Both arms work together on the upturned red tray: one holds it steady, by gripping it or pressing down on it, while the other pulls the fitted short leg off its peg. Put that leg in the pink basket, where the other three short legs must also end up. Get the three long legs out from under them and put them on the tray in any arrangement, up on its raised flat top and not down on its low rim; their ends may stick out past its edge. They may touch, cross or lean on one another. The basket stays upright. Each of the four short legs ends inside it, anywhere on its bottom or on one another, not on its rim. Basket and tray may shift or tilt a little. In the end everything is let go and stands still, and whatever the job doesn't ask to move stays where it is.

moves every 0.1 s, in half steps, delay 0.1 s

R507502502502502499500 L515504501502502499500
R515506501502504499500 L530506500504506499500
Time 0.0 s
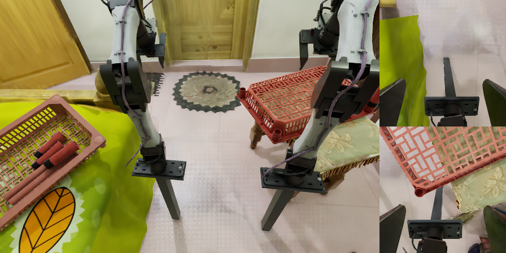C547 R602603410507589545599501483087 L457602434509588547599498485087

R532512505506508498500 L556512501506510500500
R550514507511514496500 L575512500513512500500
R559514510515516494500 L585508500518514498500
R562508513521514492500 L584504503521512499500
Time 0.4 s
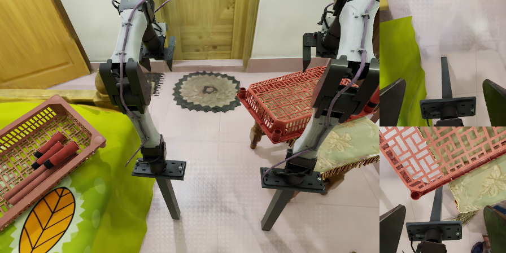C547 R607607411509590544597501477087 L467607433513588545597497477087

R561500514524514491500 L583502510522508496500
R561496516526512490500 L581504513522508496500
R560496518526512490500 L581504513522508496500
R561496520526512490500 L581502513521508494500
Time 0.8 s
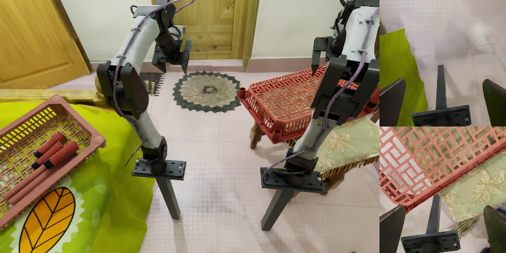C547 R617611411516587547595500467087 L481610433518586548594498467087

R561498520526512488500 L582500514523508494500
R561496520526512488500 L582500514523508492500
R563494520526512488500 L584502514521508492500
R563492521525514487500 L587500515523508492500
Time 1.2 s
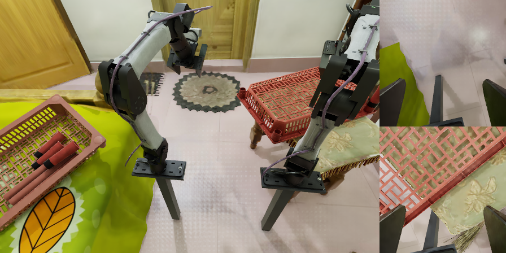C547 R627615412522584550591500459087 L495613433524582551591499458087

R565492521525514487500 L587504517521508492500
R565494521525514487500 L590512518518510491500
R567496520525516487500 L590516520516510492500
R568498522523516487500 L593518521516510492500
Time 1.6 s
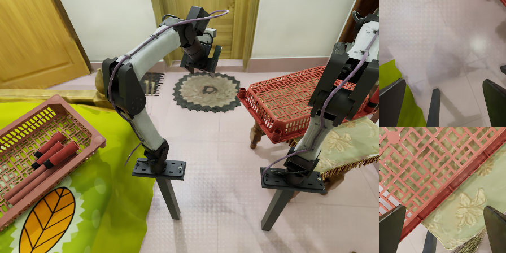C547 R636618413531579553588499452087 L509615432531578555587500451087

R568498524523518487500 L595516520516510492500
R573500524523518487500 L596516518516510492500
R577506523521520488500 L596516518515512490500
R579512522519520489500 L598516517515512490500
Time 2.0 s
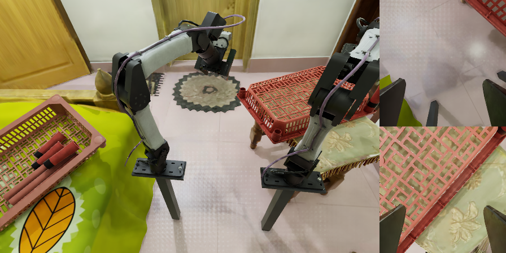C547 R645620414539573556583498445087 L523619433538574556582500443087

R579510522519520489500 L598516517515512490500
R580508520519520487500 L600514516517512489500
R582506519519522487500 L599514515517512487500
R583508516518524485500 L599510515517514487500
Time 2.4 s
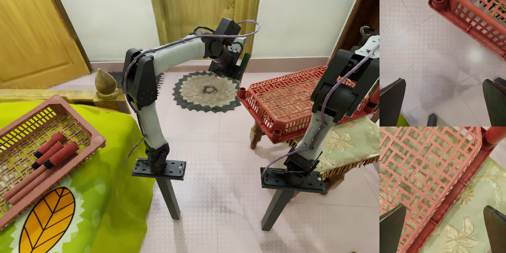C547 R655624416545568557579500438087 L537623433545570555577500437087

R585508516518524485500 L599510515517514487500
R584508514517524483500 L602510516517516487500
R586506513517524483500 L606502514519516487500
R585504511517524483500 L610494515518518485500
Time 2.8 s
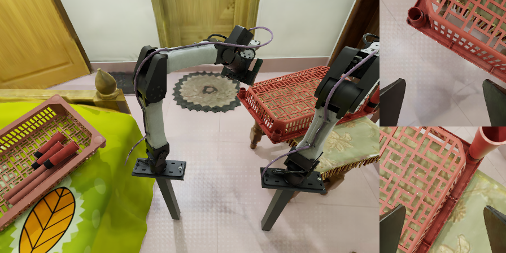C547 R665628418553563556573500431087 L550629434551567554573500431087

R585504511517524483500 L614486515519518482500
R584504509517524483500 L614484515518520480500
R570502506513522484500 L615486511518520480500
R559496504512518487500 L615490506516522481500
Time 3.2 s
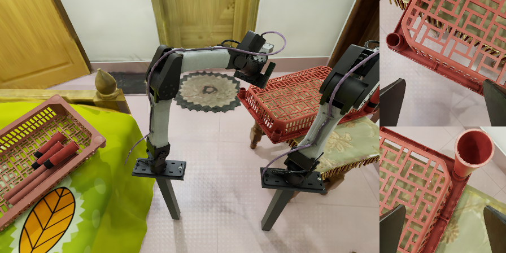C547 R674632419561558554566500425087 L564633435557563553567501426087

R541490502510514488500 L618490503516522479500
R532488501509510490500 L618490503514524480500
R523488500508508493500 L618490501514524480500
R521492499506508493500 L619490499513526478500
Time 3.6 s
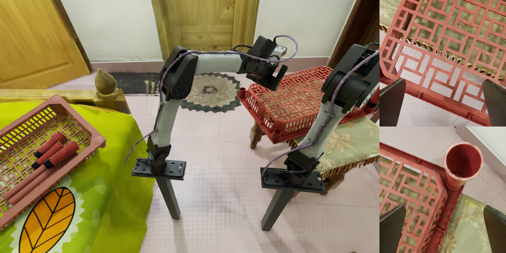C547 R678632420565555553563500423087 L578636436564558551562501421087

R518494498505508496500 L618492497511526479500
R518496498505508496500 L613492494512526481500
R516498498503506497500 L590488495511520483500
R510498498 L576488491509518484500
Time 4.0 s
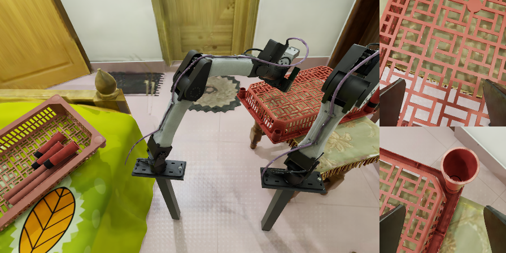C547 R680631420567553552562500421087 L593639437571552547555501416087

R504498500 L569484491509518484500
R502498499 L570484493509516484500
L565488491508516486500
L556490490507514489500
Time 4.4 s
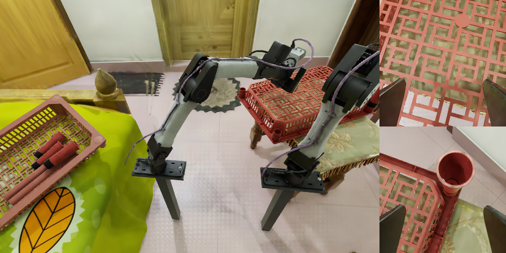C547 R681631420568552552560500420087 L600639437575549544551500414087

L552488489507514489500
L547488489507514489500
L545488490507512489500
L545490490505512490500
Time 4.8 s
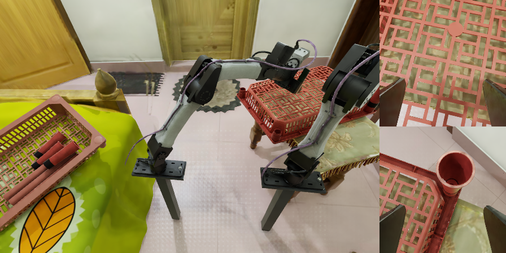C547 R681631420568552552560500420087 L603640437577547543548500413087

L545490490505512490500
L540490487505512492500
L532490488506510493500
L527490488506510493500
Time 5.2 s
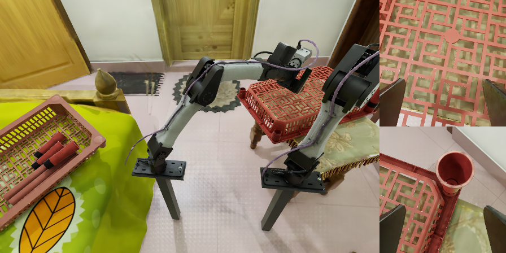C547 R681631420568552552560500420087 L606640438578546542547500412087

L526490488504510494500
L526490488504508494500
L526490488504508492500
L520494491502508495500
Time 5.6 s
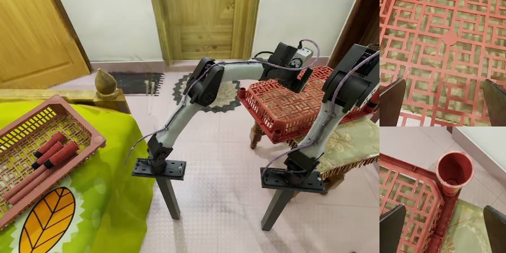C547 R681631420568552552560500420087 L607640437579545541546500411087

L514496493502506495500
L508496499
L503494501
hold
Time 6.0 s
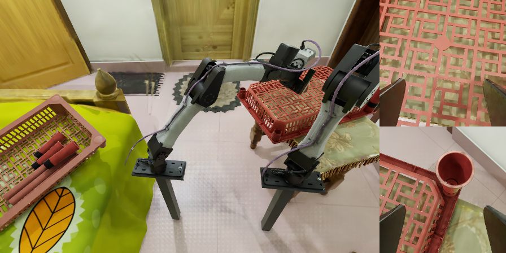C547 R681631420568552552560500420087 L610639436581543539543500410087

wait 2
L496504501
L498504501
L497504499
L497504499
L498504501
L497504499
L497504499
R503504503 L504512500
R508506504 L511518502
R520516508 L523530504
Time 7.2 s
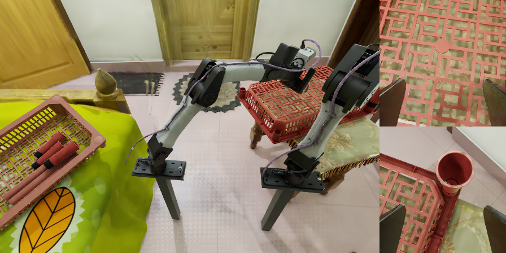C547 R681631420568552551560500420087 L610639436582542539543500410087

R531520510500502500500 L536540506
R540518515 L540538504500502500500
R546504521504502494500 L537532503
R537486520507502489500 L525514504
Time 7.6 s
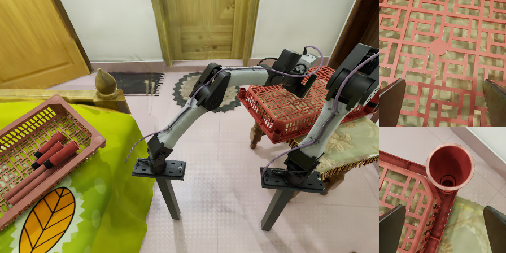C547 R684639420566557549559500419087 L615647437582543538542500409087

R537480520508500488500 L515510501
R535480521508500488500 L511508500
R533482520507500491500 L509506501
R531484521505500492500 L509510501
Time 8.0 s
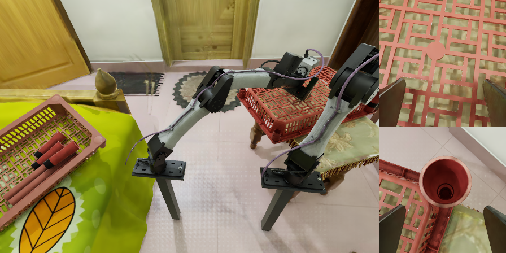C547 R687640421567556549558500419087 L616649437582544538542500409087

R527484520505500492500 L509510501
R527482520507500491500 L509508501
R525484521505500492500 L508512499
R525484521505500492500 L506520500
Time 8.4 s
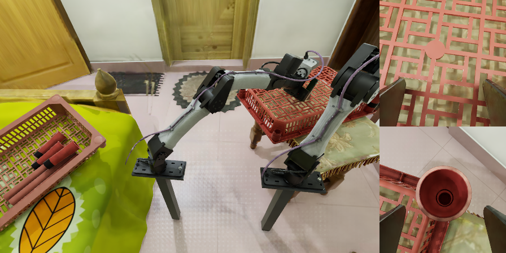C547 R689642422567556548558500419087 L617651437582543538542500409087

R524480519505500492500 L504524499
R519480516505500492500 L502526499
R516478515505500492500 L502524499
R516478513507498491500 L502522499
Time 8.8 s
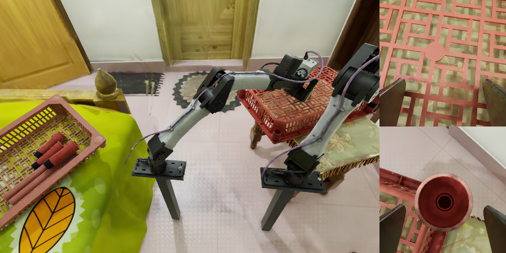C547 R691643423567556548558500419087 L617651437582542538542500409087

R514476514505498492500 L501520497
R514478514505500492460 L501520497
R512482510504500494460 L499520498
R507488508502500495460 L499520498
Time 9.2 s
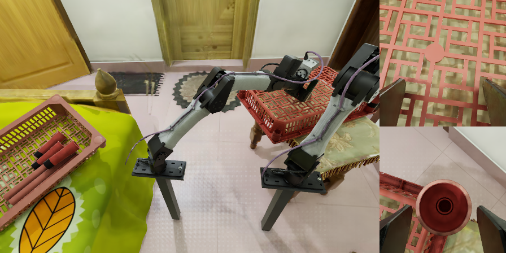C547 R692641424568554549558500419060 L618651437583541538542500409087

R502494506501500497460 L497520497
R499498503502500499460 L495518498
R499500503500500500460 L495518498
R499500503500500500460 L495518498498500505500
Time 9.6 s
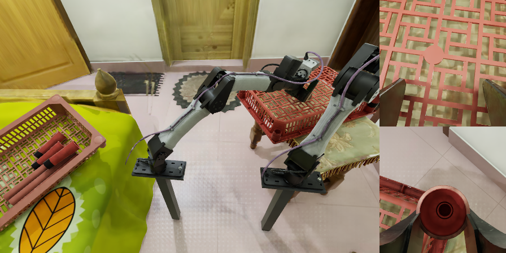C547 R693640425569552550558500419040 L618651437583540538542500409087

R499500503500500500460 L495518498498500505500
L495518498
L495516498
L495516498
L495516498
L495516498
L495516498
L495514498
L495514498
L495514498
L495514498
L496514500
L496512500
L495512498
L497510499
L497510499
L497508499
L497508499
L497508499
L497508499
L497508499
L497508499
L497508499
L497508499
L497508499
L497506499
L497510499
L497512499
L497516499
L497520499
L497520499
L497520499
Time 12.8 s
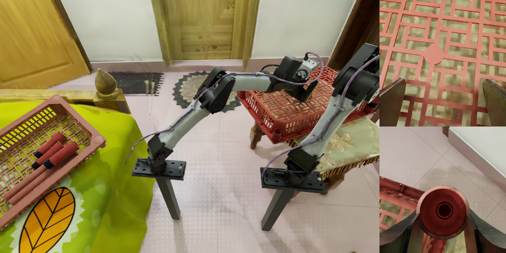C547 R693640425569552550558500419040 L618651438583540539542501409087

L497520499
L497520499
R500496500 L497520499
R499492498 L496520500
R500484500 L496520500
R498478501 L496520500
R497474499 L496520500
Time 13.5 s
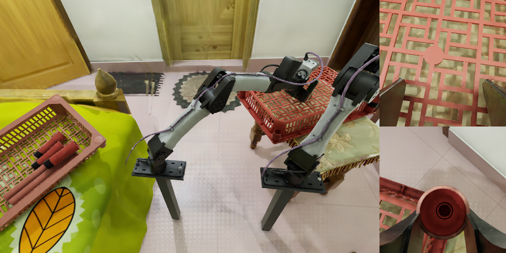C547 R693639425570552550558500419040 L618651438583539539542501409087

R497474497 L495520498
R495468498 L495520498
R492464496 L495520498
R488460492 L495520498
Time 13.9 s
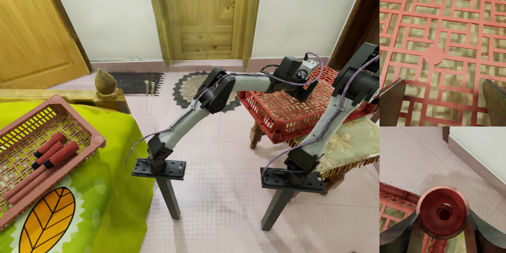C547 R695634426571549551558500419040 L619651438584539539542501409087

R485464488496498506490 L495520498
R481468488495498508490 L495520498
R479482489495498508490 L495520498
R479484489495498508490 L495520498
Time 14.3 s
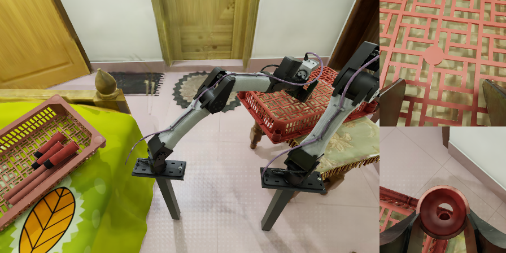C547 R696627427571548551558500419040 L619651438584539539542501409087

R479486489495498508490 L495520498
R479482489494498507490 L495520498
R481480490496498506490 L495520498
R481482488496498506490 L495520498
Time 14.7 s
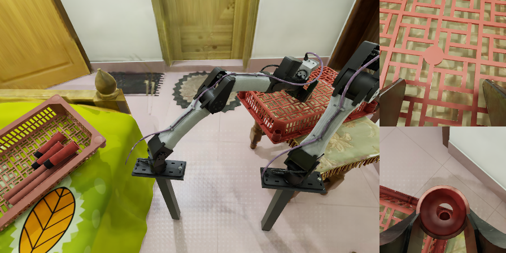C547 R696624426571549551558500419040 L619651438584539539542501409087

R481484488496498506490 L495520498
R481486490496498506490 L495520498
R481488490496498506490 L495520498
R481492490496498506490 L495520498
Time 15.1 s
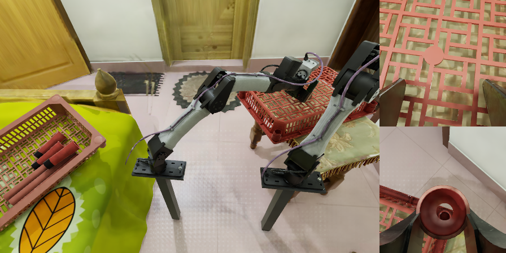C547 R695622426571549551558500419040 L619651438584539539542501409087

R481496490496498506490 L495520498
R481500490496498506490 L495520498
R481498490496498506490 L495520498
R484498491498498505490 L495520498
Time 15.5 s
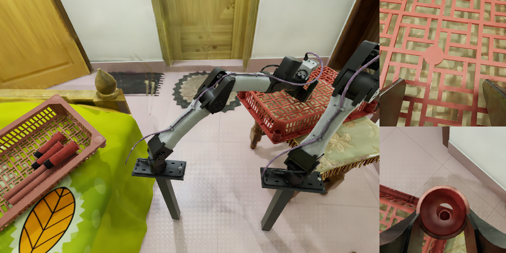C547 R695622426570550550558500419040 L619651438584539539542501409087

R485494493 L495520498
R487490494 L495520498
R490486497 L495520498
R493484498 L495520498
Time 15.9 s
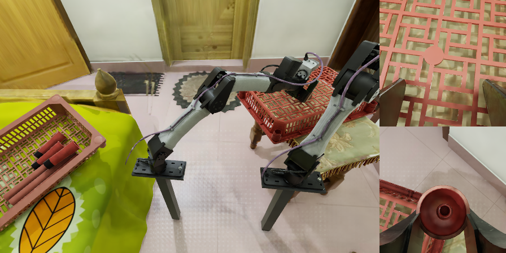C547 R694623425569553549558500419040 L619651438584539539542501409087

R496486500 L495520498
R498492501 L495520498
L495520498
R501504502 L495520498
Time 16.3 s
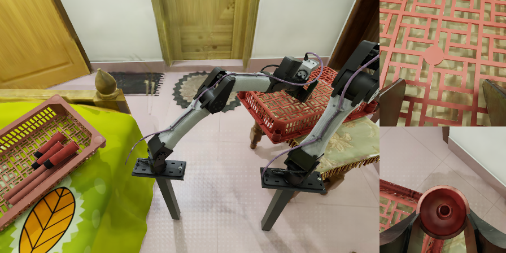C547 R693621425570552550558500419040 L619651438584539539542501409087

R499506503 L495520498
R501506502 L495520498
R501506502 L495520498
R501504502 L495520498
R501504502 L495520498
R500504500 L495520498
R500504500 L495520498
R500504500 L495520498
R492494495 L492512496
R483482487 L490502495
R463468480501498502490 L480486492
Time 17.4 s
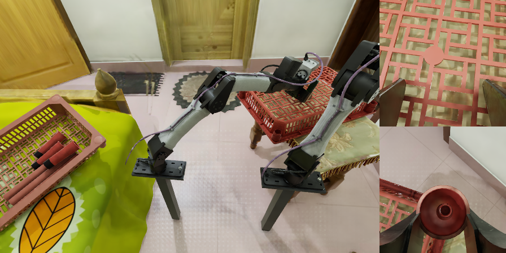C547 R693620425569552550558500419040 L619651438584539539542501409087

R443456474501496502490 L472468489
R424464479504490505490 L459456487496500506500
R412480488505486509490 L450444486498500505500
R406502499507482514490 L441434490497502503500
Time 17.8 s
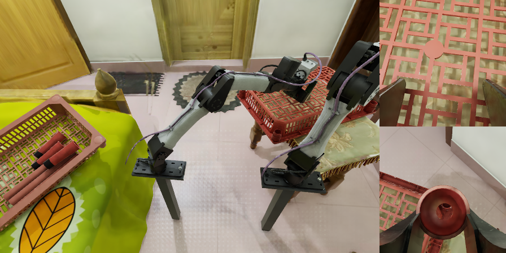C547 R686612421569549553560501420040 L616651436583541538542501409087

R400516511509478518490 L434424495
R396520519511476519490 L429418498501504497500
R395516522514476520490 L428410501504506492500
R397508521515476518490 L427402510505504490500
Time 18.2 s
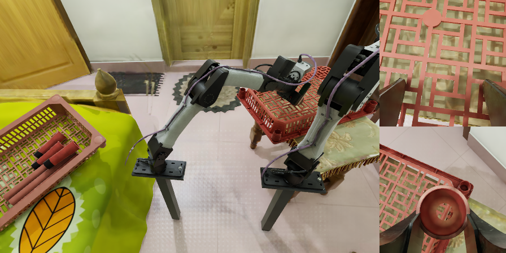C547 R672613421561550562568508427040 L606652432580548535540501408087

R397502521515476518490 L427394516506504487500
R397502521515476518490 L429388520509504484500
R397504521516476520490 L429380522510504481500
R397506521514476520490 L431374521513504478500
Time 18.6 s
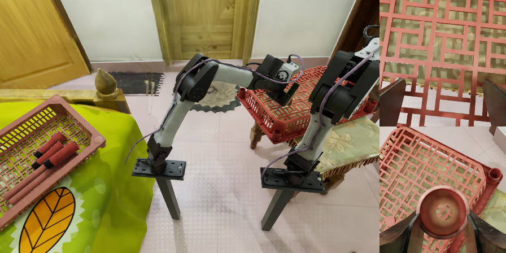C547 R657612423550549572575517436040 L593651430579553531538499407087

R397508521512476521490 L436366522515504477500
R397506521512476521490 L437360521516504475500
R426508514509484518490 L464362524518504474500
R426508513507484519490 L466356523521506471500
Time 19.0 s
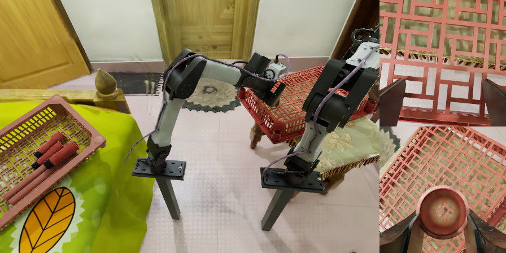C547 R643612425537547580581526447040 L580651429576558529538496408087

R450510510504490516490 L487356524523506470500
R462512508503492514490 L498356522524506468500
R478512504500496511490 L512358527526504467500
R485514501499498509490 L517358528528504466500
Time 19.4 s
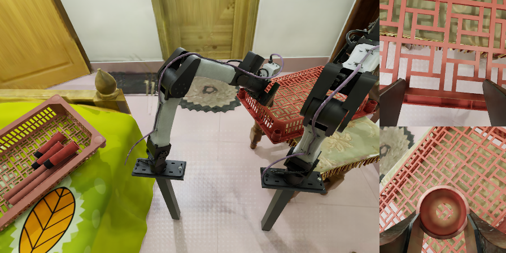C547 R637611427531546583582531452040 L575651429575560527537494407087

R487512500499498509490 L517358528528504466500
R487512500499498509490 L517356528528504466500
R490510502498500507490 L519358527528502466500
R461510504502492510490 L499360520524504468500
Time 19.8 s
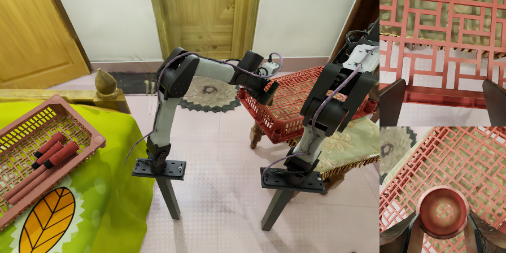C547 R636612427530546584582532453040 L574649430576559527537496407087

R434508507502486512490 L478374515521504471500
R414504508506480515490 L457400510517504477500
R408496511508478516490 L444428506512506485500
R409498508508480516490 L446442503508506488500
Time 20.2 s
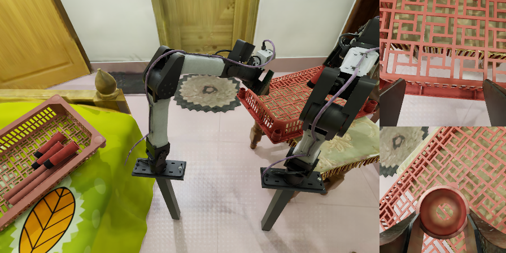C547 R626613428521546586583538459040 L568635431581551530536498407087

R410500510507480519490 L444446499507508491500
R410500510507480519490 L440450494507508491500
R412498511507480519490 L437452491506508493500
R412498511506480517490 L437454491506508493500
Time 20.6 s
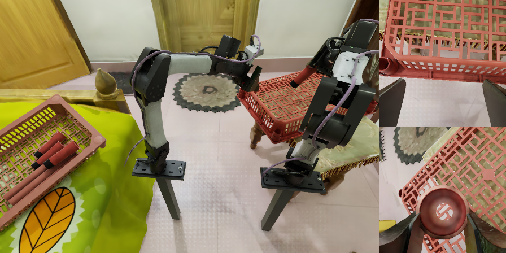C547 R611614429506545589583547471040 L557630432582549529534498406087

R414494515506480517490 L439454491504508494500
R414492515506480517490 L436458489505508496500
R416490516509480518490 L436462489505510496500
R416490516509480518490 L436464488505510496500
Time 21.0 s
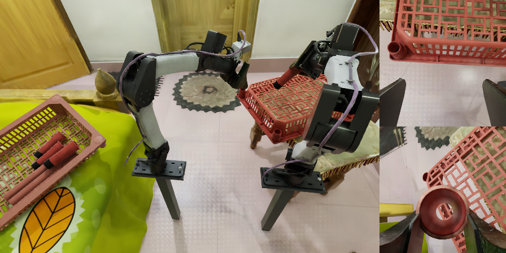C547 R595615430491544589581555481040 L545625432583549528533499406087

R418486520511482517490 L436466488503510497500
R418482522510482515490 L435466486503510497500
R418480522510482515490 L437466485503510497500
R418478522510482515490 L436468483504510499500
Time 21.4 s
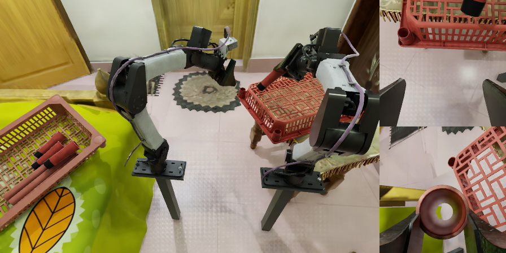C547 R580616431476543587577563490040 L533621431583549527531499405087

R419482523511482517490 L436470483502512499500
R419484523509482518490 L438470482502512499500
R420486525507482519490 L443468485503512497500
R417488529507482519490 L459464487505512496500
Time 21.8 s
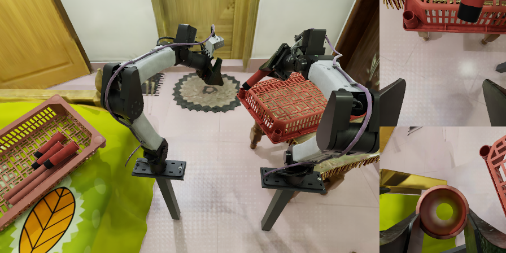C547 R565615432462539584572570499040 L521619431583550525530497405087

R417494530504482518490 L475462490509512495500
R417496529502482518490 L499468496509512495500
R417494530502482518490 L513474501509510495500
R419492530502484518490 L531482510511506494500
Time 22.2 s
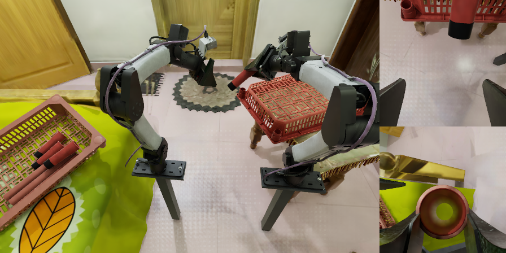C547 R551615433449536578565576506040 L516619429583551521527496404087

R426488530504486518490 L543488514511504494500
R450484527507490512490 L543490518508504493500
R471480526508496510490 L550500524509502495500
R486480525509500507490 L547506529507498495500
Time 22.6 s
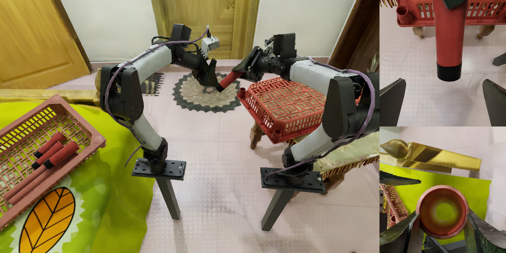C547 R540616434441535573558581509040 L519619428584550519524497403087

R489480523508500505490 L549506529509496495500
R494484524510500503490 L538502529507496495500
R496488523509500501490 L534504528508494497500
R498488522509500501490 L531504527508494497500
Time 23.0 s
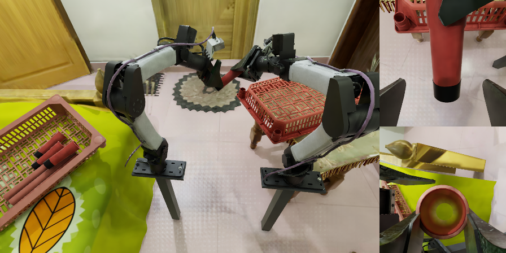C547 R539615435440533573556582509040 L524621430585550518523497403087

R497488520509500501490 L533502526508496497500
R498488518506500500490 L532504524508496497500
R498486511506500500490 L533506526506496498500
R499484509 L530502523507494495500
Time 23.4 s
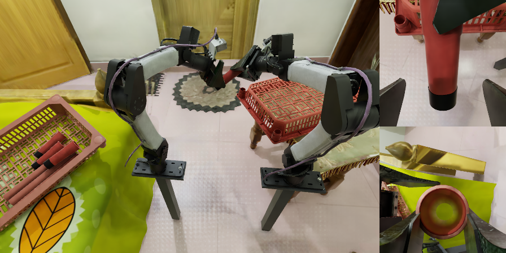C547 R538616437440532573556582510040 L526622430585550518523497403087

R500486504 L527500522507494495500
R500490504 L525498523507494495500
L523496521507496495500
L520498520508496497500
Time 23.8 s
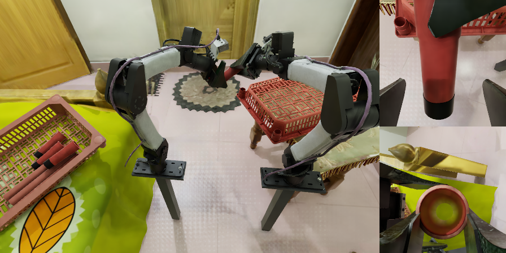C547 R538614437440530574556582512040 L527623431585550519524497403087

L520498518506496498500
L520498518506496498500
L519496516506496498500
L514494516505496496500
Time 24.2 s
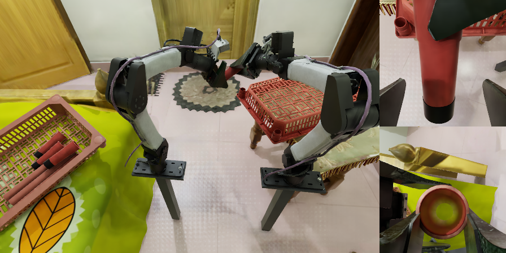C547 R538613438440530574556582512040 L528624432584550519524497403087

L509490514507498495500
L506490511505498496500
L504496505
hold
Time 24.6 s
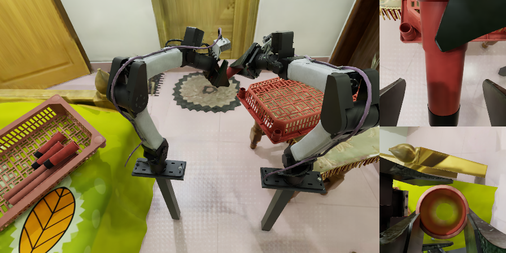C547 R538613438439530574556582512040 L530623433585548522525499403087

hold
hold
hold
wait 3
L499504498500502500463
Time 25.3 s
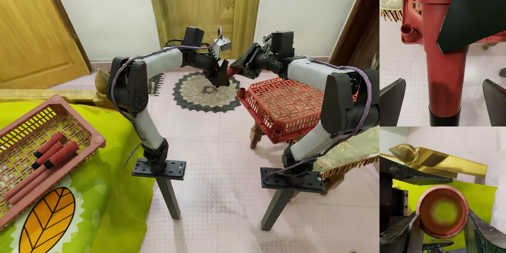C547 R538613438439530574556582512040 L530622434585548522526500403087

L501504497500502500463
L501504497500502500460
L501504497500502500460
L501504497500502500460
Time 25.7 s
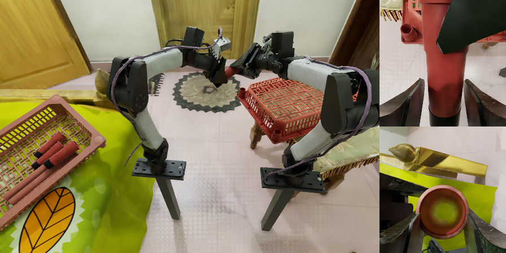C547 R538613438440530574556582512040 L530623434585548522525499403039

L499502498501500502467
L499502498501500502467
L499502498501500502467
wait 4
R499502498498500501525
R499502498498500501525
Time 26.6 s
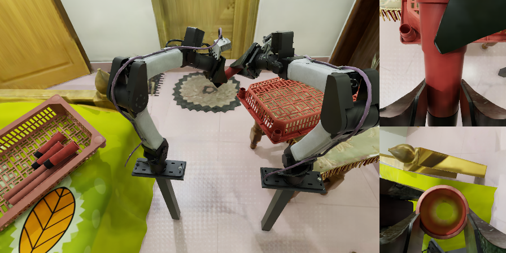C547 R538614438440530574556582512040 L530623433585548522525499403033

R499502498500500500523
L496498501
L497498503
L496498501
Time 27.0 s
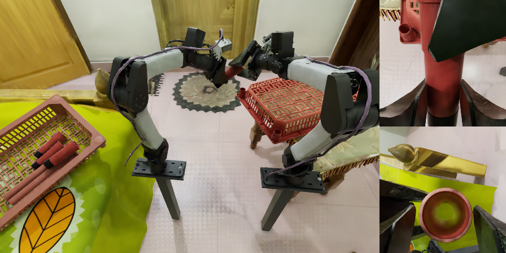C547 R538614438440530574556582512064 L531623433585549522525500403033

L496498501
L496498501
hold
R503500497
R507498495
R525490480 L497498499
R542480463 L493498498
R556470445 L467504493
R564464436 L442510487499496498490
R561472428498494501500 L420506485499488498490
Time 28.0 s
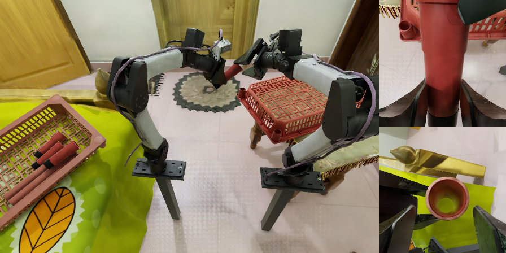C547 R546608433442528576556582512064 L527626433583550523527498404033

R558480427494492500500 L417490482501482497490
R545484437494490500500 L419472487503472497490
R532482443496490501500 L416472493502462499490
R513482459500488500500 L412478498498454501490
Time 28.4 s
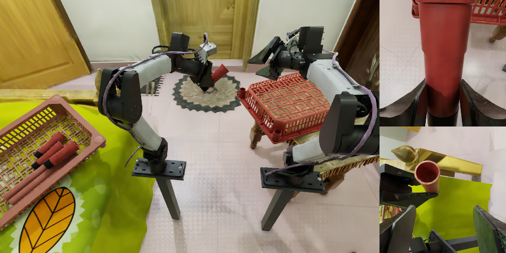C547 R555606426443530576556582510064 L515625432580550532538499407033

R502484470500490500500 L405484503495448504490
R496486478503492501500 L402488506493444505490
R498486484503494501500 L400490507491442505490
R500486487504494500500 L400490505491440503490
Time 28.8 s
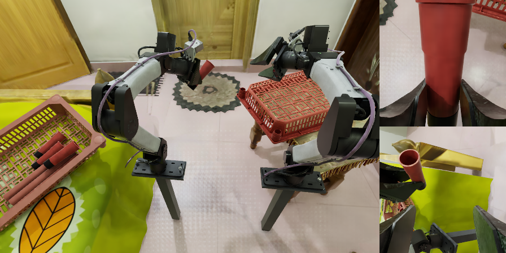C547 R556606424441531574556582510064 L501621433570551551559500419033

R500486487504496500500 L400490505492440503490
R501486491 L399488503492440503490
R502488493 L397486504494440502490
R501492497 L397484504494440502490
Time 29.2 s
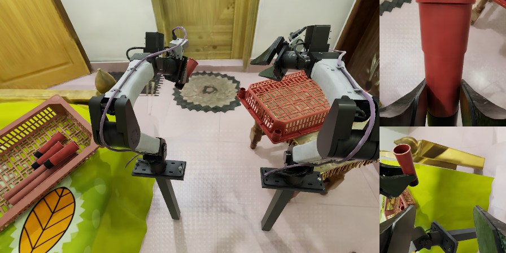C547 R555605422439530574555582512064 L486620435552554566579499439033

L398478506496440501490
L400470505497442503490
L400460507501442502490
L400456505503442501490
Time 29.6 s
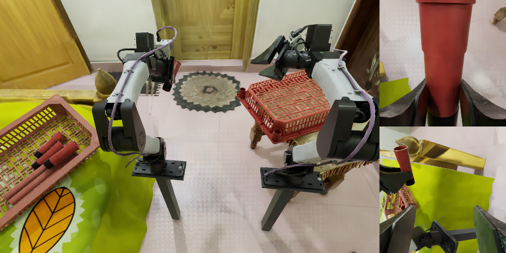C547 R555604422439529574555582513064 L471620435531559574593498464033

L399462503503440501490
L398464501501440502490
L399466499501440502490
L399468499501440502490
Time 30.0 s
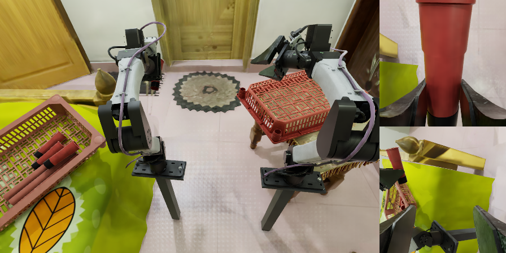C547 R555604422439529574555582513064 L456617436509561579600498490033

L399474497501440502490
L398478495500440500490
L397476493500440500490
L398476491500440500490
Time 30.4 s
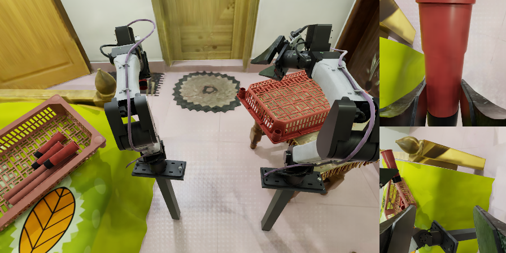C547 R555604422439529574555582513064 L442616435487563576598498518033

L400476488501440502490
L400478484501440502490
L399480480503440501490
L400482477503440501490
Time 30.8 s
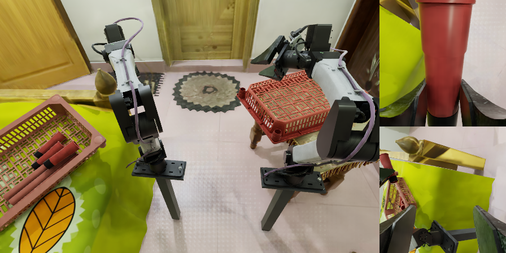C547 R555604422439529574555582513064 L427616433467566568589499545033

L399482475503440501490
L401482475501440502490
L400484473501440502490
L401486468503440501490
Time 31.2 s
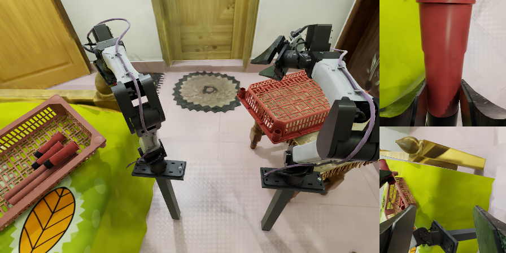C547 R555604422439529574555582513064 L413616430451568554574499568033

L401490464503440501490
L403490461503440501490
L404490461501440504490
L404492461501440504490
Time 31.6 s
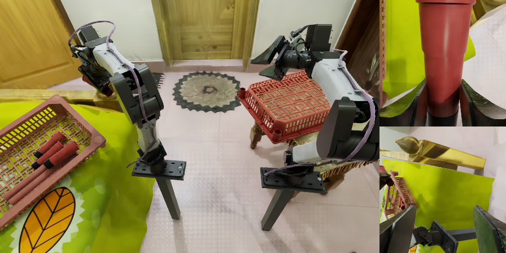C547 R555604422439529574555582513064 L399618425440570538553499585033

L406492458501438504490
L405492456501438502490
L404494454501438502490
L406496454501438502490
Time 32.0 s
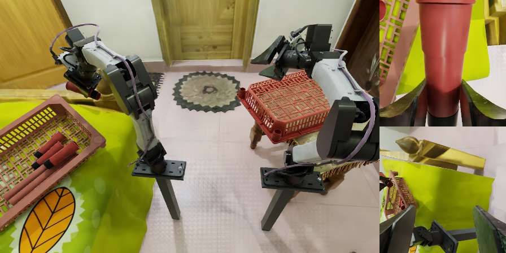C547 R555604422439529574555582513064 L385619420434572520527499596033

L409498450499438503490
L411498450499438503490
L411498450499438503490
L412500447498438501490
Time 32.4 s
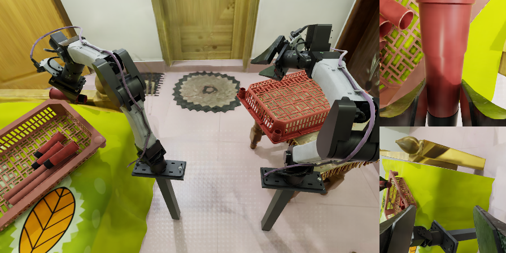C547 R555604422439529574555582513064 L371621415432574501500499600033

L414502446496438501490
L422504446496442500490
L434504450494448500490
L448502453494454500490
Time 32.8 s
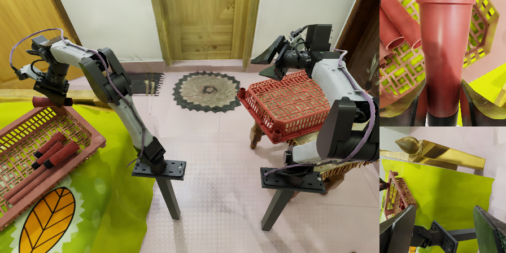C547 R555604422439530574555582513064 L356623410436575484474498596033

L471498462494466500490
L478500463494470500490
L480500463491474499490
L474500465492474501490
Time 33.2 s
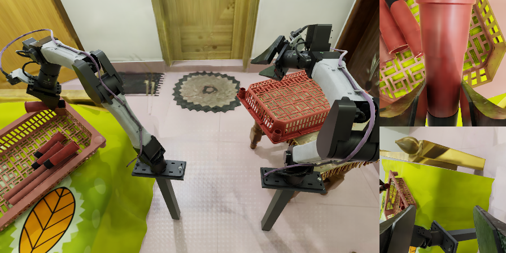C547 R555604422439530574555582513064 L351623407440576476460498592033

L475504467491476499490
L481504466491478499490
L483502470491480499490
L484500469491480499490
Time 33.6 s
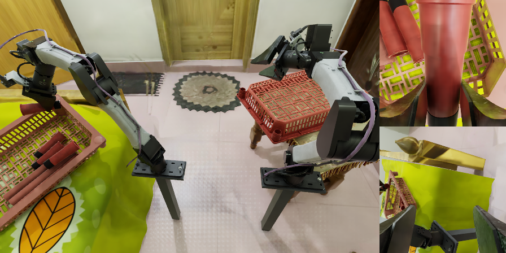C547 R555604422439530574555582513064 L347624406442577471453498588033

L484500469490482502490
L489504470489482500490
L493502470489486500490
L493500475490488502490
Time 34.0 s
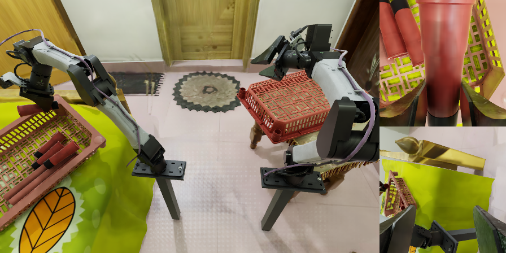C547 R555604422439530574555582513064 L345624405444577469449498586033

L497500474490490502490
L495500476490490502490
L495500476490490502490
L495500481492492501490
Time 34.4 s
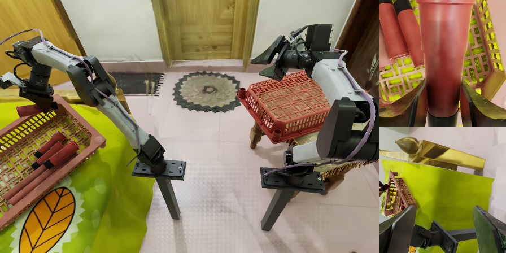C547 R555604422439530574555582513064 L345624404445576467447499585033

L497502486494496502490
L500500494
hold
hold
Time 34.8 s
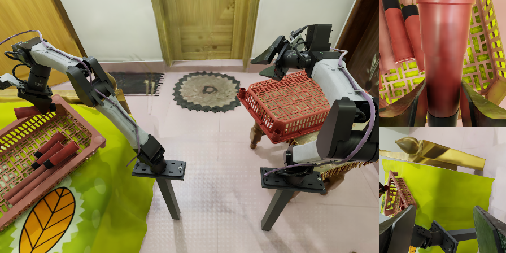C547 R555604422439530574555582513064 L344624402445575463445501583033

L504502500
hold
L501496502
L499490503
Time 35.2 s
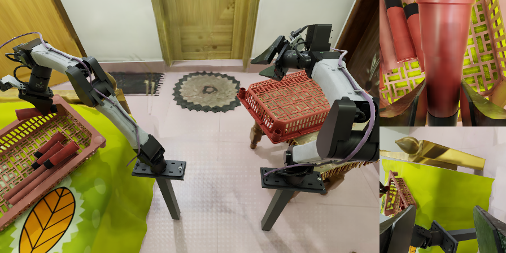C547 R555604422439530574555582513064 L345625401446575462445503583033

L499490503
L499490503
L499490503
L499490503
L499488503
L495502504509500501490
L492518503515502499490
L484546504526502495490
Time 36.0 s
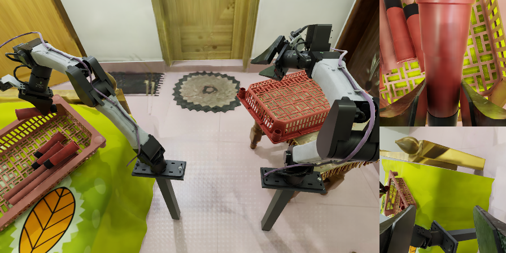C547 R555604422439530574555582513064 L345625401446575462445502583033

L477568506538504492490
L468578512545506494490
L465580521549510495490
L465570532549512499490
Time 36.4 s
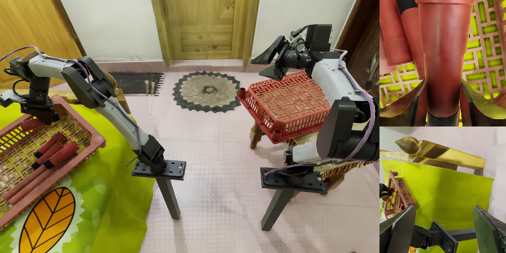C547 R555604422439530574555582513064 L343637398452583471442495582033

L465560538543512501490
L468550542534512505490
L473542542525510506490
L478538538518508504490
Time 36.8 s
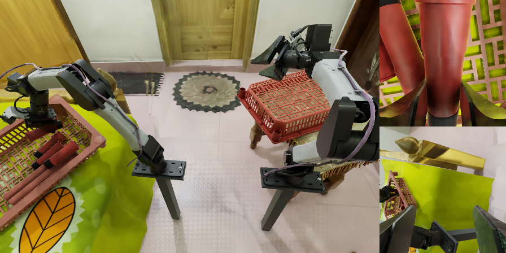C547 R555604422439530574555582513064 L340648399453587485443483581033

L482536532514508503490
L484534527511506500490
L490538525508506499490
L491532522508506497490
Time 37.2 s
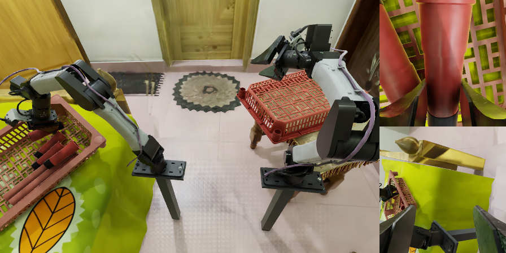C547 R555604422439530574555582513064 L338651401450586489445478581033

L495532521507504495490
L498530518505504496490
L498530518504504494490
L500530517504504494517
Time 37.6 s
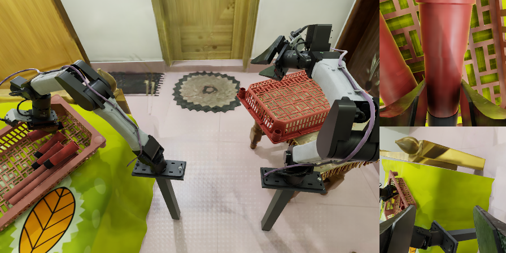C547 R555604422439530574555582513064 L338651402449586490445477580033

L499526515504504494517
L499526513504504494516
L500526511504502494500
L501522508
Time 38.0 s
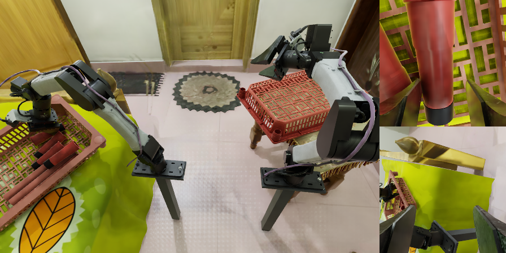C547 R555604422439530574555582513064 L338653403450586492446476581049

L500512504
L501504502
L503490497
L504476492
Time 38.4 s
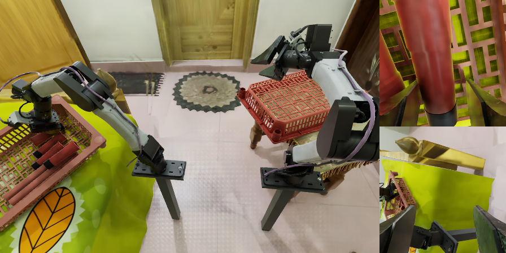C547 R555604422439530574555582513064 L337655404451587493446476581049

L508452486
L510428481
L519416470496498500500
L526414456493496498500
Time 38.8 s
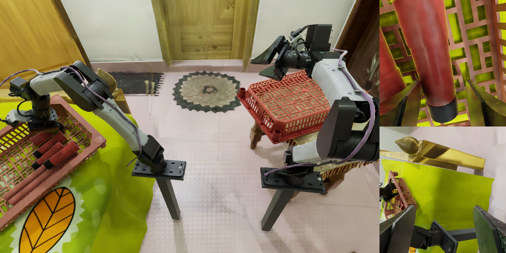C547 R555604422439530574555582513064 L337652404451587494446476581049

L538422437489494498500
L546422423487490499500
L552422410482486502505
L559432399477484502505
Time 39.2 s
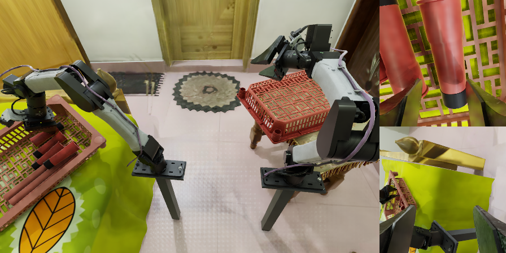C547 R555604422439530574555582513064 L340646398454588491443479579050

L567450392474482499505
L565460388471482498500
L565462388471482498500
L564460389471482498500
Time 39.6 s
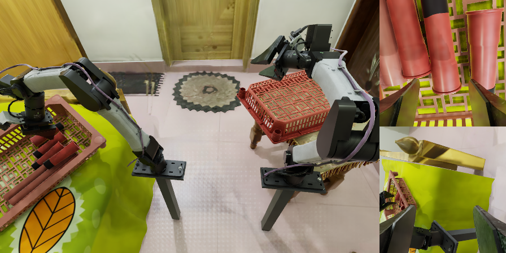C547 R555604422439530574555582513064 L347642385456588480437485576055

L551460417477488500500
L548460423477488500505
L548464427477490500505
L551466424478488498500
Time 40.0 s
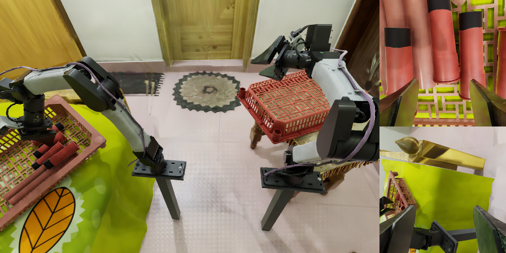C547 R555604422439530574555582513064 L351641376458586472432490573059

L542464435481490501500
L541462442481492501500
L541466449483494500500
L539466449483492500500
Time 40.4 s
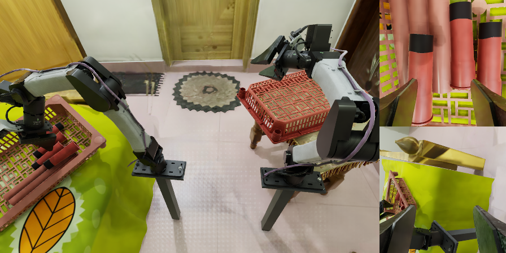C547 R555604422439530574555582513064 L354640370459585466429494570060

L539466449485492499500
L538468452485492499500
L538468454485494499500
L537470456485494499500
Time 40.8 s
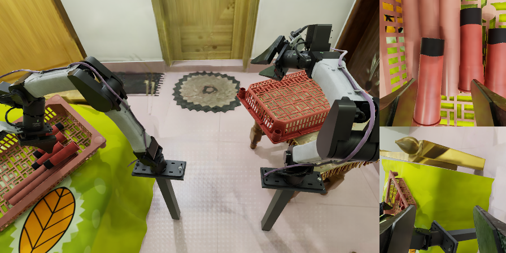C547 R555604422439530574555582513064 L355639366460584463427495569060

L536468459485494499500
L534468460485496499500
L534470464487496499500
L532470467487496499500
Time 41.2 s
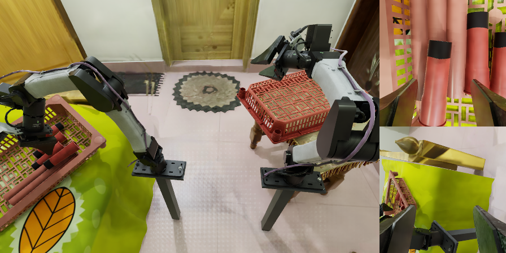C547 R555604422439530574555582513064 L356639364461584461427497568060

L531470469489496500500
L530470472489498500500
L530470472489498500500
L529470474489498500500
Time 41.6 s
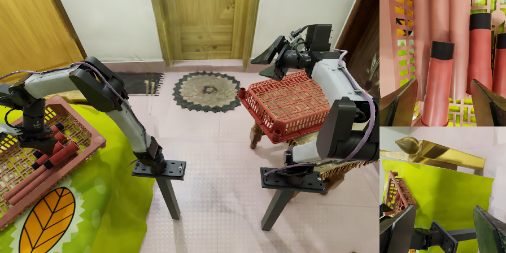C547 R555604422439530574555582513064 L357639363461583461426498568060

L524474478489498500500
L515486484493498498500
L509498490
L505504496
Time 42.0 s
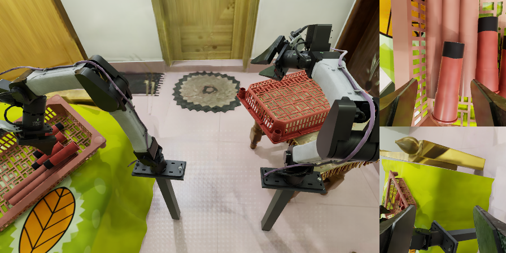C547 R555604422439530574555582513064 L360635361461581457426500567060

L500504500
L499504503
L497504503
L497504503
L497504503
L497504503
L497504503
L497504503
L499504503
L499504503
L500514506504502500500
L502522512511506500500
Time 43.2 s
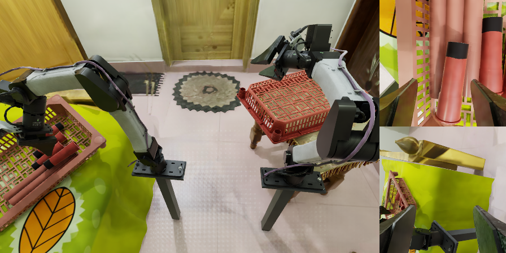C547 R556604422439530574555582513064 L361635360462582456426501567060

L506540521520510503500
L499544532533516509500
L494538536537516514500
L483526540537518520500
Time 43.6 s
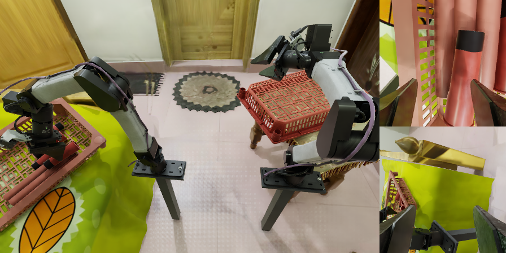C547 R556604422439530574555582513064 L366645361467587462428502569060

L474518539532516522500
L475522537526514518500
L480528533519512510500
L488534526513510506500
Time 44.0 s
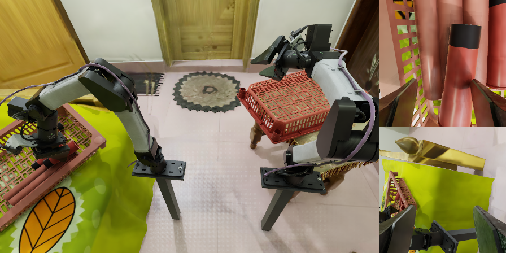C547 R556604422439530574555582513064 L364650364459588474431489571060

L492534520510508503500
L488532519508506504500
L479516518507506508500
L477510517507504508500
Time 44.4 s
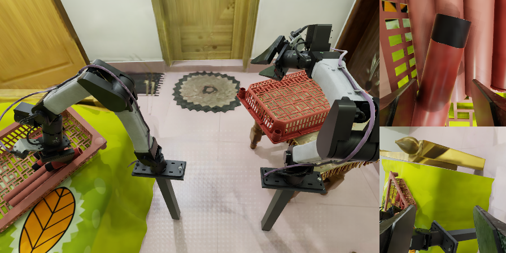C547 R555604422439530574555582513064 L366655365460589476432489572060

L478506517507504508460
L480504516507504506460
L480504516507504506460
L481504513507504506460
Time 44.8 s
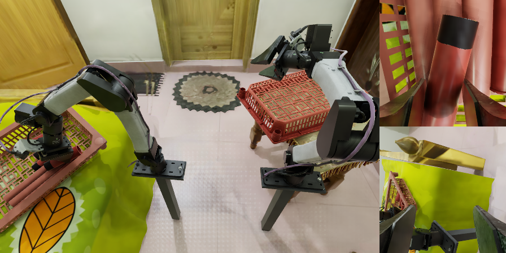C547 R555604422439530574555582513064 L365656365459588476432488572041

L481504513507504506460
L485504512506502504460
L492506512507502502490
L497506510
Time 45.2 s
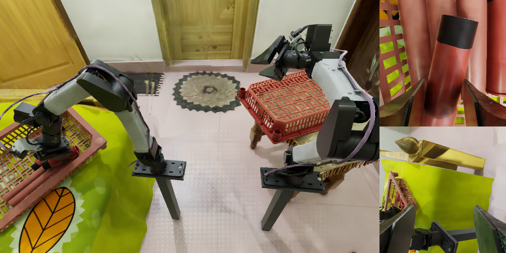C547 R556604422439530574555582513064 L363655366456587477433485572040

L500508506
L506508504
L512498498500500494490
L515490494499500492490
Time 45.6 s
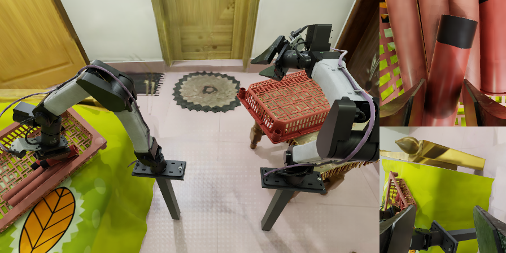C547 R556604422439530574555582513064 L361655367454586480434482573040

L517466489499500492490
L518442485500500494490
L518432485
L513430478
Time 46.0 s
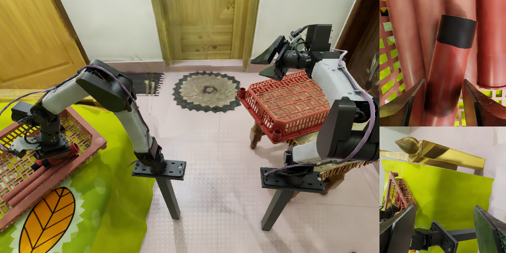C547 R556604422439530574555582513064 L362653368457588482434482573040

L511440479494498502490
L513448483492500503490
L509452484493500505490
L505452483494498507490
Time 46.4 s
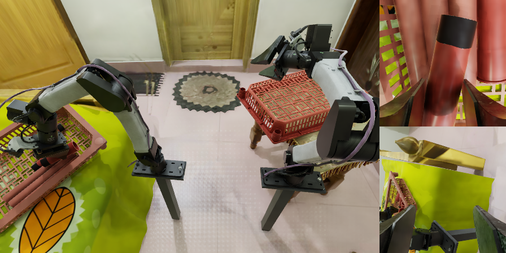C547 R556604422439530574555582513064 L364651367459590482433484573040

L503450484494498507490
L501450485495498508490
L501456487495498508490
L503468486494498507490
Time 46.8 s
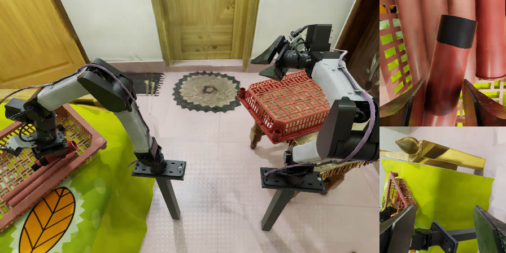C547 R556604422439530574555582513064 L364649367459589482434484573040

L502480489495498504490
L500492489
L499500492
L499502496
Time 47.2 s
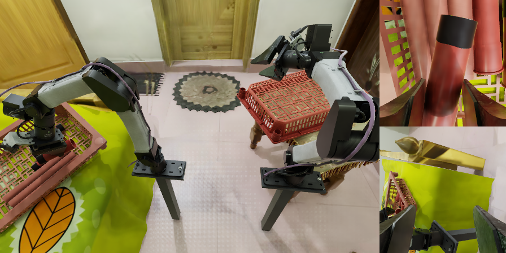C547 R556604422439530574555582513064 L364645366457588481434483573040

hold
hold
hold
hold
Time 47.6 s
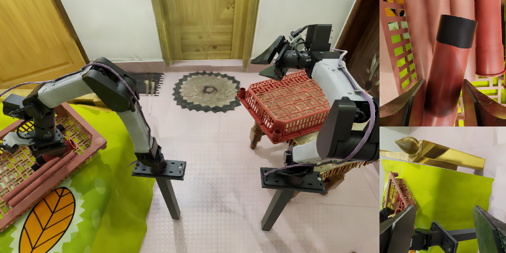C547 R556604422439530574555582513064 L364645365457588480434484573040

hold
L485502501501504502490
L471502502501506502490
L442502500501512504490
L417506501504518505490
L403518502505522502490
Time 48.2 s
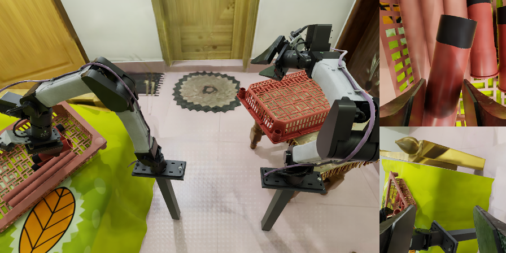C547 R556604422439530574555582513064 L360643364455587480436484575040

L400522507507526502490
L398518512508528504490
L398516512508528505490
L398518512508528505490
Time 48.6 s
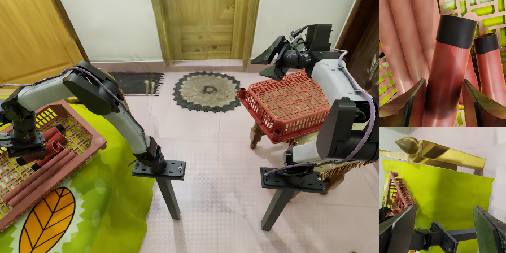C547 R556604422439530574555582513064 L346644363452586484443484580040

L398522512508528505490
L400524513508530504490
L404526512510530503490
L409528514509530501490
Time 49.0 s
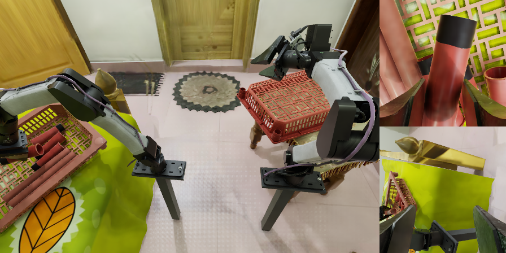C547 R556604422439530574555582513064 L330643363447584490452481586040

L419536513509528497490
L433548516508526493490
L447556518509524490490
L465568519508522488490
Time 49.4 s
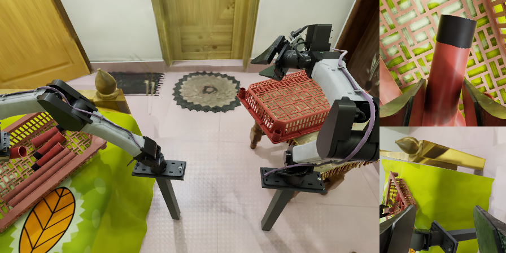C547 R556604422439530574555582513064 L315642363442581496463478590040

L473574520509518490490
L485582523509514490490
L487584524508510493490
L486582525509508495490
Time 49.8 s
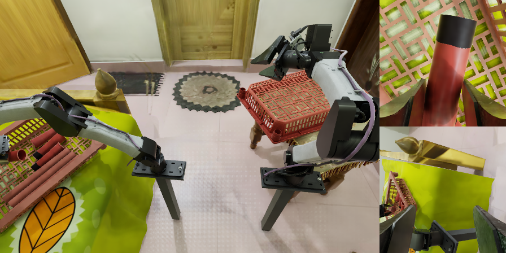C547 R556604422439530574555582513064 L312648364444583499467479592040

L486584525509508495490
L484578525508508497490
L486576525508508497490
L487570524507506495490
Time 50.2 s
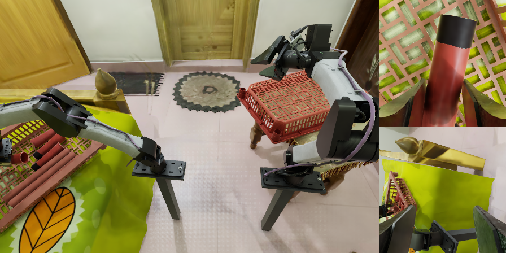C547 R556604422439530574555582513064 L311652364444583499467479592040

L489560521508506497490
L489554521508506497490
L491552521508506497490
L493550522509506495514
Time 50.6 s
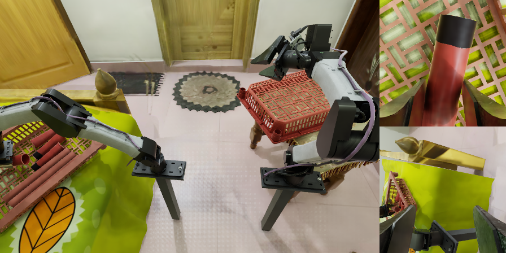C547 R556604422439530574555582513064 L311654364444583499467479592040

L493552522509506495511
L497548520507506495510
L499534515505504496500
L500512513
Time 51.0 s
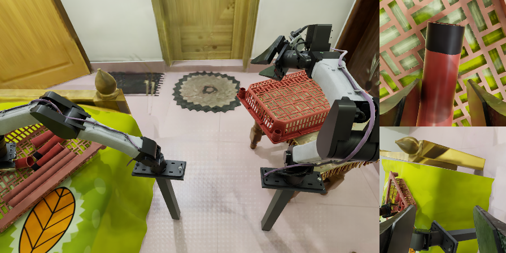C547 R556604422439530574555582513064 L310660365445584502468477592051

L495496510
L500486504
L501476497
L505452490
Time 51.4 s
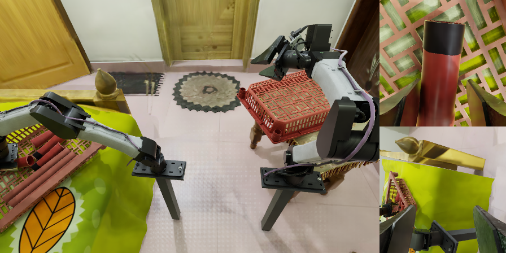C547 R556604422439530574555582513064 L310661366445584503469476592051

L507430485
L519424472497494497500
L533434462495490493500
L553454448491482486500
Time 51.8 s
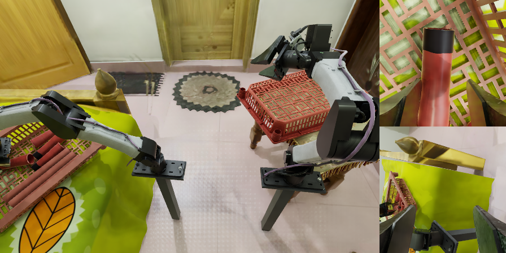C547 R556604422439530574555582513064 L308652367442582504470474592051

L563454434485472488500
L571448414479462491500
L578440399475452494500
L578432392471446498495
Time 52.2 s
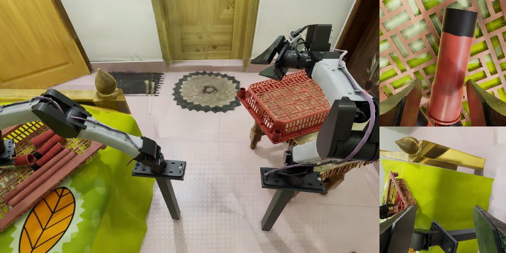C547 R556604422439530574555582513064 L315654363449586497462480590051

L572434395470446500495
L555440412475456503500
L551446419477460502500
L547450425479464501500
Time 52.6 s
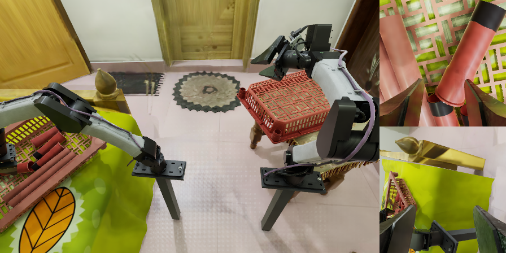C547 R556604422439530574555582513064 L323651353454586480446490583046

L548448429479466501500
L546446434480468503500
L545444438482472502500
L538444448484478504500
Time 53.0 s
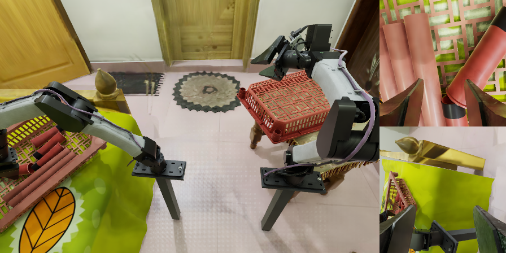C547 R556604422439530574555582513064 L326652348457586471437495578046

L536446448484478504500
L539448449485478501500
L539448449485478501500
L543448448485478501500
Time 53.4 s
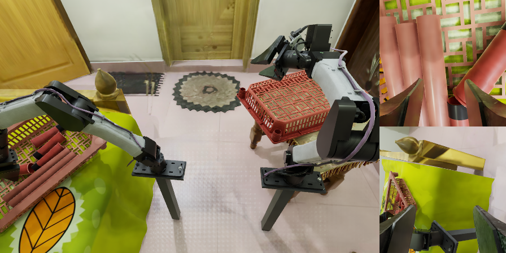C547 R556604422439530574555582513064 L327651346459585467434497575046

L543448450485480501500
L541448455485482501500
L536448459488484502500
L533450462488486502500
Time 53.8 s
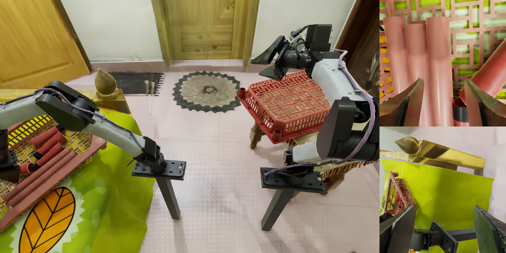C547 R556604422439530574555582513064 L329651344460584464431498572046

L533450462490486502500
L531450463490488502500
L527454469490490502500
L520468480494492500500
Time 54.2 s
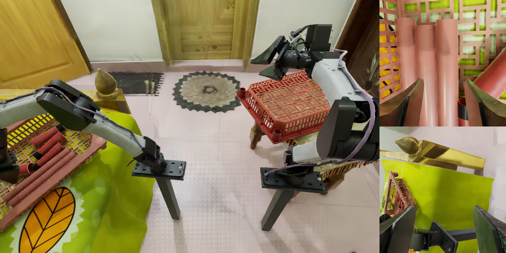C547 R556604422439530574555582513064 L331647341461583460428500570046

L512488491
L506506500
L501508502
L496506501
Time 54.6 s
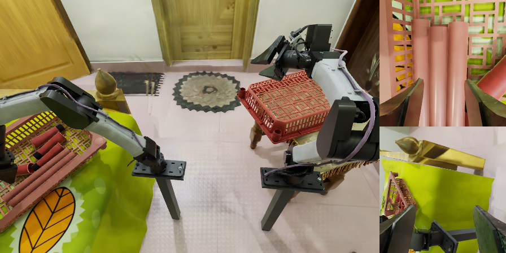C547 R556604422439530574555582513064 L333644339462582457426501568046

L494506502
L494506502
L494506502
L494506502
L494506502
L494504502
L494504500
L487516500506500498500
L480530499512500498500
L471556496523500494500
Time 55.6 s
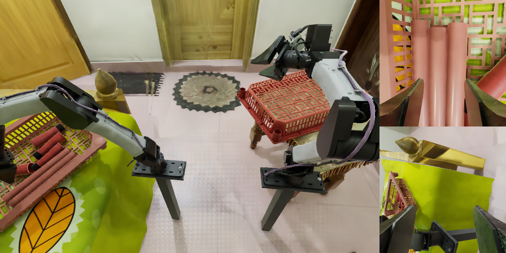C547 R556604422439530574555582513064 L332644339462582457426501567046

L467578497534500488500
L469584503536500489500
L479584512534502488500
L494570525524504491500
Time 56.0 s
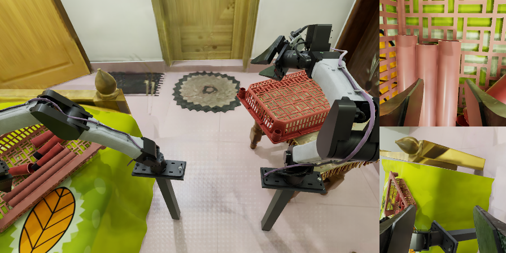C547 R556604422439530574555582513064 L326654335465587465424496565046

L496554529518504496500
L496542529513504500500
L493544528508504499500
L489544528508504499500
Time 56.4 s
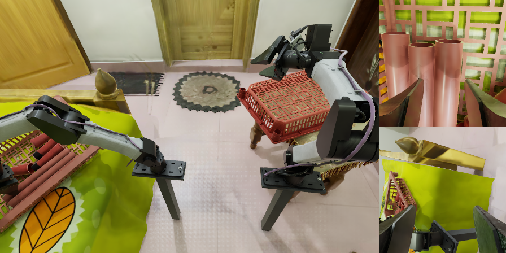C547 R556604422439530574555582513064 L326660337468590471424494565046

L484544525507502502500
L486544526506504500500
L488542530506504500500
L493540528506504498500
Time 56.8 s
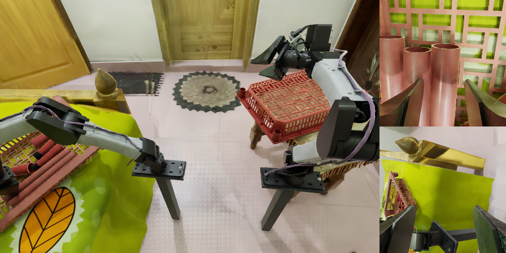C547 R556604422439530574555582513064 L324662337467590471424493564046

L497538527507504495500
L502534523507504495493
L504534522507504495493
L505534519505504496486
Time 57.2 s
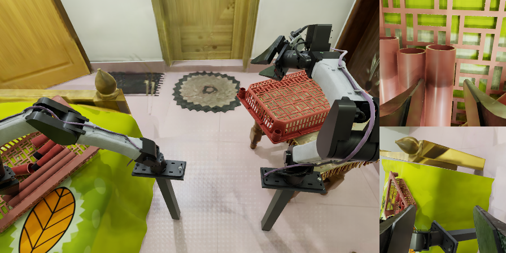C547 R556604422439530574555582513064 L323663338467590471424492564041

L508532516505506496490
L508528516505504496464
L504518516506504498470
L504518516506504498471
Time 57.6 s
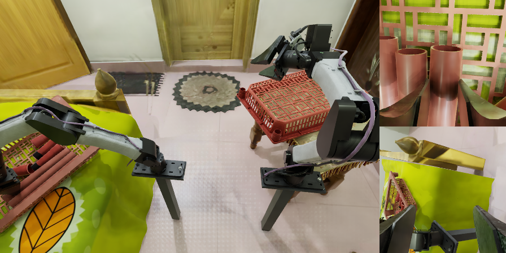C547 R556604422439530574555582513064 L324665338467590471424493564030

L504518516506504498471
L504518516506504498471
L506518515503504497490
L505518513503504497490
L506510511503504497490
L506500511503504497490
L508482505503504497490
L510464503503504497490
L513444501504504499490
L513426501
L520414508
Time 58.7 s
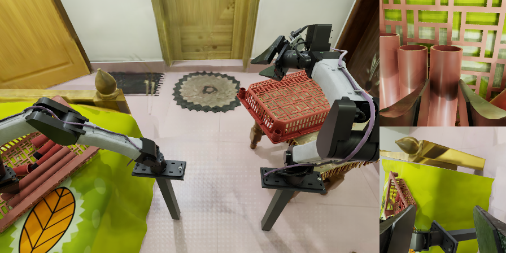C547 R556604422439530574555582513064 L324663338468590472424493564030

L523398515
L523402515
L525412514
L525436514
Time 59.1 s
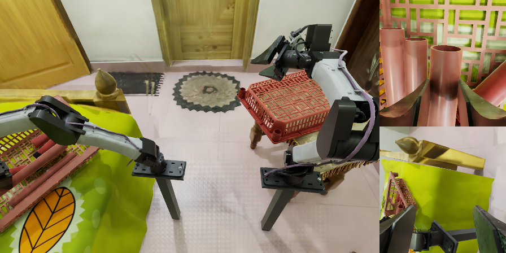C547 R556604422439530574555582513064 L324654338467590472424492564030

L522452513
L517458513
L511456513
L509456512
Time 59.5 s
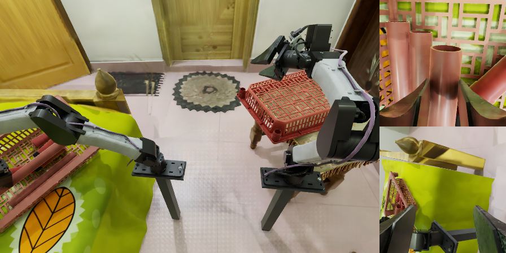C547 R556604422439530574555582513064 L326652339469591472424494564030

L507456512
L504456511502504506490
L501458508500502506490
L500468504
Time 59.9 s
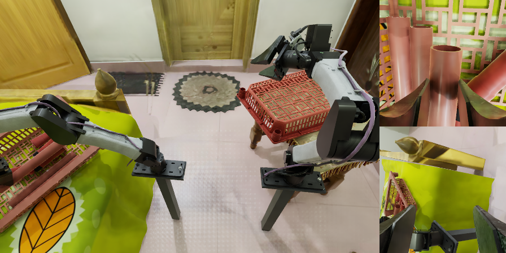C547 R556604422439530574555582513064 L327650340469591473424493565017

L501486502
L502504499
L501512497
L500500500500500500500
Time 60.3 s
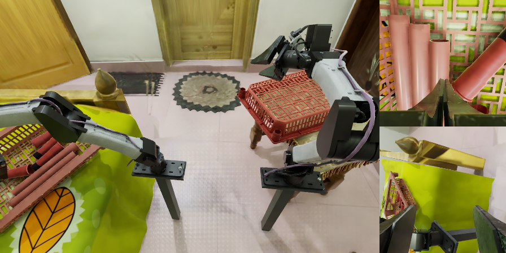C547 R556604422439530574555582513064 L327645340467590473425491565000

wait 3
L495504504501506502514
L491506510501512504508
L484512519503526508515
L474516527502536512508
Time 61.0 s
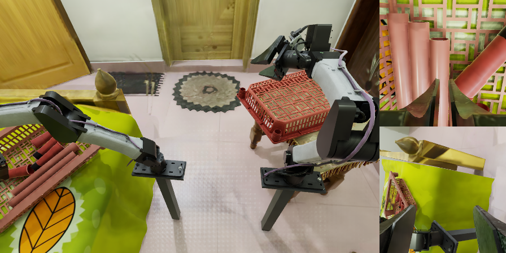C547 R556604422439530574555582513064 L328646341467591475426491567010

L461516532504544518519
L450512533504548522512
L449512534505550524519
L449510534503550525513
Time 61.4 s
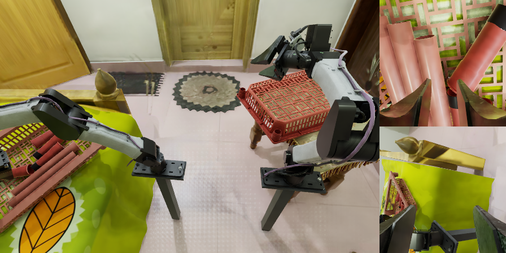C547 R556604422439530574555582513064 L326649346460591485440487579031

L449510536503552525520
L447508536503552526512
L451514535505546524515
L454520532504542522508
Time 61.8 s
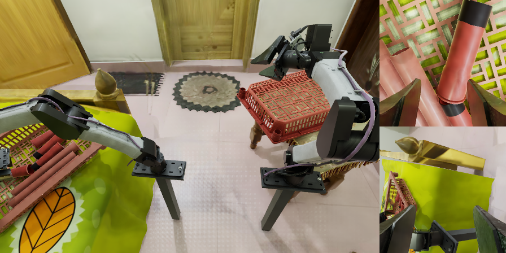C547 R556604422439530574555582513064 L320651351451587499463480590055

L462534529502532518507
L467548525501524515500
L474558522501516508500
L474556516501510508500
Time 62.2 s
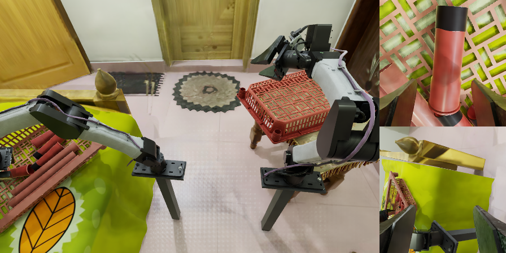C547 R556604422439530574555582513064 L318655355447585506474477594061

L474554512501508508500
L480560509500506506500
L481552507500504504500
L481544507
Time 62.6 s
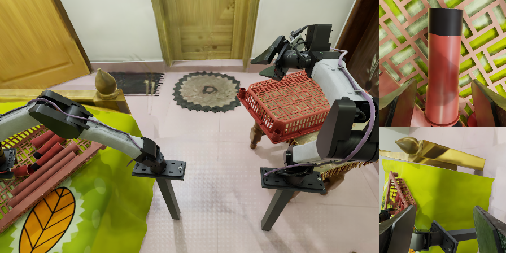C547 R556604422439530574555582513064 L317659356446584507476476594061

L482538504
L485538501
L487540500500504500460
L490540502500504500460
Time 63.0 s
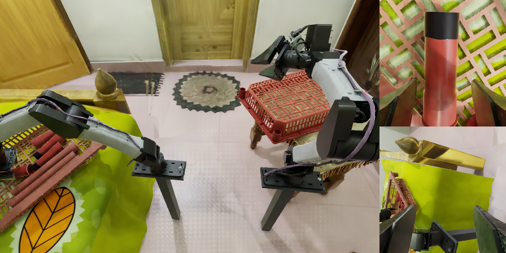C547 R556604422439530574555582513064 L316658357444583507477476594054

L490540502500502500460
L492540501500502500466
L494540500501502497466
L501540502500502496466
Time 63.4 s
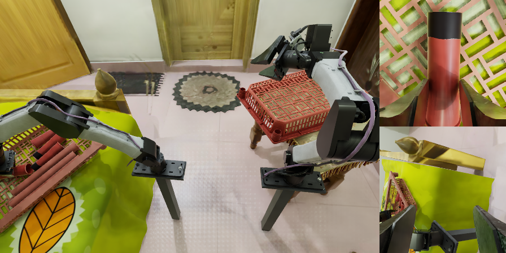C547 R556604422439530574555582513064 L314658356442581507478476595034

L505540502502502493490
L505540502502502493490
L508540504501502491490
L510542503501502491490
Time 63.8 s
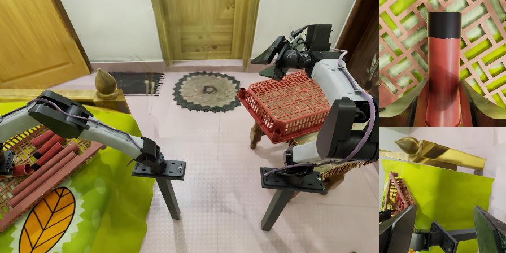C547 R556604422439530574555582513064 L313658356441580507479476595034

L509532501503500490490
L510522498503500490490
L508514505501510491490
L506506511500518494490
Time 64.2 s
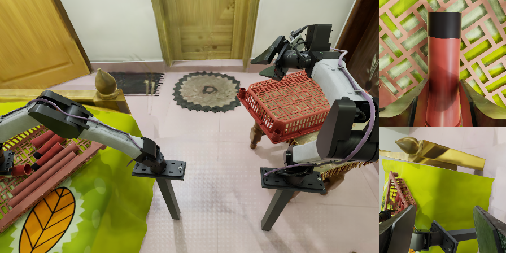C547 R556604422439530574555582513064 L313658356440580507479476595034

L499502522499530496490
L496500536497542499490
L493496545496550501490
L493494551496554501490
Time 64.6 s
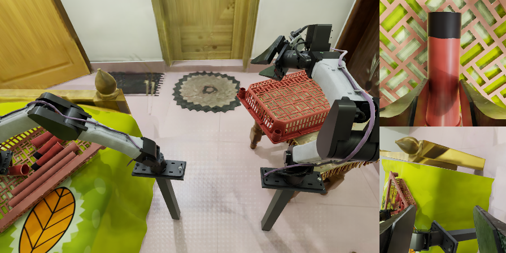C547 R556604422439530574555582513064 L310657358439578513492478597034

L497496556496554501490
L500498558497552499490
L508508550499540496490
L514516544502530493490
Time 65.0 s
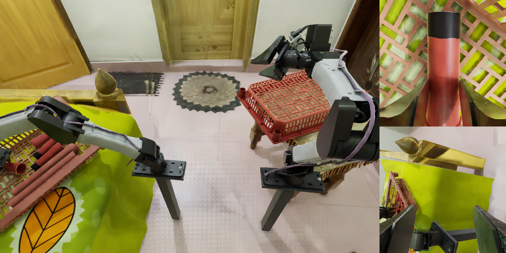C547 R556604422439530574555582513064 L305655363439575525518482597034

L519526535503518490490
L519532534504512488490
L521534533504510488490
L520534531504510488490
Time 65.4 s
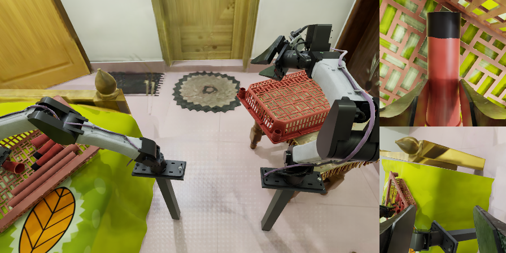C547 R556604422439530574555582513064 L305655364439575527522483596034

L520534531504510488490
L520534531504508488490
L520534531504508488516
L520534531503508486516
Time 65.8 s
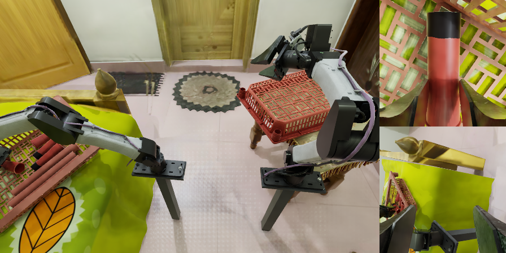C547 R556604422439530574555582513064 L305655364439574527523484596034

L520534531503508486515
L517518522503506490500
L514494508
L514496508
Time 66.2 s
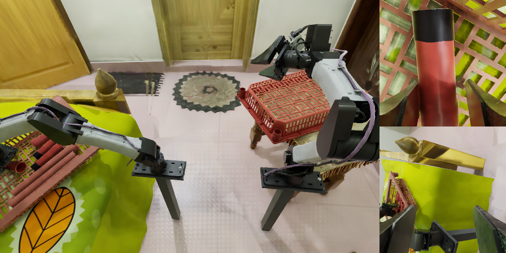C547 R556604422439530574555582513064 L306660367443577529525482595049

L514496508
L517484505
L519474499
L524452491
L530430483502500495500
L534416470501492497500
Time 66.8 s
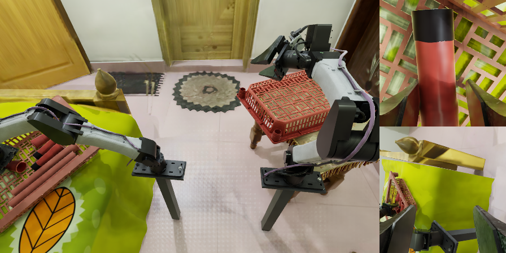C547 R556604422439530574555582513064 L307660367445578530525481595049

L530404459498484501500
L532402454495472504500
L534394443492460507500
L536394429488446509500
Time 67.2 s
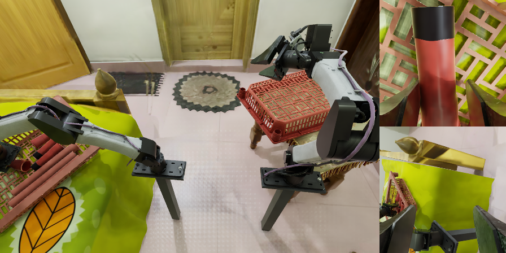C547 R556604422439530574555582513064 L313660367450581530522478595049

L527398422485438512500
L518406417482434515500
L518414415482430515500
L517416413480430516500
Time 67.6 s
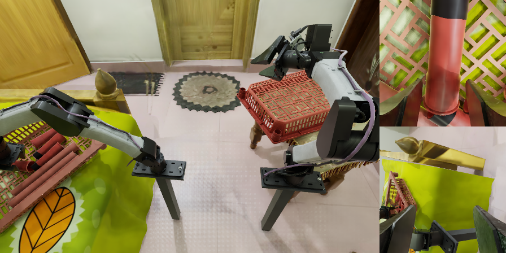C547 R556604422439530574555582513064 L321656362450585515500483598049

L517412413480428516500
L518410415478428517500
L520412416478428517500
L527414418480428516496
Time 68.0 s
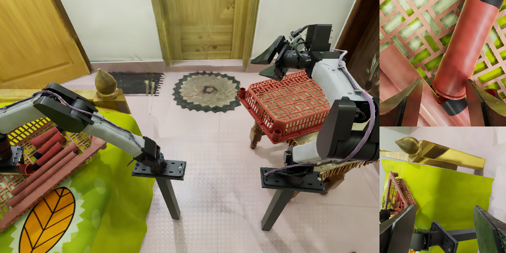C547 R556604422439530574555582513064 L325655355451587495474490596049

L530416421480432514500
L526420433483444513500
L528422438483450513500
L532424441485454510500
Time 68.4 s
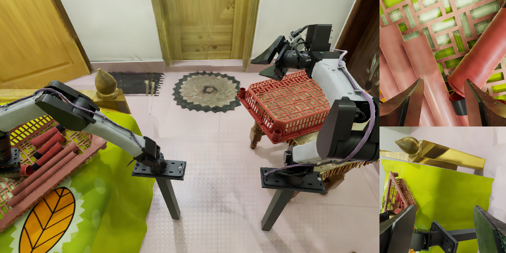C547 R556604422439530574555582513064 L327654349454586479452496587046

L530424444485458510500
L531424446485460510500
L526422450485466512500
L524420450485466512500
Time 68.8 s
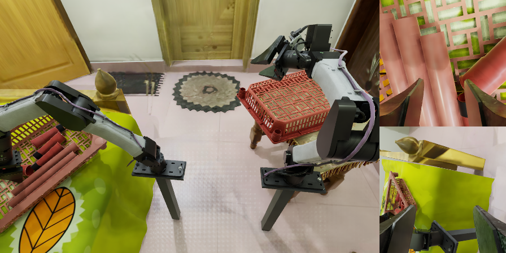C547 R556604422439530574555582513064 L330654346459587471441500580046

L526420450485466512500
L524418450485468512500
L519418454486472514500
L513416459487478516500
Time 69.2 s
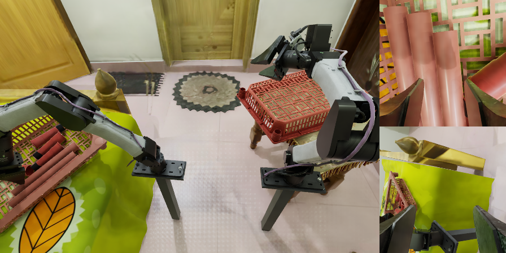C547 R556604422439530574555582513064 L333654344464587466434502575046

L510416462487482516500
L508416463489484517500
L508416465489484517500
L508416465489486517500
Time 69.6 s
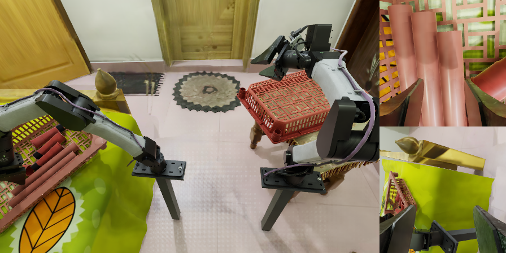C547 R556604422439530574555582513064 L333654344465586464432503573046

L505422468488488515500
L503438473492490512500
L499466481494494507500
L503494490
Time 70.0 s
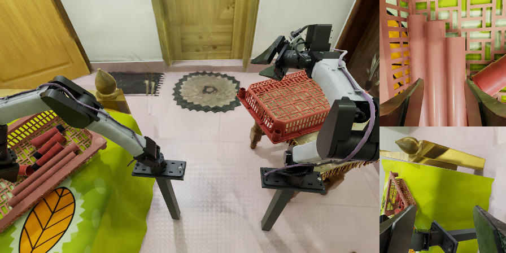C547 R556604422439530574555582513064 L334644340461582458428501570046

L504510499
L501510502
L501510502
L501510502
L501510502
L501510502
L501510502
L501510502
L501510502
L499508503
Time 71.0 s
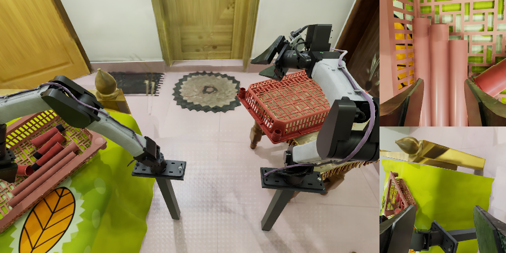C547 R556604422439530574555582513064 L334643339461582457427501569046

L499506503
L496504501
L498504501
L497504503
L497504503
L498504501
L498504501
L498504501
L498504501
L498504501
L492506507503508501500
L485508512505516502500
L472510521508530504500
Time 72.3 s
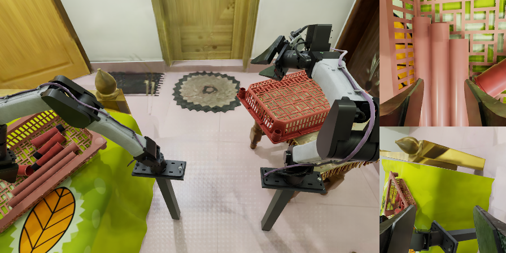C547 R556604422439530574555582513064 L334644340461582458428502570046

L459510528511540507500
L450512533514548508505
L447518535515554507505
L446522537515556507507
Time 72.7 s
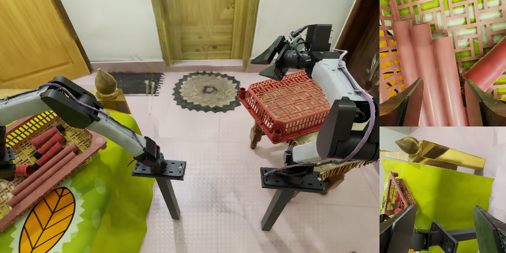C547 R556604422439530574555582513064 L330645343453583470442497581048

L444520540516558509500
L439508542516558513505
L434496541516558515500
L432490542517558517505
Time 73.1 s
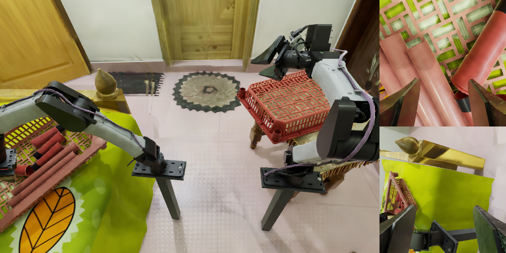C547 R556604422439530574555582513064 L324651349448585491467490594056

L434492541517560517500
L445502542516554515500
L453510541515548512500
L466520536512538508500
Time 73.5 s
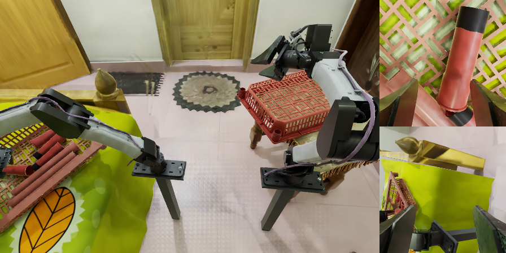C547 R556604422439530574555582513064 L317653353444583509489483598059

L471524532510528509500
L480528527507518508500
L479530523505512509500
L482536521505508507500
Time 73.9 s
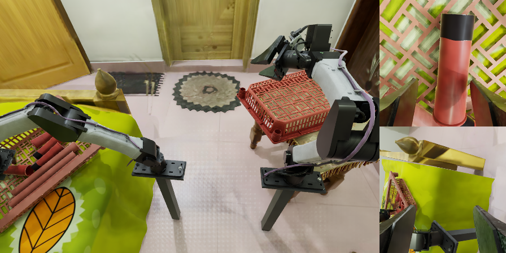C547 R556604422439530574555582513064 L315657356445582517500480598059

L482534521504506505500
L484526519504506505500
L485516516504504505500
L487512516504504505500
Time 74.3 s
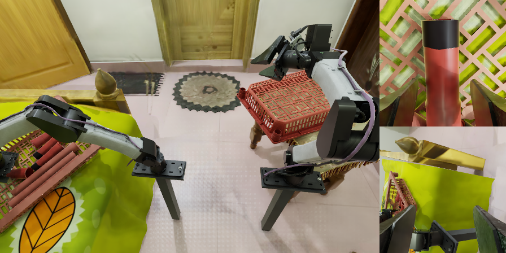C547 R556604422439530574555582513064 L314661356444581518501479598059

L489508517503504503500
L491508516505504502460
L491506516505504502460
L491506516505504502460
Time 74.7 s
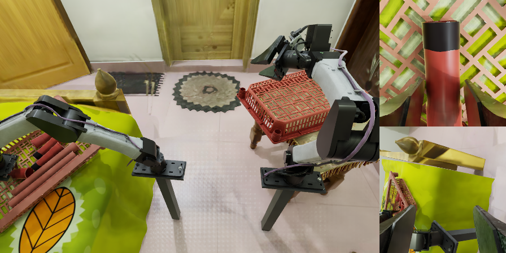C547 R556604422439530574555582513064 L313661356444581518501480598040

L493506515505504502464
L493506515504504500464
L494508513503504501464
L496508512
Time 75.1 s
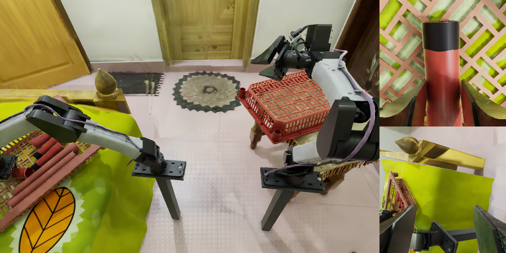C547 R556604422439530574555582513064 L313661356443580519502479598037

L496506512
L497508510
L501508508
L507496506
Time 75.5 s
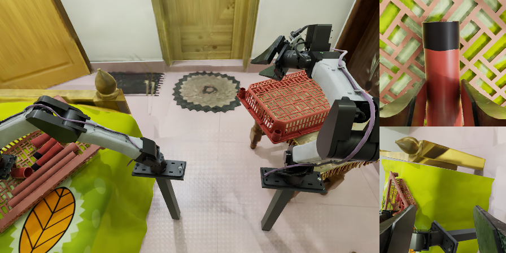C547 R556604422439530574555582513064 L312661357442579520503478598037

L510486505
L517462505
L525440506500500496490
L535424508500494496490
L540410504500486496490
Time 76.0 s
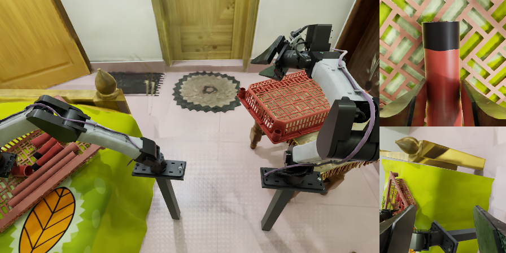C547 R556604422439530574555582513064 L313660359443579521504477597037

L549402505500474496490
L559392515500466494490
L565390521498454494490
L570396521497446492490
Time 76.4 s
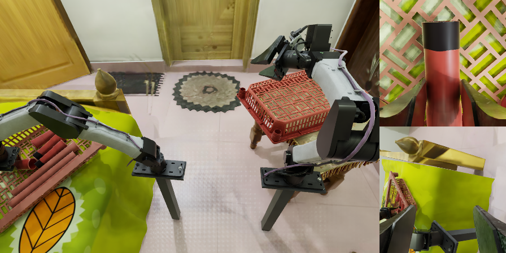C547 R556604422439530574555582513064 L316656364446581521497474596037

L573410518497438491490
L572420516498432488490
L573426513498430488490
L574426511496428489490
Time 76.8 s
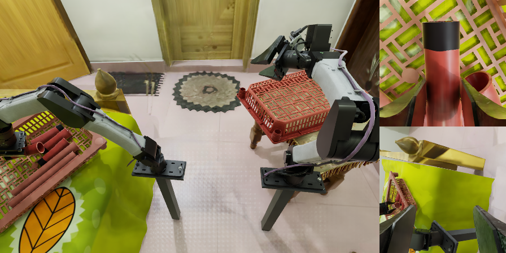C547 R556604422439530574555582513064 L323650375448585511476472593037

L560430490493442494490
L558430485494446496490
L557432481492448496490
L560434482492450495490
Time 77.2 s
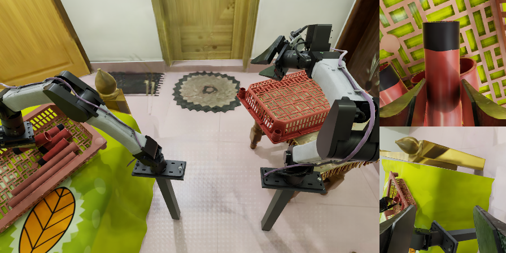C547 R556604422439530574555582513064 L329648381452588502454473585037

L552432479491460499490
L547430476492464501490
L541426472491466503490
L540424470491468503490
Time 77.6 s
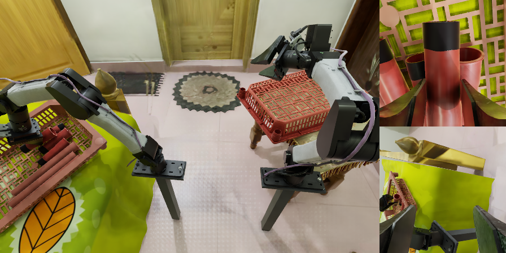C547 R556604422439530574555582513064 L333649385457590496442476578037

L537420473489470506490
L535418472490472508490
L530414472490472508490
L526412467491476510490
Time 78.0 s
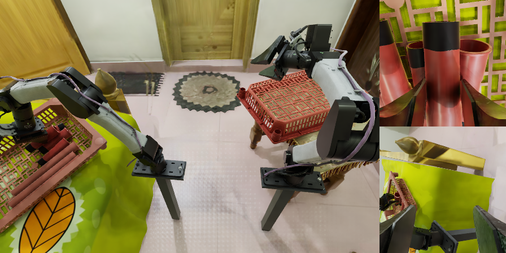C547 R556604422439530574555582513064 L336650387461592493434478572037

L524414466489478510490
L525420463489480510490
L523422464489484510490
L520420463489486510490
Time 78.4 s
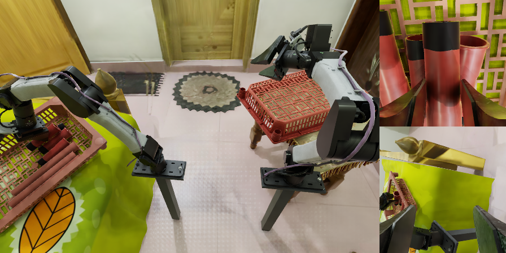C547 R556604422439530574555582513064 L337648388462592491431478569037

L520420461489488510490
L517420460490488512490
L517424460487488511490
L516428462490490512490
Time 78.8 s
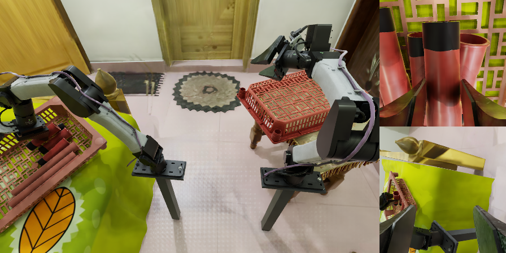C547 R556604422439530574555582513064 L338647388462592490430478568037

L512442470491492510490
L509462478494494507490
L504488488
L500506496
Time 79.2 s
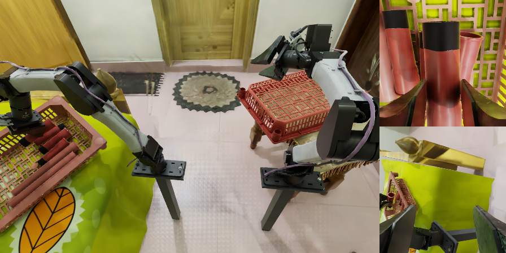C547 R556604422439530574555582513064 L339637384457589485429477566037

L500510500
L498508501
L499508503
L499508503
L499508503
L499508503
L498508501
L498508501
L498508501
L496516506502502499490
L495524510503504497490
L492538518505506496490
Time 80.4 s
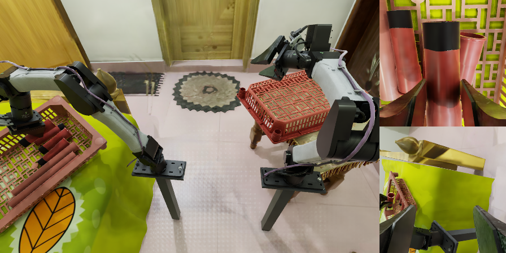C547 R556604422439530574555582513064 L340637384458589484428479566037

L488550526507508495490
L485560529509510495490
L485562529509510495490
L486554525507508495490
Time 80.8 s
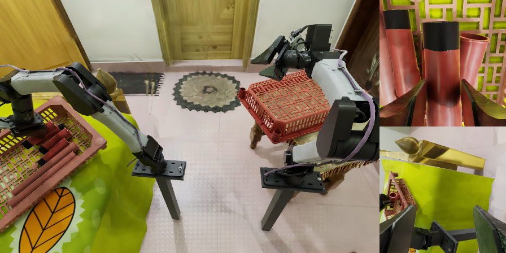C547 R556604422439530574555582513064 L339642385460590485428479566037

L487544522506508498490
L491534521504506500490
L492530520504506499490
L494524519504506499490
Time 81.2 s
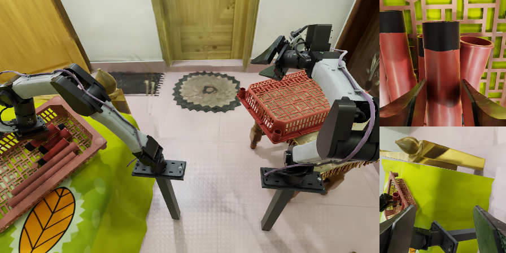C547 R556604422439530574555582513064 L339646386460591486428479566037

L494518519504506499490
L494518519504506499514
L496520518504506499514
L495518517504506499513
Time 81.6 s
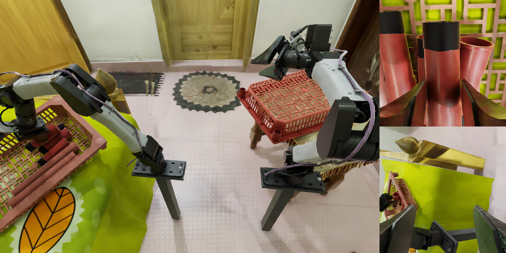C547 R556604422439530574555582513064 L338647386460591486429478567043

L500514511503506497500
L500510506
L503504501
hold
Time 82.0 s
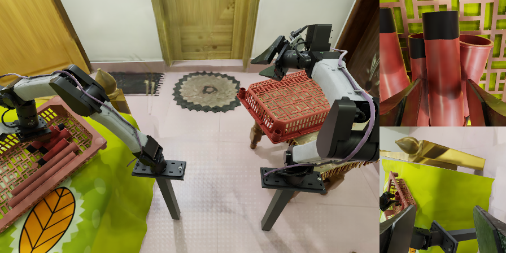C547 R556604422439530574555582513064 L338649388461591489430478568050

L502486495
L504474492
L505452485
L507432478498498501500
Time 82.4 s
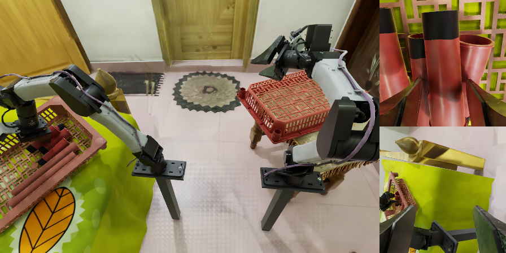C547 R556604422439530574555582513064 L338648388460591489431478569050

L508430463496498501500
L514440450493498498500
L516460428488496496500
L512466410485494495500
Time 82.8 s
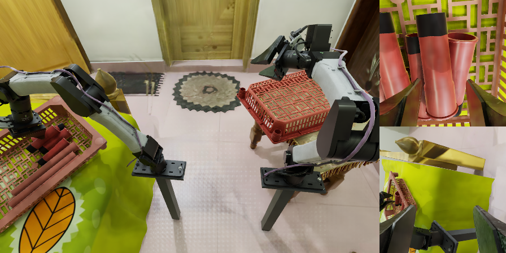C547 R556604422439530574555582513064 L337642386458590489432477570050

L508476399482492498500
L501478393477492500500
L500486389475494501500
L500490389473494502500
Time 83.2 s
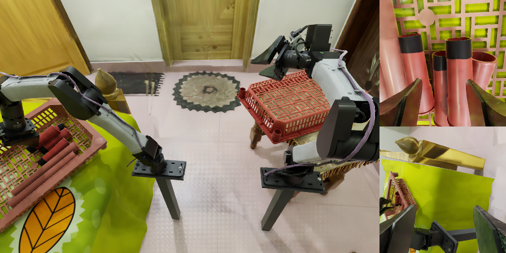C547 R556604422439530574555582513064 L336641375461590484431482570050

L498494386473494502500
L494496385471492502500
L492492386472492504495
L490494393472494504495
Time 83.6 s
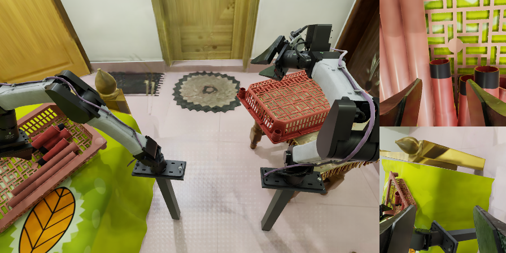C547 R556604422439530574555582513064 L336642361462589475430490570049

L494496415476494505500
L495496423478494504500
L493496430480494503500
L494492432482494502500
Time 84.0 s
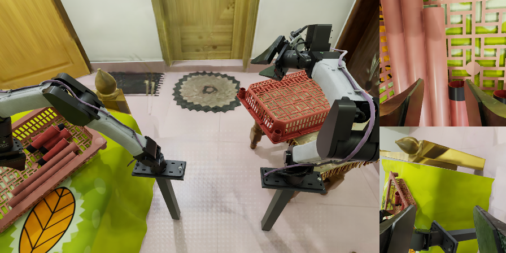C547 R556604422439530574555582513064 L335644351461587468430495571045

L495494434484492502500
L497496441484492502500
L497496452486492503500
L499496456488492502500
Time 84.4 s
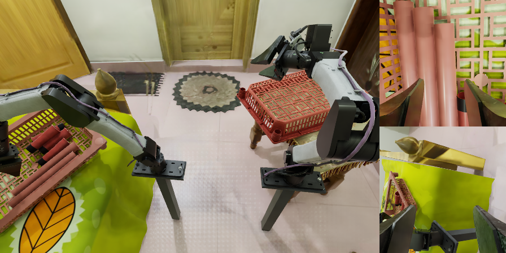C547 R556604422439530574555582513064 L334644346461585465430497571045

L500498455487492500500
L501498451487492500500
L500500449487492500500
L502500452487492500500
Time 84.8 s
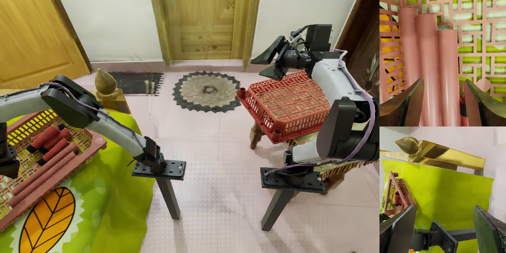C547 R556604422439530574555582513064 L333643343460584463430498571045

L503500461489492500500
L503502467489492500500
L503500469491492499500
L503500469491492499500
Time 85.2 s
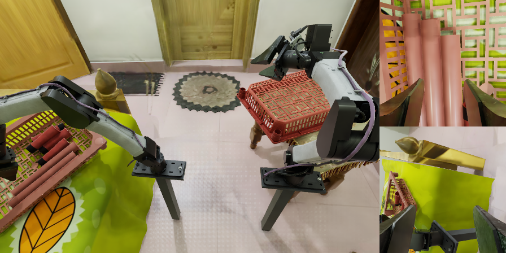C547 R556604422439530574555582513064 L333643342460583462430498571045

L503500469491492499500
L503498473494492500500
L502498482496494501500
L499496492
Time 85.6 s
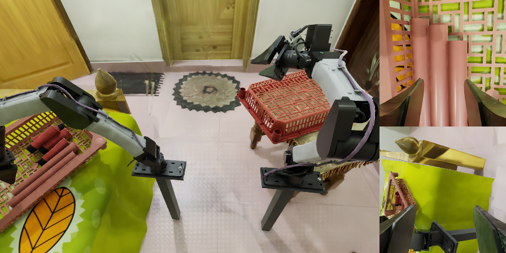C547 R556604422439530574555582513064 L333644338461582459428501569045

hold
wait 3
L500512513507500495500
L501524521514500493500
L502544540528500483500
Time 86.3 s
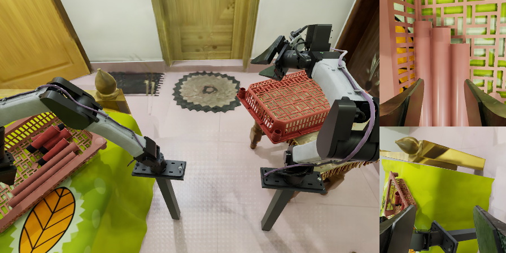C547 R556604422439530574555582513064 L333645338462582458427502569045

L507556559541500478500
L509560565545500477500
L520562565542500476500
L521540552534500481500
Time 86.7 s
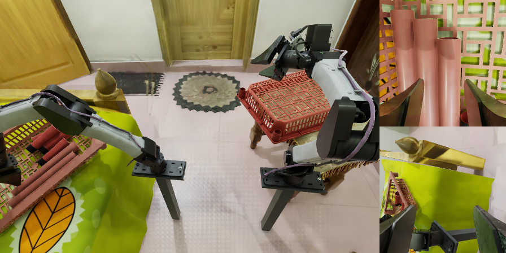C547 R556604422439530574555582513064 L331654343469589468427499568045

L517530541524500489500
L511524534517500494500
L509516529514500497500
L511526530513502495500
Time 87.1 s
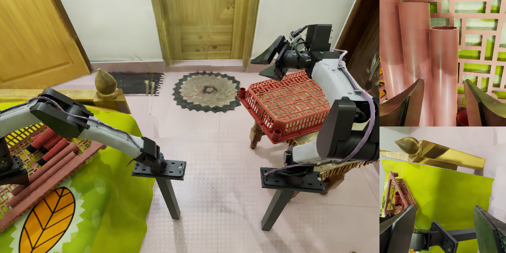C547 R556604422439530574555582513064 L332660346474593475426497568045

L505528530511502496500
L500522528510502498500
L500522528509502497500
L500526530509502497500
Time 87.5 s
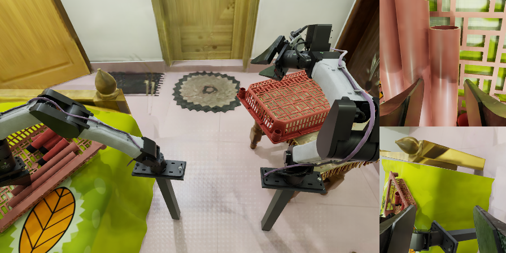C547 R556604422439530574555582513064 L332662346474593476426497567045

L501528532509502495500
L502530533511502494500
L504532535510502492500
L507530531510502492500
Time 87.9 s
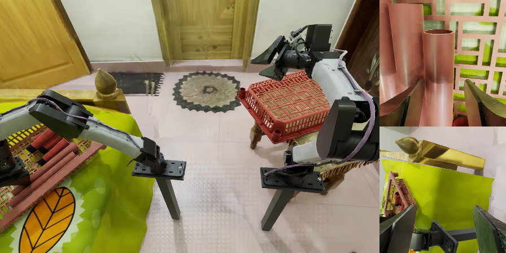C547 R556604422439530574555582513064 L331663347472593476426495567045

L511528530510502492500
L514524527509504490494
L516522526509504490494
L517518523508504493487
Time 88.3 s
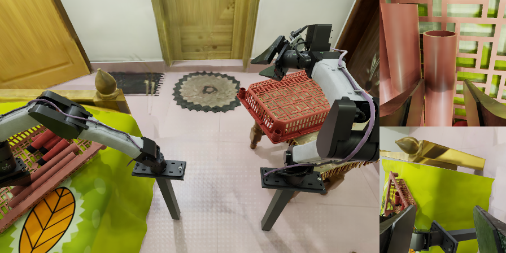C547 R556604422439530574555582513064 L330664347473593476425495566041

L519514523508504493490
L516510520507504495464
L514508520507504495466
L514508520507504495467
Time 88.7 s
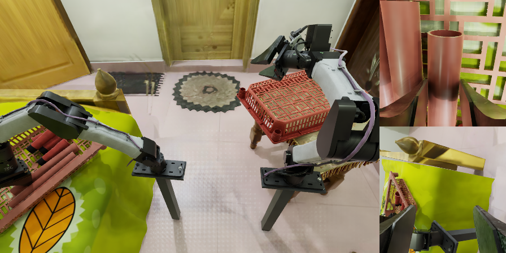C547 R556604422439530574555582513064 L331666347474593476425496566034

L514508520507504495467
L514508520507504495490
L514508520507504495490
L513506519507502495490
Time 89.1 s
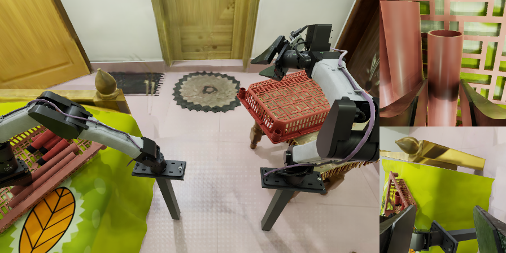C547 R556604422439530574555582513064 L331666347473593476425496566034

L513508519506502493490
L513508519506502493490
L513506519506502493490
L511506519507502495490
L511506517507502495490
L509506520507502495490
L511506519507502495490
L511506519507502495490
L509506520507502495490
L511506519507502495490
L511506519507502495490
L511506517507502495490
L511506519507502495490
L513498517507502495490
L512490515507502495490
L515472512507502495490
L515454507507502495490
L518432508507502495490
L517414506506502498490
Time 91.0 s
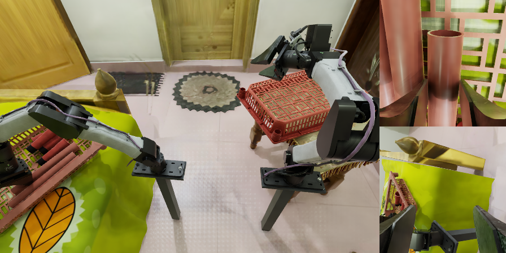C547 R556604422439530574555582513064 L332665348475594477426496567034

L517400506
L522394509
L523400511
L522406513
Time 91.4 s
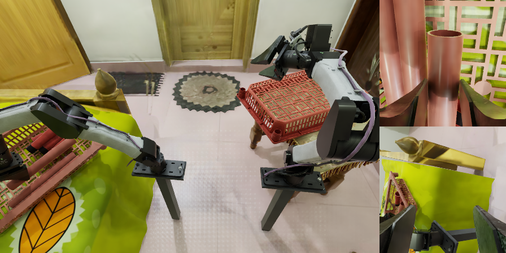C547 R556604422439530574555582513064 L333656348476595479426496567034

L519426512
L517440511
L512448508
L507450508
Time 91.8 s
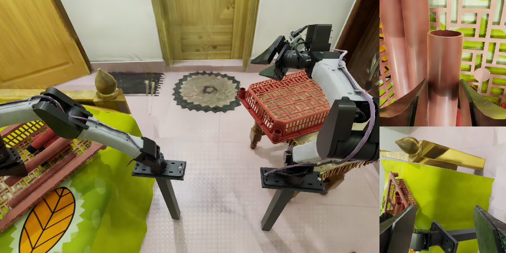C547 R556604422439530574555582513064 L335652349478595479426498567034

L505450507501500508490
L503450508501500508490
L502452506501500508490
L501458504501500508490
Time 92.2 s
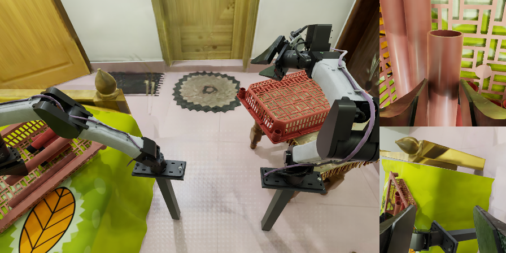C547 R556604422439530574555582513064 L336650350478595479426498567034

L501468502500500506490
L500486500
hold
L500510500
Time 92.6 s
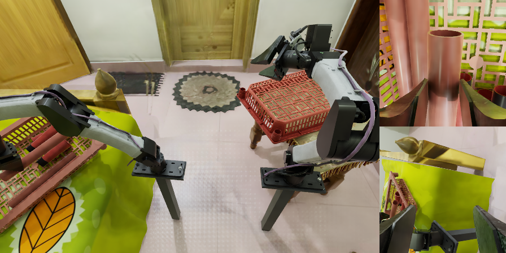C547 R556604422439530574555582513064 L336644350474594479426495567034

L500512500
L498510501
L500510500
L500510500
L500510500
L498510501
L500510500
L500510500
R494502500497496499500 L507502508497504499490
R489504500497494499500 L517494517497506497490
R479506501497488499500 L532474535494514500490
R468506499497482497500 L541450547491520505490
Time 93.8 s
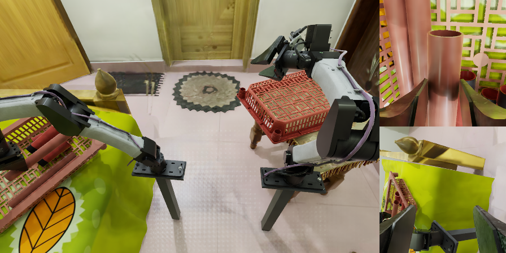C547 R555605422439530573555582512064 L338647352478595480427498568034

R459504498497478497500 L547434551491524510490
R456500497497476497500 L541428549490524514490
R457500494497476497500 L542442544491524516490
R457502494497476497500 L544456544492526514490
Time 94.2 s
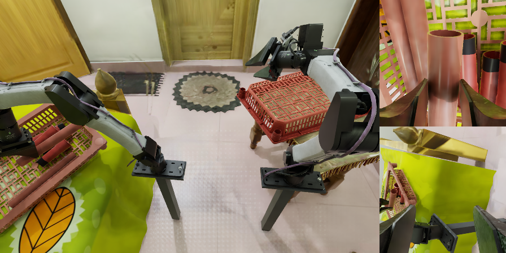C547 R550606423433533567555582515064 L347641363476595482435498576034

R457502493495474498505 L546468543495526515490
R457502493495474498505 L541468547498528518490
R457502493495474498505 L542470551501528521490
R458504490495474498500 L539470554506530521490
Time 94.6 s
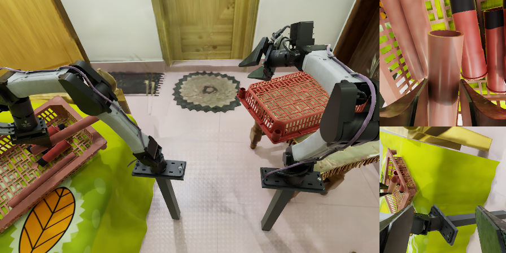C547 R544608424427535559555582519069 L358638372472595485446498584034

R457504488495474498500 L540472558509530520490
R457504488495474498500 L540474558511530519490
R457504488496474500500 L543478559511530519490
R458504490494474500500 L546478562513530517490
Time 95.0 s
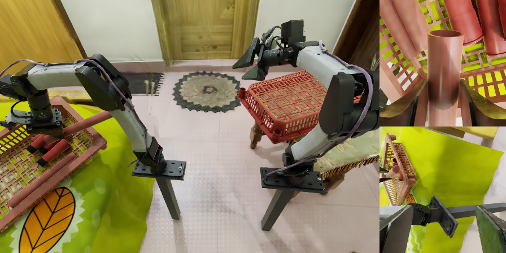C547 R538609424422537551554581523070 L368636381466594493458492591034

R458506490493474498500 L546476562513530517490
R458504490493474498500 L546476562514530516490
R457504486493474498505 L549478559514530516490
R457506486493474498505 L551480558516528515490
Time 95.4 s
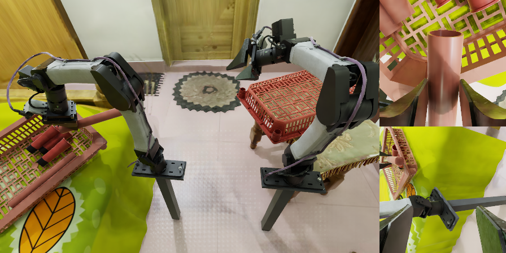C547 R532610424418539542552581526071 L378635390463593503472486595034

R458506486493474498500 L553480557516528513490
R459508487491474499500 L554480559516528513490
R458508486491474499500 L554480559517528513490
R458508486491474499500 L556480558519528510490
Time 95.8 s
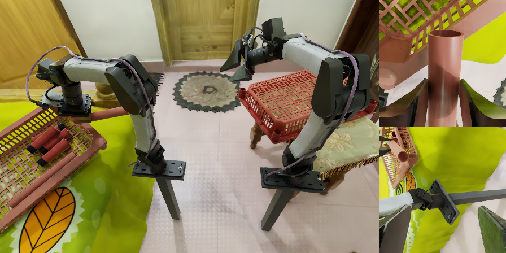C547 R526612425415541532551581530074 L390634399462591514487479597034

R458508484491472499500 L557480556519526510490
R460506485491472499500 L559480557519526510490
R460508485491474499505 L561482556520526508490
R460508483489474500505 L561480556522524507490
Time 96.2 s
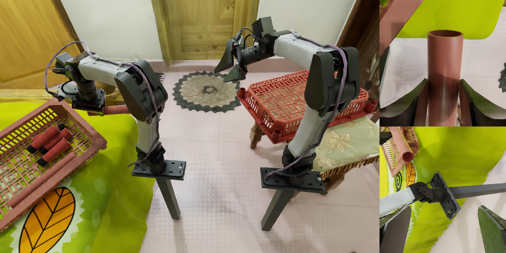C547 R520613425413543522548581534075 L402632406463590525503474596034

R459510481489474500500 L561480554521524505490
R459510481489472500500 L563480556521524505490
R461510480487472500500 L565480555523524504490
R461510480487472500500 L565482555522524502490
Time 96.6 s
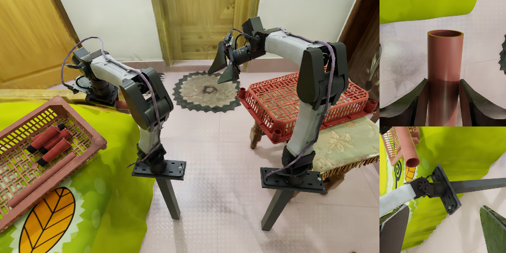C547 R514614425411544512546581537079 L414631414468588536517467593034

R462510478487474499500 L566480552522524502490
R462510478487474499500 L567478554523524500490
R464510477487474499505 L568478552523522500490
R464512477485472499505 L568478552523522500490
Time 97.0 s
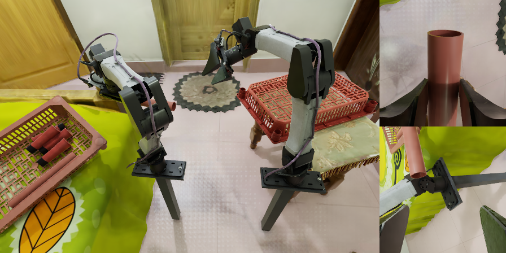C547 R508615426411546502543581541080 L427630420476585546530462587034

R464514477485474499500 L571478553525522497490
R463514475482474498500 L571478553525524497490
R462516471482476498500 L571476553524524495490
R459516470485476499500 L573474552526524495490
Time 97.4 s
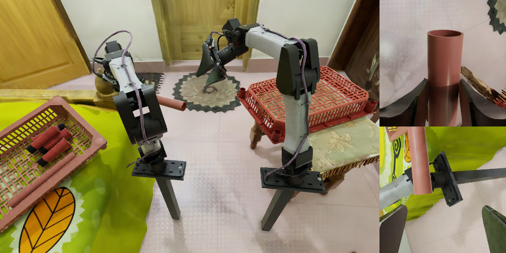C547 R502617426412547491539581544083 L442630426487583555543455578034

R458520467485480499500 L574474551525524493490
R454522468485484499500 L576474551525524493490
R452526469485488499500 L576472551524524491490
R452526473487492500500 L571472548524522491490
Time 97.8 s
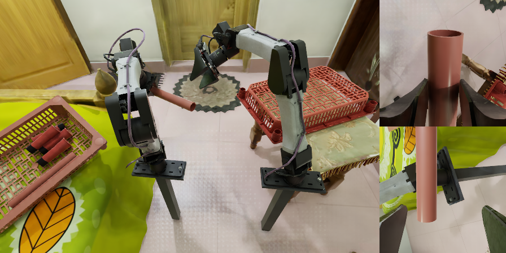C547 R496620424413548485537581545083 L454629430497580560552450570034

R461522480487496500500 L552476543522516490490
R461526487490498502500 L538480539518512491490
R462534489489500500500 L530482536517510494490
R462536489491500499500 L528482535515510494490
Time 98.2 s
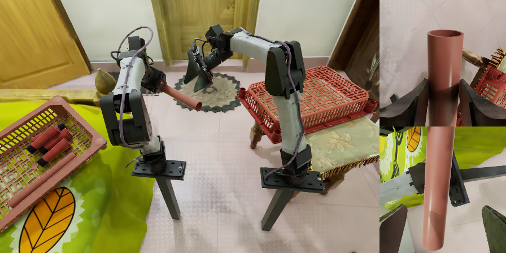C547 R489621421413546482535583544083 L463627433507577564556444561034

R471532491493500498500 L519486529513506495490
R475530494493500498500 L510488526511504496490
R478530498492500496500 L505488524512502498490
R477532496492500496500 L505488524510502498490
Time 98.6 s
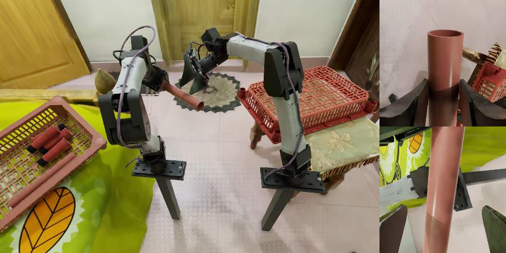C547 R486622420413545481534583544083 L465627434509576565557443559034

R476536494492500495500 L504488522510502498490
R476536494493500494500 L502488523510502498490
R481536494493500494500 L503488520510500498490
R483536495492500495500 L501492515506500498490
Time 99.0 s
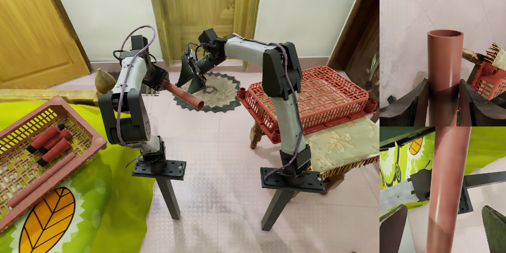C547 R483623420413545481533583545083 L465626436510574566557441558034

R487536494492500495500 L501496508
R490536495492500495500
R492534495492500495500
R492532495492500495500
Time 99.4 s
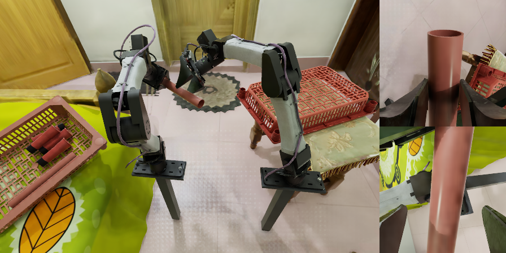C547 R482623420413545482534583544083 L465626437510573568557440556034

R494530496492500495500
R493530494492500495500
R496528495492500496500
R497518497
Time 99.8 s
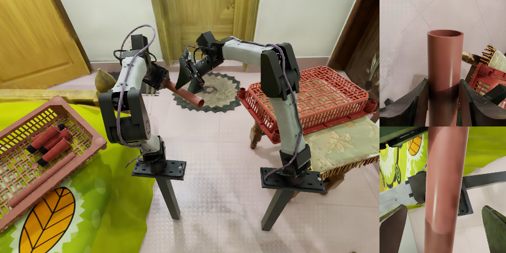C547 R482626419413546481535584543083 L466626437510573568557440556034

R498506501
hold
R500496500
R500496500
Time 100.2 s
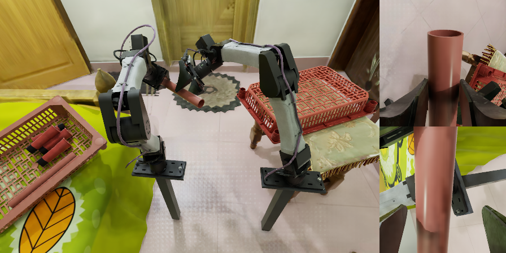C547 R481628419414546480536584541083 L466626437510573568557440556034

R500496500
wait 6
R499494498500498500491
R499490496500498500491
R498484494502498499472
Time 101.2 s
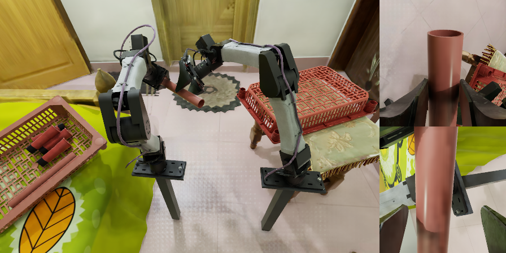C547 R481628419414546480536584541078 L466626437510573568557440556034

R497478492500498500477
R497480492500500500460
R499484492499500498460
R502488493499500496460
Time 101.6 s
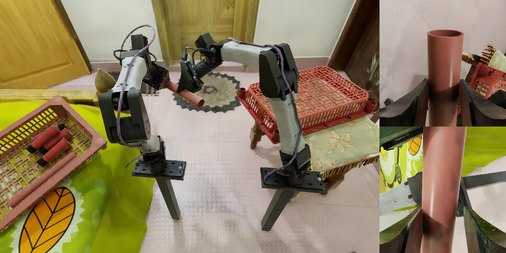C547 R481626419413546480534584542037 L465626437510573568557440556034

R503490497500500496468
R503490497500500496468
R502490495499500498468
R500492496
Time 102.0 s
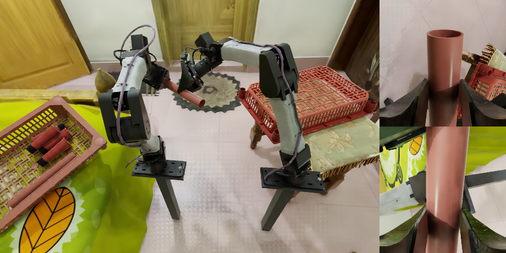C547 R481626419414546480536584541032 L466626437511573568556439556033

R500494496
R500494496 L497498499501500502523
R499494498 L496500500501500502523
R499494498 L497498499501500502521
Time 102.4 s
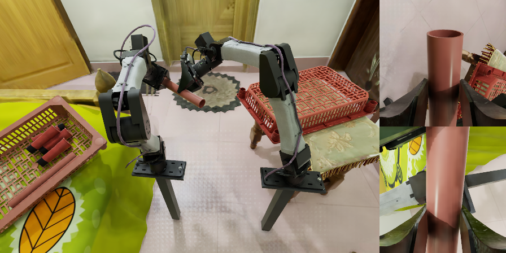C547 R481626418414547480536584541032 L466626437511573568556439556044

R500496500 L498498501
hold
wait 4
L491486493
L484474487
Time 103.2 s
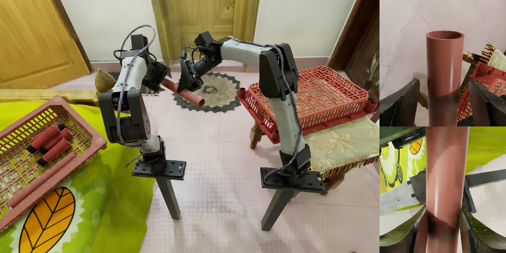C547 R481625418414547480536584541032 L466626437511573567556439556055

R506500500 L469462475501496502500
R509500501502500499490 L460456466501494502500
R533504503506504498490 L450470457498490505500
R555506505509506497490 L445486454496486506500
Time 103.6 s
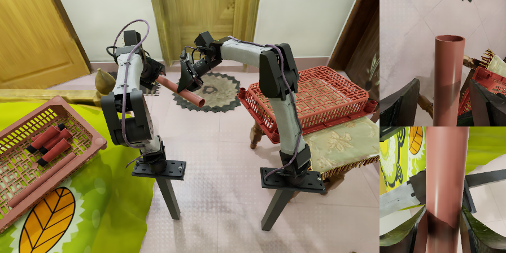C547 R481625418414547480536584542032 L459620435505573568555440559055

R583506510513510495490 L438506453494482507500
R596490518522512496490 L431516453492478507500
R600484516526512495490 L430520454492476507500
R598486513526512495490 L430528454490476508500
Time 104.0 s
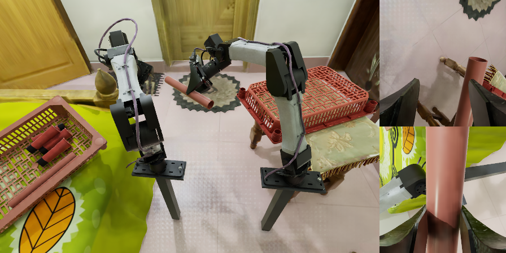C547 R491628420414549485540582542032 L447618429493573568549443566055

R597498509524512491490 L430536454486476507500
R599506508521512488490 L429540452486476507500
R600506510521512488490 L428538450486476507500
R601506508520510486490 L427538448486476507500
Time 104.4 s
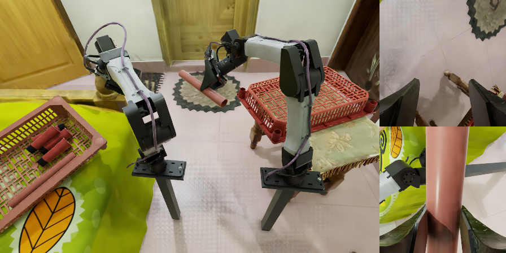C547 R506627423415552495544577546032 L435620423480575563540447575055

R600506506520510486490 L427536448486476507500
R599506504518510485490 L430536449486476507500
R601508501518510485490 L430536449483476506500
R601508501517510483490 L428536450483476506500
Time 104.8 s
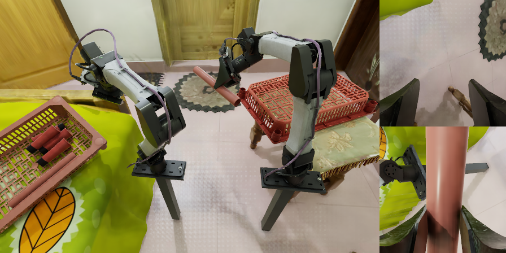C547 R520628426417556505551571549032 L422622415467576556530452583055

R600510499515510484490 L426538449482476504500
R600510499515510482490 L423540447484476504500
R601510497515508482490 L423538447484476504495
R601510497514508480490 L422534450487476505495
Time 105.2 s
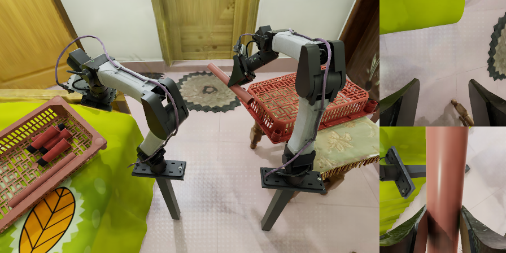C547 R535629429421559515558564551032 L411625407458579545517459589055

R599510496512508481490 L421532453488476507500
R598510494512508481490 L418530451488476507500
R597510492510508481490 L416528450486476507500
R598508494511508479490 L414528446486474507500
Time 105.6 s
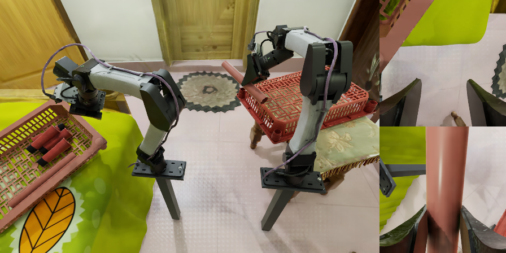C547 R552631432427564524566556550032 L399630397452582532503465594051

R598506494511508479490 L413522445486474509500
R596504494511508479490 L413516445489474510500
R595502497509508479490 L413512443489474510500
R596500499509508478490 L410508442487474511500
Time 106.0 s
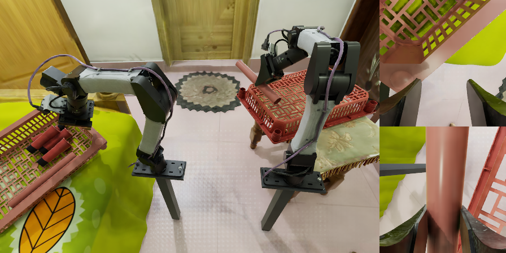C547 R564633433433567530572550549032 L390634390449583521491471595051

R597498503509508478490 L409506440487474511500
R598502504509508478490 L411506437486474509500
R598508504505510479490 L414508434486474509500
R598516504501510478490 L416508433486474507500
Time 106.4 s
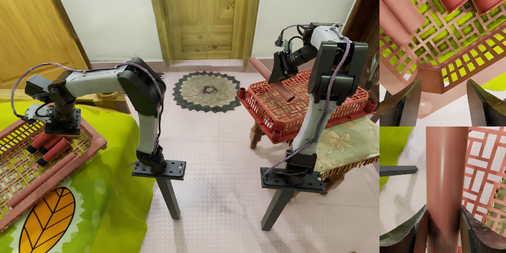C547 R579631435441570539579540547032 L379636380446584509478476595051

R598520504499510479490 L417510431486472507500
R598520504499508479490 L418510428486472507500
R599518504498510477490 L419510425485472506495
R599516504498510477490 L423512424485470506495
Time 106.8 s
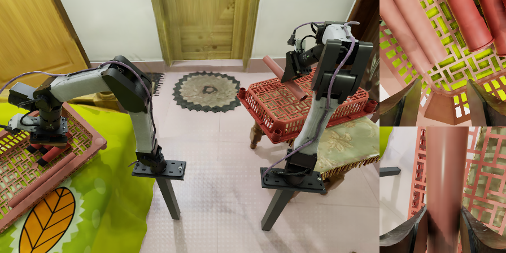C547 R593633437449574545584532543032 L368638371446584497466482592050

R599516504496510478490 L423512424485470506500
R599518504496510478490 L427514423486470503500
R601518503494510479490 L428514420486468503500
R601520501494510479490 L431514417488468502500
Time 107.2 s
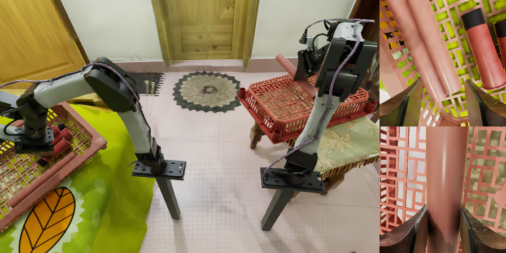C547 R608634439459577549589523538032 L358640360448584485455488588047

R601518501494510479490 L435518415487466500500
R600518499492510479490 L437520415487466500500
R600518499492512479490 L441522415486466497500
R600520499491512480490 L449524414487466494500
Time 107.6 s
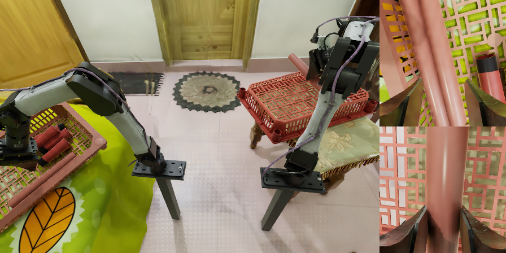C547 R622635442469580551593515533032 L348641348451583473443493582047

R570518493490508485490 L468522437490472495500
R566518495490508485490 L483526442493474492500
R561516492491508486490 L490526450492478490500
R566514495491508486490 L485526448492478490500
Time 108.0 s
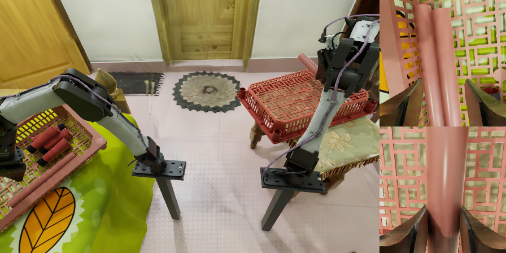C547 R633636443477582552595509529032 L340642340454581464435496576047

R554516491492506490490 L496528459495482491500
R546518487490506491490 L504528471497484491500
R538516488490506491490 L508524480497488491500
R540514492490506491490 L506522483497490492500
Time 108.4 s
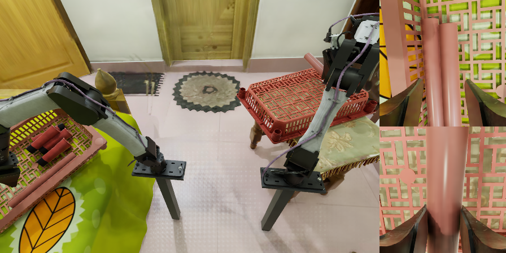C547 R639637444481583552596505526032 L338642335457581460431498572047

R539514490491506493490 L506524483497490492500
R538516488491506493490 L507526485499490492500
R536516487491506493490 L506526483499490492500
R534516488491504493490 L505524483499490492500
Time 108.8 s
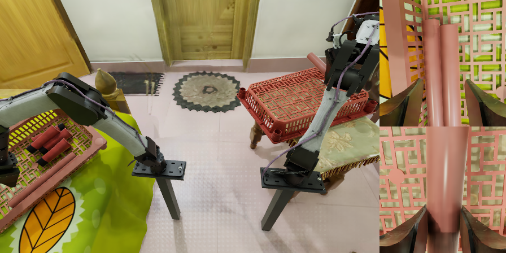C547 R643637445484584552597503524032 L338642335457581460430498571047

R530514489492504495490 L507524485497492492500
R529514487492504495490 L507524485497492492500
R525514487492504495490 L508524486497492492500
R520514486492504496490 L507524489500492494500
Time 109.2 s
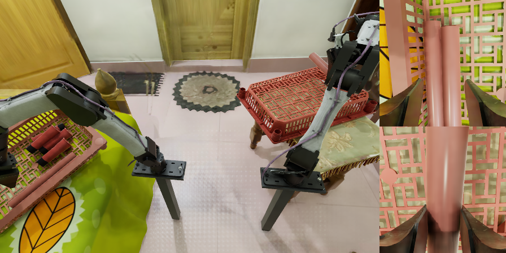C547 R645637445486584552597502524032 L338643334458581459429499571047

R519514487492502496490 L505516492500496496500
R517514487492502496490 L503506497
R517514487492502496490
R517514487492502496490
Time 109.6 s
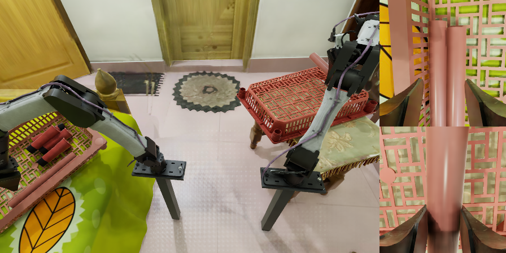C547 R646637445486584552597502524032 L338645333461582458427501569047

R515512488492502496490
R510508492
R504502494
hold
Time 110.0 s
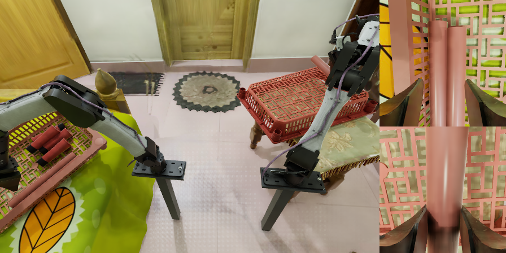C547 R648639444488586549597501523032 L338645333461582458427501569047

hold
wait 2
R498508501 L498514505507500495500
R497518499498500501490 L495526508514498491500
R495540498496500500490 L488550515528498483500
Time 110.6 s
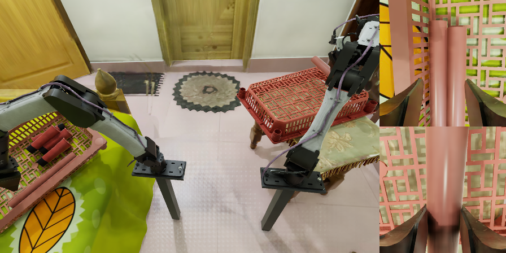C547 R648639443488587548597501523032 L339646333462582458427501568047

R491558493491500499490 L482570521541496478500
R495560498495500498490 L486580526545496477495
R500542506500500494490 L495580534543498478495
R505524513505500492490 L501566536532500484500
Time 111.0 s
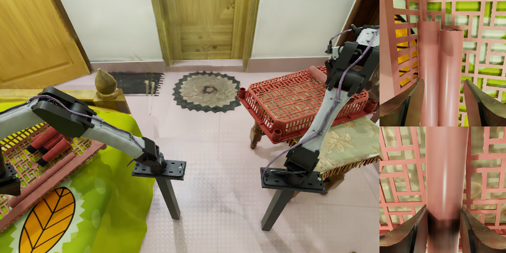C547 R646649440485590541597506522032 L335656333471590468425499566044

R506516515507500491490 L501552536523502492500
R504508516507498491490 L497538531514502497500
R500504513508498493490 L493534528511502500500
R500504513506498493521 L493540528510502498500
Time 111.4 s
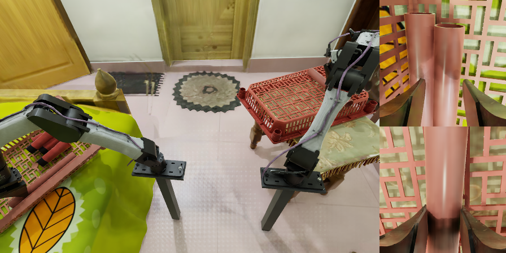C547 R647652440486590542598505522032 L335663335476594475424498565042

R500504513506498493521 L486542526508502499500
R500502513506498493519 L483540528509502501500
R498502511504498494500 L481542530509502501500
R496496508505498496500 L483542530508502499500
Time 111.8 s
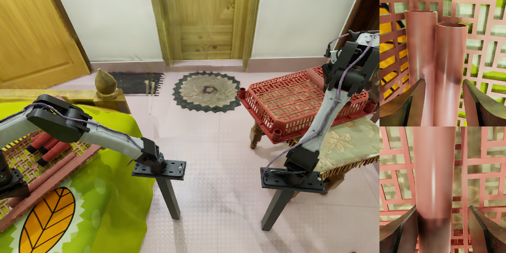C547 R647652440487590543598504522052 L336664335477594475424498565042

R496494508 L485542529508502499500
R496476506 L488542526508504497500
R496460506 L490542525509504497500
R494438500504500500509 L496544523509504497488
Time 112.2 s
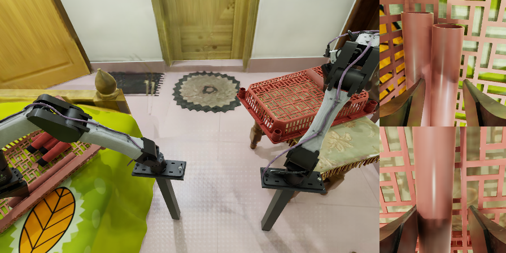C547 R647652441488589544598502522052 L335664336475594475424497564042

R492422495509500501509 L498544522509504497488
R485438488504500505506 L501540519507504495492
R479440478507500508509 L502522516506504498469
R479432478511500507509 L504520516506504498469
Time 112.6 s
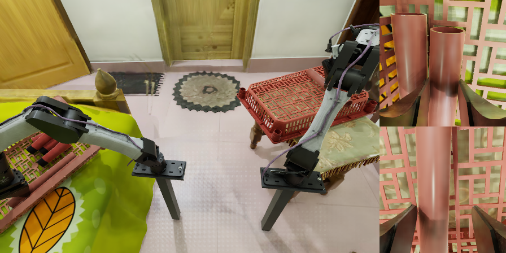C547 R648647442490588546598499522062 L334667337476594477424496564030

R477428479514500508506 L504520516506504498470
R476434477512500510500 L504520516505504496470
R478452474509500512500 L504520516505502496470
R480470475505500513500 L504518516505502496490
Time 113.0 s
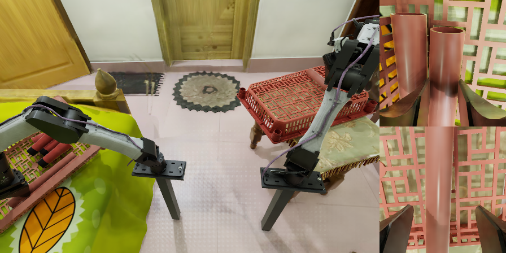C547 R647639442491585552597496523069 L334667337476594477424496564030

R480474475504500511505 L504518516505502496490
R478470476506500511505 L503518514506502498490
R478462476508500510500 L503518514506502498490
R481456477510500509500 L503518514505502496490
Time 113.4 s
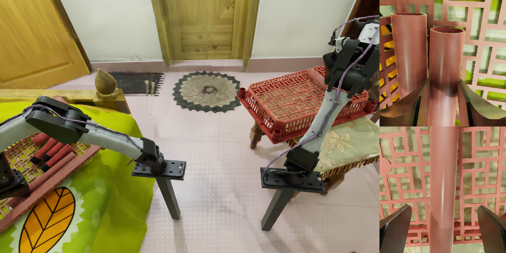C547 R646639441489585552597498523073 L334667337476594477424496565030

R484460480508500510500 L503518514505502496490
R485470482506500511500 L503518514505502496490
R485478482503500509500 L503518514505502496490
R486478484503500509500 L503518514505502496490
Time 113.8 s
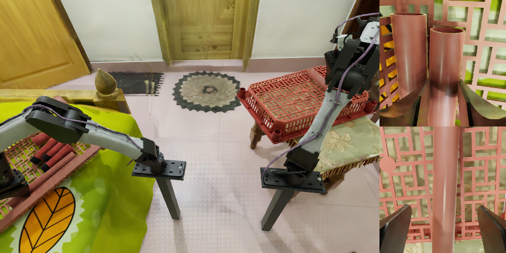C547 R646636440489583555597498523073 L334667337475594477424496565030

R485480482503500509500 L503518514505502496490
R487478483503500509500 L503518514505502496490
R488480485503500508500 L503518514505502496490
R490486491 L503518514505502496490
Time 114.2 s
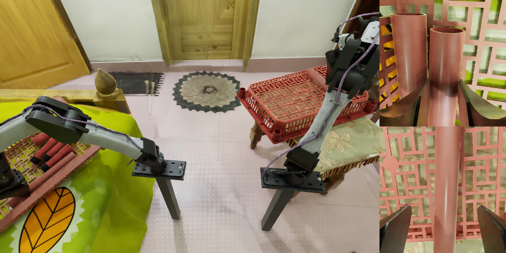C547 R645635439488582556597500522073 L334667337475594477424496565030

R492492496 L503518514505502496490
R496496500 L503518514505502496490
L503518514505502496490
R503496503 L503518514505502496490
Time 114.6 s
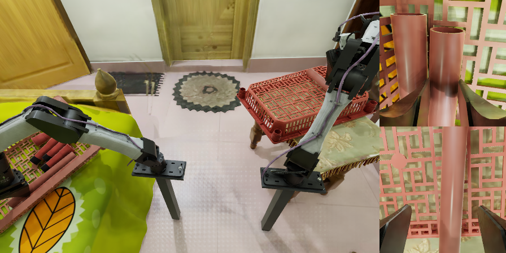C547 R644634438485582556597502523073 L334667337475594476424496565030

R503496503 L503518514505502496490
R503496503 L503518514505502496490
R503496503 L503518514505502496490
R503496503 L503518514505502496490
R503496503 L503518514505502496490
R503498503 L503518514505502496490
L503518514505502496490
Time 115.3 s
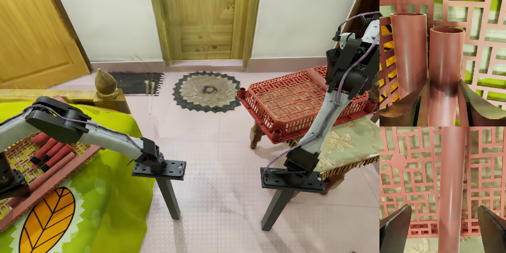C547 R644633438485581556597502523073 L334667337475594476424496565030

L503518514505502496490
L503518514505502496490
L502518516505502496514
L498518518505502496500
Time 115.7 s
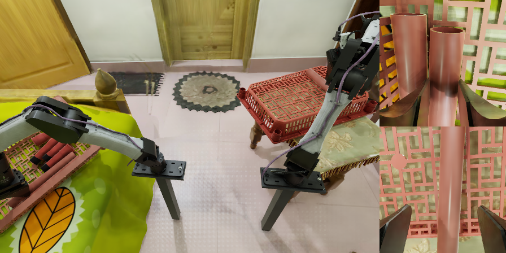C547 R644633438485581556597502523073 L334667337475594476424496565030

L495516521505502496510
L495508517
L497502510
L497502510
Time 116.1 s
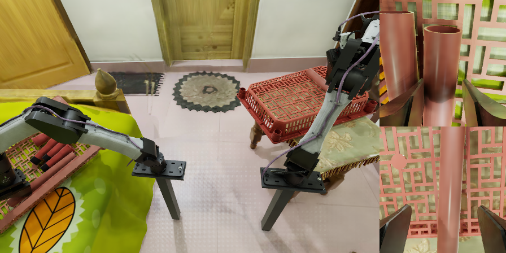C547 R644633438485581556597502523073 L333669339475594478424495565041

L499502509
L497502510
L499502509
L499502509
L501504508501500497490
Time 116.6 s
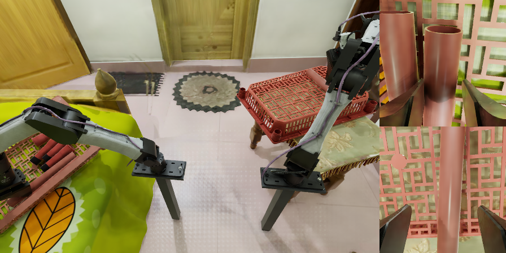C547 R644633438485581556597502523073 L333669339476595479424496565040

L504504505502500499490
L503504503500500500463
L504504500500500500467
L509504501501500497469
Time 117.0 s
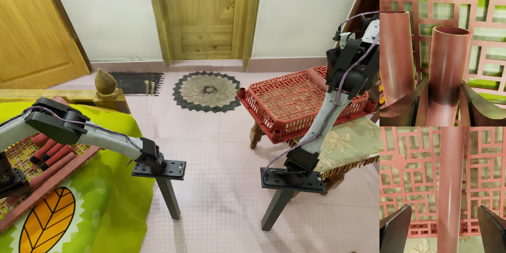C547 R644633438485581556597502523073 L332669339475595479424495565032

L509504501501500497469
L509504501501500497469
L509504501
L509504501
L509504501
L509504501
L509504501
L509504501
L509504501
L509504501
L509504501
L509504501
L509504501
L509504501
L509504501
R489500498499498503500 L510494498
R475498496500496504500 L511486496
R453494494501494508500 L512466491
R431492491500490513500 L510446488
R411490490500488517500 L515424488
R401484492501486521500 L512404487
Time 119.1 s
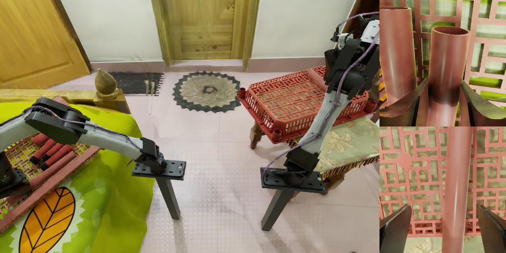C547 R640633438484582555597503524073 L333668340477595479424496565031

R398486489503486525500 L512388493
R397490487502486527500 L519378499498502505490
R396490485500488528500 L531376514496508506490
R395490488500488528500 L539372526492512507490
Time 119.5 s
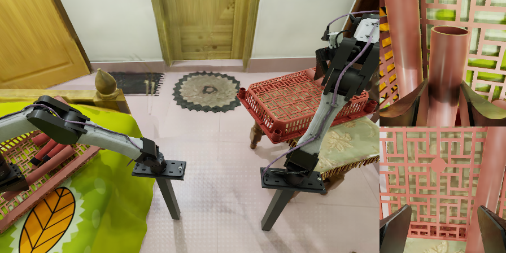C547 R629631437475580554595509531073 L335661340480596480424498565031

R394490486498488529500 L549370540489520510490
R394488484497488527500 L556368543488524513490
R396488483495488527500 L563380543487526516490
R395488481495488527500 L561392537487528516490
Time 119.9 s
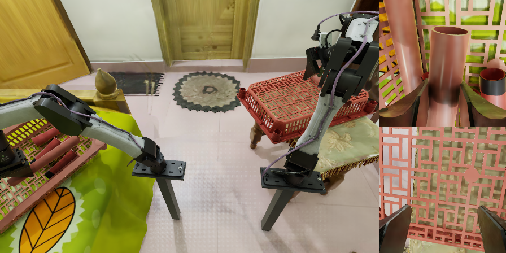C547 R616629436465578552591516537073 L341652350479596482431499572031

R395490481494488530500 L558408536490528519490
R396490479492490531500 L547414536491528522490
R396490479491490529505 L544420539495526527490
R396490479491490529505 L536422544501528532490
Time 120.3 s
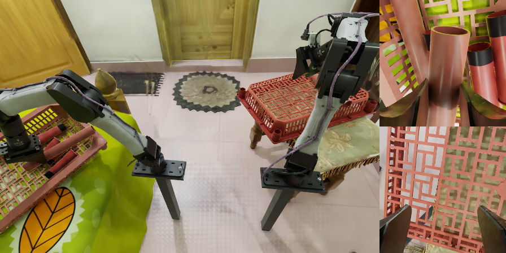C547 R604628436456576548587524543074 L354647360479596484442501581031

R395488477491490529500 L536424551504528533490
R397488476490490529500 L535424553506528534490
R399488475489490528500 L535428555510528533490
R399488475487490528500 L537430554512528532490
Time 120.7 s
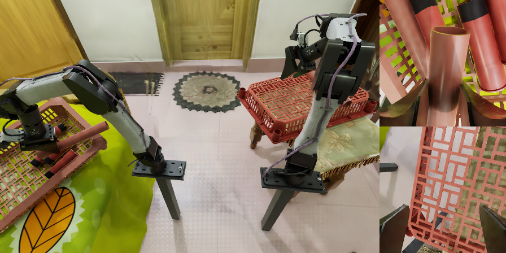C547 R591627435448573543582531547078 L363645370473596489453497588031

R399488474487490528500 L537432554511528530490
R400488473487490528500 L540434556513528529490
R402488470484490527500 L540436558513528529490
R402486472484490527500 L544436556515528529490
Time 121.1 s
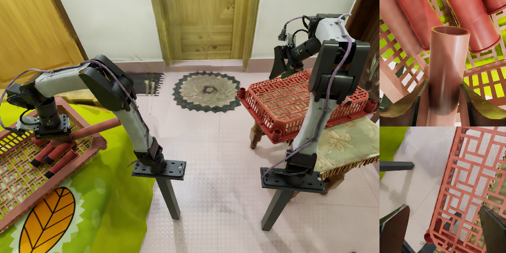C547 R577625433439570536576540552078 L374642381468595499467490594031

R402486472484490525500 L546438555517528528490
R404486471484490525500 L546438555517528528490
R406486471484490525500 L548440555519528527490
R409486472482492526500 L548440555518528525490
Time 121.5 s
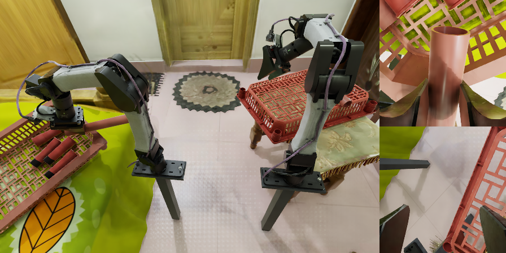C547 R566624432433568529570547554078 L384641389466594508479484596031

R407486474481492524500 L550442554520526525490
R408486476483490523500 L551444556520526525490
R409486478483490523500 L554446555521526522490
R410486482483490523500 L554444555523524521490
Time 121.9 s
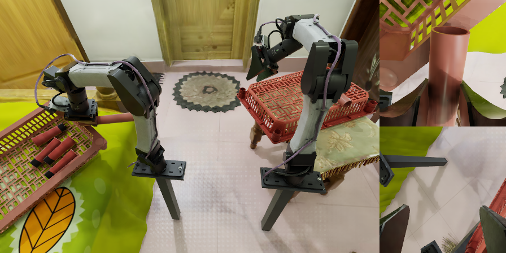C547 R553622429427565520564555554078 L395639398466592518494479598031

R412486486482492521505 L555444552524522519490
R412488492482492521505 L557446551526522518490
R412488498484490521500 L559448551525522516490
R412488503484490521500 L561448550526522514490
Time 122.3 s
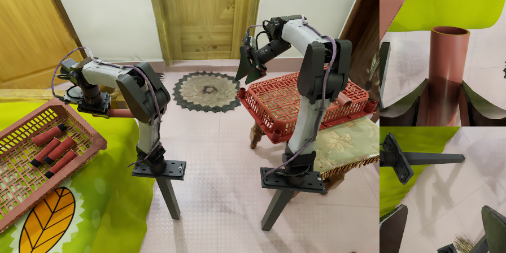C547 R541621425423562511558562553082 L406637407468591528508473596031

R412490503484490521500 L561448550526520514490
R411492501482490520500 L563448549528520513490
R411490501482490520500 L567450548529520510490
R411490501482490520500 L565448549529520510490
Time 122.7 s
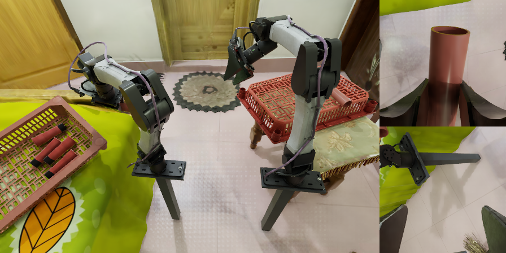C547 R529619424419559502551568552082 L419636414474589538522467592031

R410490499481490518500 L563446549531520510490
R410490499481490518500 L564446551533520507490
R410490499481490518500 L563446549533520507490
R412492498478490517500 L566446550534520505490
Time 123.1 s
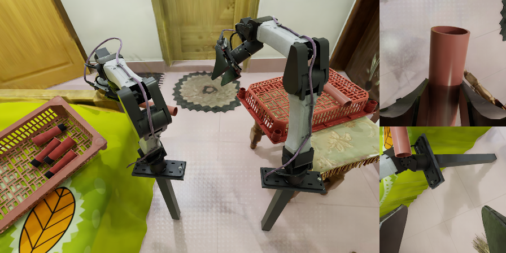C547 R516618423417555494546574550082 L432635421482587545534462586031

R411494497480490516500 L566444550536520504490
R413496496480490514500 L566442550535520502490
R416502493481490513500 L567440550536520499490
R419506494483492513500 L567440550536522499490
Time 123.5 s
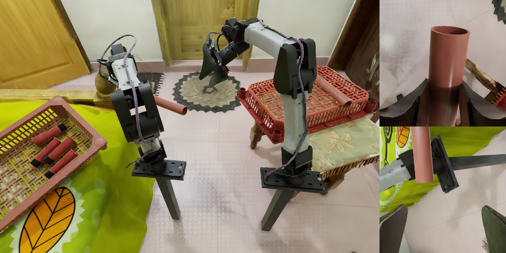C547 R503617422416552485541579546082 L446634427492585552546456578031

R423514494485494512500 L569440549537522497490
R426518495489496510500 L569440549537522495490
R444516499491496510500 L545442541533514496490
R447522500493498509500 L541444540532512495490
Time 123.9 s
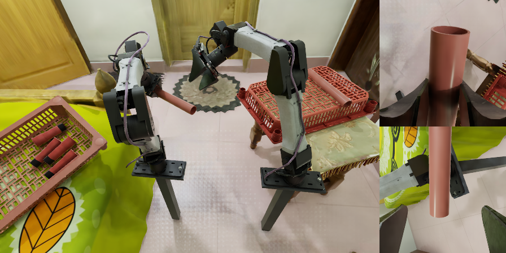C547 R495618420415550482538581544082 L457632431502582557553451569031

R451530499492498507500 L537448537530512495490
R452534498492498507500 L537448537528514494490
R453540494491498505500 L524450531526508497490
R456542497492498503500 L510450528525504497490
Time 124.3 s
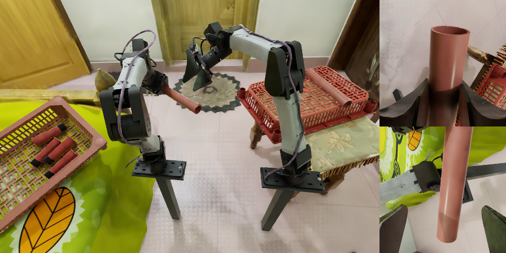C547 R489618419414548481536582544082 L464632434508580559556447563031

R460540500492500503500 L503446525527502498490
R464538501 L500448523525502499490
R469540503 L499448522525500499490
R471542502 L499450522525500499490
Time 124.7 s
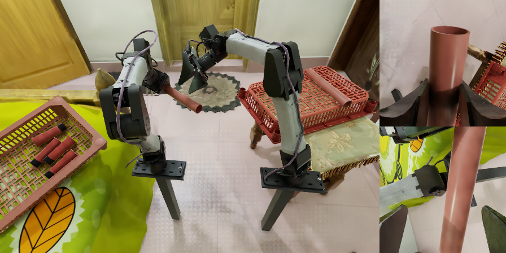C547 R485619418414547481535583543082 L465632435510579560557446562031

R471542502 L499450520523500500490
R470544500 L499450520523500500490
R475542501 L498452518523500500490
R479540501 L496450518523500500490
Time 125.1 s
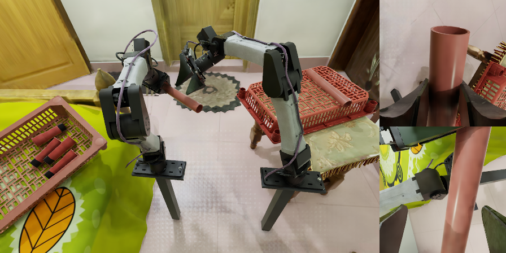C547 R483620418413546481535583543082 L466631435510579560556445562031

R484538504 L497454516522500501490
R486538503 L496458512520500501490
R488538502 L496466508513500501490
R488538502 L496476508509500501490
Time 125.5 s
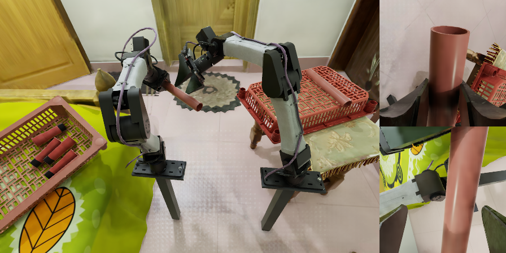C547 R482621418413546481535583543082 L466628436510575566557441558031

R489532500 L498486505
R492518501 L499494503
R496502500
R498494501
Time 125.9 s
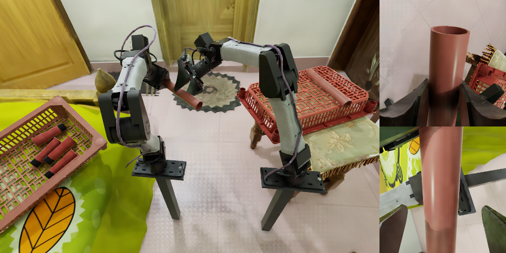C547 R480626418414547480536584541082 L466626437511573568557440556031

R500494500
R501496497
R501496497
R501496497
R501496497
R501496497
R501496497
R501496497
R500494496500498500467
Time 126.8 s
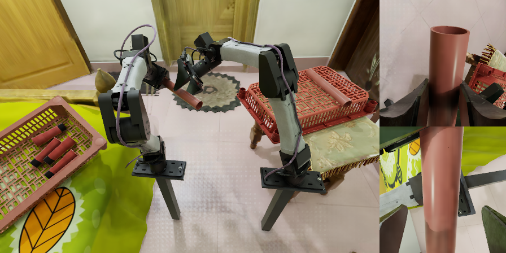C547 R480626418414547480536584541082 L466625437511573568557439556031

R498490494500498500467
R498490494500498500460
R498490494500500500460
R499490496500500500460
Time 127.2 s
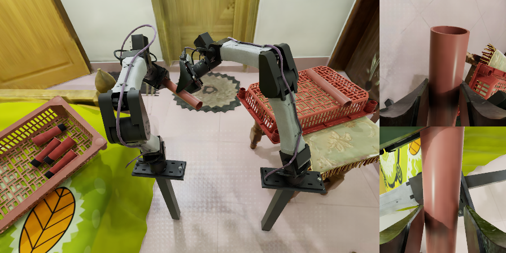C547 R480626418414546480536584541038 L466625437511573568557440556031

R501492497502500499466
R501492497502500499467
R501492497502500499467
R501492497
R501492497
R501492497
R499492498
R499492498 L500502500500500500526
R499492498 L500502500500500500526
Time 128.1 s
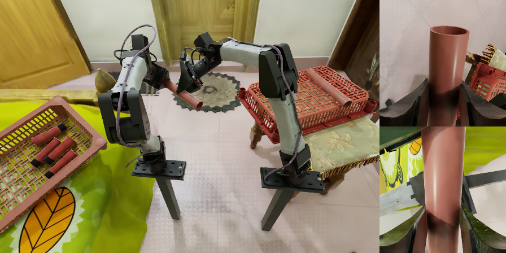C547 R480626418414547480536584541033 L466625437511573568557440555031

R499494498 L498502501500500500523
R501494502
R504494505
R504494505
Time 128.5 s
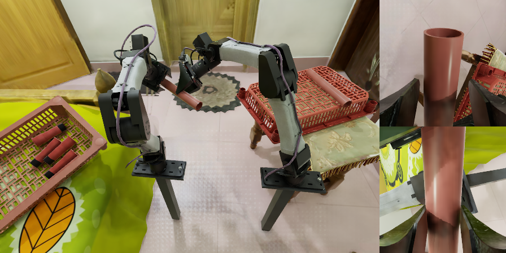C547 R479626417414547479536584541033 L466625437511573568557440555056

R504494505
R502494506
R501494504
R501496502 L497498499
L496494495
L484476485498498501500
L473458474
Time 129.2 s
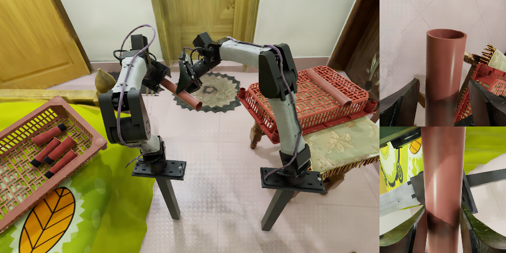C547 R479625417414547479536584541033 L465625437510572568557439556056

R516498503504502500490 L458458460497494503500
R529500504506504500490 L451474448494492507500
R556508507509508497490 L444504440488486509500
R578518514512510493490 L439520439485482510500
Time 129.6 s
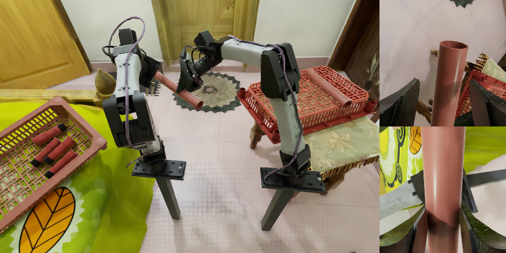C547 R481623417414547481536583543033 L457617435504570571553438558056

R590528520515512490490 L434528441483478511500
R592530519515512490490 L429536441483476511500
R593534515515512488490 L428542439481476511500
R593536510514510486490 L428548437479474512500
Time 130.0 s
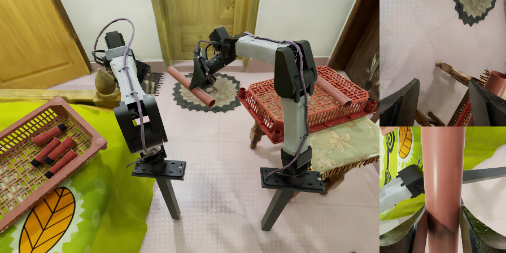C547 R495623420414550492541578547033 L445617428491571570546441566056

R593536508512510485490 L430550436476474511500
R595536508512510485490 L429552435476474509500
R596538505509510484490 L428550433476474509500
R597538503509510484490 L428550433475474507500
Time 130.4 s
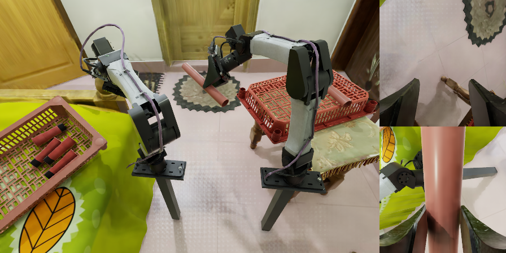C547 R509624423416554503548572551033 L432620421477572565537445575056

R595540503508510482490 L433548433475476507500
R594540501506510483490 L435548432475476507500
R594540501506510481490 L435550432474476505500
R596540499504508482490 L435550432474476503500
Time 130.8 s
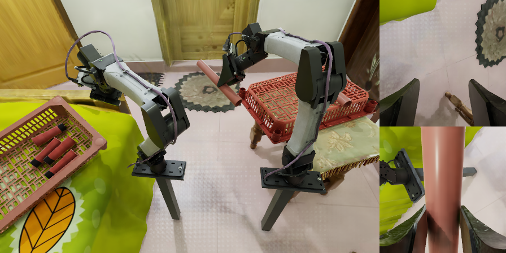C547 R524625425420559514556564553033 L420622413464574557527450582056

R596540499504508482490 L433550433475476501500
R595540497502508482490 L431550436475478501500
R594542495501508480490 L431548436475478501495
R593540493501508480490 L430546436477478502495
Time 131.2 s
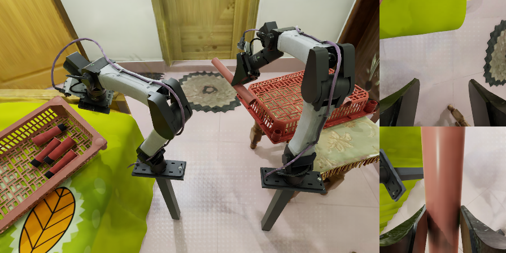C547 R538626428426563524564556553033 L409625404455577545514456589055

R593540493499508481490 L430542436478476504500
R593540493499510481490 L429540435478476504500
R593540493498510482490 L429540435477476502500
R591540492497508480490 L430540432479476501500
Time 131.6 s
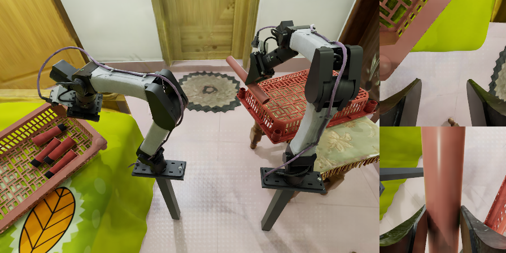C547 R553628430434567533572547551033 L398629395448579534502462592051

R591538492497508480490 L429536430479476501500
R591536492497508480490 L429532430479476501500
R592534496498508482490 L429530428479474501500
R592532496498510482490 L429524428477474502500
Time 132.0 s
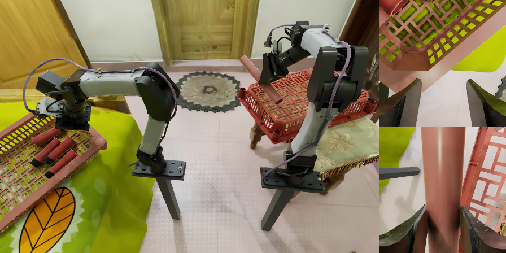C547 R568630431443572540580538547033 L388634386446581521489468594051

R591532498498508482490 L425516425478474504500
R591530503495508481490 L425512425478474504500
R591530505495508481490 L429514422480474503500
R593532508493510481490 L432518421479474501500
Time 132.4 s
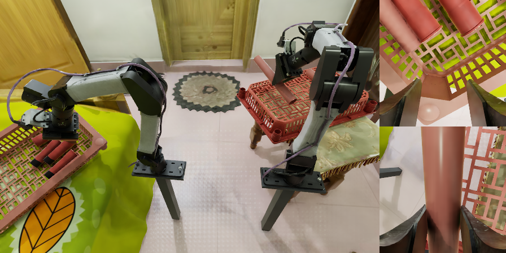C547 R582631432453575546586528542033 L377636376444582508476474593051

R595542508491510482490 L433518418478474499500
R595546508489510483490 L435518417478472498500
R596544507489510483490 L437518417478472498495
R597542509489510483490 L441520415478472498495
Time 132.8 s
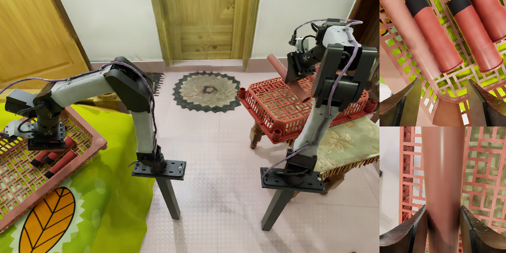C547 R596632433464578550591519537033 L367639365444583496463479591050

R597542509487510483490 L442522413479470495500
R597544509487510483490 L444522412481470494500
R596546507486510484490 L446522411481468494500
R596546505486512484490 L450522412481468494500
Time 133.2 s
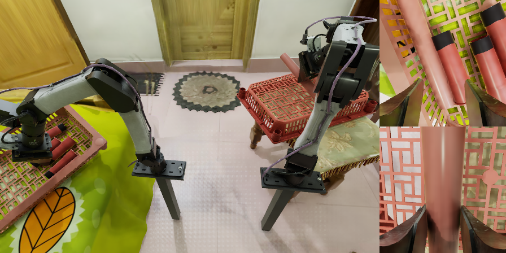C547 R611633435475581553595510530033 L358641354446583484452486586046

R594546506486512486490 L454524410482468492500
R585544505486510486490 L457524413482468492500
R565542504488506490490 L472522431484474491500
R542540504489504493490 L483524442486476490500
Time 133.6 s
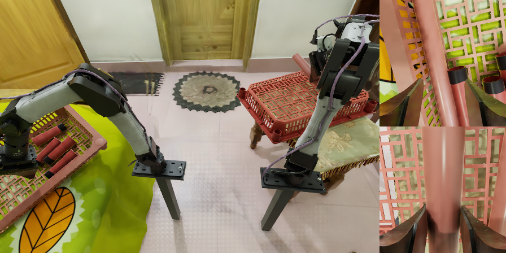C547 R624634436485584552597502524033 L349643342450582472441490580046

R527540503489502498490 L488522449488480490500
R520538503489502500490 L489522448490480489500
R520538503490500502490 L495526453489482487500
R518538502490500502490 L503528461490482485500
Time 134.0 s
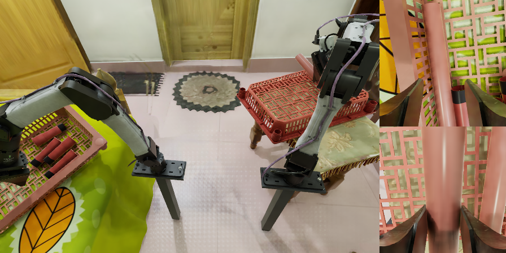C547 R626634437488585552597500523033 L345643336451581466435492576046

R517538500490500502490 L509528473492486484500
R515540499491502503490 L512528474492488484500
R515540499491502503490 L516530473494488483500
R513540500491502503490 L514530469494486483500
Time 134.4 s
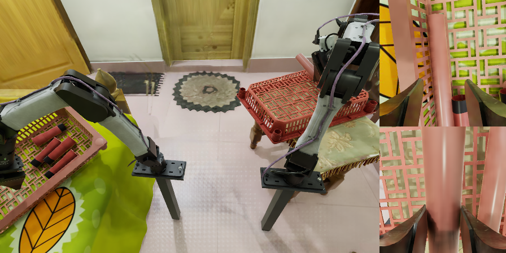C547 R627634437488585552597499523033 L343643333452580463432493573046

R513540500491502503490 L514532469494486483500
R511534500491502503490 L516532473493488481500
R509524501494500500490 L518530479493490481500
R504508500 L519528482494492483500
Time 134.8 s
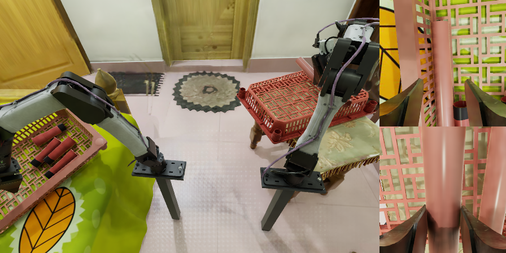C547 R628639437487586549597502522033 L341643330454580462430494571046

L522528485494492483500
L523528487494492483500
L523528487494492483500
L523528487494492483500
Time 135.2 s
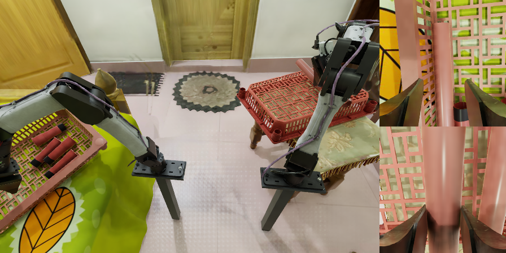C547 R629640437487587548597502523033 L341643330455580461430495571046

R499496503 L519526489495494487500
L512516493497496491500
L508506497
L504504499
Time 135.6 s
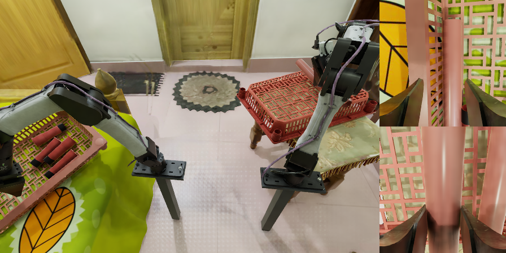C547 R629640437487587548597502523033 L344646328461582458427501569046

hold
hold
hold
R501508502 L495512504507500495500
R501518502498500501490 L492522507511500490500
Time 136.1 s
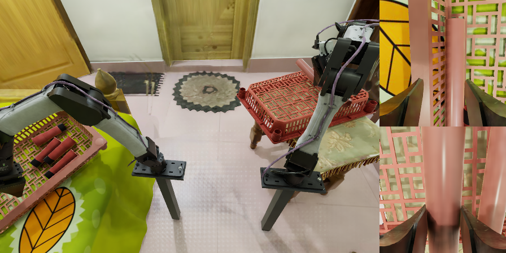C547 R629639437488587548597501523033 L344647328462582457427502568046

R501538504496500500490 L488544513520500478500
R501558504491500499490 L490560519529500468500
R501572502489500500490 L496572525536502463495
R500580500488500502490 L505576530539502462495
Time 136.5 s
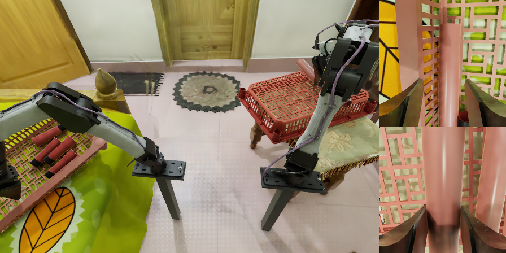C547 R630641437489587548597500522033 L339653328470587461426504568046

R496570500490500502490 L516570532533502469500
R494558502 L521562535528502477500
R492544501 L521548535520502484500
R492538501 L511538530514502493500
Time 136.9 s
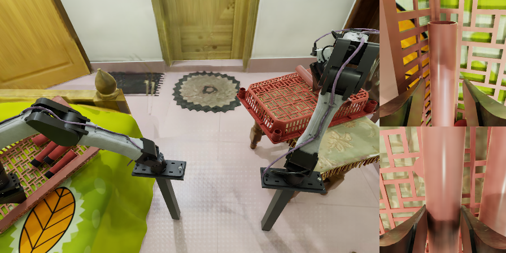C547 R631648437490589545598500522033 L338663329482594471427507568042

R491534499497498503520 L505536530511502496500
R489532498495498504520 L501538532511502496500
R488532496495498504518 L499540532511502496500
R487532494493498505500 L495540534511502496500
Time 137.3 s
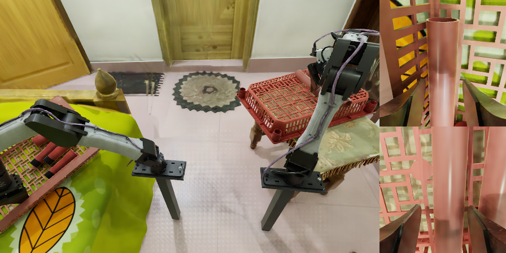C547 R631648438491588546598499522052 L339666330484595473426507567042

R488526496495500504500 L497534531509504497500
R491514499 L496526529508504497500
R496488500 L497518527508504499500
R497466499 L496516525506504500500
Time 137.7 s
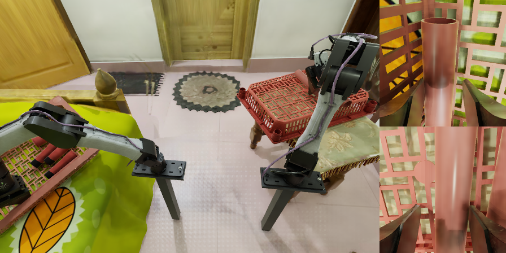C547 R630651437489589544597501523052 L339669331486596474426507567042

R496446495501500502508 L496514525506504500500
R495430491501500502508 L496514525506504500500
R491440486499500503506 L496514525506504500500
R485446478498500505510 L500514517506504500488
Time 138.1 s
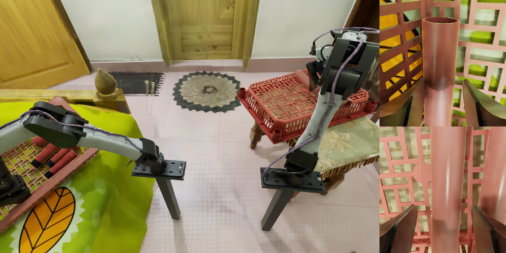C547 R631646439491588547597498523060 L339669332486596474426507567042

R483448472498500505509 L503512509506502498488
R483442472500500504506 L505508502504500499492
R485438476 L504506499
R487436477 L504506499
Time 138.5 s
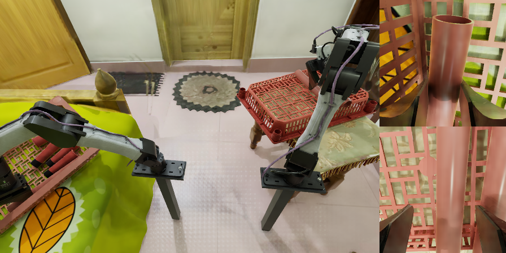C547 R630644437489589544597501523069 L339670334486596476427506568032

R489440481507500502500 L504506499
R489438481507500502505 L504506499502500499468
R488436479509500501505 L504506499502500499468
R486432480509500501500 L504506499502500499468
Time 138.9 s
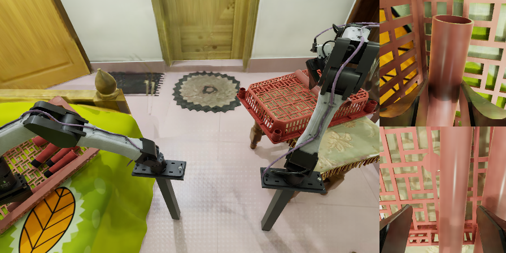C547 R629642436489589544597501523072 L339670334486596476427506568032

R486430480509500501500 L504504499
R487436481509500501500 L504504499
R487442483509500501500 L504504499
R488448485509500501500 L504504499
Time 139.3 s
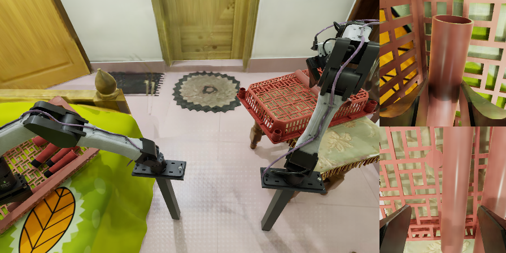C547 R629640436489589544597501523074 L339670334486596476427506568032

R488450485507500502500 L504504500
R488452485508500504500 L503504501
R488452485508500504500 L504504500
R491456488507500502500 L504504500
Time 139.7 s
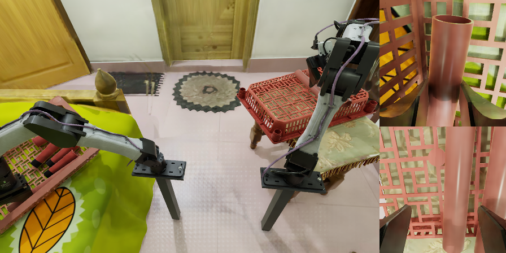C547 R628638435488589545597501523074 L338670334486596476427506568032

R497470492 L504504500
R500490496 L504504500
R501506497 L504504500
R502508499 L504504500
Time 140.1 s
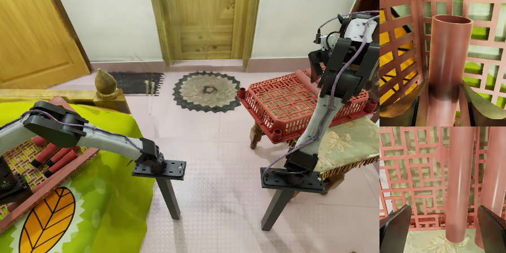C547 R627632434488587548597500523074 L338670334486596476427506568032

R503508501 L504504500
R503508501 L504504500
R503508503 L504504500
R503508503 L504504500
R503508501 L504504500
R503506501 L504504499
R503506501 L504504500
R500508500 L504504500
R489506500499498503500 L504494499
R478504499500496504500 L505486496
R456502497500494511500 L504466494
R438500495499490515500 L504448494
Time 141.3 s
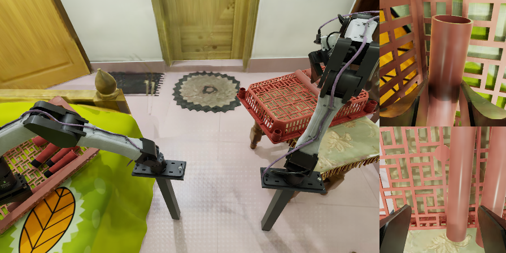C547 R627632434488587548597501523074 L338670334486596476427506568032

R422498490500488517500 L503424497
R411490490501488519500 L509410497
R406484488501488519500 L522402502
R407474485502490518500 L534398511499502496490
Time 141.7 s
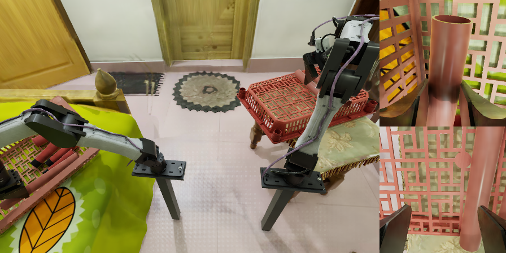C547 R619634434479586546596508528074 L336663334483596477427503569032

R406476483501490519500 L547398523499506496490
R406478482499490522500 L557394532498508501490
R408480483498490522500 L562384545496514508490
R408482481498490522500 L566380559497520514490
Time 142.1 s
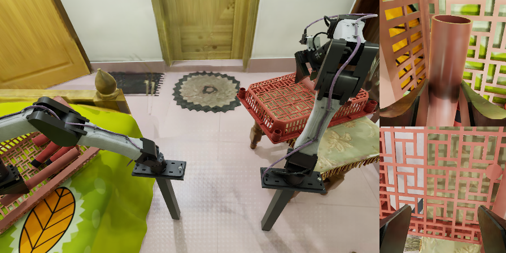C547 R608631434470584546593514534074 L341657337486597478428505569032

R407482479497490520500 L562390564497524516490
R406480477497490520500 L553406563499526520490
R406480477495492521500 L546424562499528520490
R408480476495492521500 L544434562501528521490
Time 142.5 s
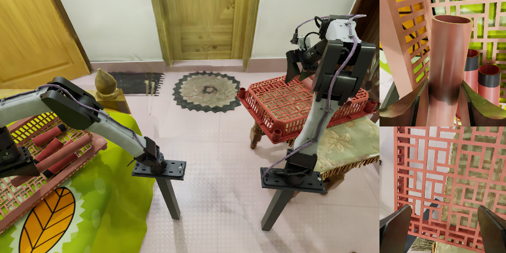C547 R597630433461581543589522540074 L352647347483597482436503576032

R410482476493492522505 L541436564502530523490
R410480476493492522505 L541438566505530524490
R410480476493490522500 L542438568505530526490
R409480474493490522500 L542440568505530526490
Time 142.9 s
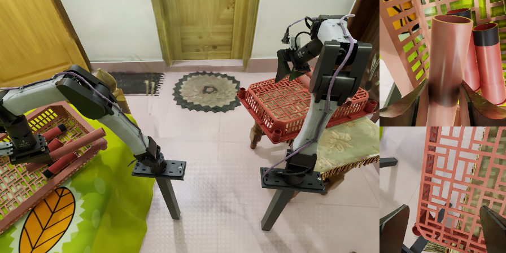C547 R586629433452579539585530544078 L361645358477597488446498584032

R410480471491490521500 L542442568507530525490
R410480471491492521500 L544444567508530523490
R412480471491492521500 L546448566508530523490
R413480472491492521500 L550450567510530522490
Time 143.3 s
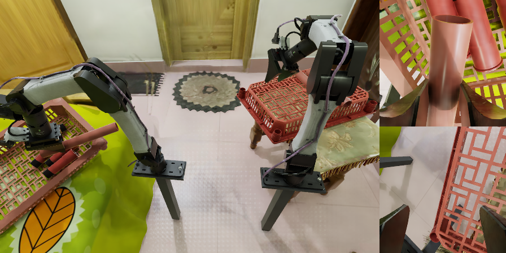C547 R575628432444576534579538548078 L370642370471596496459491591032

R414478474491492521500 L552450566510530522490
R414478474491492521500 L551450564510530522490
R416478474490490519500 L553450563511528519490
R416480475488490519500 L555452563511528519490
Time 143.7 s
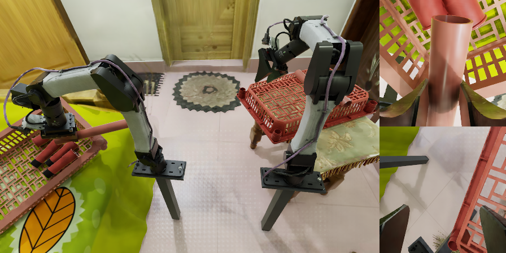C547 R563626431437572527574545550078 L379641380468595506472484595032

R418480479488492519500 L556454560513528519490
R418480481488492519500 L560456559513528517490
R418480486488492519500 L560456559514526516490
R419482489488490519500 L563458560516526515490
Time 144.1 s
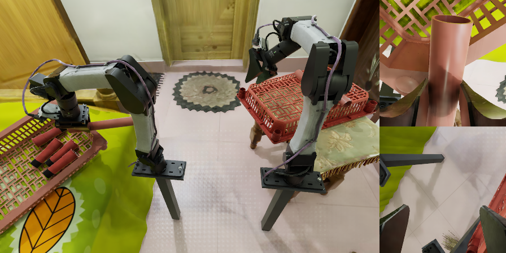C547 R552624428430569520567553552078 L390639390467593516487479597032

R418482492487490517500 L566458557516526513490
R419484496487490517500 L566458557517524513490
R419484494487492517505 L568458556517524513490
R419482496487492517505 L569462555519522510490
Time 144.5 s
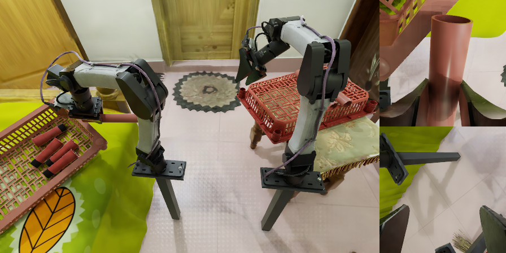C547 R542623426425565512561560552079 L400637400468591526502473596032

R420482497489492517500 L571462553518522508490
R420480502489490517500 L570460551520522508490
R419482500489490517500 L572460550520522508490
R417482501489490517500 L574462550520520508490
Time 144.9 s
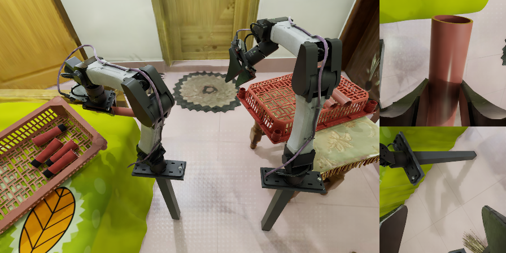C547 R531622425421562503555567550083 L412635409473589536516467593032

R418484496489490517500 L576462549521520505490
R418482498489490517500 L573462548523520504490
R418480498487490516500 L571460548523520504490
R416480499487490516500 L571458548525520504490
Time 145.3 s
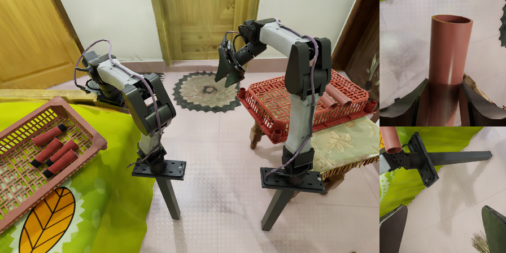C547 R520621424418557495548573549083 L425634416480588544528462588032

R418482496487490516500 L571458548524522502490
R418484492486490514500 L570458546526520501490
R419484494486490514500 L573458548526522501490
R419486494486490514500 L575456547525522499490
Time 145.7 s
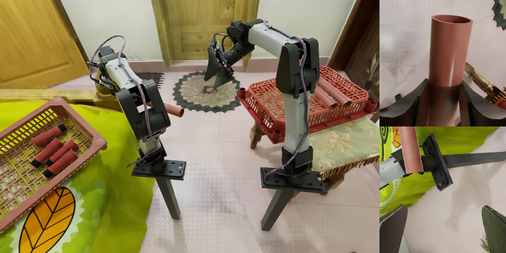C547 R510619423416553488543578546083 L438633423490586551540457581031

R420492491488492513500 L575454547527522498490
R424498490489494510500 L573452548526522497490
R424502490493496509500 L575454547528522494490
R426508491495496508500 L575454547527522492490
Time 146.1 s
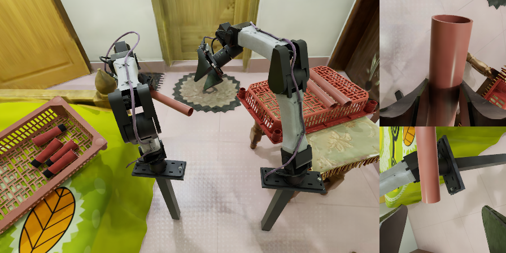C547 R500619422415550481539582542083 L451632429500583556550451572031

R444504497498498507500 L550460537522514496490
R445512497498498507500 L545462535519514495490
R450520497 L542462533519512495490
R451524495 L543460531519514495490
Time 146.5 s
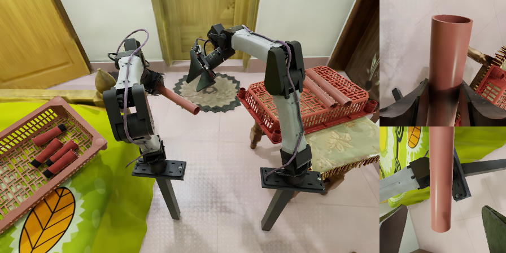C547 R493619421414548480536583543083 L460631433509580559554446564031

R450530491 L531458527520510497490
R452530492 L517458522518504498490
R458530496 L507460519519502499490
R463530497 L506460517517502500490
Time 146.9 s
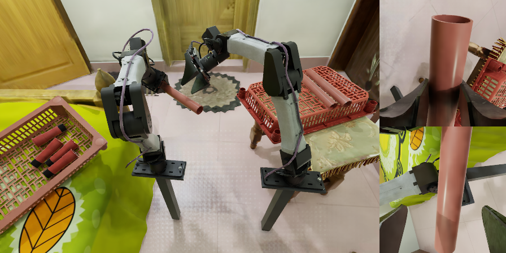C547 R487621419414546479535584542083 L465630435514579560556444561031

R468528499 L506462517517502500490
R470528498 L506462515515502501490
R470530498 L505462513515502501490
R467532497 L505462513515500501490
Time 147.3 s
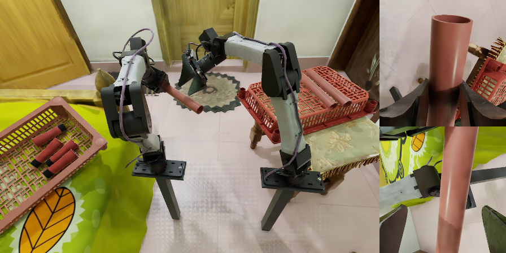C547 R484622419413545479534584542083 L465630435514578560556444560031

R471532498 L503462514515500501490
R476528498 L502462512515500501490
R481526501 L500464511513500501490
R484524502 L498470507513500500490
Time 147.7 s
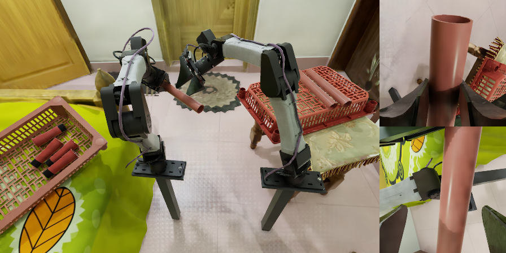C547 R482623418413545479534584542083 L465629436514577562557442559031

R485524501 L500478504509500501490
R485524499 L500490500
R487520499
R491512499
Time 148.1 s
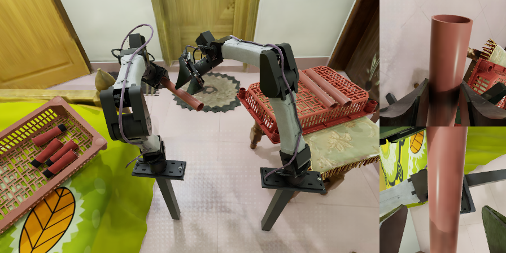C547 R481625418414546479535584542083 L465625437514574566557440556031

R496504501
hold
hold
hold
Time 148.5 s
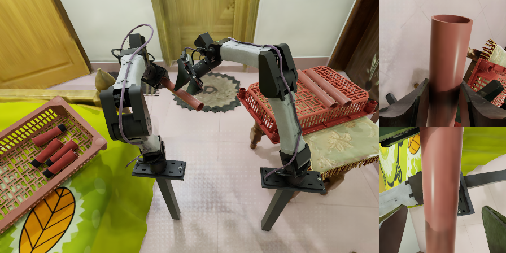C547 R480626419414546479535584542083 L465625437514574566557440556031

hold
R499496496500500500475
R497494492500500500475
R495494493500500500460
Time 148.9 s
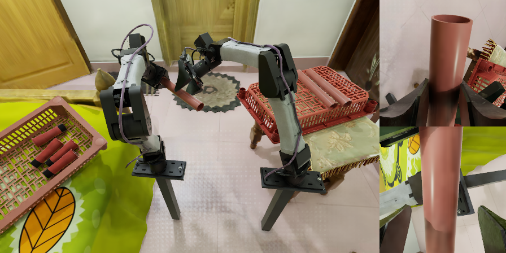C547 R480626419414546479535584542066 L465625437514574566557440556031

R495492493500500500460
R495490493503500501460
R499492496503500501466
R499492496503500501467
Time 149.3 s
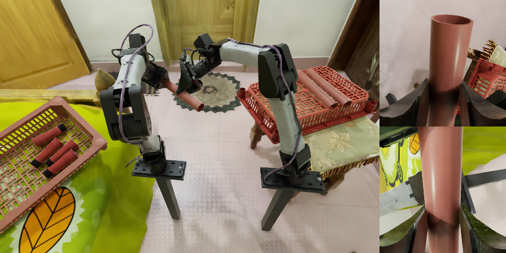C547 R480627418414546479535584541033 L465626437514574566557440556031

R499492496503500501467
R499492496
R499492496
R499492496 L502500499499500498525
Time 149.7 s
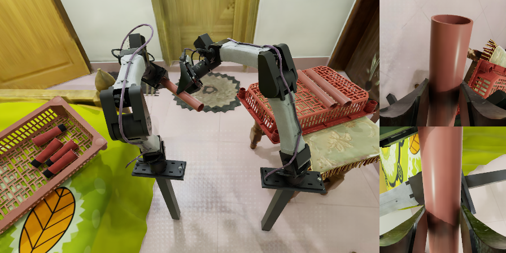C547 R480627418414546479535584541033 L465626437514574566557440556031

R500492496 L502500499499500498525
R500492496 L502500499499500498523
R501484497
R503480501
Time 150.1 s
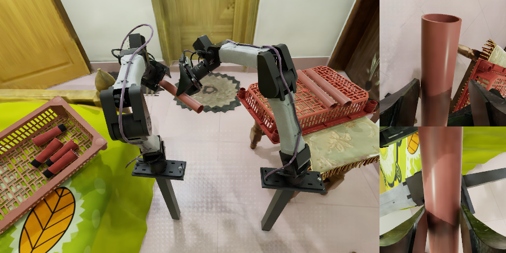C547 R479629417415548479537584540033 L465625437514574566556439556055

R503480501
R503480501
R503482501
R503484501
R501490502 L493490494500500500506
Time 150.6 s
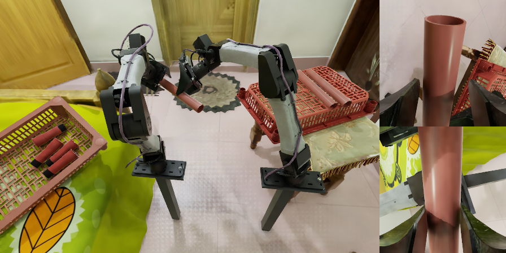C547 R479627417414547479536584541033 L466625437514574566556439556055

R500492500 L487480488500500500506
R503494501 L474460476498500501517
R504496500502500499490 L464448460496502501514
R529498504506504498490 L461446453494502502519
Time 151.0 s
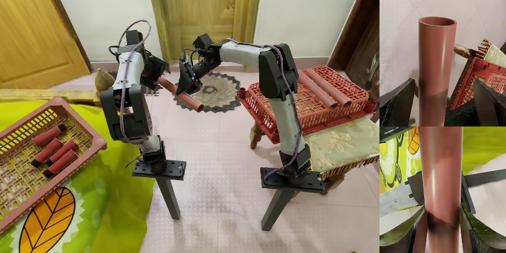C547 R480627417414547480536584541033 L463618437514572568555437555074

R556500507511508494490 L467452444492504501511
R581506511515512490490 L482476451489506500508
R595518516518514485490 L494496460489506500500
R598532517518516480490 L502512470489506500500
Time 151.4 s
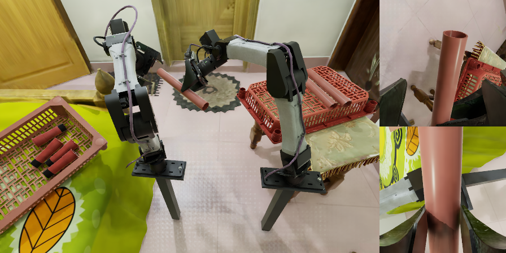C547 R487623418413548485537581545033 L458610433513571569556437554085

R598542513515516477490 L502514476489504500500
R601546508512516474490 L499510481492502501500
R601544508512514474490 L498508484494502500500
R603542507511514472490 L497508486
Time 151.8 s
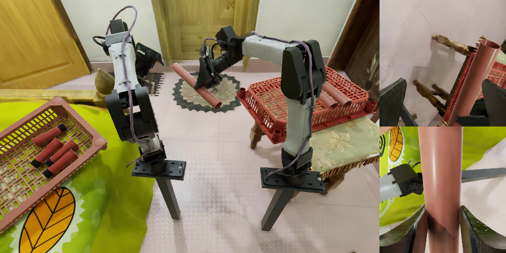C547 R501623421415553498545574550033 L459611431515573567556438555086

R605544506509514473490 L496506489
R606544504507514472490 L497504492
R607546501506514470490 L500502496
R604546500506514470490
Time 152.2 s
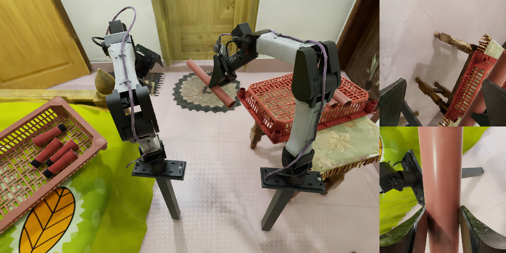C547 R515624423420559511555565552033 L458612430515574565557439556086

R606546497504514471490
R605546495502514470490
R607546497502514470490
R607546495499514468490
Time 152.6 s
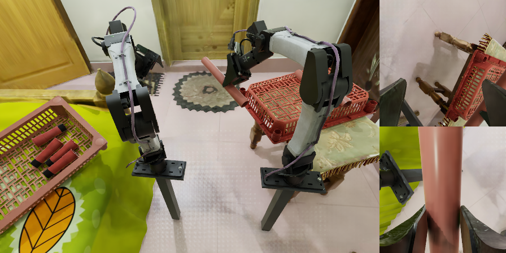C547 R529625426427565522565556552033 L458612430515574565557440556086

R606546493499514468490
R605544491497514469490
R605546489497512469490
R605544489495512468490
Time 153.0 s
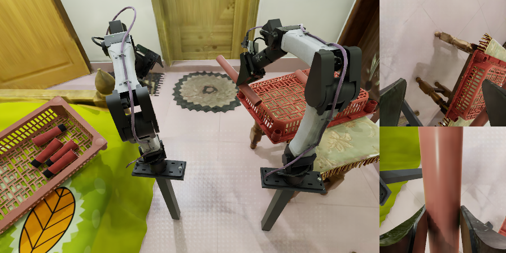C547 R544626428436570532575546549033 L458612430515574565557440556086

R605546489493512469490
R607544488493512469490
R607542488493514469490
R606540486493514469490
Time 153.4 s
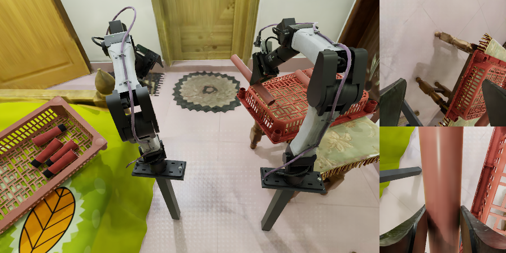C547 R559628430447575540583535544033 L458612430515574565557440556086

R603538485491512469490
R603540485489512470490
R603540485487512471490
R604538487486514469490
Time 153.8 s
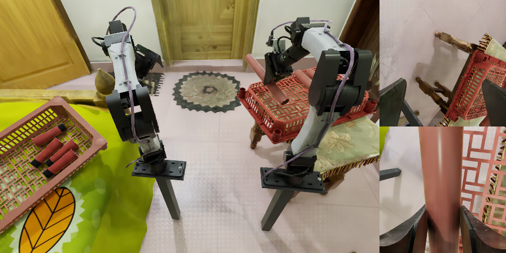C547 R574630431460579546590524537033 L458612430515574565557440556086

R605536489486514469490
R604536493487512471490
R603536496485512471490
R597544498484512474490
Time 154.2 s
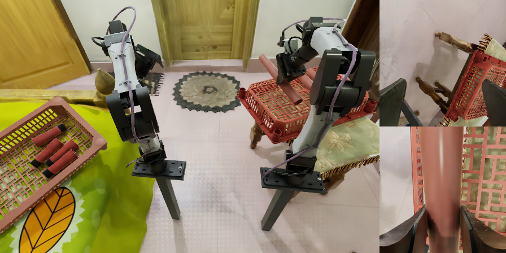C547 R588631431473583549594513530033 L458612430515574565557440556086

R593552498483510477490
R585562499482508479490
R582566502485506482490
R572572505486504486490
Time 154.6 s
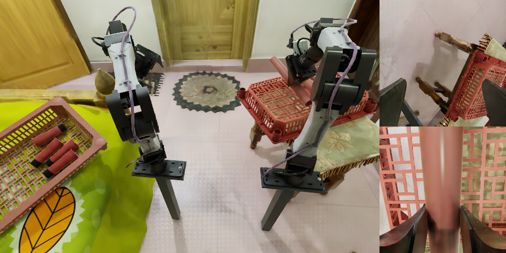C547 R599634431483586548597506524033 L458612430515574565557440556086

R568580505489502487490
R556588503488502490490
R549596499486500492490
R538588499487500494490
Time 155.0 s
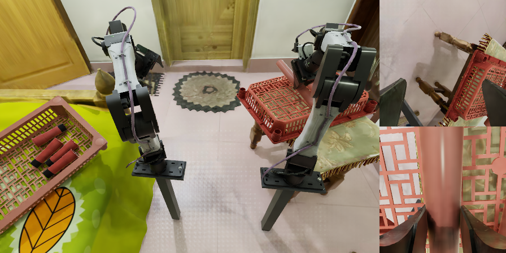C547 R607640432487586549597502523033 L458612430515574565557440556086

R531580497490500495490
R522568496490500495490
R518562496488500496490
R515554494488500496490
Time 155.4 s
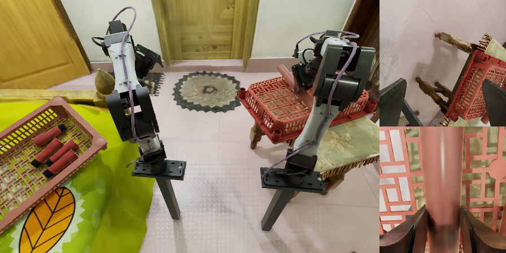C547 R609645433488586549597501523033 L458612430515574565557440556086

R514552493487500499490
R513552489487500499520
R512552487485500499520
R512550487485500499518
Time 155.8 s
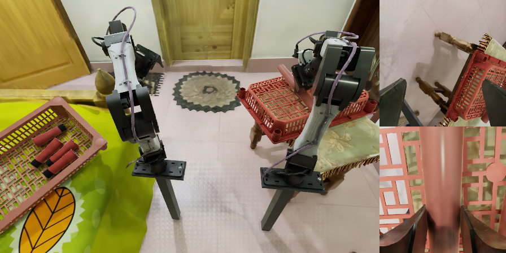C547 R610646434488586550597500523043 L458612430515574565557440556086

R512550485485500499500
R510544486487502499500
R508528488490502497500
R507510495
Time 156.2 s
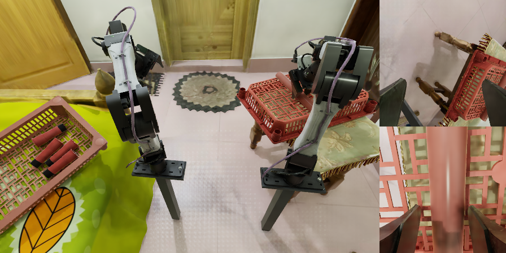C547 R610652432488589544597502523052 L458612430515574565557440556086

R504500500
hold
R500490500
R500478500
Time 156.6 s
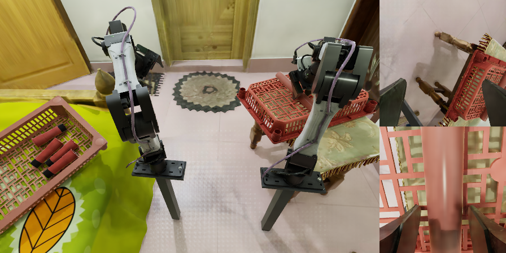C547 R611652432489589544597501523052 L458611430515574565557440556086

R497456499501500502506
R497434497501500502506
R494414489501500502513
R490412478499500503510
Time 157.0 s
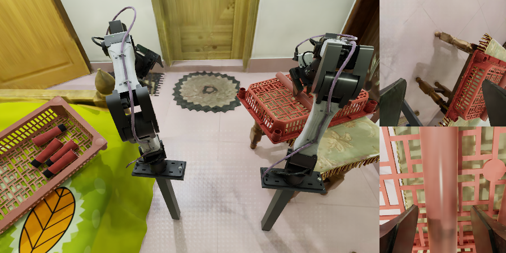C547 R612648434490588546597499523060 L458611430515574565557440556086

R486432473498500505506
R484434468498500505513
R481434466500498504513
R481426471503498503508
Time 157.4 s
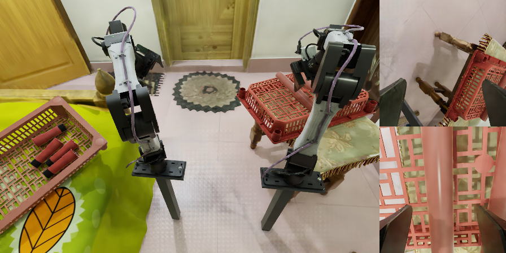C547 R612641433490589545598500522076 L458611430515574565557440556086

R481426473505498502500
R480432475505498502500
R481440477506498504506
R481444477504498505506
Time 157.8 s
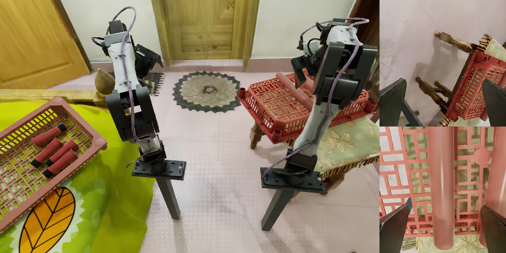C547 R612636431490589545598499522081 L458611430515574565557440556086

R481444477506498504500
R480442480506498504500
R480444480506498504500
R481448484506498504500
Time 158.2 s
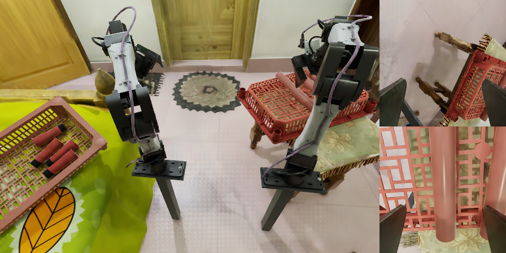C547 R612633430490589545598500522085 L458611430515574565557440556086

R481456484506498504500
R481460484506498504500
R482460485506498504500
R482460485506498504500
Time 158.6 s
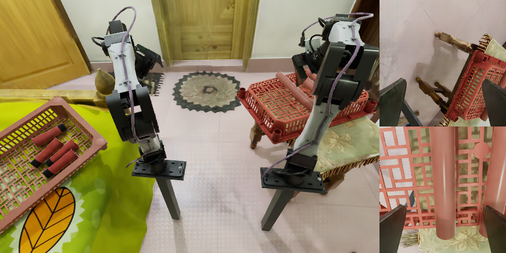C547 R612632430490589545598500522085 L458611430515574565557439556086

R482460485508498504500
R483464489508498504500
R487476494
R493494498
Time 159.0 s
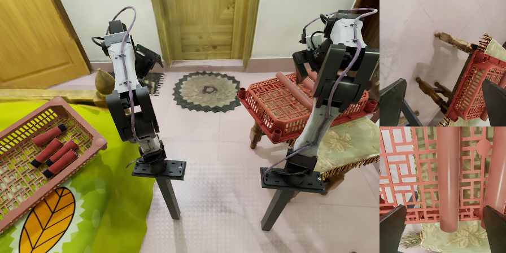C547 R610627428489587547597500523085 L458611430515574565557439556086

R498506501
R500508500
R501508502
R501508502
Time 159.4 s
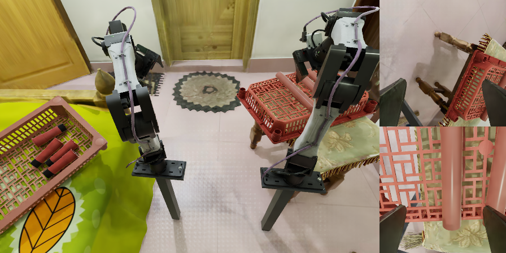C547 R609626428488587548597501523085 L458611430515574565557439556086

R501508502
R501508502
R501508502
R501508502
R501508502
R501506502
R501506502
R501506502
R501506502
R501506502
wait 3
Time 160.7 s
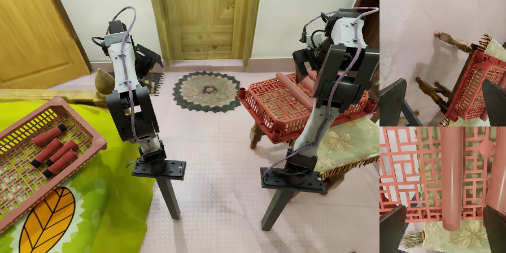C547 R609627428488587547597501523085 L458611430515574565557439556086

hold
hold
hold
hold
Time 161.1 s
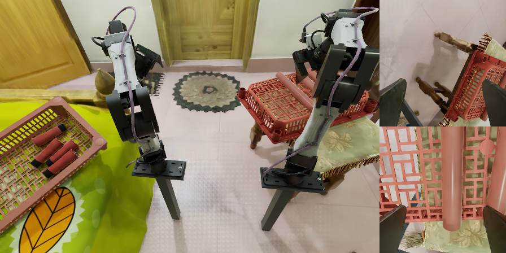C547 R609627428488587547597501523085 L458611430515574565557439556086

done
